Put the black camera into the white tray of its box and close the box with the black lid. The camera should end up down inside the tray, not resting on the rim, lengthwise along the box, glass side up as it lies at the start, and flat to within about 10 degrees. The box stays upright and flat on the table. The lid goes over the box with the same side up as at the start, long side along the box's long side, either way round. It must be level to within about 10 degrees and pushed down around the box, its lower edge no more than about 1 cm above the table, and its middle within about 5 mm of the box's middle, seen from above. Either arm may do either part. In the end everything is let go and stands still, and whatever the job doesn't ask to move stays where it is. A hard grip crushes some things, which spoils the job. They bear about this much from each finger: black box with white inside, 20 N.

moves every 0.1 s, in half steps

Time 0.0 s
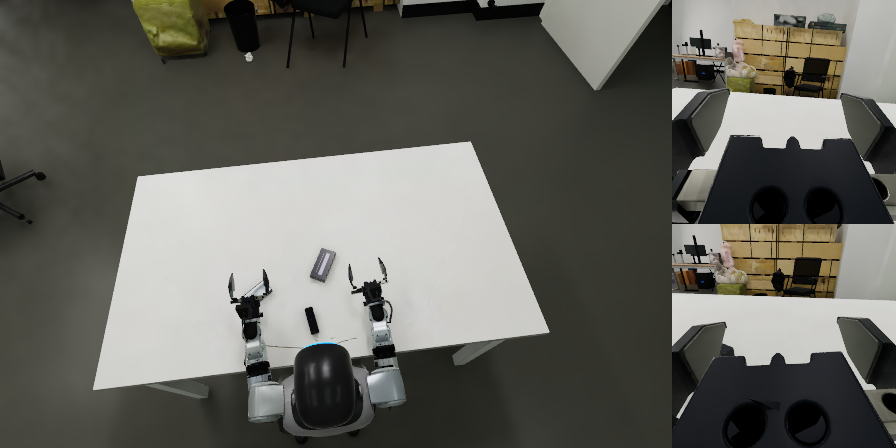C560 R517758369479491597598494520088e531769281 L429746356487473595599497513088e444769270

L517502490490502499467
L535504480478506497467
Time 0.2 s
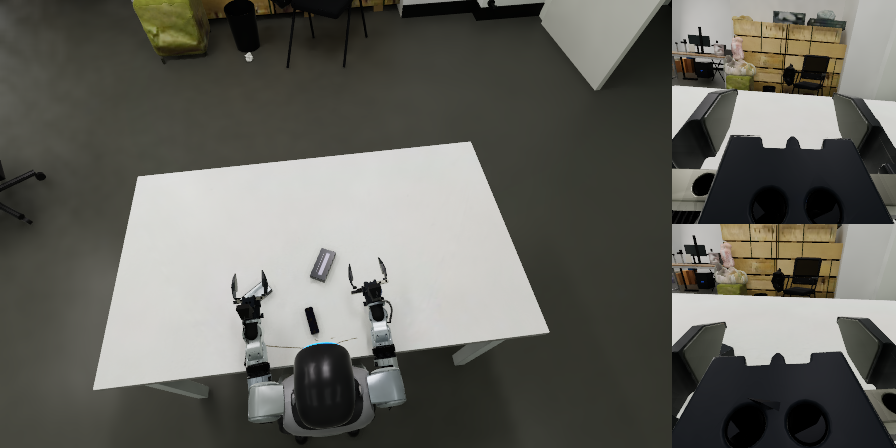C560 R517758369479491597598494520088e531769281 L430747355488476596599497512067e444769268

L563506466462510497481
L582510458452514498500
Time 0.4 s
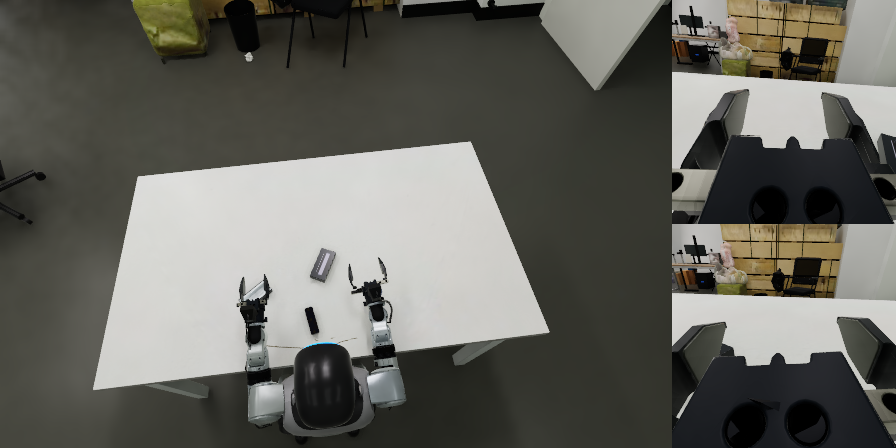C560 R517758369479491597598494520088e531769281 L435747352490488599599497510057e444769265

L591518451446516497500
L593528450442516498500
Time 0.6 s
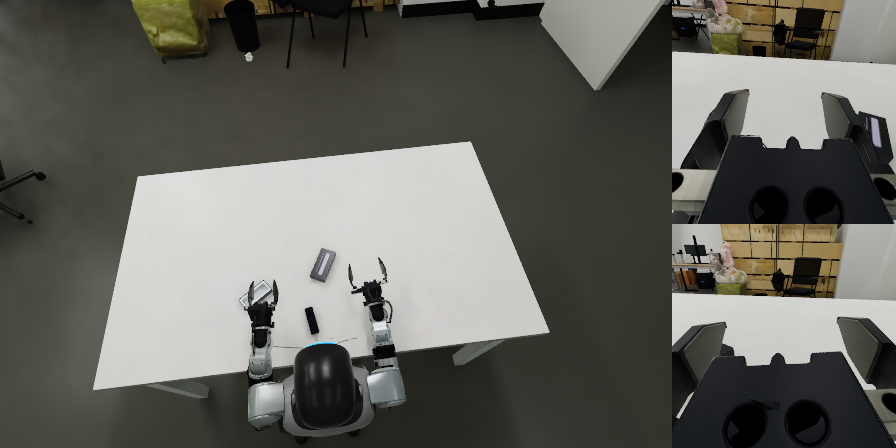C560 R517758369479491597598494520088e531769281 L443748348494503600600497506057e444769264

L592540447439514500500
L590548445439514502500
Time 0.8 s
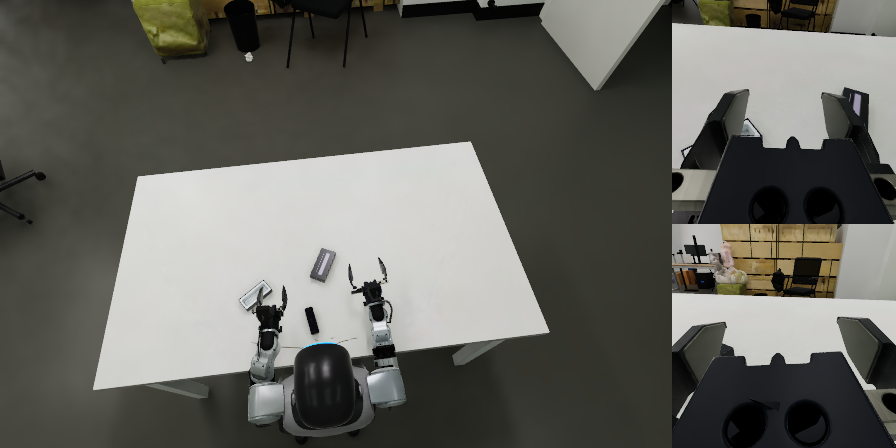C560 R517758369479491597598494520088e531769281 L450751344496520598600497505057e443768268

L592558445439518504500
L596560442439522502500
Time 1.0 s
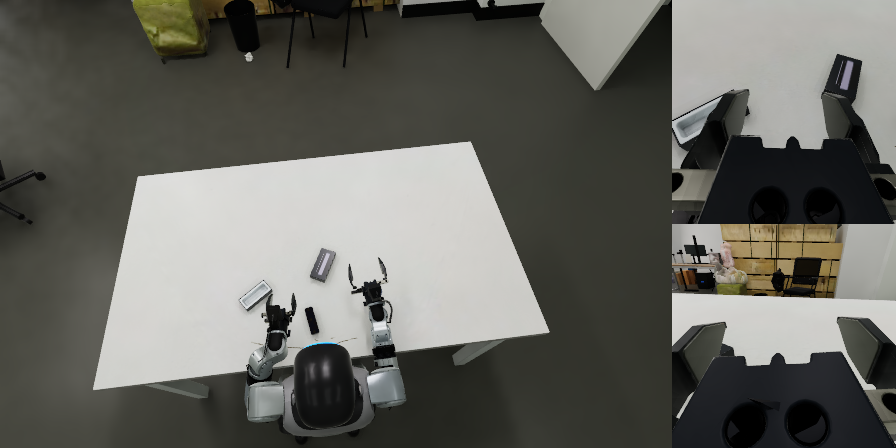C560 R517758369479491597598494520088e531769281 L457755340499538593600498502057e441767274

L590560443441520502500
L580564446442522511500e336372594
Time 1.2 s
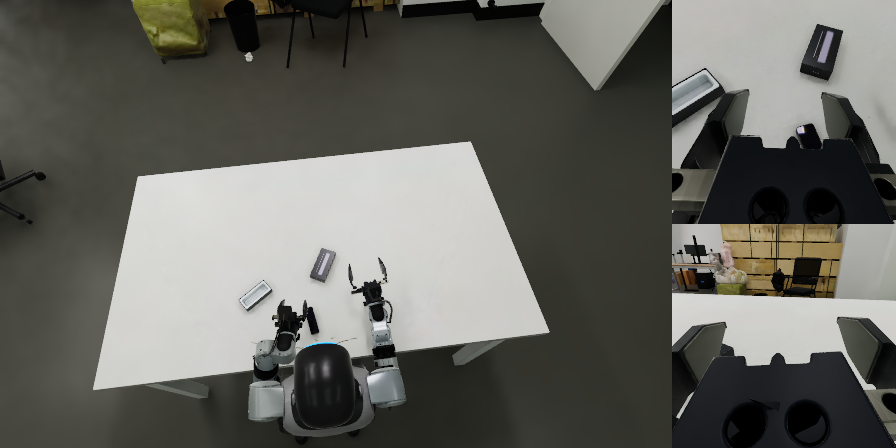C560 R517758369479491597598494520088e531769281 L465757337504548587600503494057e441763282

L567572448441514506500e330324615
L562582446436502494500
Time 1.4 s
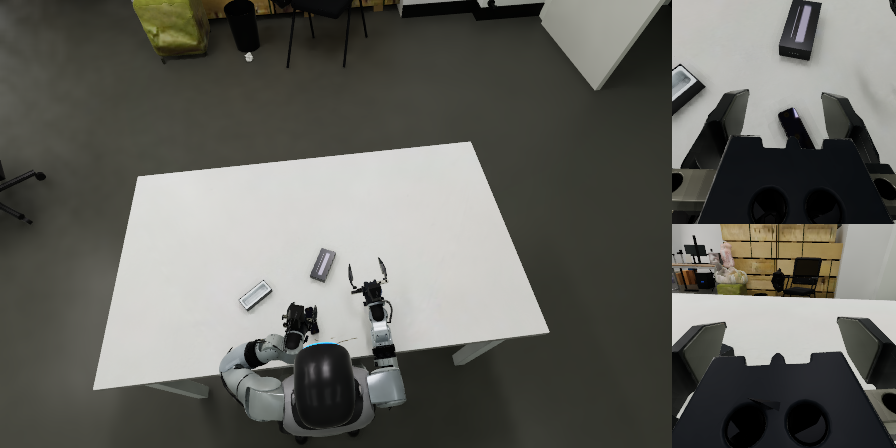C560 R517758369479491597598494520088e531769281 L472760334509559580599504486057e426749292

L530580454444492495500
L523562465460494497500
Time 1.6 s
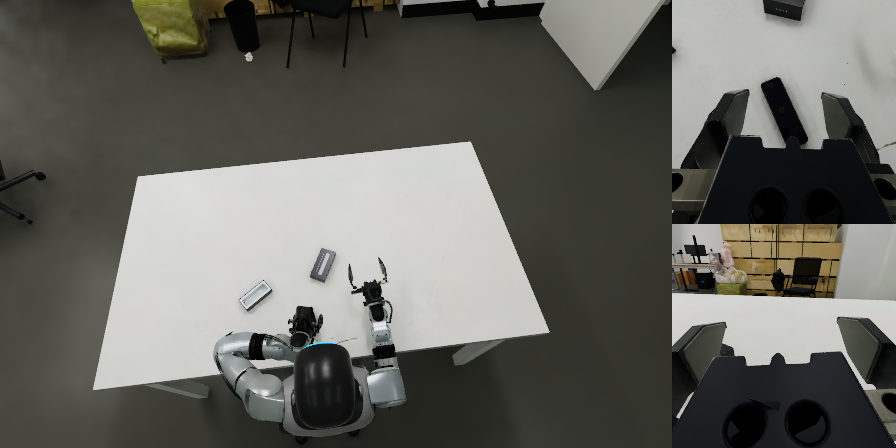C560 R517758369479491597598494520088e531769281 L476767329509571569599501486057e425740299

L506530485482494500500
L502508500494496499500
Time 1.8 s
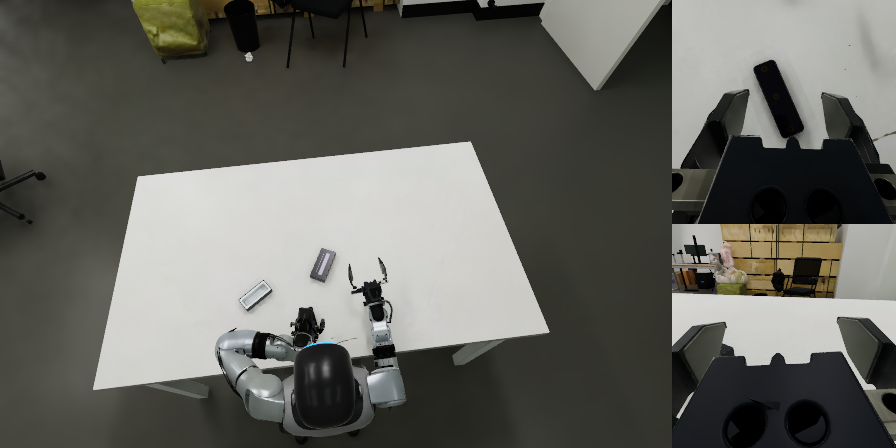C560 R517758369479491597598494520088e531769281 L476770327509575565599500487057e426739300

L497500506
L497496510
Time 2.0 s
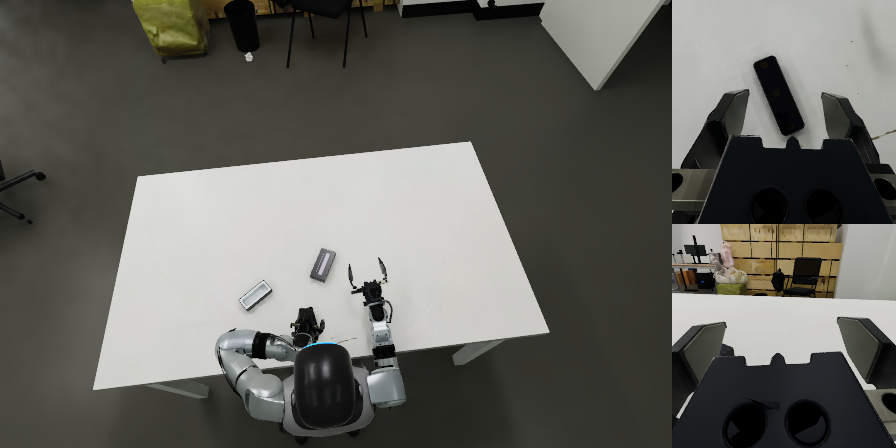C560 R517758369479491597598494520088e531769281 L476771327508576564599500487057e426739300

L497494510
L497494510
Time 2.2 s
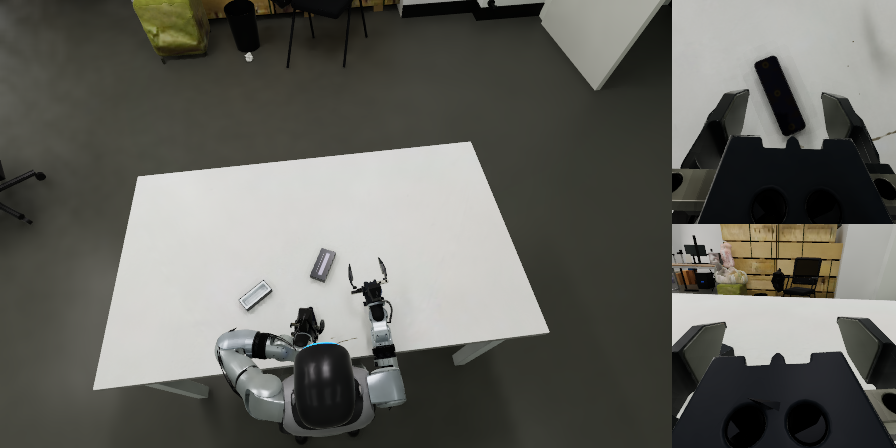C560 R517758369479491597598494520088e531769281 L476771327508576565599500488057e426739300

L497494510
L499494508
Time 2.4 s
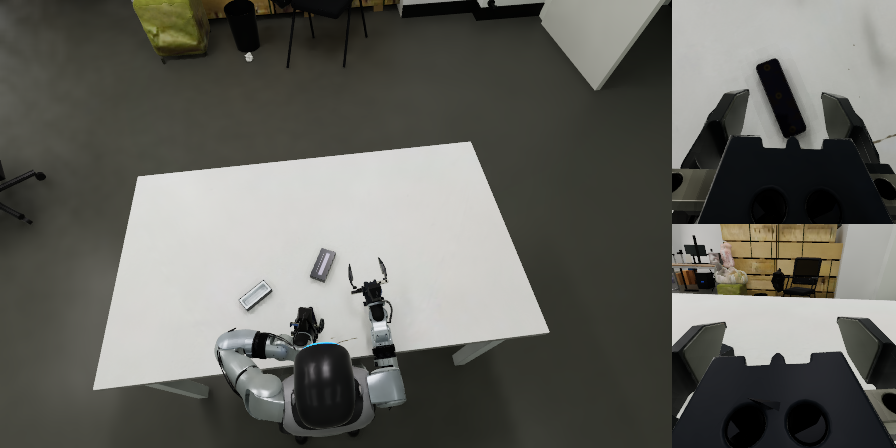C560 R517758369479491597598494520088e531769281 L476770328508575565599500488057e426739300

L499496504
hold
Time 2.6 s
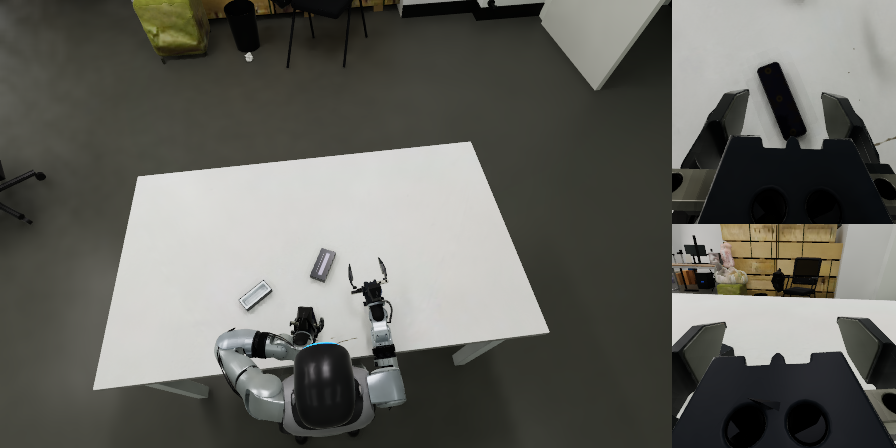C560 R517758369479491597598494520088e531769281 L476770328507575566599500489057e426739300

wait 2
L499512504500490500495
L499522508502480500495
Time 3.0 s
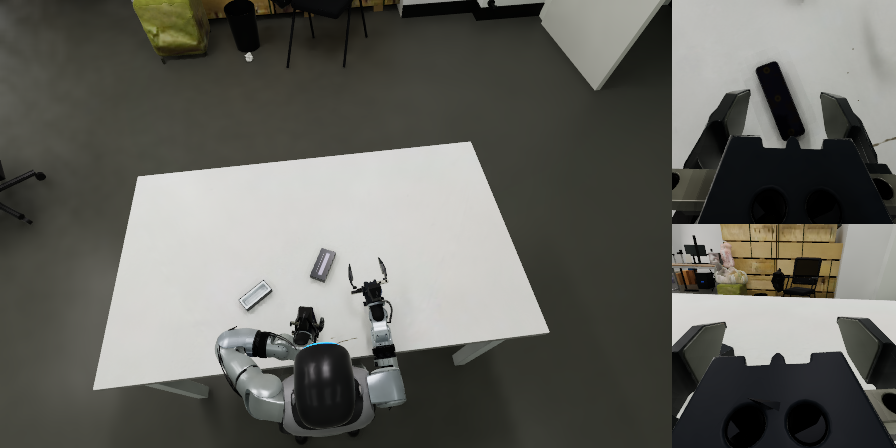C560 R517758369479491597598494520088e531769281 L476770329507575566600499491054e428736303

L495530509502472502500e560426564
L487540504500468502500
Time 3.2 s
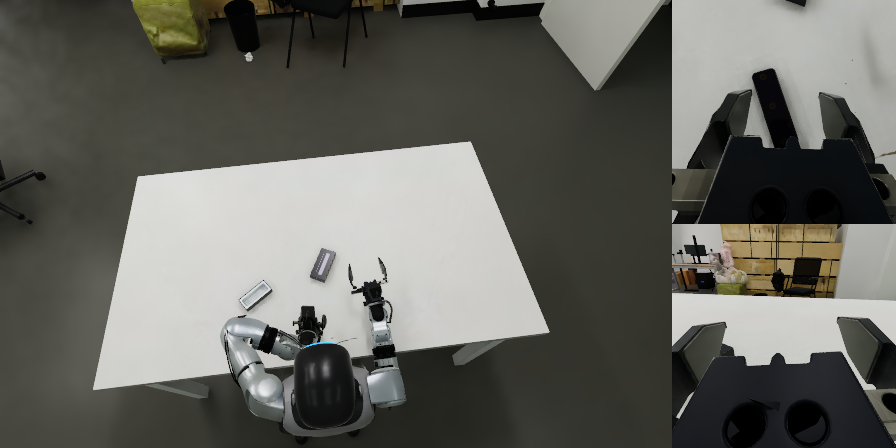C560 R517758369479491597598494520088e531769281 L478771330502573568600500497052e434730309

L480548499496464501500
L476550499496462501500
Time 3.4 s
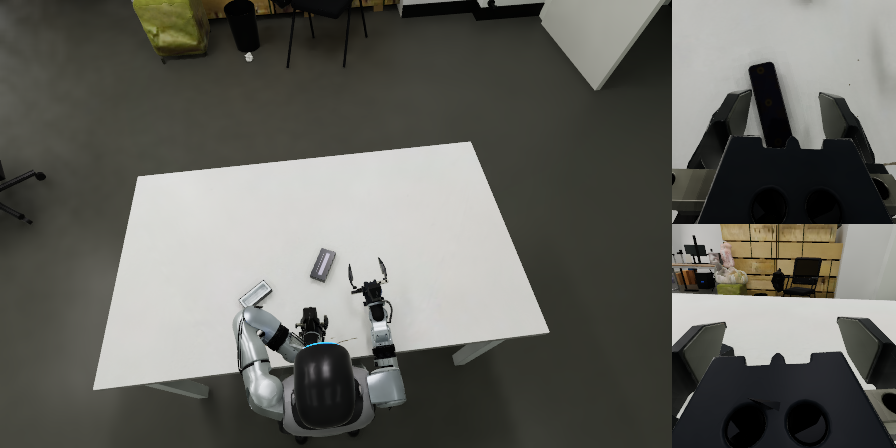C560 R517758369479491597598494520088e531769281 L478775330497574568600499505052e443725313

L473544503498472502500
L475540505500482502500
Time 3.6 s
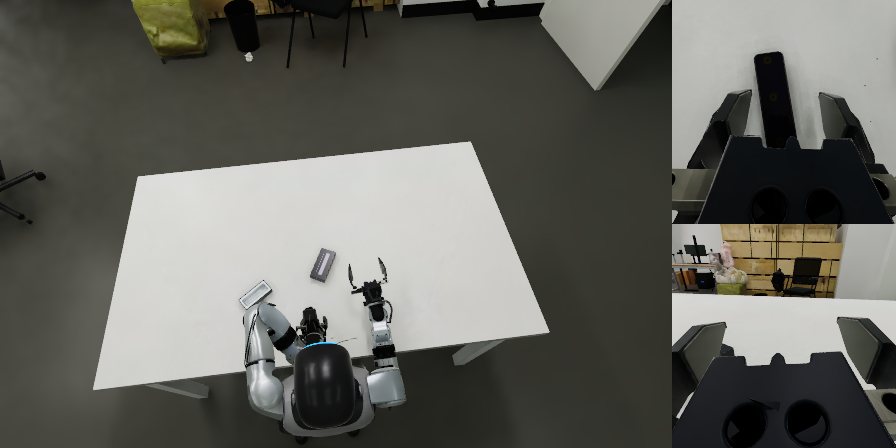C560 R517758369479491597598494520088e531769281 L476779330491574566599500513052e448725315

L483528504502492502500
L496520501
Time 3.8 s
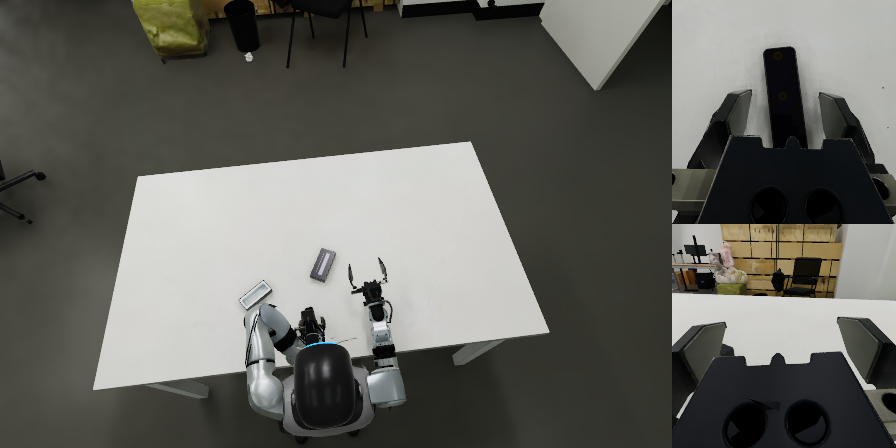C560 R517758369479491597598494520088e531769281 L475781330489574566599501515052e448726315

L499508504
L498504502e490508497
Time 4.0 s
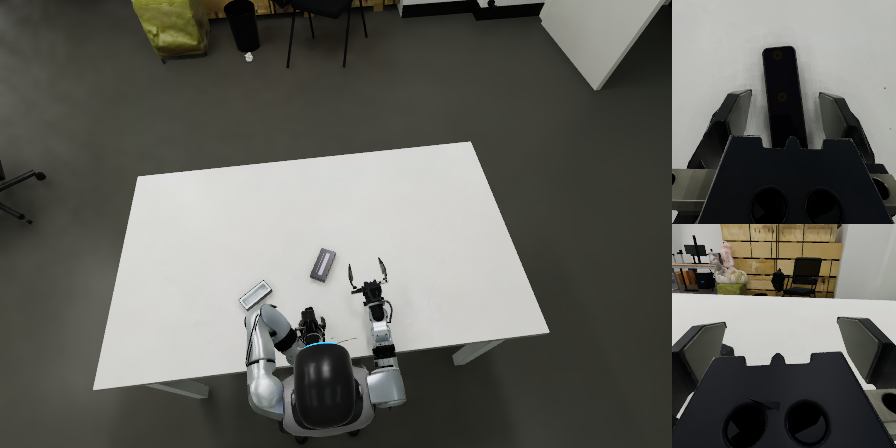C560 R517758369479491597598494520088e531769281 L475782330489574566599501516052e449727314

L498502502500500500493e490506497
L500500502500502500493
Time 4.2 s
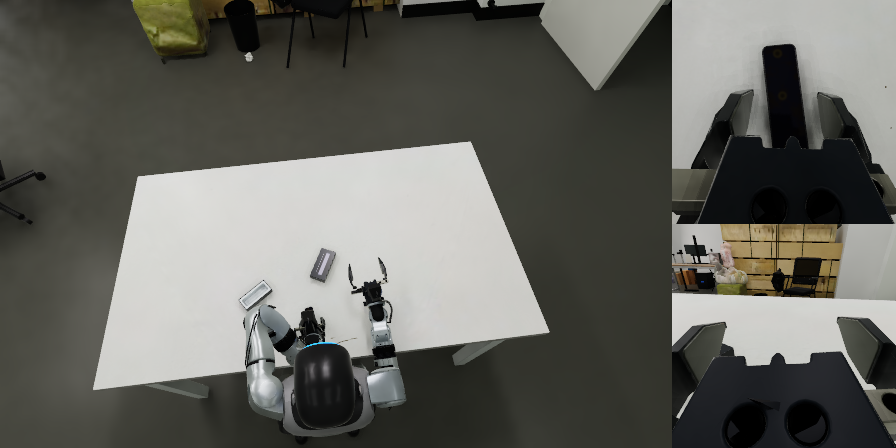C560 R517758369479491597598494520088e531769281 L475782330489574566599501516048e448728314

L500498502502502500486
L498500500502500502486
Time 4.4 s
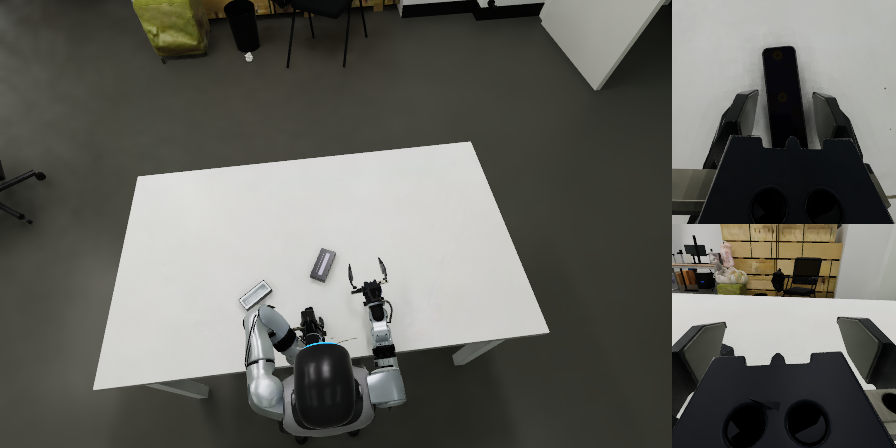C560 R517758369479491597598494520088e531769281 L475782330489574566599501515039e448728314

L500500500502500500486
L500500502500500500486
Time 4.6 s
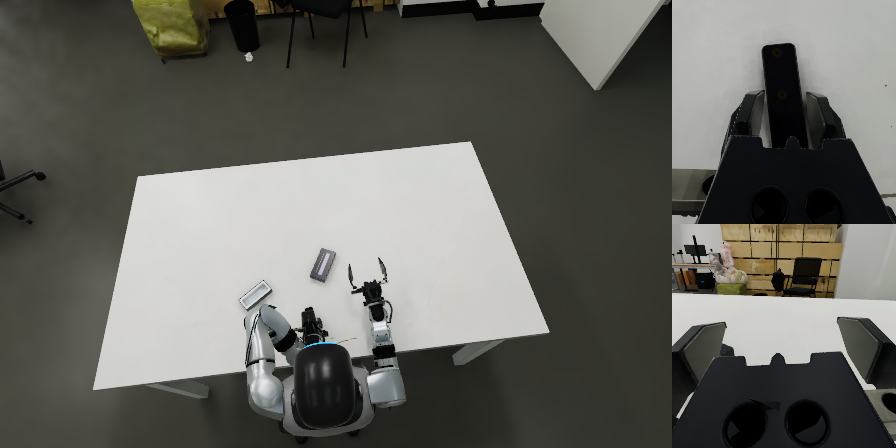C560 R517758369479491597598494520088e531769281 L475782330489574566599501515029e448728314

L499498504500500500486
L500500502500500500486
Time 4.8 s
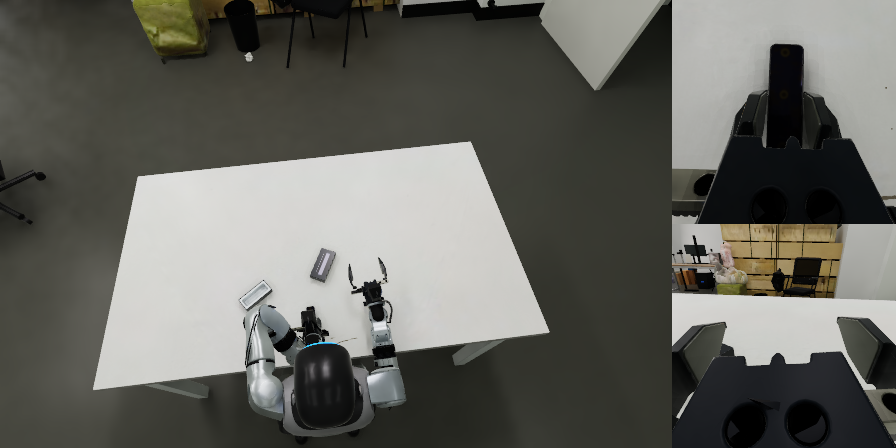C560 R517758369479491597598494520088e531769281 L475782330489574566599501515027e448728314

L500500500500500500493
L500500500500500500493
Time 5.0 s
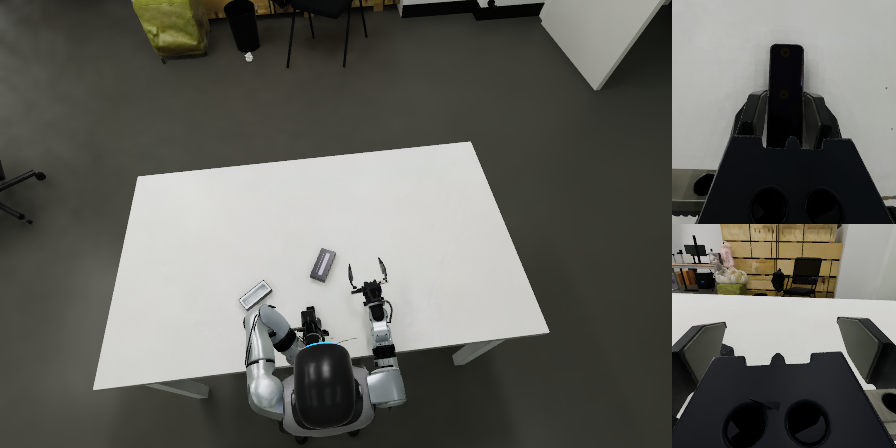C560 R517758369479491597598494520088e531769281 L475782330489574566599501515027e448727314

L500486502500500500493
L497472504
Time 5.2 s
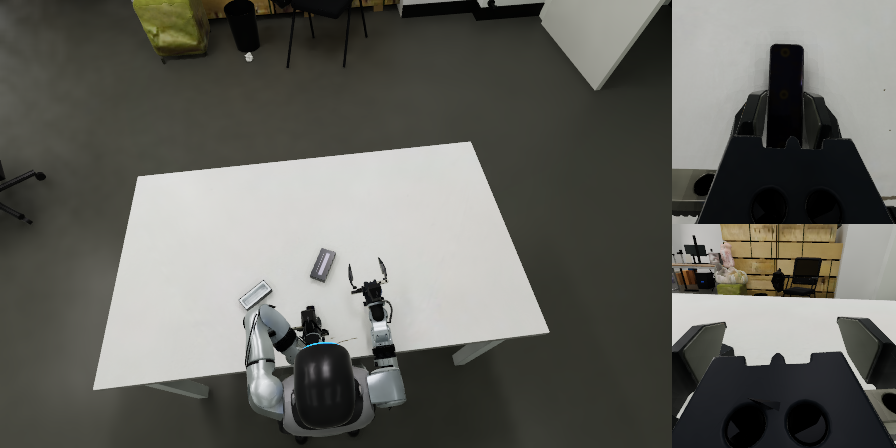C560 R517758369479491597598494520088e531769281 L474780331489574567599501515027e447726314

L494456511500516500490
L491448519498532500490
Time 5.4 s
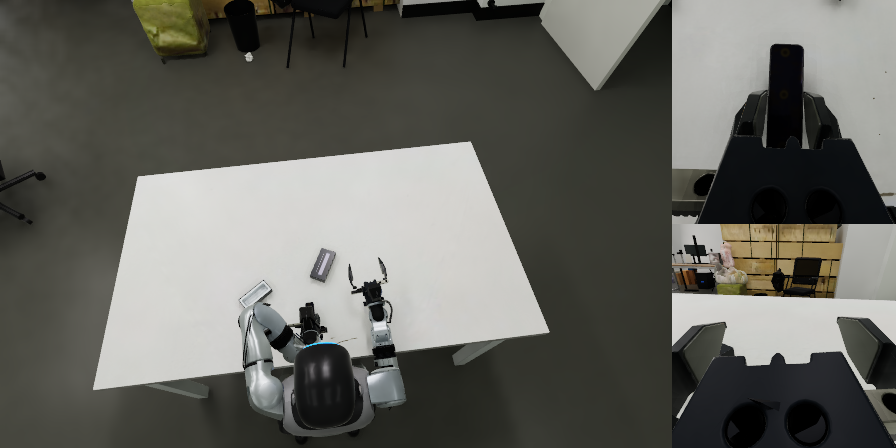C560 R517758369479491597598494520088e531769281 L473776333492573568599500511027e443723313

L496464512496528501490e413490468
L510484499498520500490
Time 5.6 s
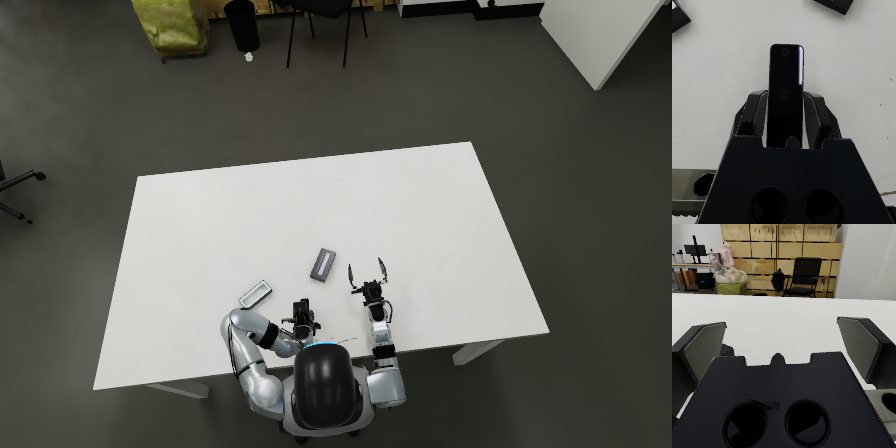C560 R517758369479491597598494520088e531769281 L471774334495574567600501505027e434722310

L523494495500514498490
L508496501e506492503
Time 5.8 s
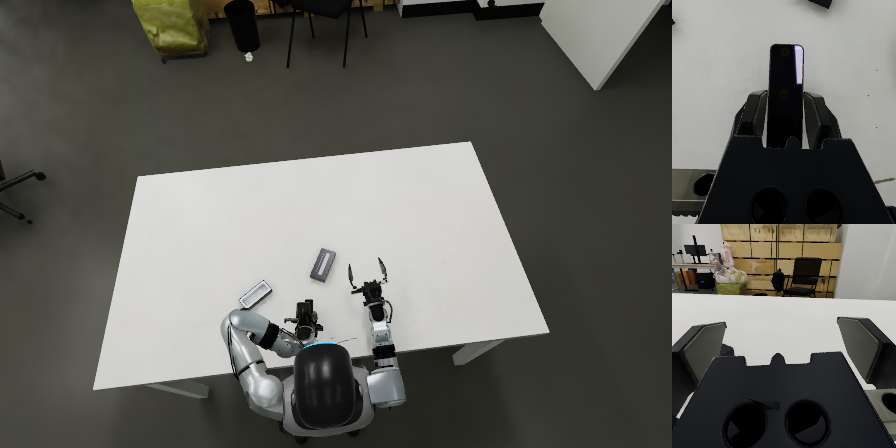C560 R517758369479491597598494520088e531769281 L473773333498574567600501502027e434722310

L504496501e506492503
hold
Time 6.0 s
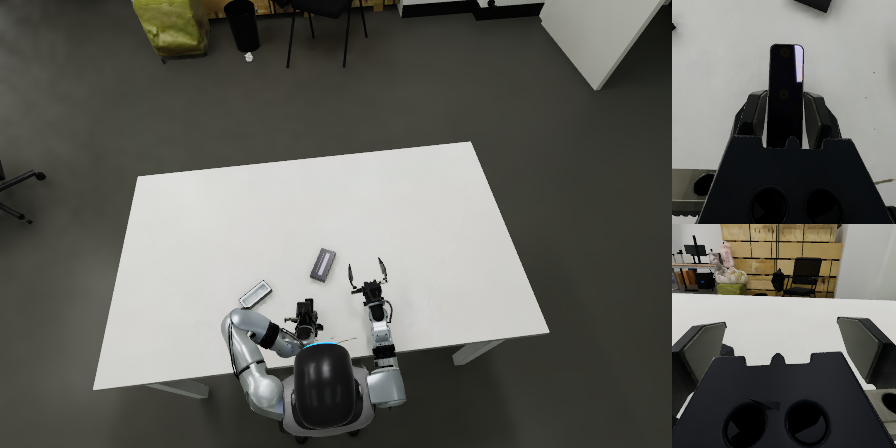C560 R517758369479491597598494520088e531769281 L473773334498574567600501501027e435722310

hold
hold
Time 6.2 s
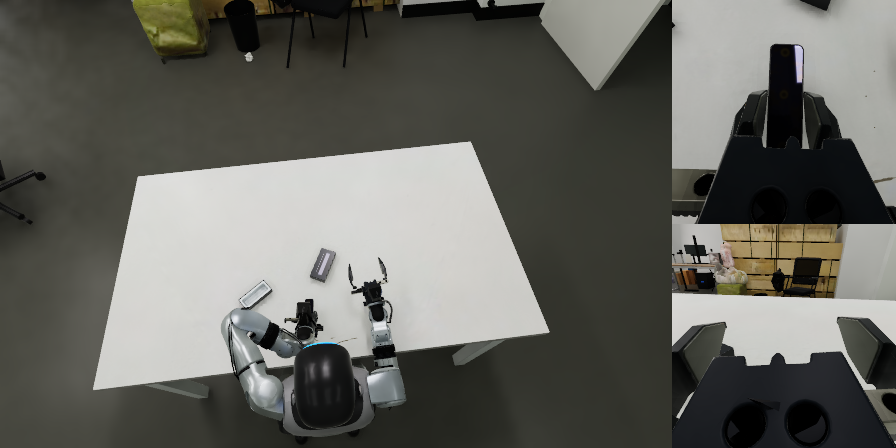C560 R517758369479491597598494520088e531769281 L473773333499574567600501501027e434722310

hold
L477494509500512500490
L455488516500524500490
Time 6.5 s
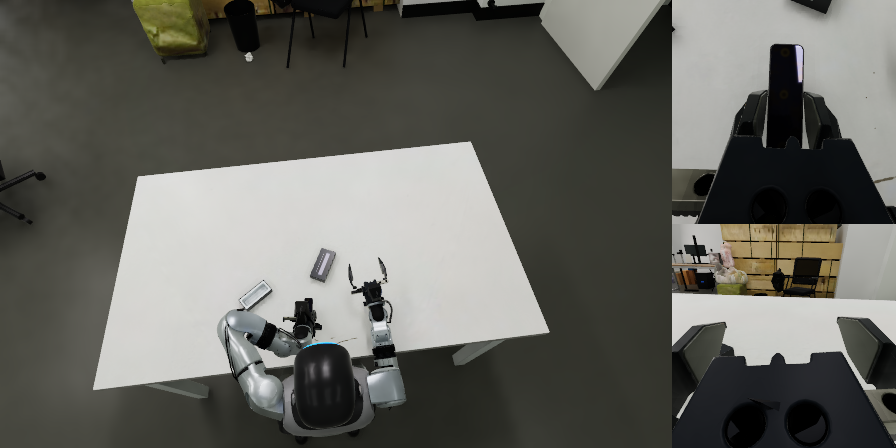C560 R517758369479491597598494520088e531769281 L470772335501574568600500499027e430720307

L422484526500542502490
L416484527498562502490
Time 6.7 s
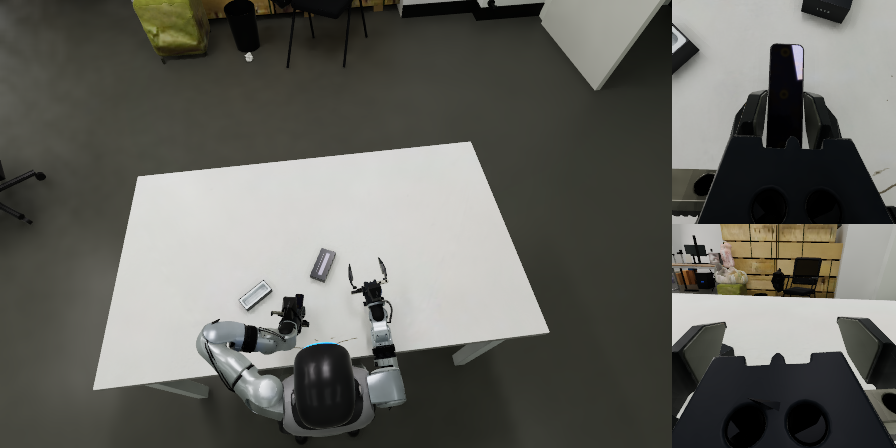C560 R517758369479491597598494520088e531769281 L462770338509573568599499487027e420716297

L399490531496568503490
L398506527494572503490
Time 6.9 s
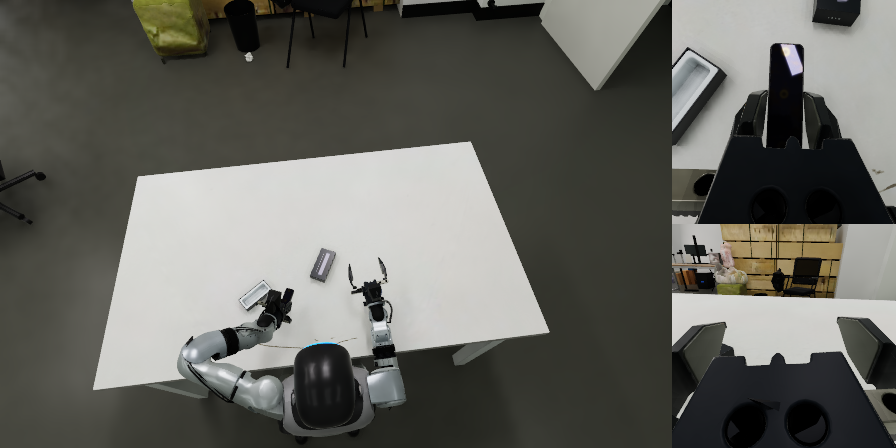C560 R517758369479491597598494520088e531769281 L454768341524573565594499467027e415711287

L385518531493568505490e483504457
L376518536497564506490e493522495
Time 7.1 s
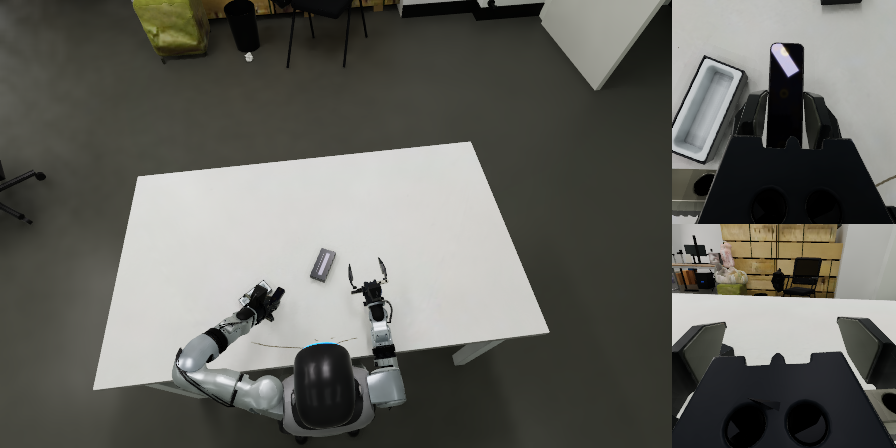C560 R517758369479491597598494520088e531769281 L444771343537574556586497448027e413711283

L388514538501554506490
L402502542507546505490
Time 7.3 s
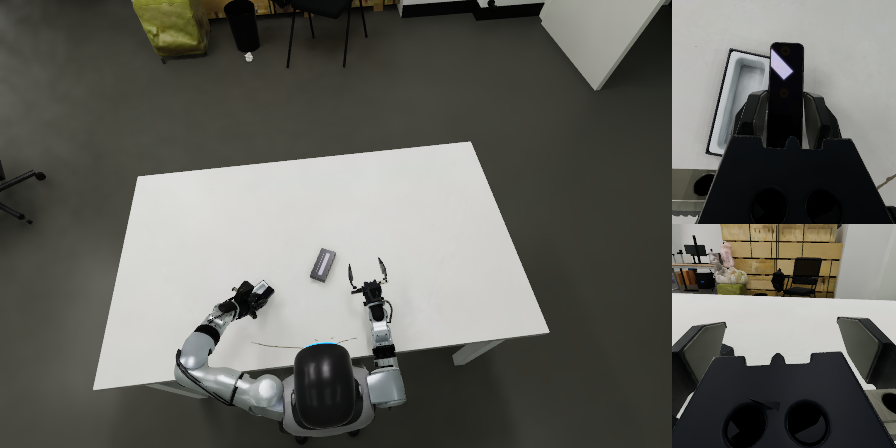C560 R517758369479491597598494520088e531769281 L435773346545575548576496435027e413714286

L429502531506534503490
L440500524506522503490
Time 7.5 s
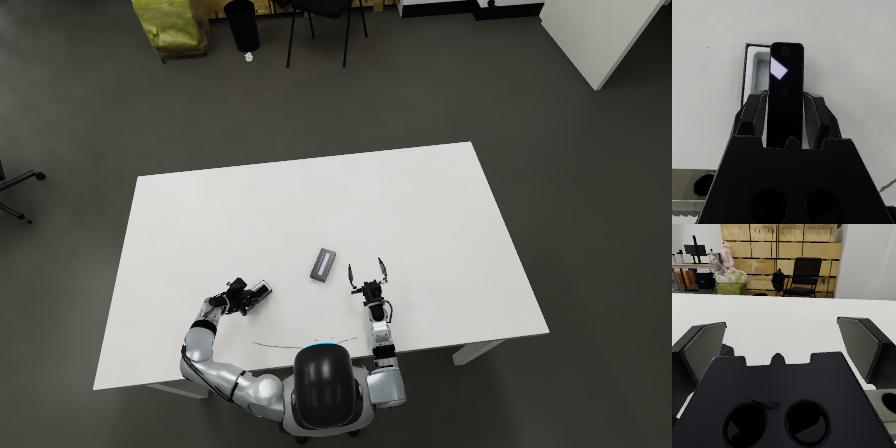C560 R517758369479491597598494520088e531769281 L430775347550575543568496427027e415717289

L463494517506510503490
L478490513506502503490
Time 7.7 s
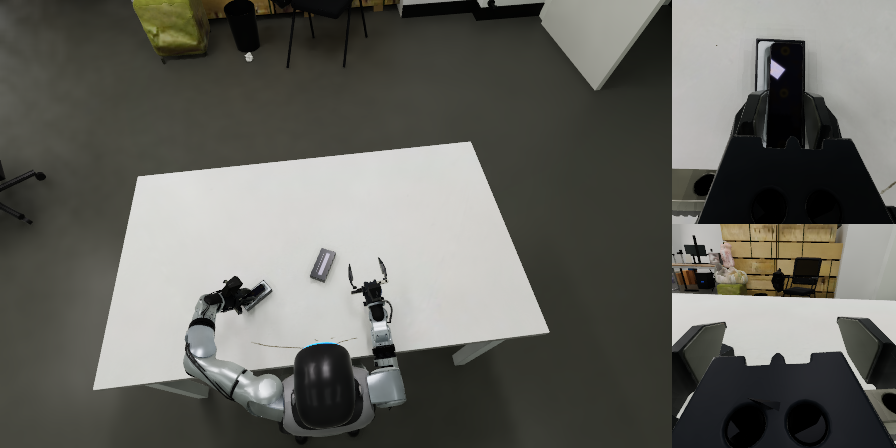C560 R517758369479491597598494520088e531769281 L428775348551575542566497425027e415719291

L489490509
L493494505
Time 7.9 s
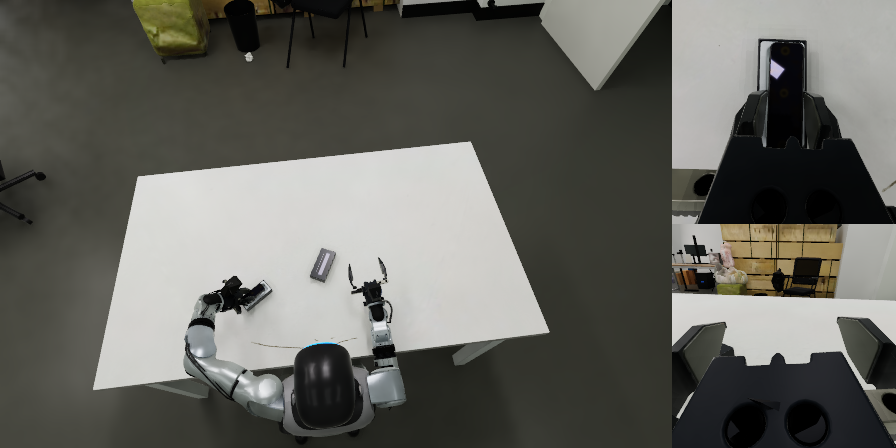C560 R517758369479491597598494520088e531769281 L428775349551575542566497425027e415719291

L493494507
L493494507
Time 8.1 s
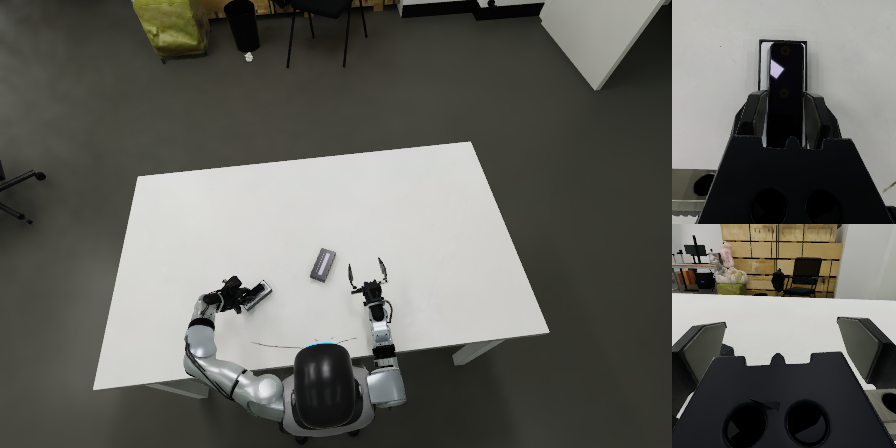C560 R517758369479491597598494520088e531769281 L427774349551575543566498425027e415719291

L493494505
L498496502
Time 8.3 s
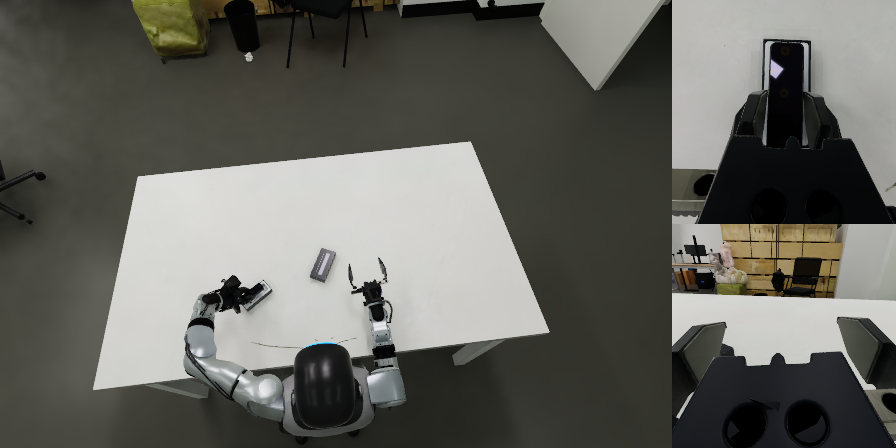C560 R517758369479491597598494520088e531769281 L427774349551575543566499425027e415719291

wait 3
L503502504502500500490
L509506505504498503490
L513508508
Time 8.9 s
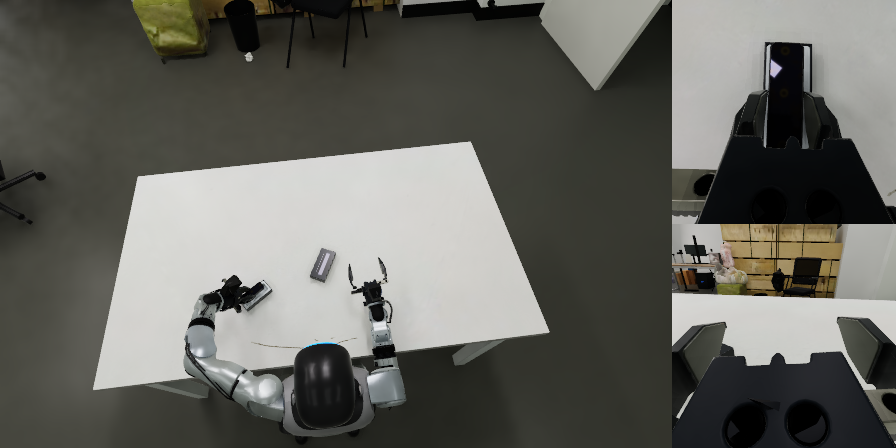C560 R517758369479491597598494520088e531769281 L428774350550574544566500425027e415719291

L516512504504498503490
L507510505
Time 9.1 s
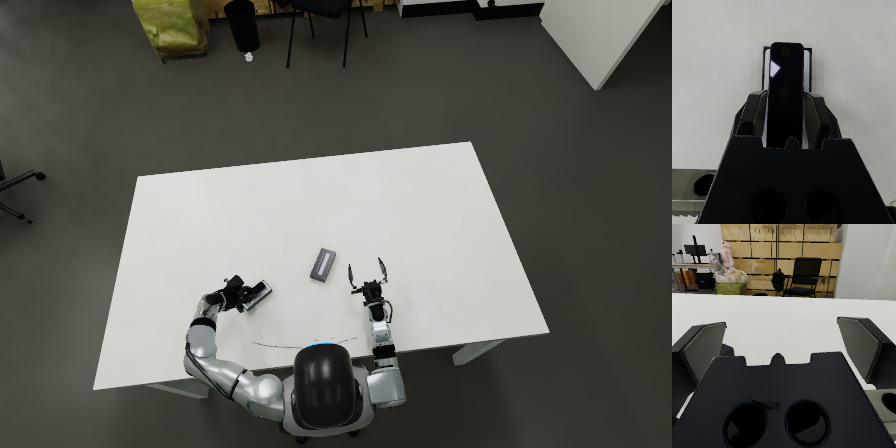C560 R517758369479491597598494520088e531769281 L429775350549574546567501426027e415719291

L506506501
L500506498
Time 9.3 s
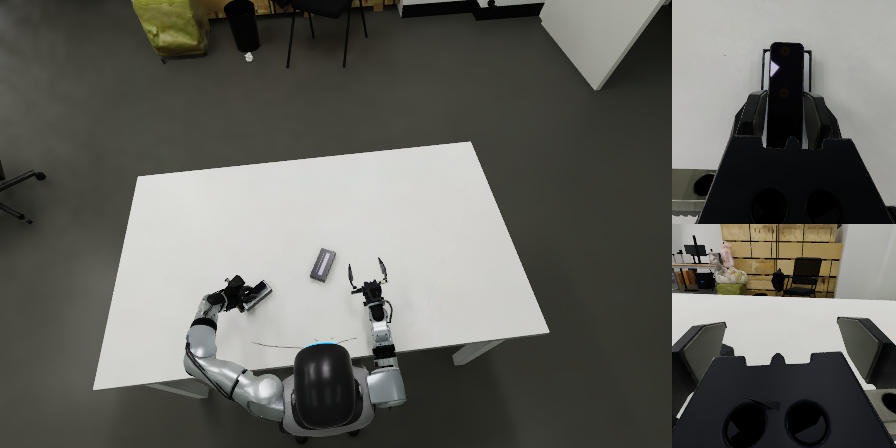C560 R517758369479491597598494520088e531769281 L429775351549574547567502426027e415719291

L501506496
L500506498
L500506498
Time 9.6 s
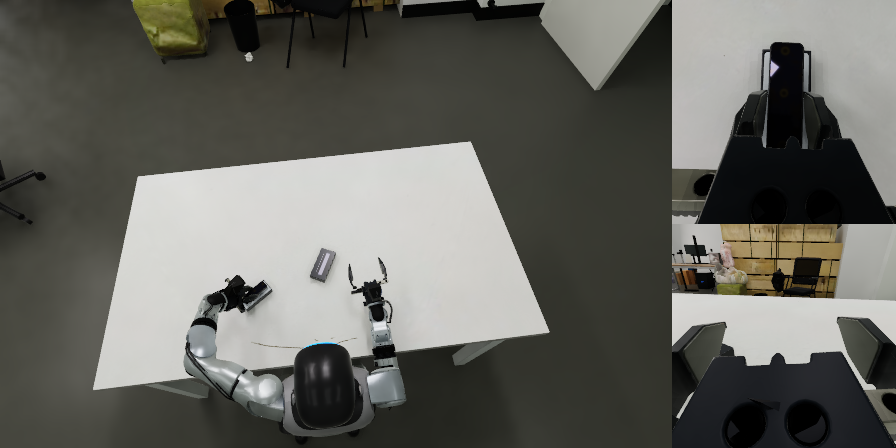C560 R517758369479491597598494520088e531769281 L429775351549574546567502426027e415719291

L500506498
hold
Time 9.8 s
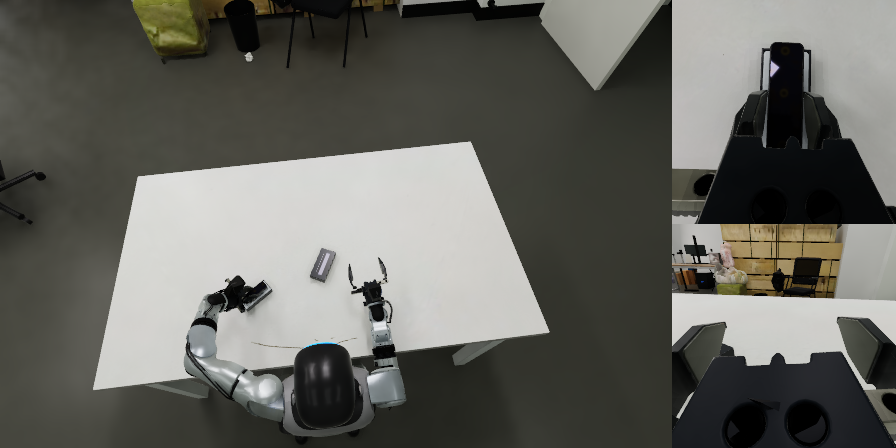C560 R517758369479491597598494520088e531769281 L429776350549574546567502426027e415719291

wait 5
L498502498
L496502497
L496504497
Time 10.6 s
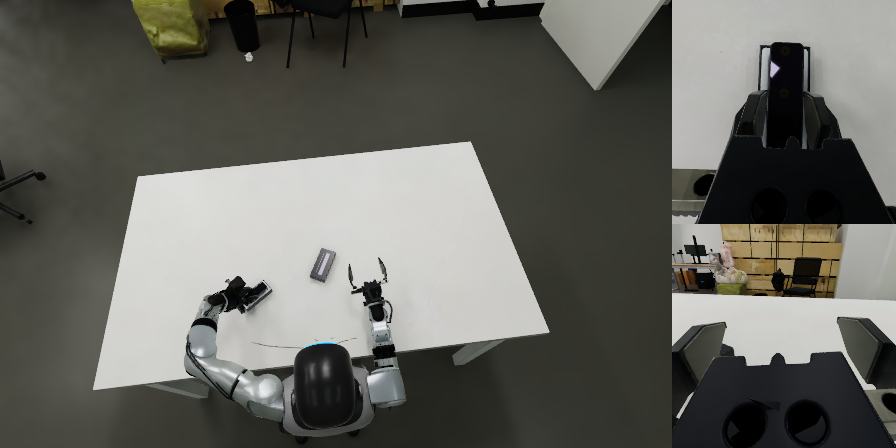C560 R517758369479491597598494520088e531769281 L429776350549574546567502426027e415720291

L498506500
L500506500
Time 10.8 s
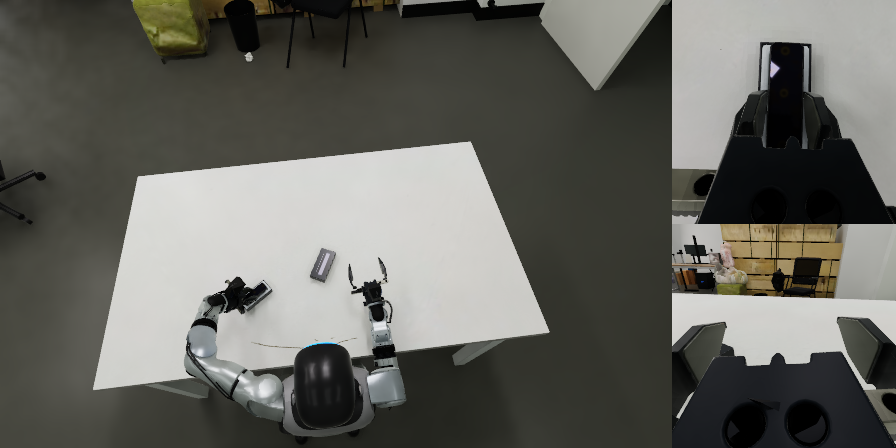C560 R517758369479491597598494520088e531769281 L429777350549574546567502426027e415720291

L500506500
L498506502
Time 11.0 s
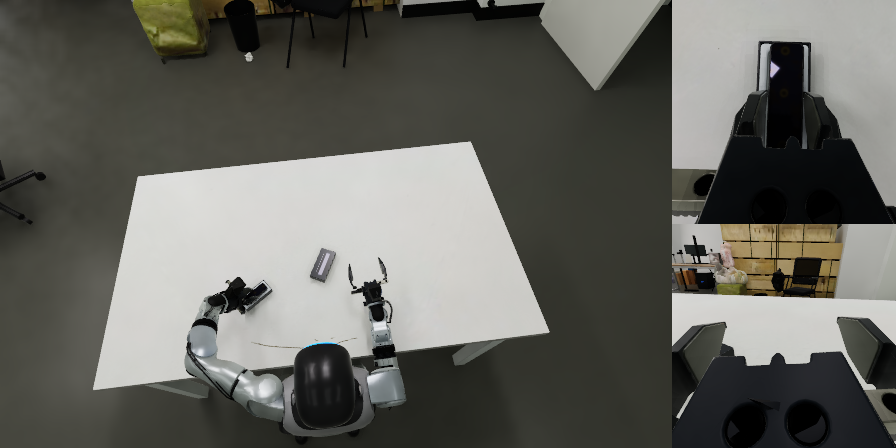C560 R517758369479491597598494520088e531769281 L429778350549574546567502426027e415720291

L498506502
hold
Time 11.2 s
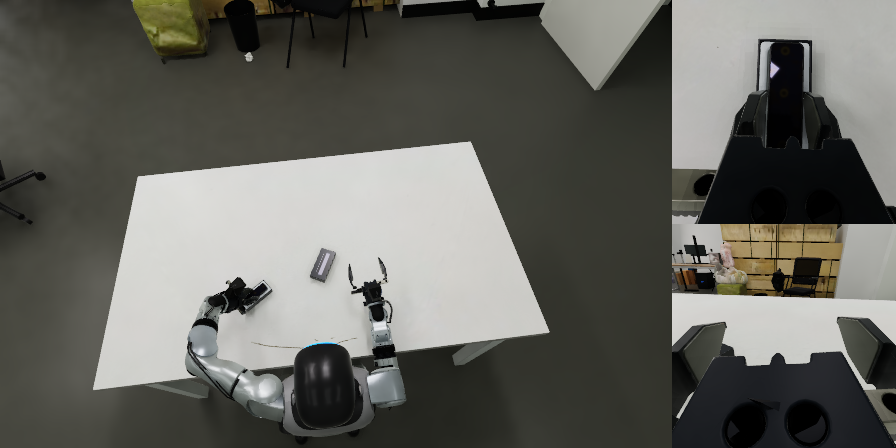C560 R517758369479491597598494520088e531769281 L429778350549574546567502426027e415721291

hold
hold
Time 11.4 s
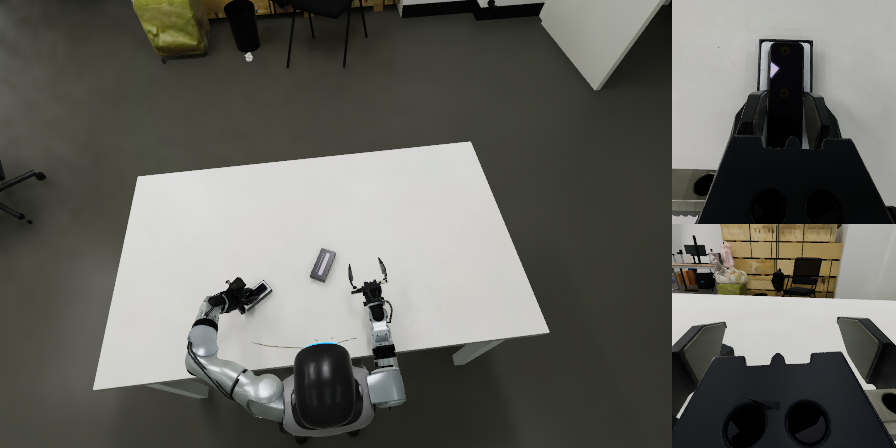C560 R517758369479491597598494520088e531769281 L429778350549574546567502426027e415721291

hold
L500500500502500498514
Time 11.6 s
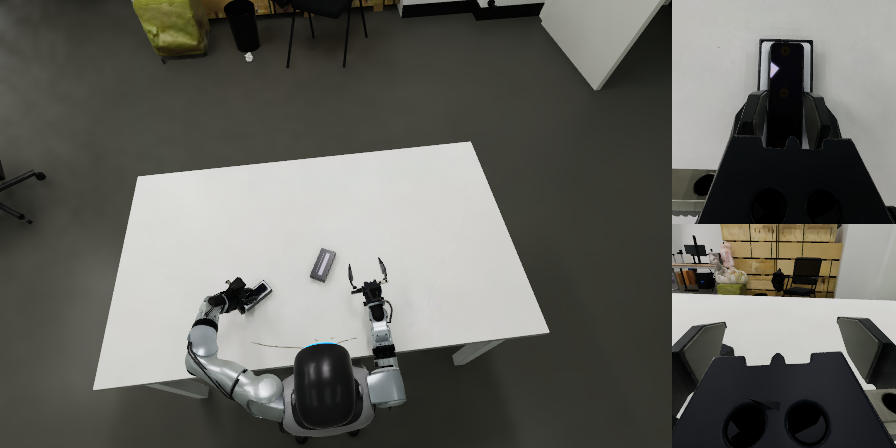C560 R517758369479491597598494520088e531769281 L429778350549574546567502426028e415721291

L500500500502500498508
hold
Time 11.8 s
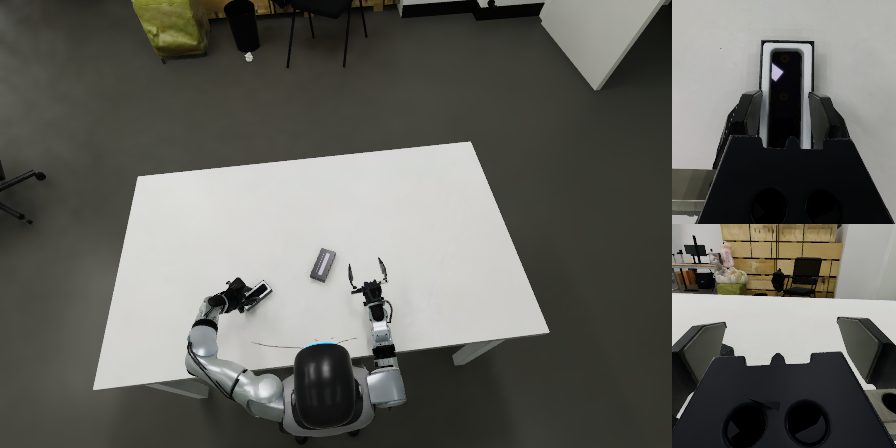C560 R517758369479491597598494520088e531769281 L429778350549573547567503426035e415721291

hold
hold
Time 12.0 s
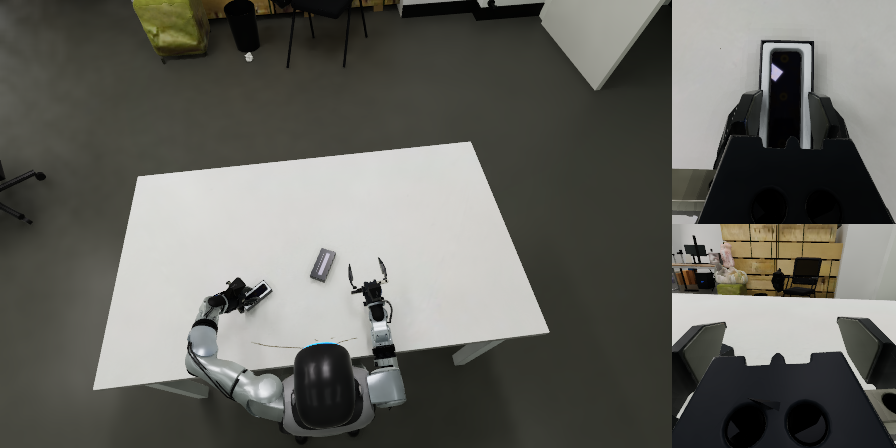C560 R517758369479491597598494520088e531769281 L429778350549573547567503426035e415721291

hold
L502482500
L504466501
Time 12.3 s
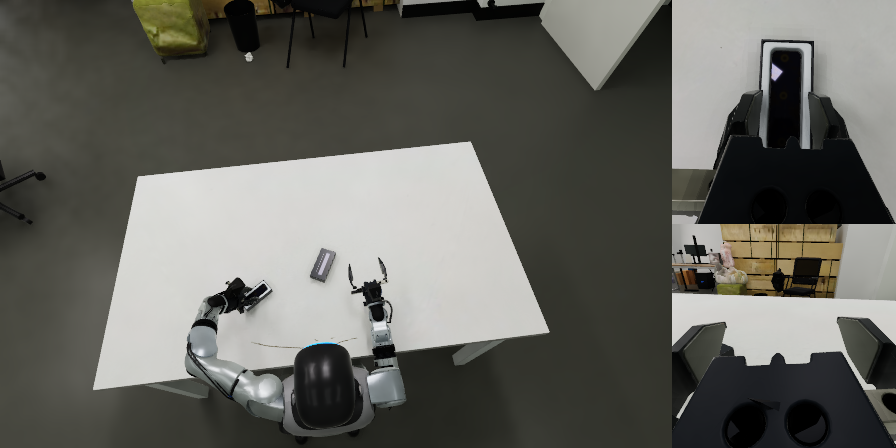C560 R517758369479491597598494520088e531769281 L429777350549573547567503426035e415720291

L531448508498492500539
L554444515498486502539
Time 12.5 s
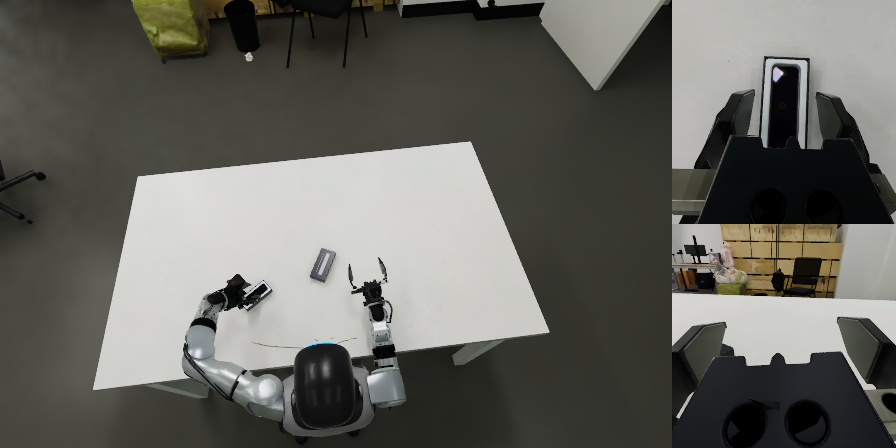C560 R517758369479491597598494520088e531769281 L431771352547573549569503428057e415717290

L592462522494476501525
L617480529492470501507
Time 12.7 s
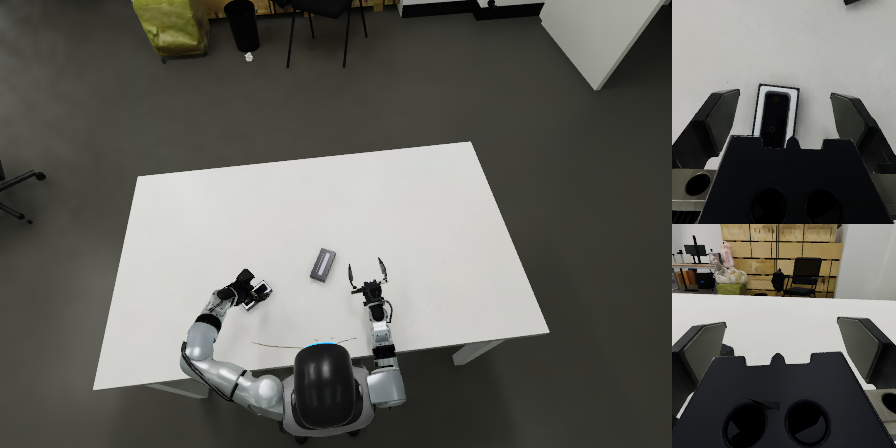C560 R517758369479491597598494520088e531769281 L439768354542574552575503434072e416713291

L633494532492466499500
L633498534492464499500
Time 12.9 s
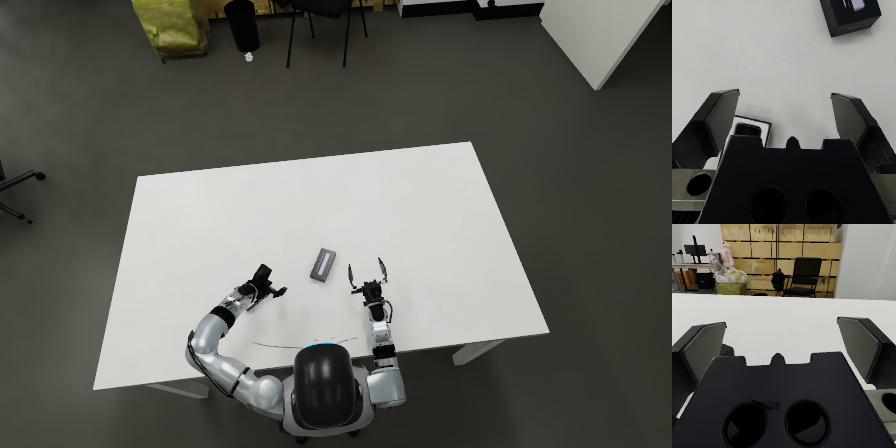C560 R517758369479491597598494520088e531769281 L451768357537576554581502442073e420713296

L630502537494464499500
L630498541496462499500e565546571
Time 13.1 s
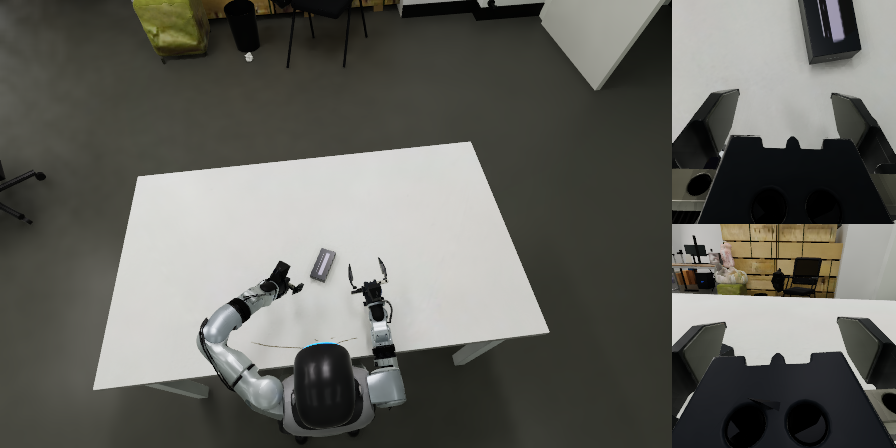C560 R517758369479491597598494520088e531769281 L463770360531578555587501450073e425715303

L610496539498466498500e563568559
L590486538501468496500
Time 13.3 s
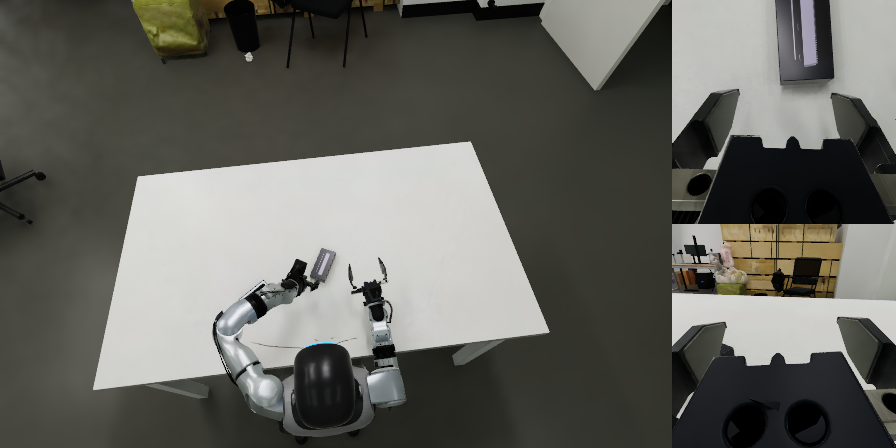C560 R517758369479491597598494520088e531769281 L474772363525579556591500459073e431722308

L560474536504476499500
L543478528504482499500
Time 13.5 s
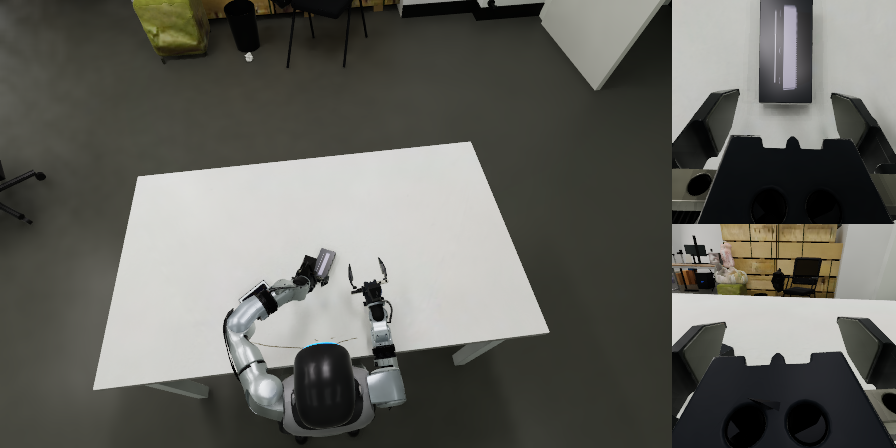C560 R517758369479491597598494520088e531769281 L479771365522579558594500465073e436725311

L518484516504490501500
L511488508
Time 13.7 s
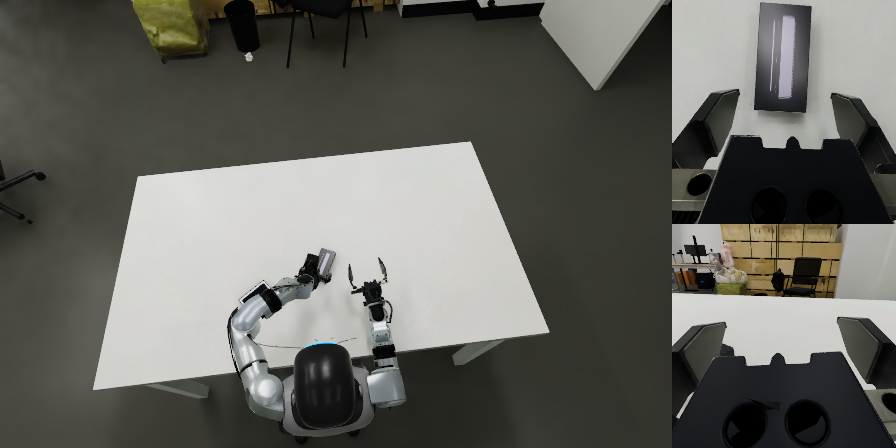C560 R517758369479491597598494520088e531769281 L480771366519578559595501468073e438726311

L505490505
L508490503
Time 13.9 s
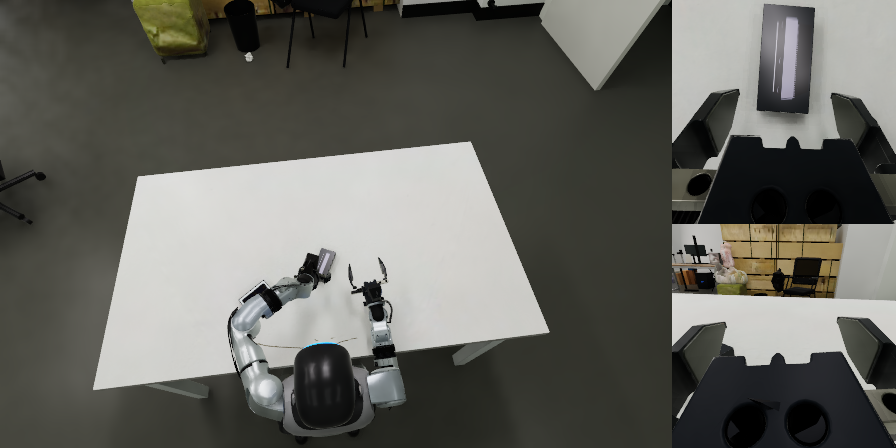C560 R517758369479491597598494520088e531769281 L480771367519579559595501469073e438726311

L508490501
L508490501
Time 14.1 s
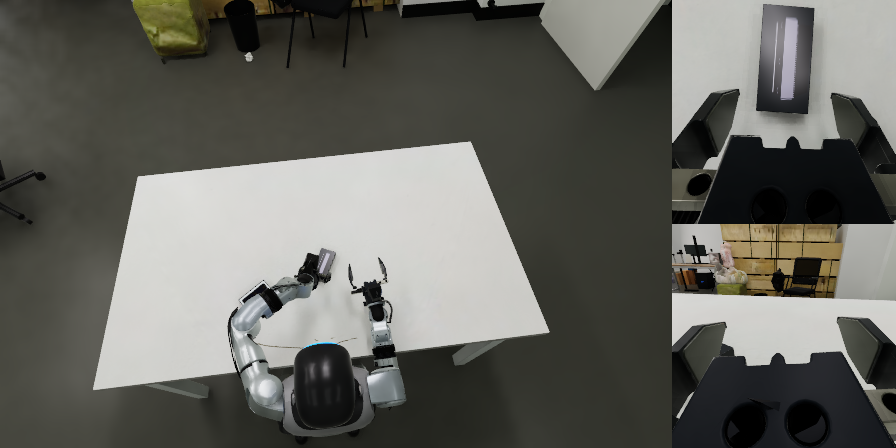C560 R517758369479491597598494520088e531769281 L480770367519578559595501469073e438726311

L506492503
L504494503
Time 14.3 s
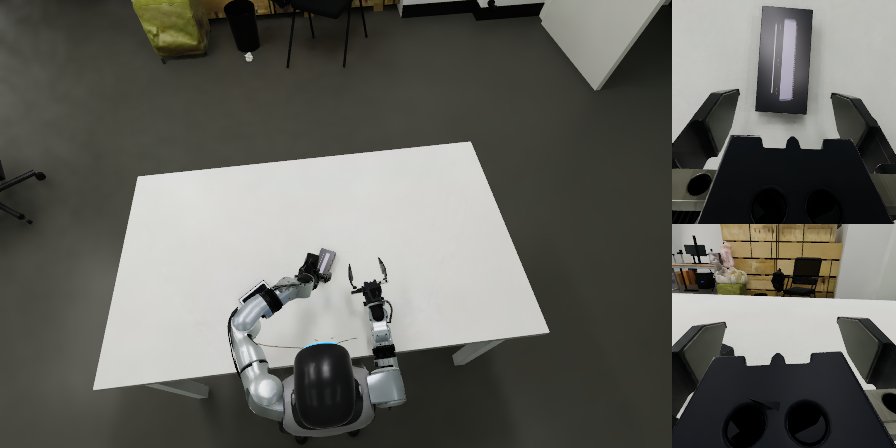C560 R517758369479491597598494520088e531769281 L481770367519578559595500469073e438726312

L504494501
L504496501
L502496500
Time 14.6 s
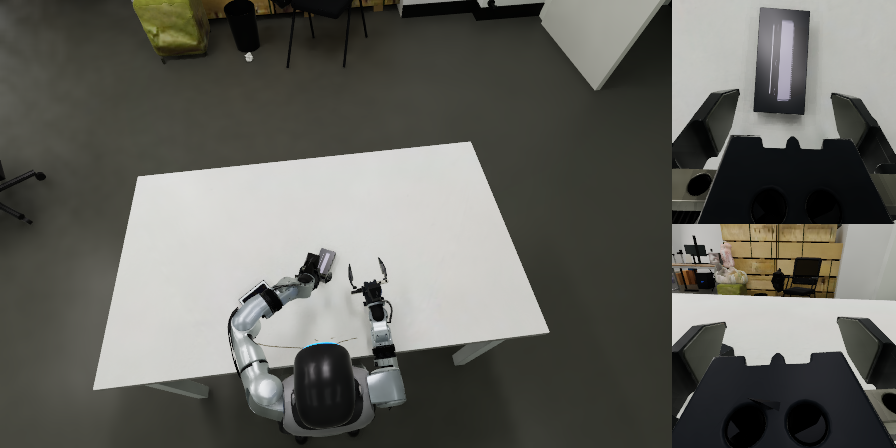C560 R517758369479491597598494520088e531769281 L481770367520578559595500468073e438726312

hold
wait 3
L505510525
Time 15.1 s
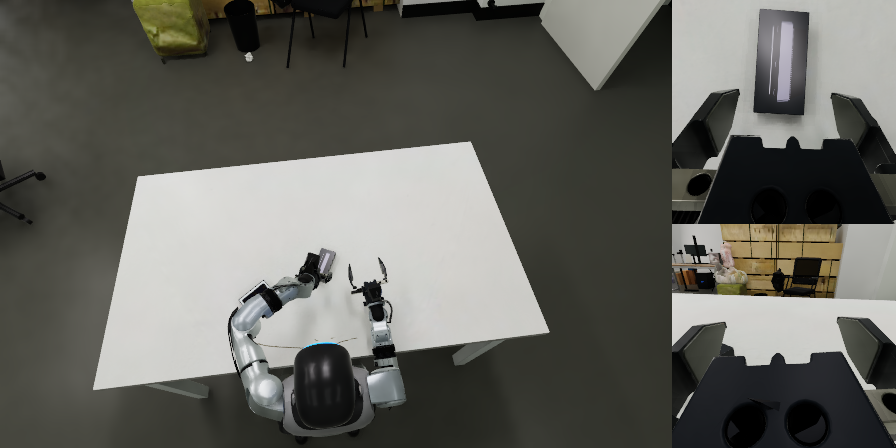C560 R517758369479491597598494520088e531769281 L482770367520578559595500468073e439726312

L510518550500502500500
L504536561
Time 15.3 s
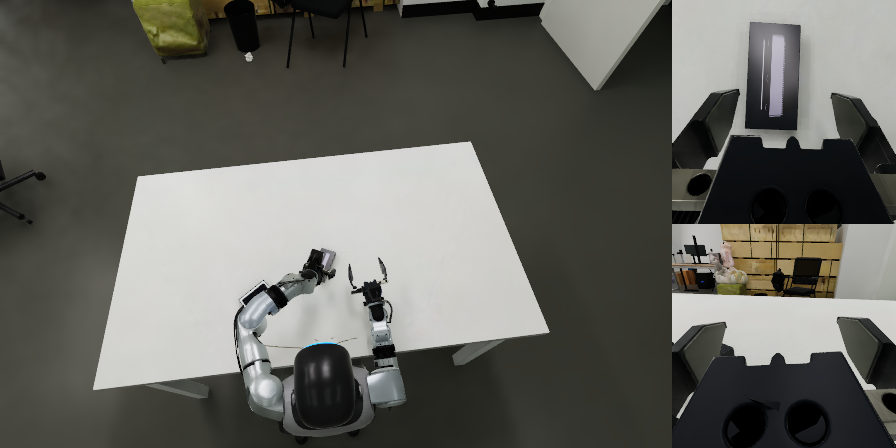C560 R517758369479491597598494520088e531769281 L484771371522578559594499466073e444727313

L494550558501500504500e563528510
L489550541e550534505
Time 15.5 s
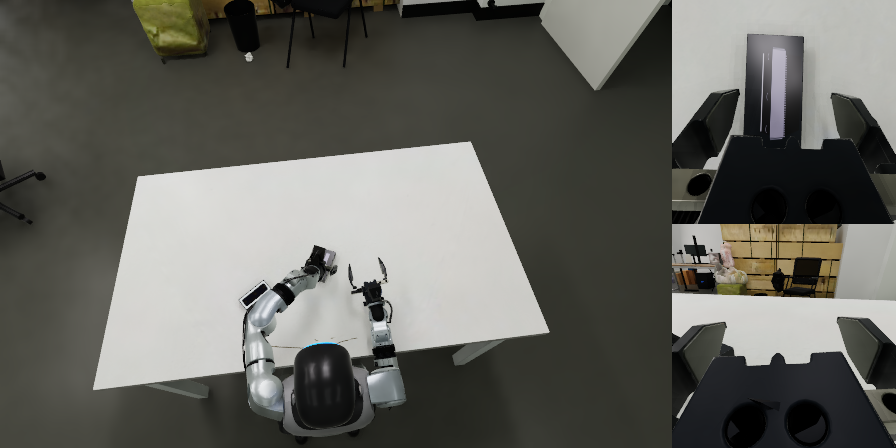C560 R517758369479491597598494520088e531769281 L486775376523577559594499465073e449728314

L484548528
L484534514
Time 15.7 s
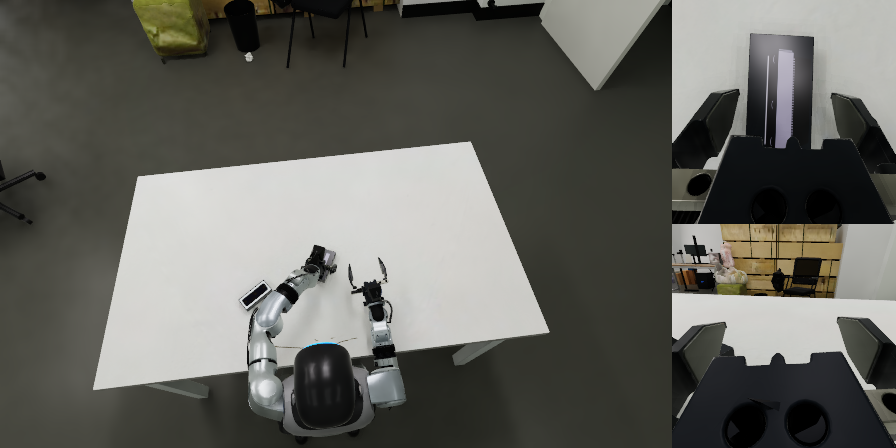C560 R517758369479491597598494520088e531769281 L485778378522577559594499466073e452731314

L491524507
L492516503
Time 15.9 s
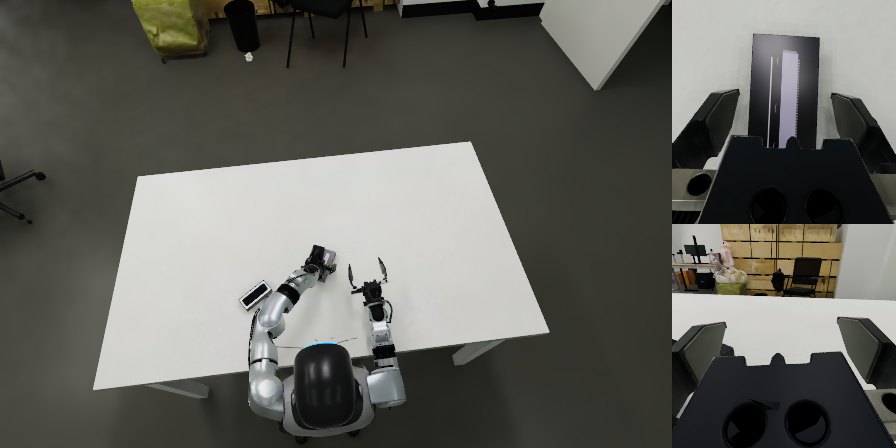C560 R517758369479491597598494520088e531769281 L484779378522577560594499467073e453731314

L494514499
L494510497500500502493
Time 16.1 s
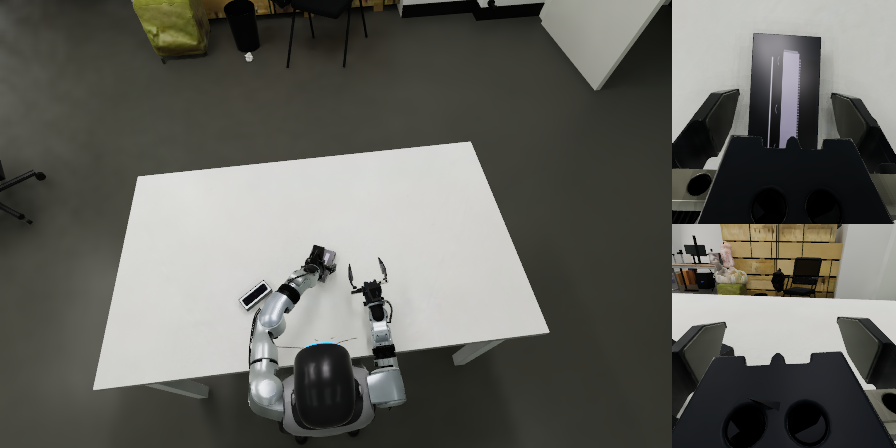C560 R517758369479491597598494520088e531769281 L484780379522577560594499467072e453732314

L496510497500500502493
L496508497500500502486
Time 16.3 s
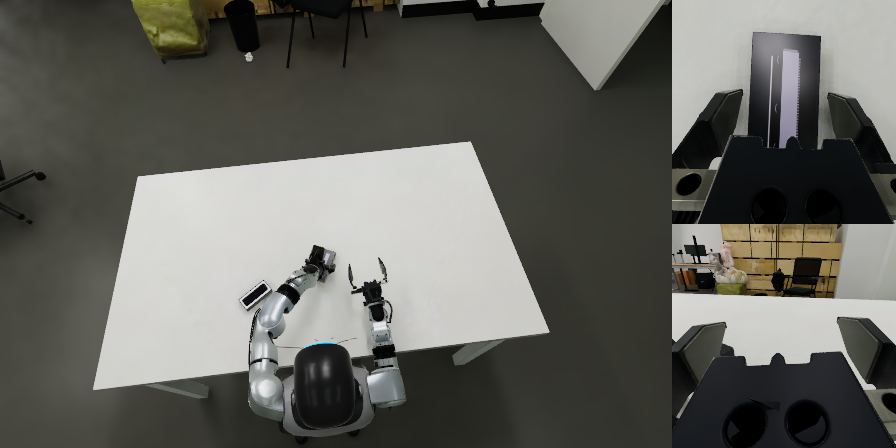C560 R517758369479491597598494520088e531769281 L484780379522577560594499467065e453732314

L496508499500500502486
L498508498500500502486
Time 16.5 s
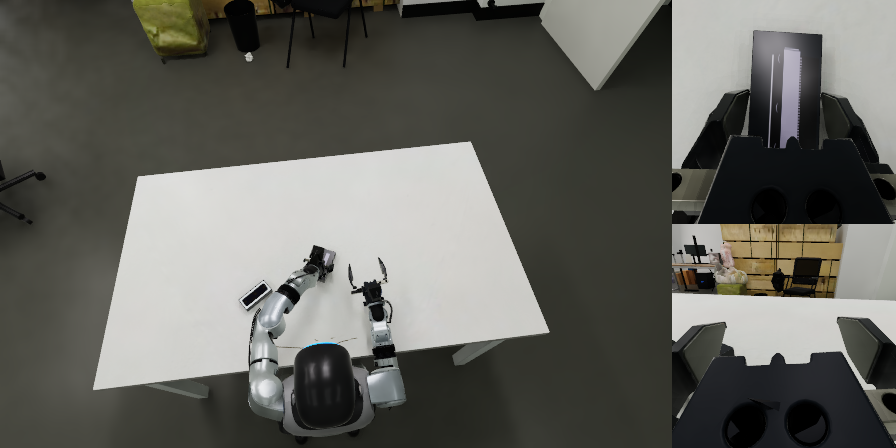C560 R517758369479491597598494520088e531769281 L484780379521577560594500467055e453732314

L498506500500500502486
L498504498500500502486
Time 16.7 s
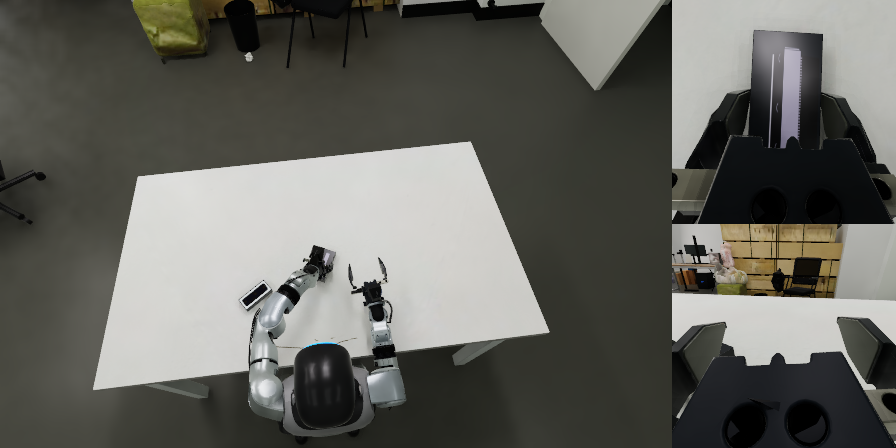C560 R517758369479491597598494520088e531769281 L484780379521577560594500467054e453732314

L498504498498500502493
L500504498498500502493
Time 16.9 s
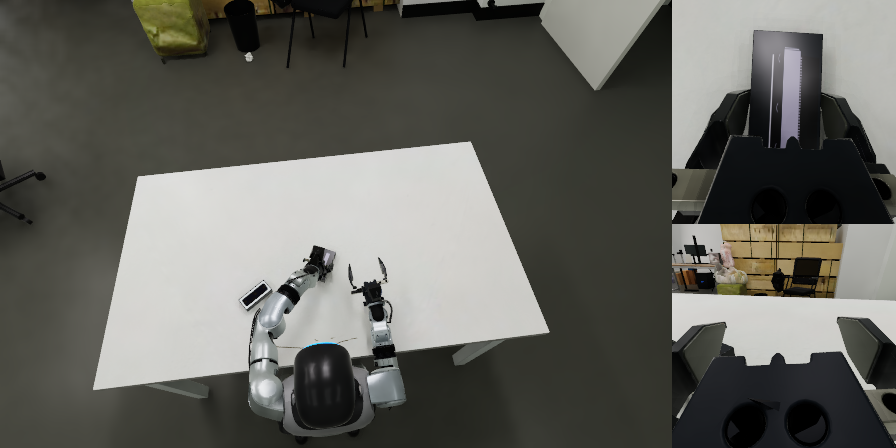C560 R517758369479491597598494520088e531769281 L484780379521577560594500467054e453732314

L498488498498500502493
L498472498
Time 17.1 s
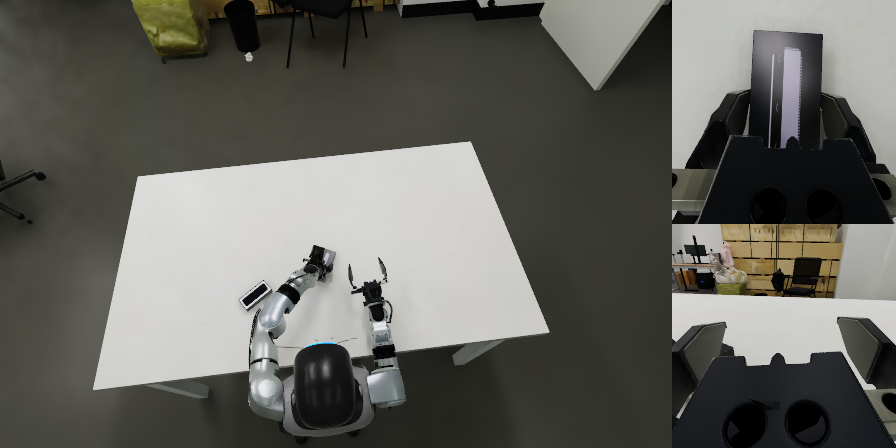C560 R517758369479491597598494520088e531769281 L484780378520578560594501467054e453731314

L503450496
L506428501
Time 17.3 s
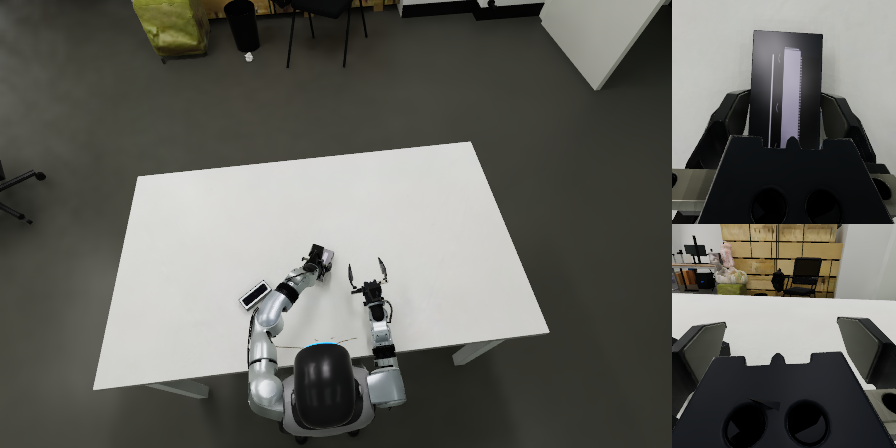C560 R517758369479491597598494520088e531769281 L483776378519578559594502467054e452729315

L508444501
L510472501
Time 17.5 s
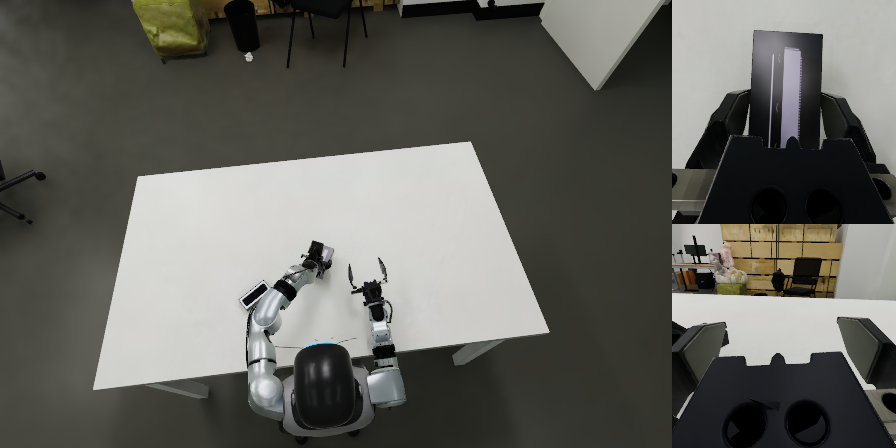C560 R517758369479491597598494520088e531769281 L483773378519578559594502466054e451727315

L508488501
L505486505
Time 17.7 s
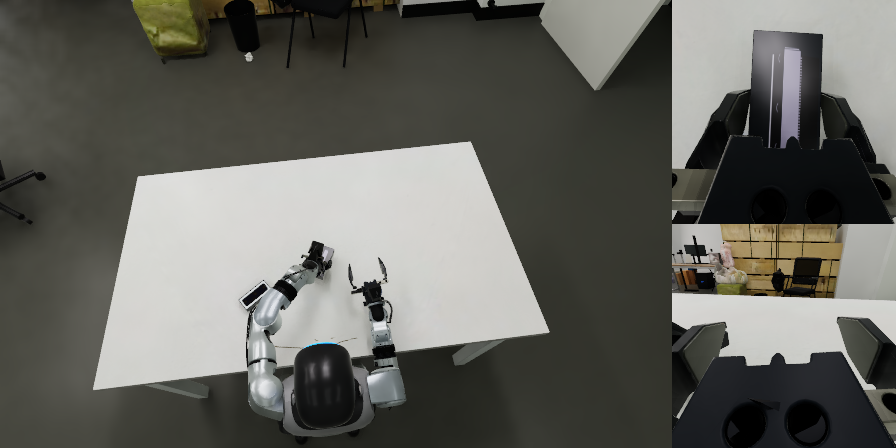C560 R517758369479491597598494520088e531769281 L483773378519579559594502466054e451727315

L506486503
L505486505
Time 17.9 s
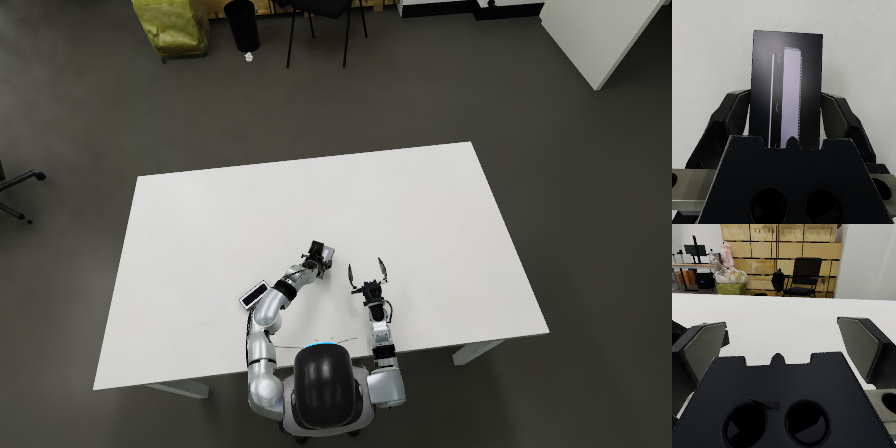C560 R517758369479491597598494520088e531769281 L483772378520578559594501466054e451727315

L506490503
L502494502
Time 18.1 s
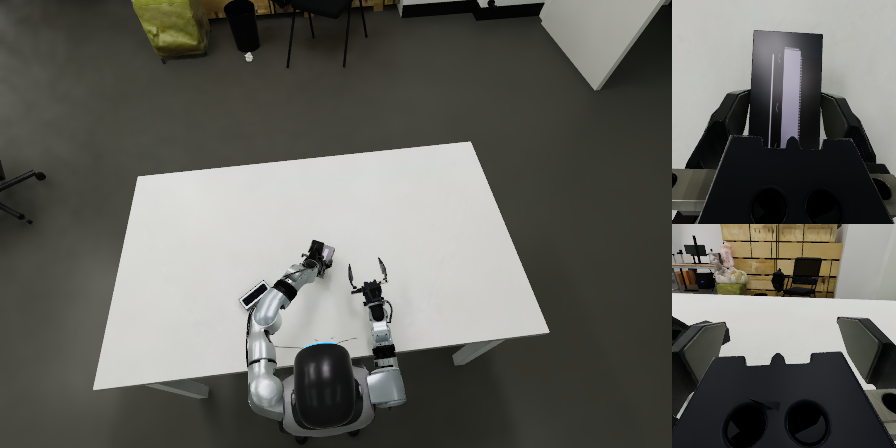C560 R517758369479491597598494520088e531769281 L484771378520578559594501466054e451727315

L502496500
hold
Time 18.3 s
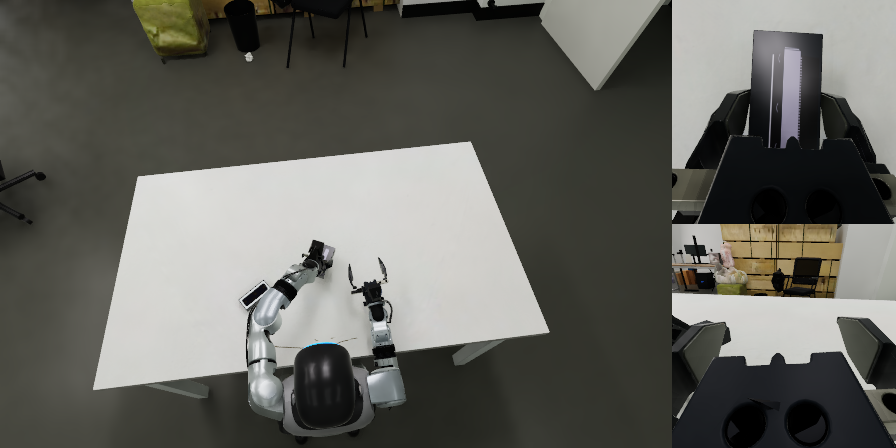C560 R517758369479491597598494520088e531769281 L484771378521578559594501466054e451727315

hold
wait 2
L482492484502506500490
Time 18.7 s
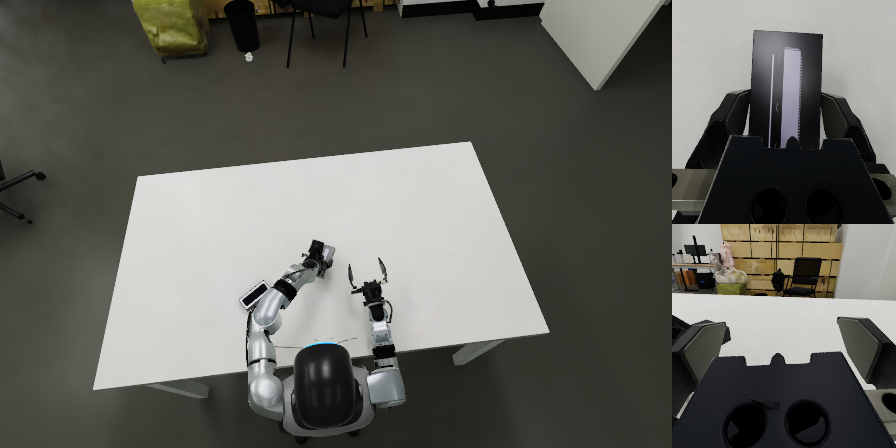C560 R517758369479491597598494520088e531769281 L483771378521578560594501466054e449727315

L464486465504512501490
L444486432506520503490
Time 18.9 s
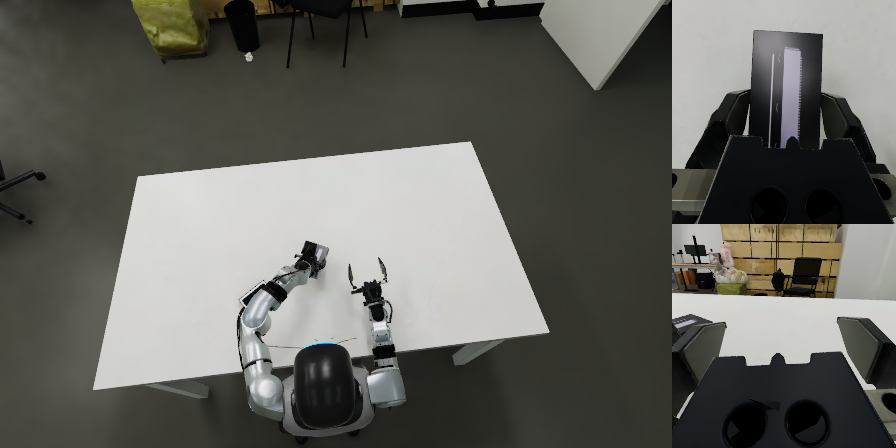C560 R517758369479491597598494520088e531769281 L477769376521577561594502465054e441726312

L445486408504530503490
L441486397506534503490
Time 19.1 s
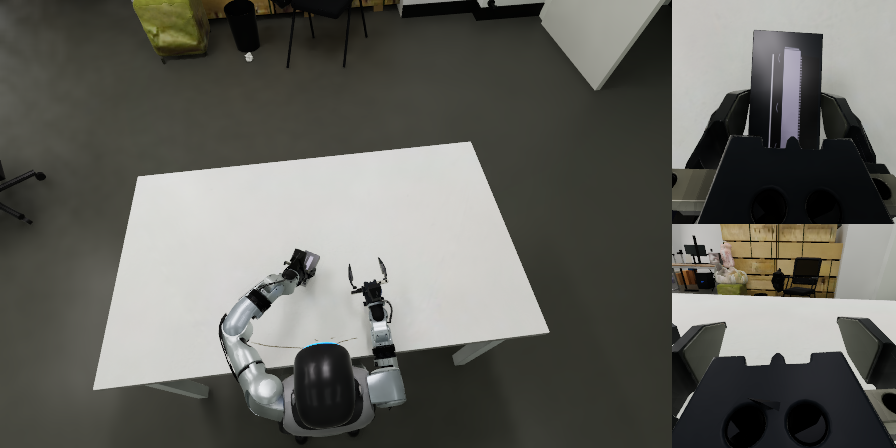C560 R517758369479491597598494520088e531769281 L469768368523576560591505459054e430726307

L445488396506536503490e400506414
L443494396508538503490e412502400
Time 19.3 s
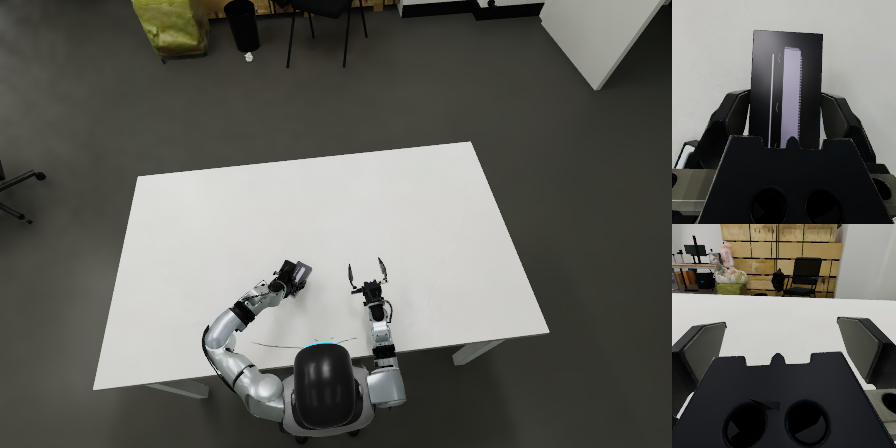C560 R517758369479491597598494520088e531769281 L462768358529576558587504450054e421725299

L434490403512536504490
L429492408516534502490
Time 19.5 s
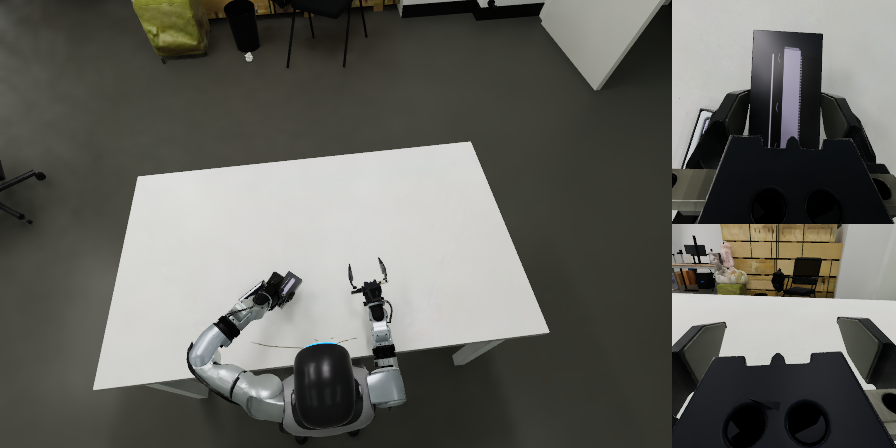C560 R517758369479491597598494520088e531769281 L454768349532576557582507444054e414724288

L437500409514536500490
L448504423514534500490
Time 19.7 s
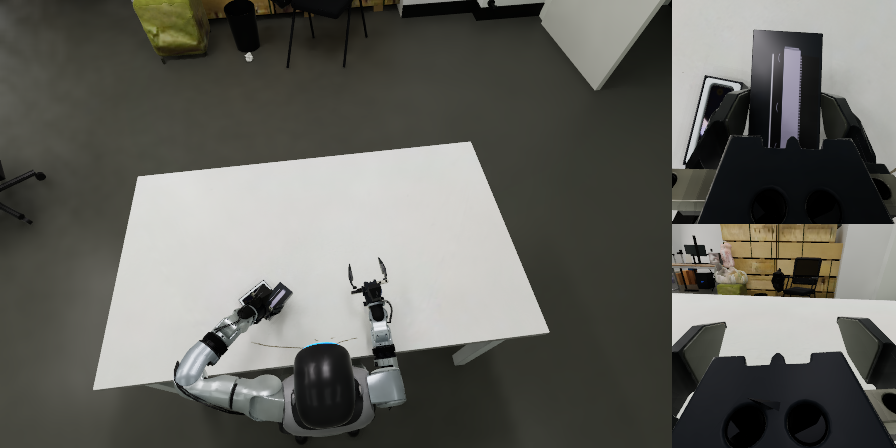C560 R517758369479491597598494520088e531769281 L447768341537574556577509437054e411720278

L456504436514530500490
L472508454510522499490
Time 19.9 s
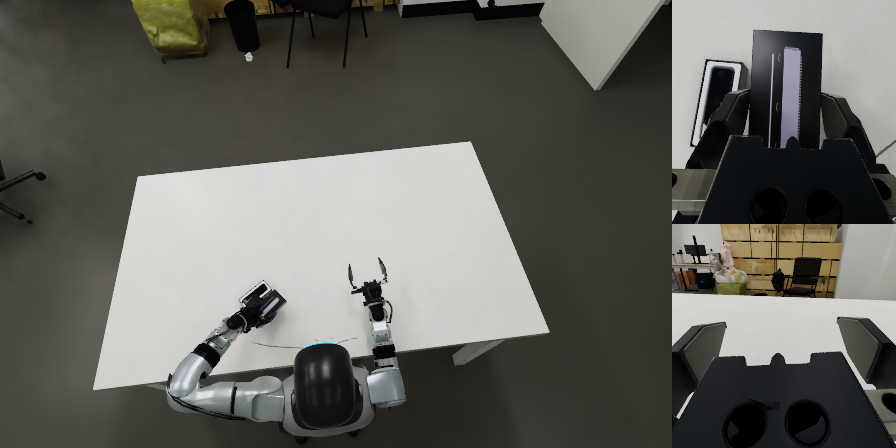C560 R517758369479491597598494520088e531769281 L443769335541572556572511432053e410716272

L478510467506516501490
L486508482502510500490
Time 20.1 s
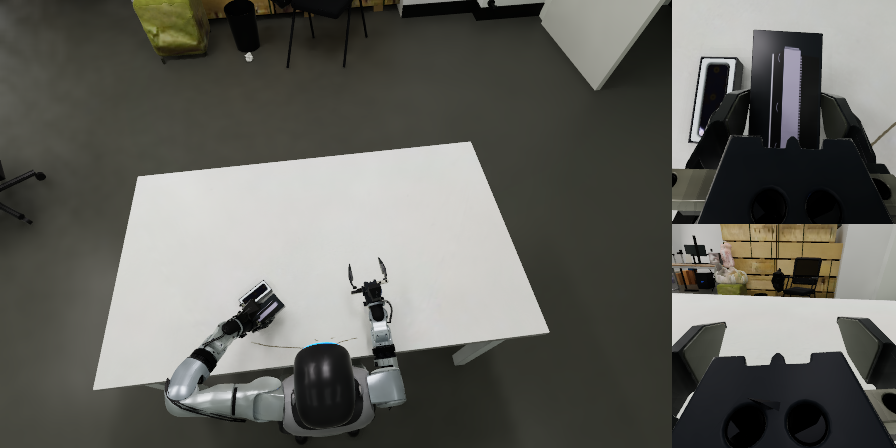C560 R517758369479491597598494520088e531769281 L442768333545570555569512428053e410715270

L489510489
L493510493
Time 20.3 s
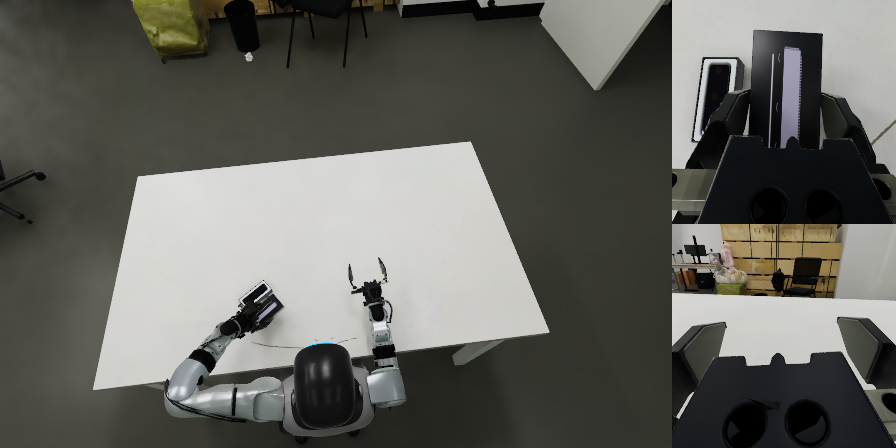C560 R517758369479491597598494520088e531769281 L442768333546570555568513428053e410715269

L493510493
L493510493
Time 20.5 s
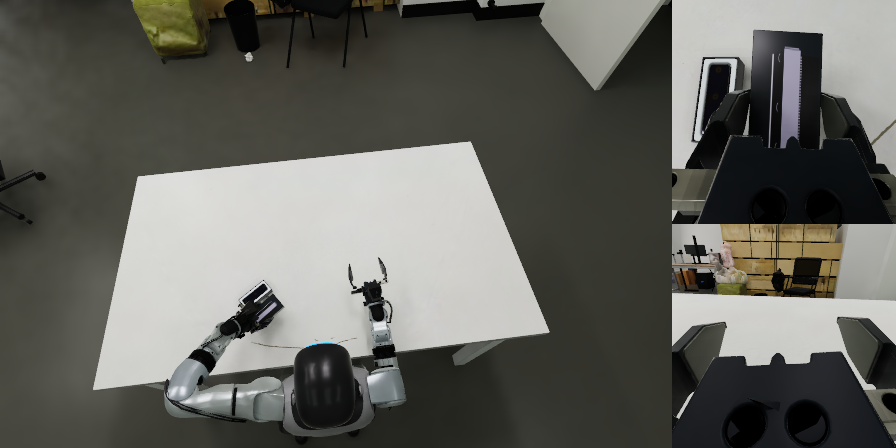C560 R517758369479491597598494520088e531769281 L442768333546570555568513428053e410715269

L493510493
L495508495
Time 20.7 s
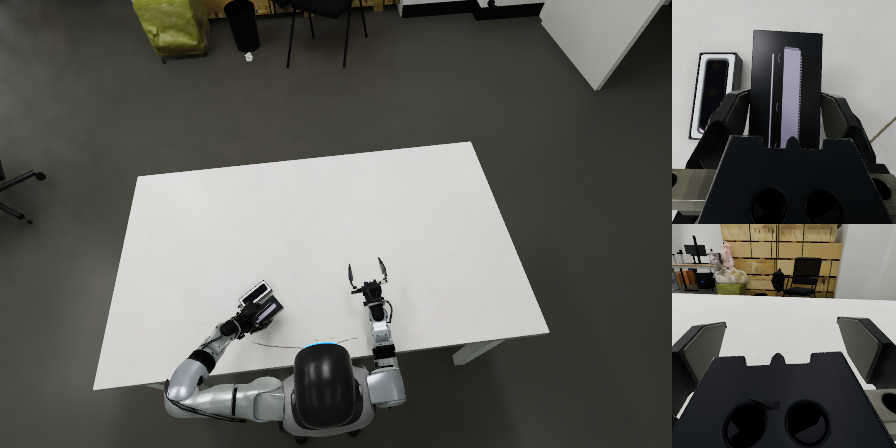C560 R517758369479491597598494520088e531769281 L441769332545570555568512428053e410715269

L496504497
hold
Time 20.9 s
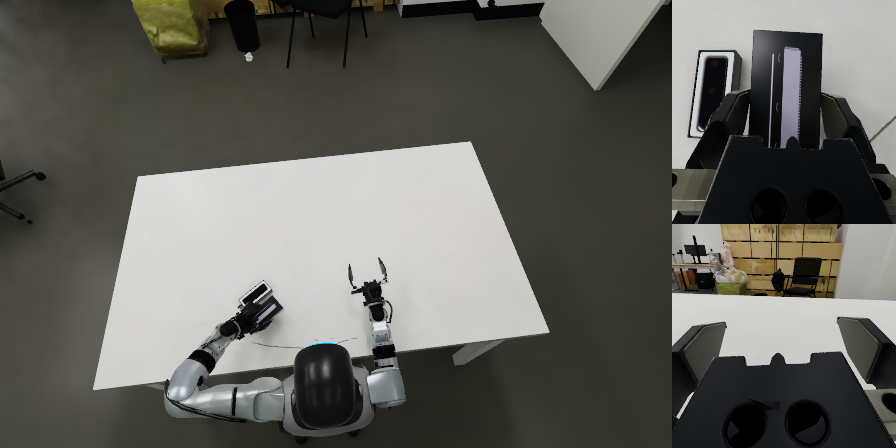C560 R517758369479491597598494520088e531769281 L441770332545571554568512428053e410715269

hold
hold
L483502524
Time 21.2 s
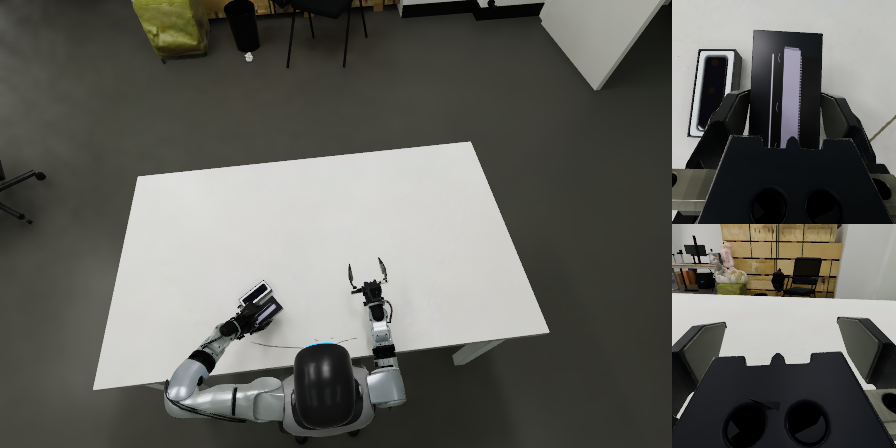C560 R517758369479491597598494520088e531769281 L441770332545571554568512427053e410715270

L465504548
L453504562
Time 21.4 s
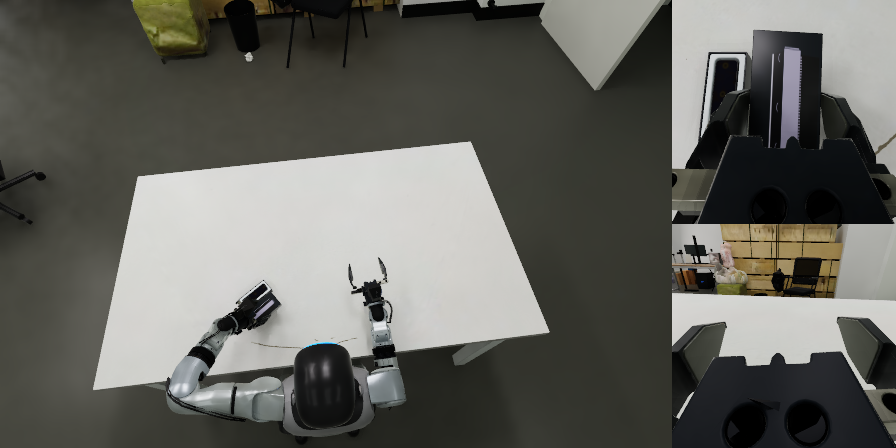C560 R517758369479491597598494520088e531769281 L438770337546570554567512427053e410718272

L452504556
L462502543
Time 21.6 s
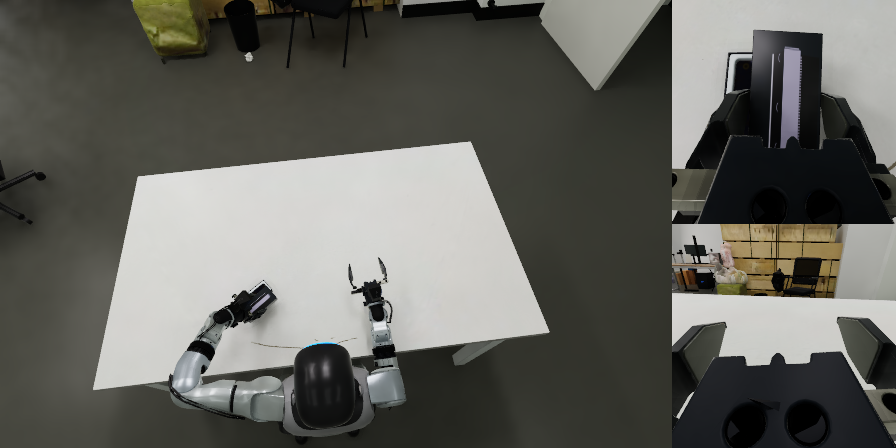C560 R517758369479491597598494520088e531769281 L434771341546571554568512427053e410721275

L469504536
L475504533
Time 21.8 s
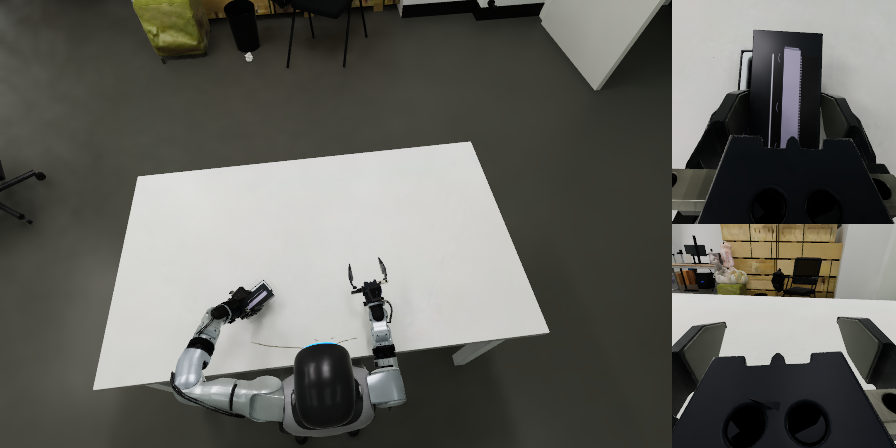C560 R517758369479491597598494520088e531769281 L432772344545571554568512427053e410723277

L482502528
L487502522
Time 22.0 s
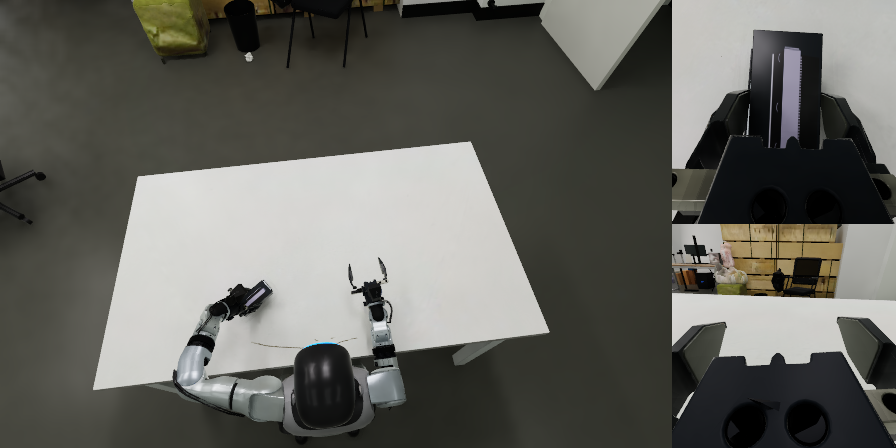C560 R517758369479491597598494520088e531769281 L430773346545571554568512428053e411725279

L491504519
L498504516
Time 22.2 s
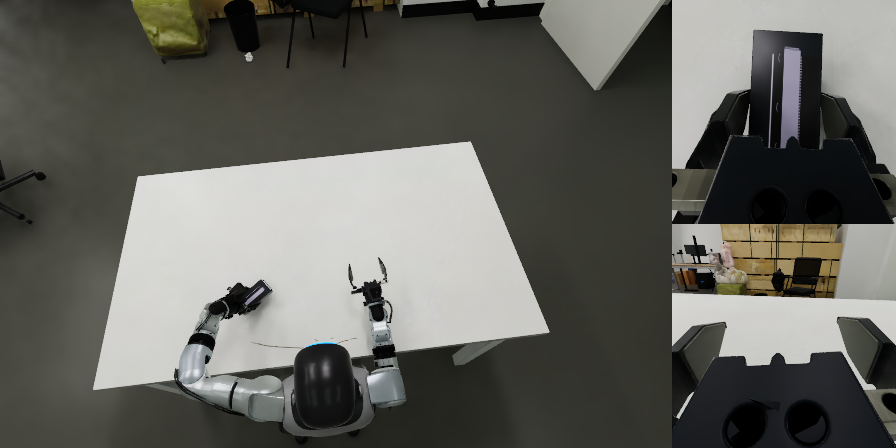C560 R517758369479491597598494520088e531769281 L429774347545572554568512428053e411726280

L500500516
L502498518
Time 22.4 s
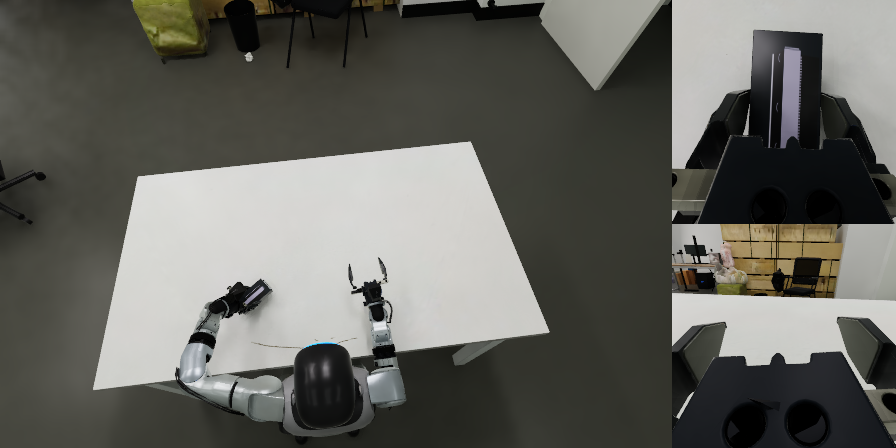C560 R517758369479491597598494520088e531769281 L429774348545571554568512428053e411726281

L503498521
L504498519
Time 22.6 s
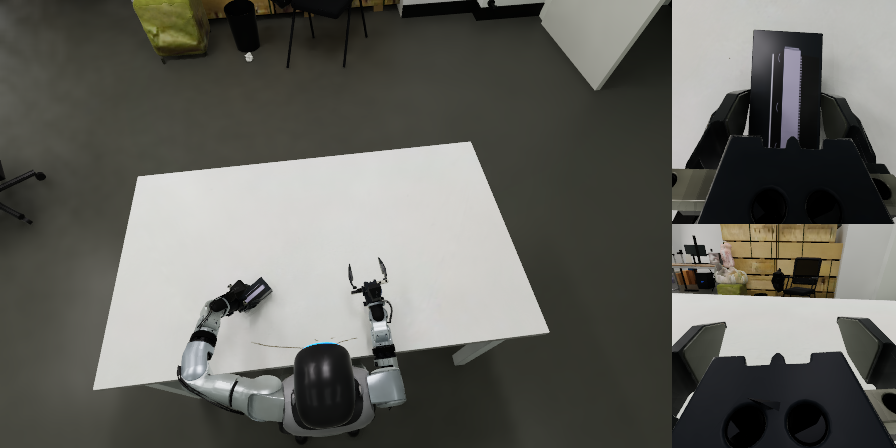C560 R517758369479491597598494520088e531769281 L429774350545571554568512428053e412727282

L502496512
L503496508
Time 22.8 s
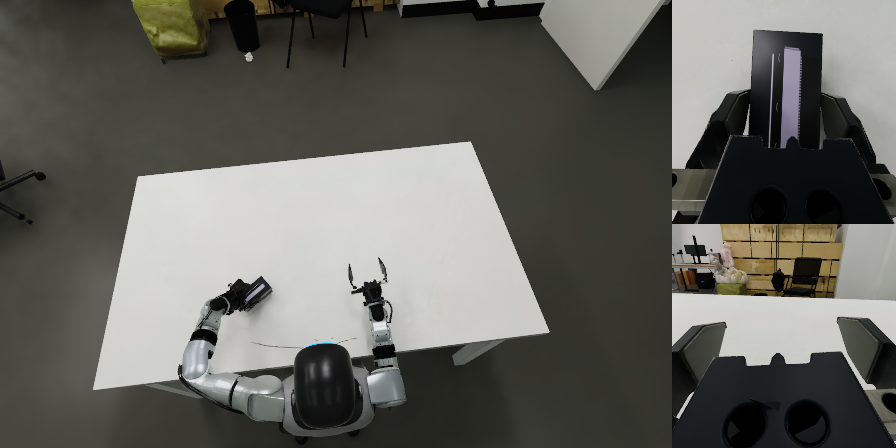C560 R517758369479491597598494520088e531769281 L429774351545571554568512428053e412727283

L503496504
L505494505
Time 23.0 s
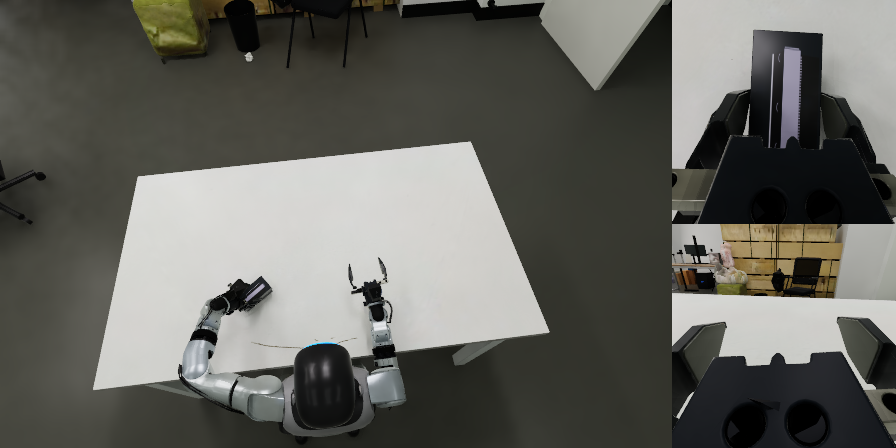C560 R517758369479491597598494520088e531769281 L429775351545571554568512428053e412727283

L505494505
L503494504
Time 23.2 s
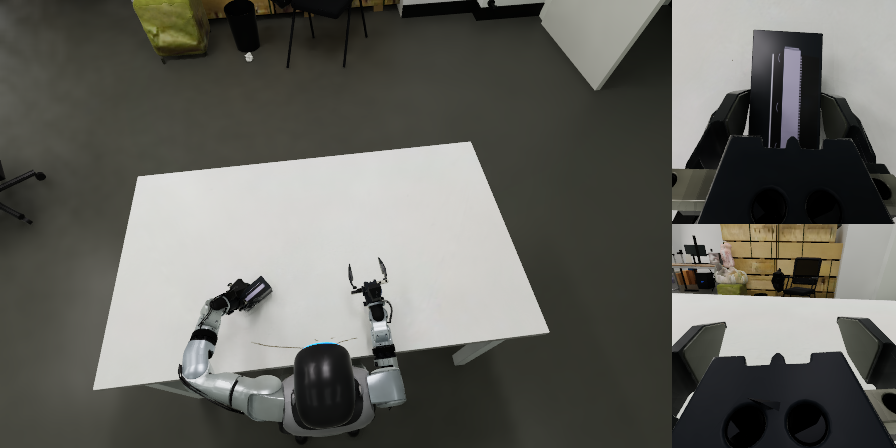C560 R517758369479491597598494520088e531769281 L429774351545571554568512428053e412727283

L503496504
L504498503
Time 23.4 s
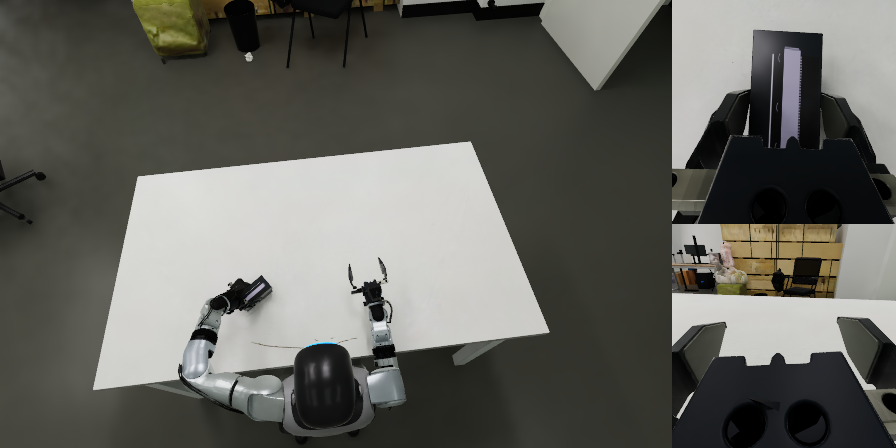C560 R517758369479491597598494520088e531769281 L430774351545571554568512427053e412727283

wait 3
L500504500
L500508500
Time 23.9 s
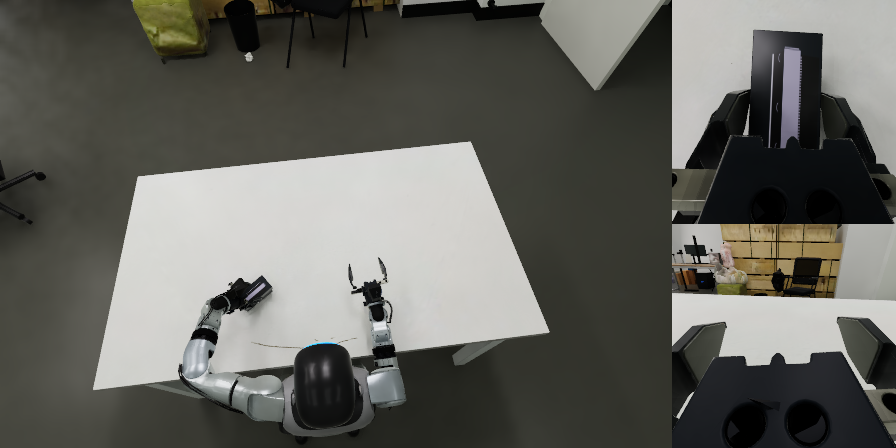C560 R517758369479491597598494520088e531769281 L430774351545571554568512427053e412728283

L500514500
L498518498500502500490
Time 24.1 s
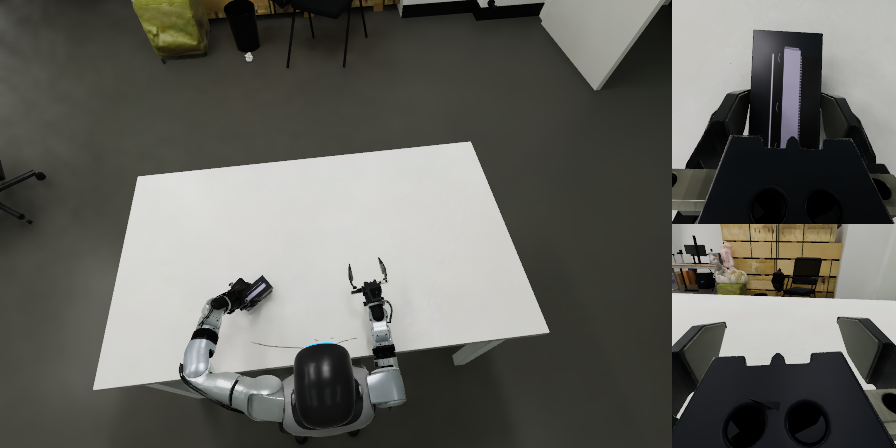C560 R517758369479491597598494520088e531769281 L430775351546571554567512427053e412728284

L498520498496502499490
L496520497492502499490
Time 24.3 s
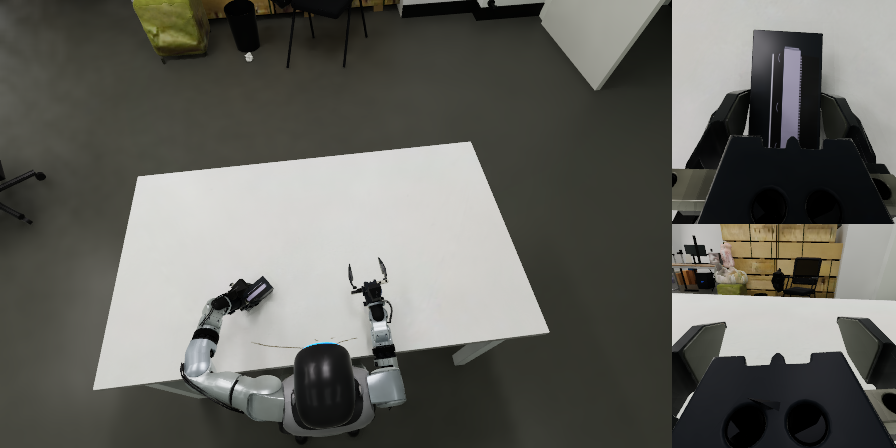C560 R517758369479491597598494520088e531769281 L430777351546571553567511427053e413729284

L496514497492500499490
L494506499
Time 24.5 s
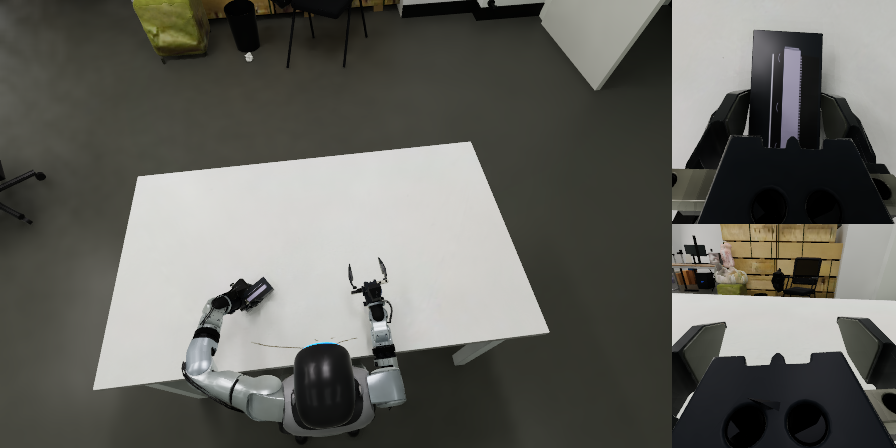C560 R517758369479491597598494520088e531769281 L430778351546572551567509426053e413730285

L496502499
hold
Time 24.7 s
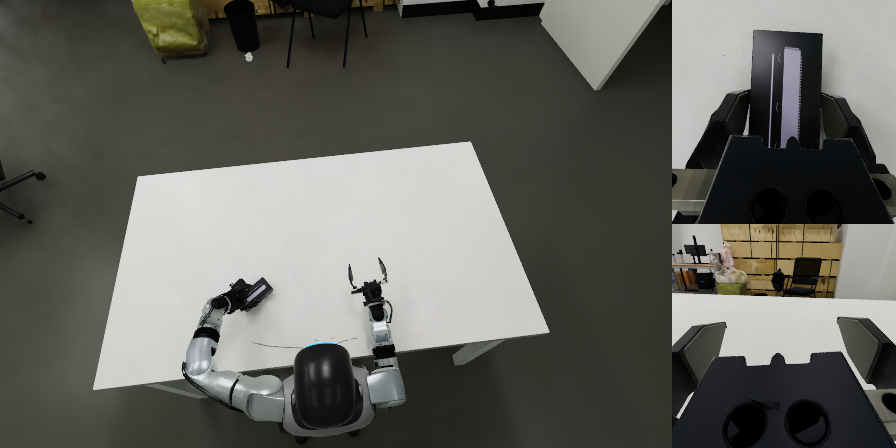C560 R517758369479491597598494520088e531769281 L430778351546572551567509427053e413730285

hold
hold
L500506500492500499490
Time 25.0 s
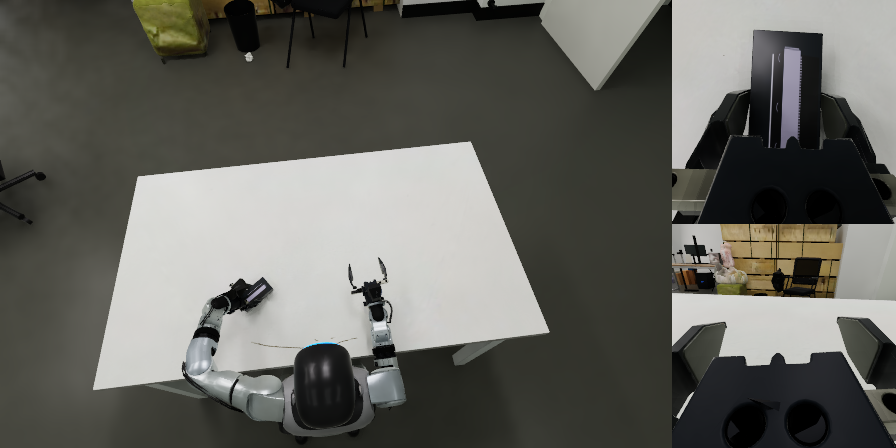C560 R517758369479491597598494520088e531769281 L430778351546573551567508426053e413730285

L500512500486500498490
L498514500482500498490
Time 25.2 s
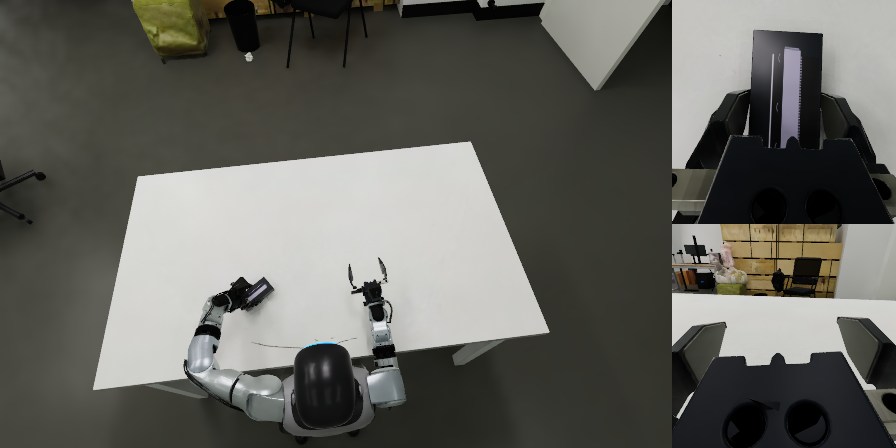C560 R517758369479491597598494520088e531769281 L430779352547574547567505426053e414730287

L494516497480498497490
L494512497486498500490
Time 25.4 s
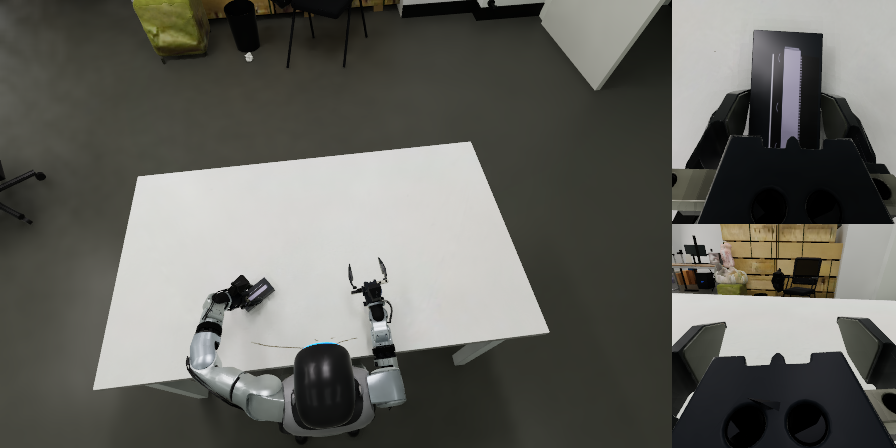C560 R517758369479491597598494520088e531769281 L430780352548576544567500426053e415730289

L494508497492498501490
L496504497498500502517
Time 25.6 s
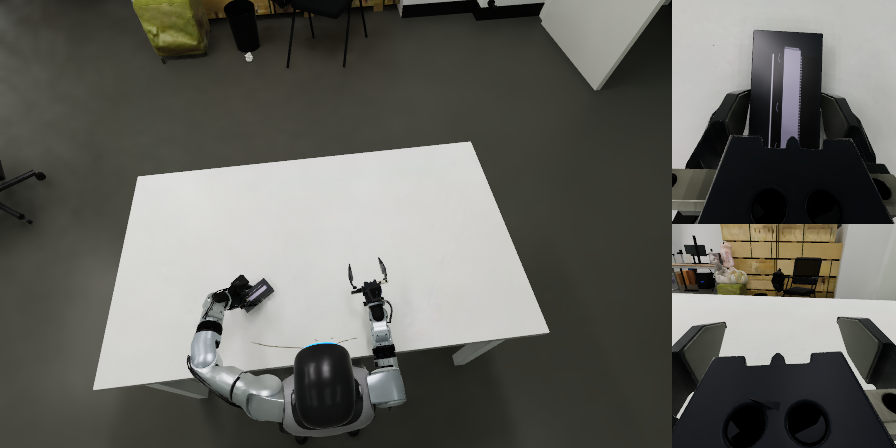C560 R517758369479491597598494520088e531769281 L430780351547577542567499426055e415730289

L498502498500500500518
L498502498500500500512
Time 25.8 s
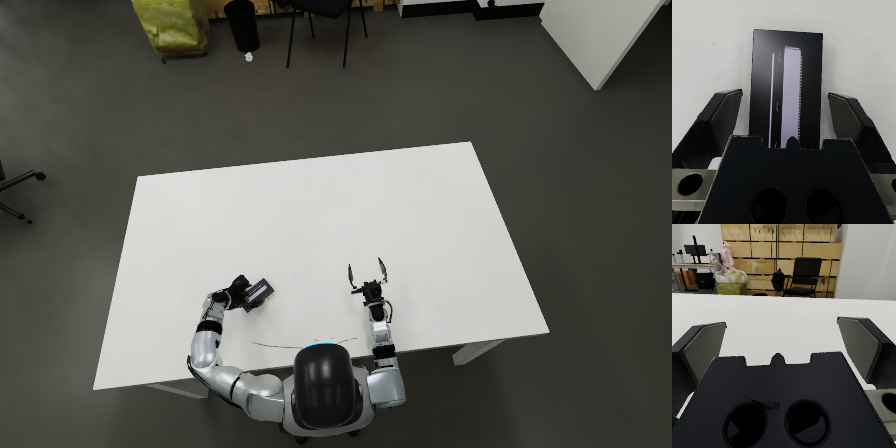C560 R517758369479491597598494520088e531769281 L430780351547577542567499426069e415730289

hold
hold
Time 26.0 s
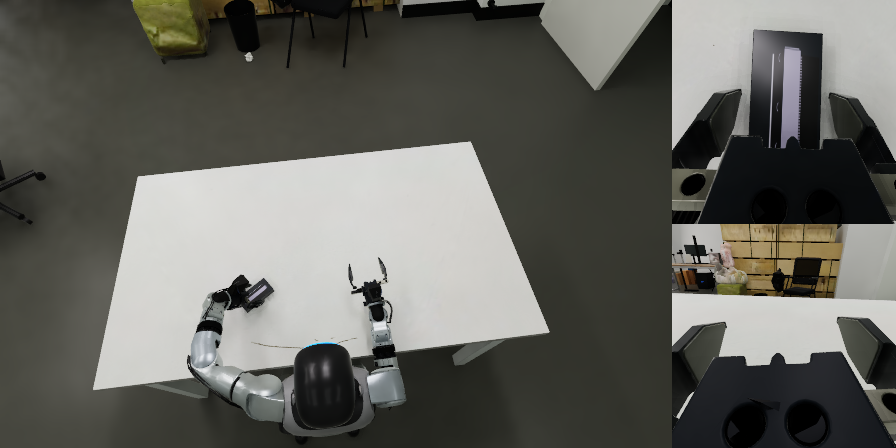C560 R517758369479491597598494520088e531769281 L430780351547577542567499426069e415730289

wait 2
L498488498
L500474500
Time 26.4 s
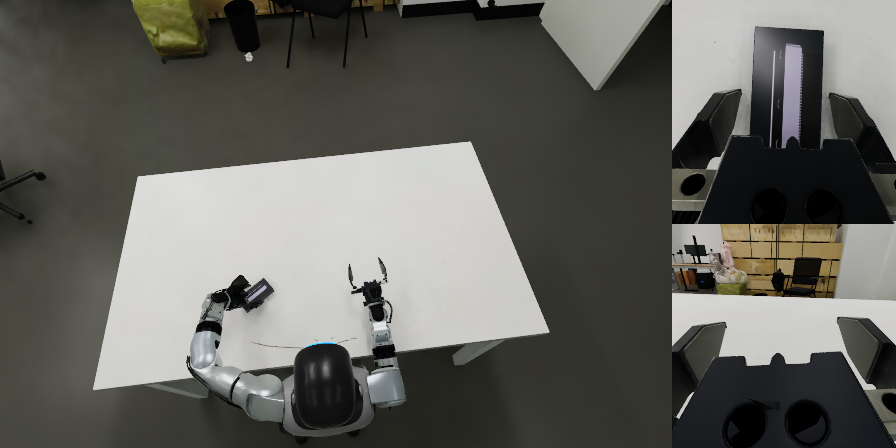C560 R517758369479491597598494520088e531769281 L429780351547578542568499426069e415730289

L500452500500500500505
L504434501500500498505
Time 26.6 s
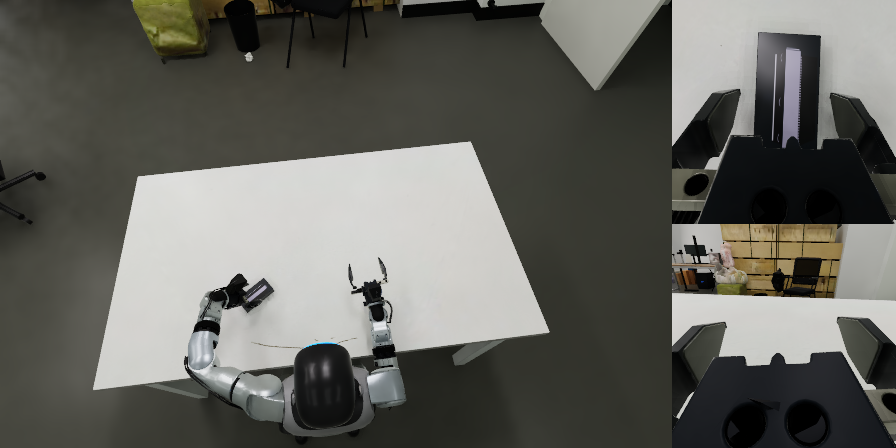C560 R517758369479491597598494520088e531769281 L428776351546578542568500426072e414727288

L497430494
L492438485
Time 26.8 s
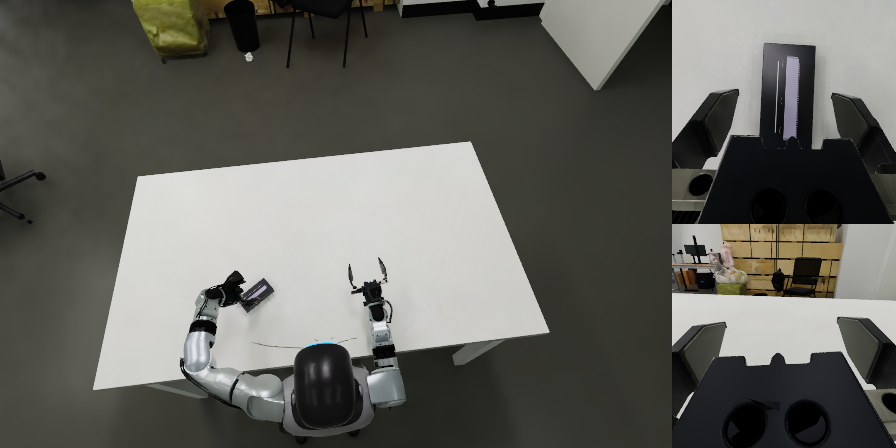C560 R517758369479491597598494520088e531769281 L427770350546578542568500427074e413724287

L488464482
L488484484
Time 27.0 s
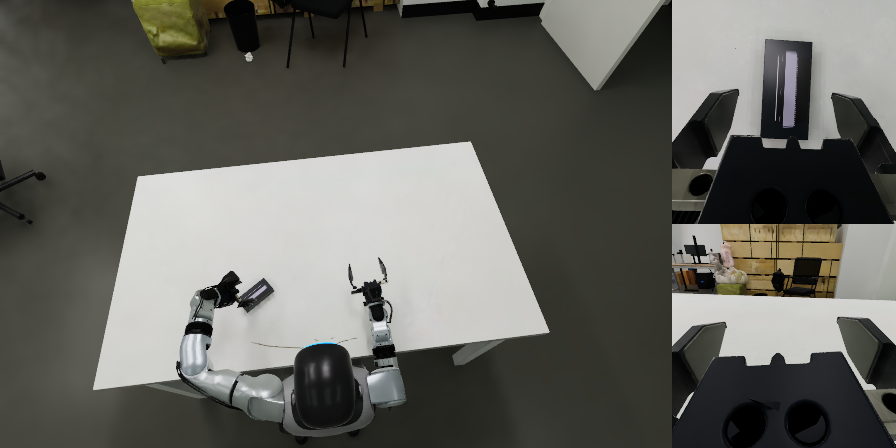C560 R517758369479491597598494520088e531769281 L425767348546579542568500427074e412722285

L495494491
L498496498
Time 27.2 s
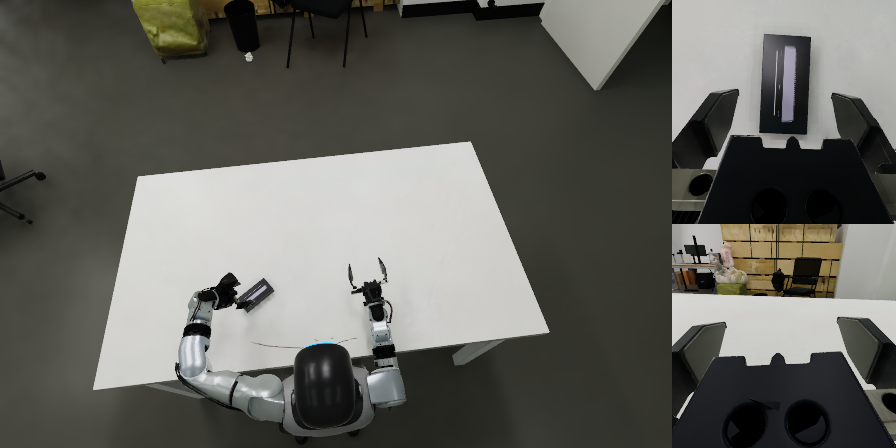C560 R517758369479491597598494520088e531769281 L425767347546578542568499426074e412722284

L502494502
L504496503
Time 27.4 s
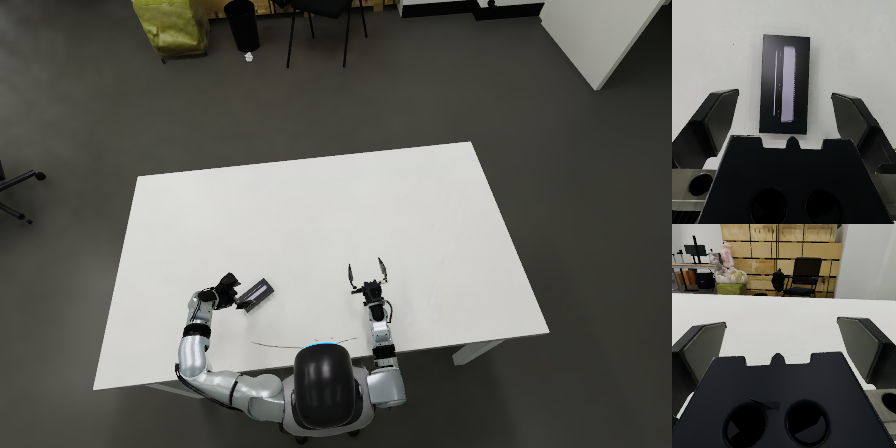C560 R517758369479491597598494520088e531769281 L425767347546578542567499426074e412722284

L504496503
L504496503
L502496502
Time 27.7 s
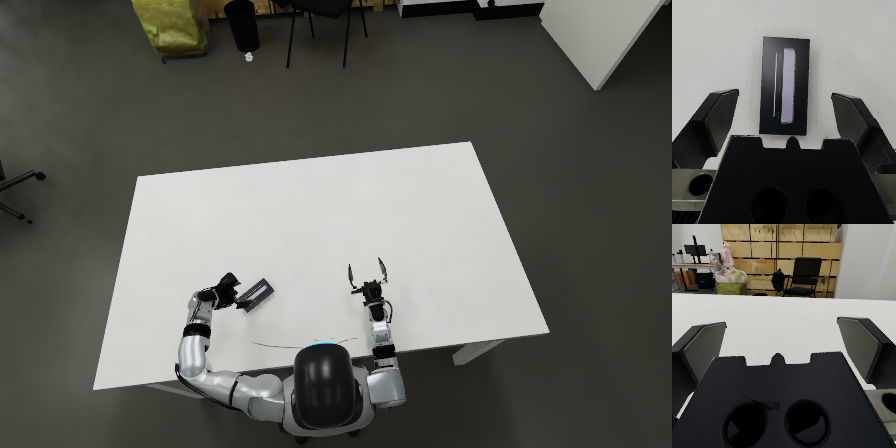C560 R517758369479491597598494520088e531769281 L425767347547578542567499426074e412722284

hold
hold
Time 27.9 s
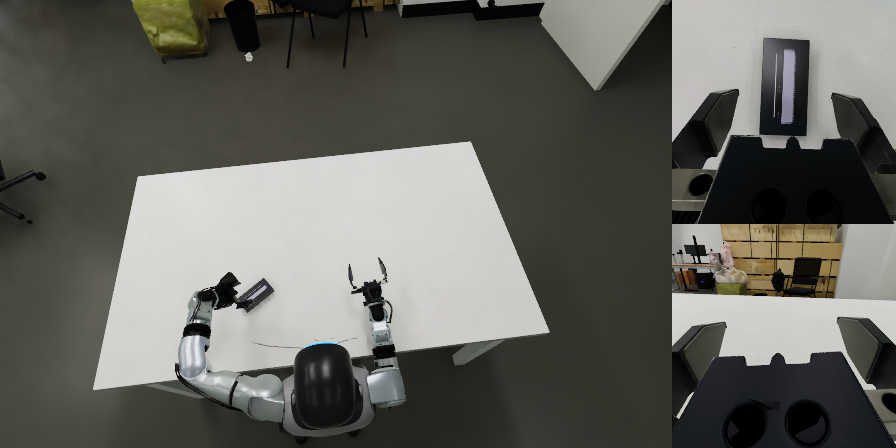C560 R517758369479491597598494520088e531769281 L425766347547578542568499426074e412722284

hold
hold
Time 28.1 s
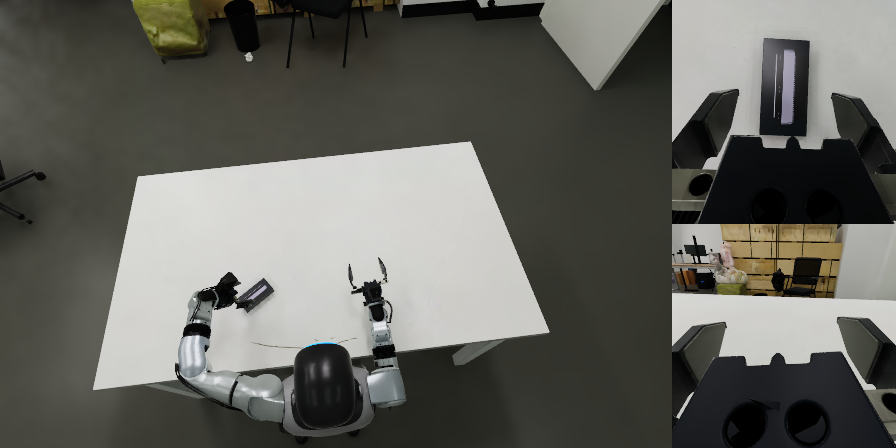C560 R517758369479491597598494520088e531769281 L425766348547578542568499426074e412722284

hold
hold
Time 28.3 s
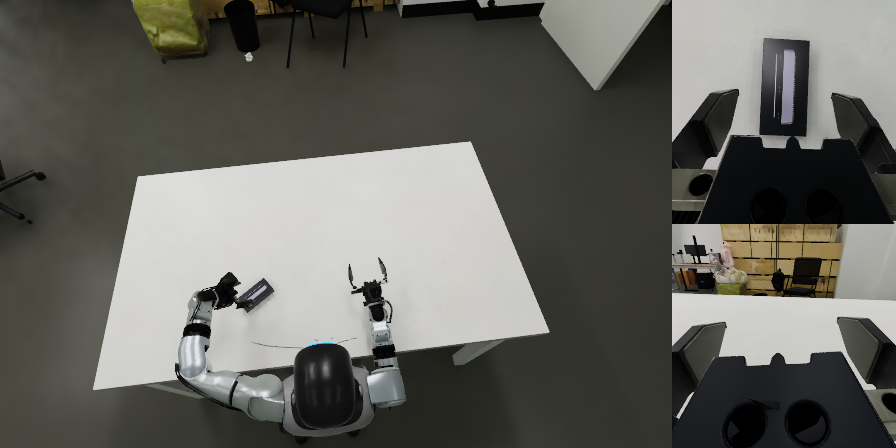C560 R517758369479491597598494520088e531769281 L425766348547578542568499426074e412722284

hold
hold
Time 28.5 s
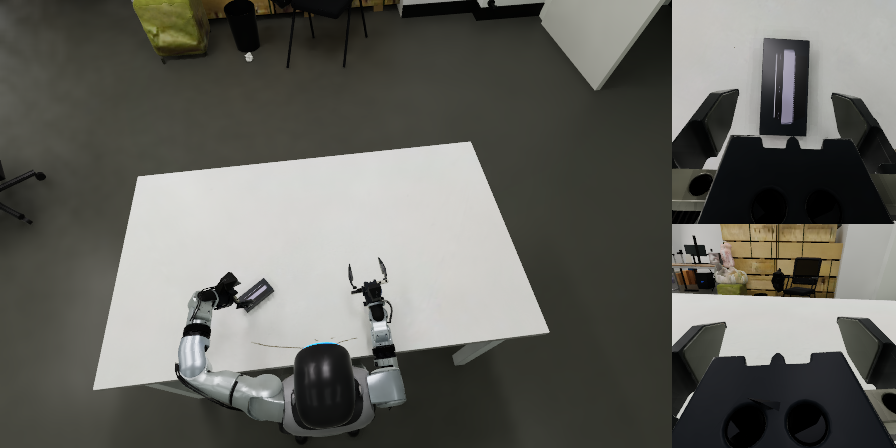C560 R517758369479491597598494520088e531769281 L425766347547578542568499426074e412722284

hold
hold
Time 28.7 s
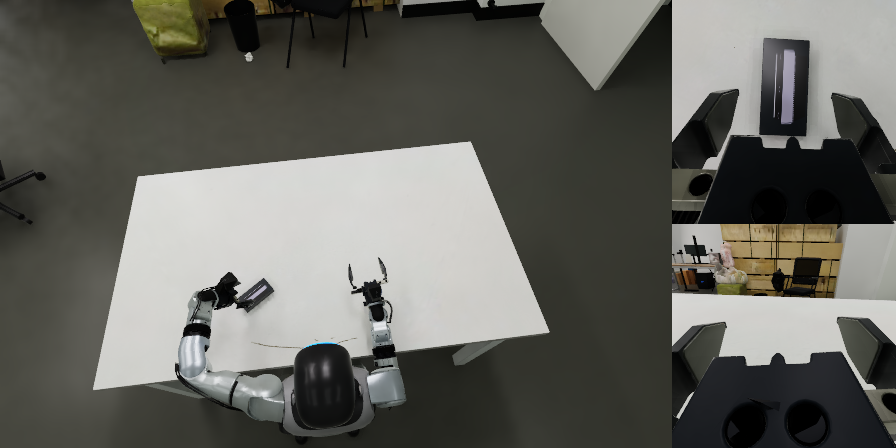C560 R517758369479491597598494520088e531769281 L425766347547578542568499426074e412722284

hold
hold
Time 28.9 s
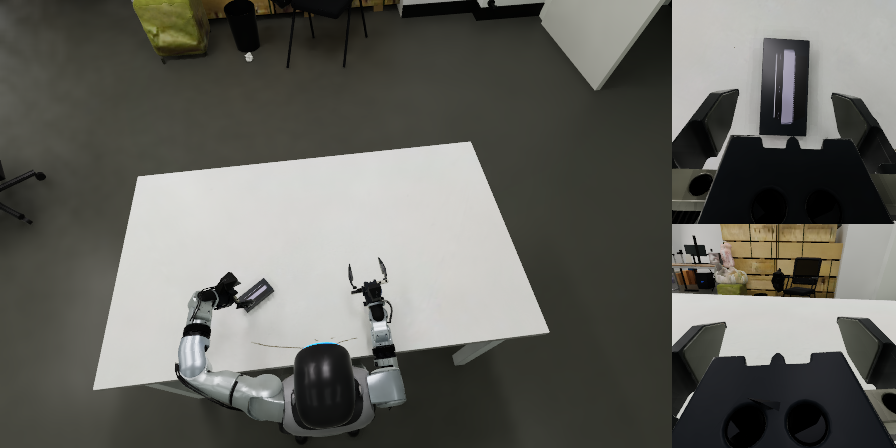C560 R517758369479491597598494520088e531769281 L425766347547578542568499426074e412722284

done
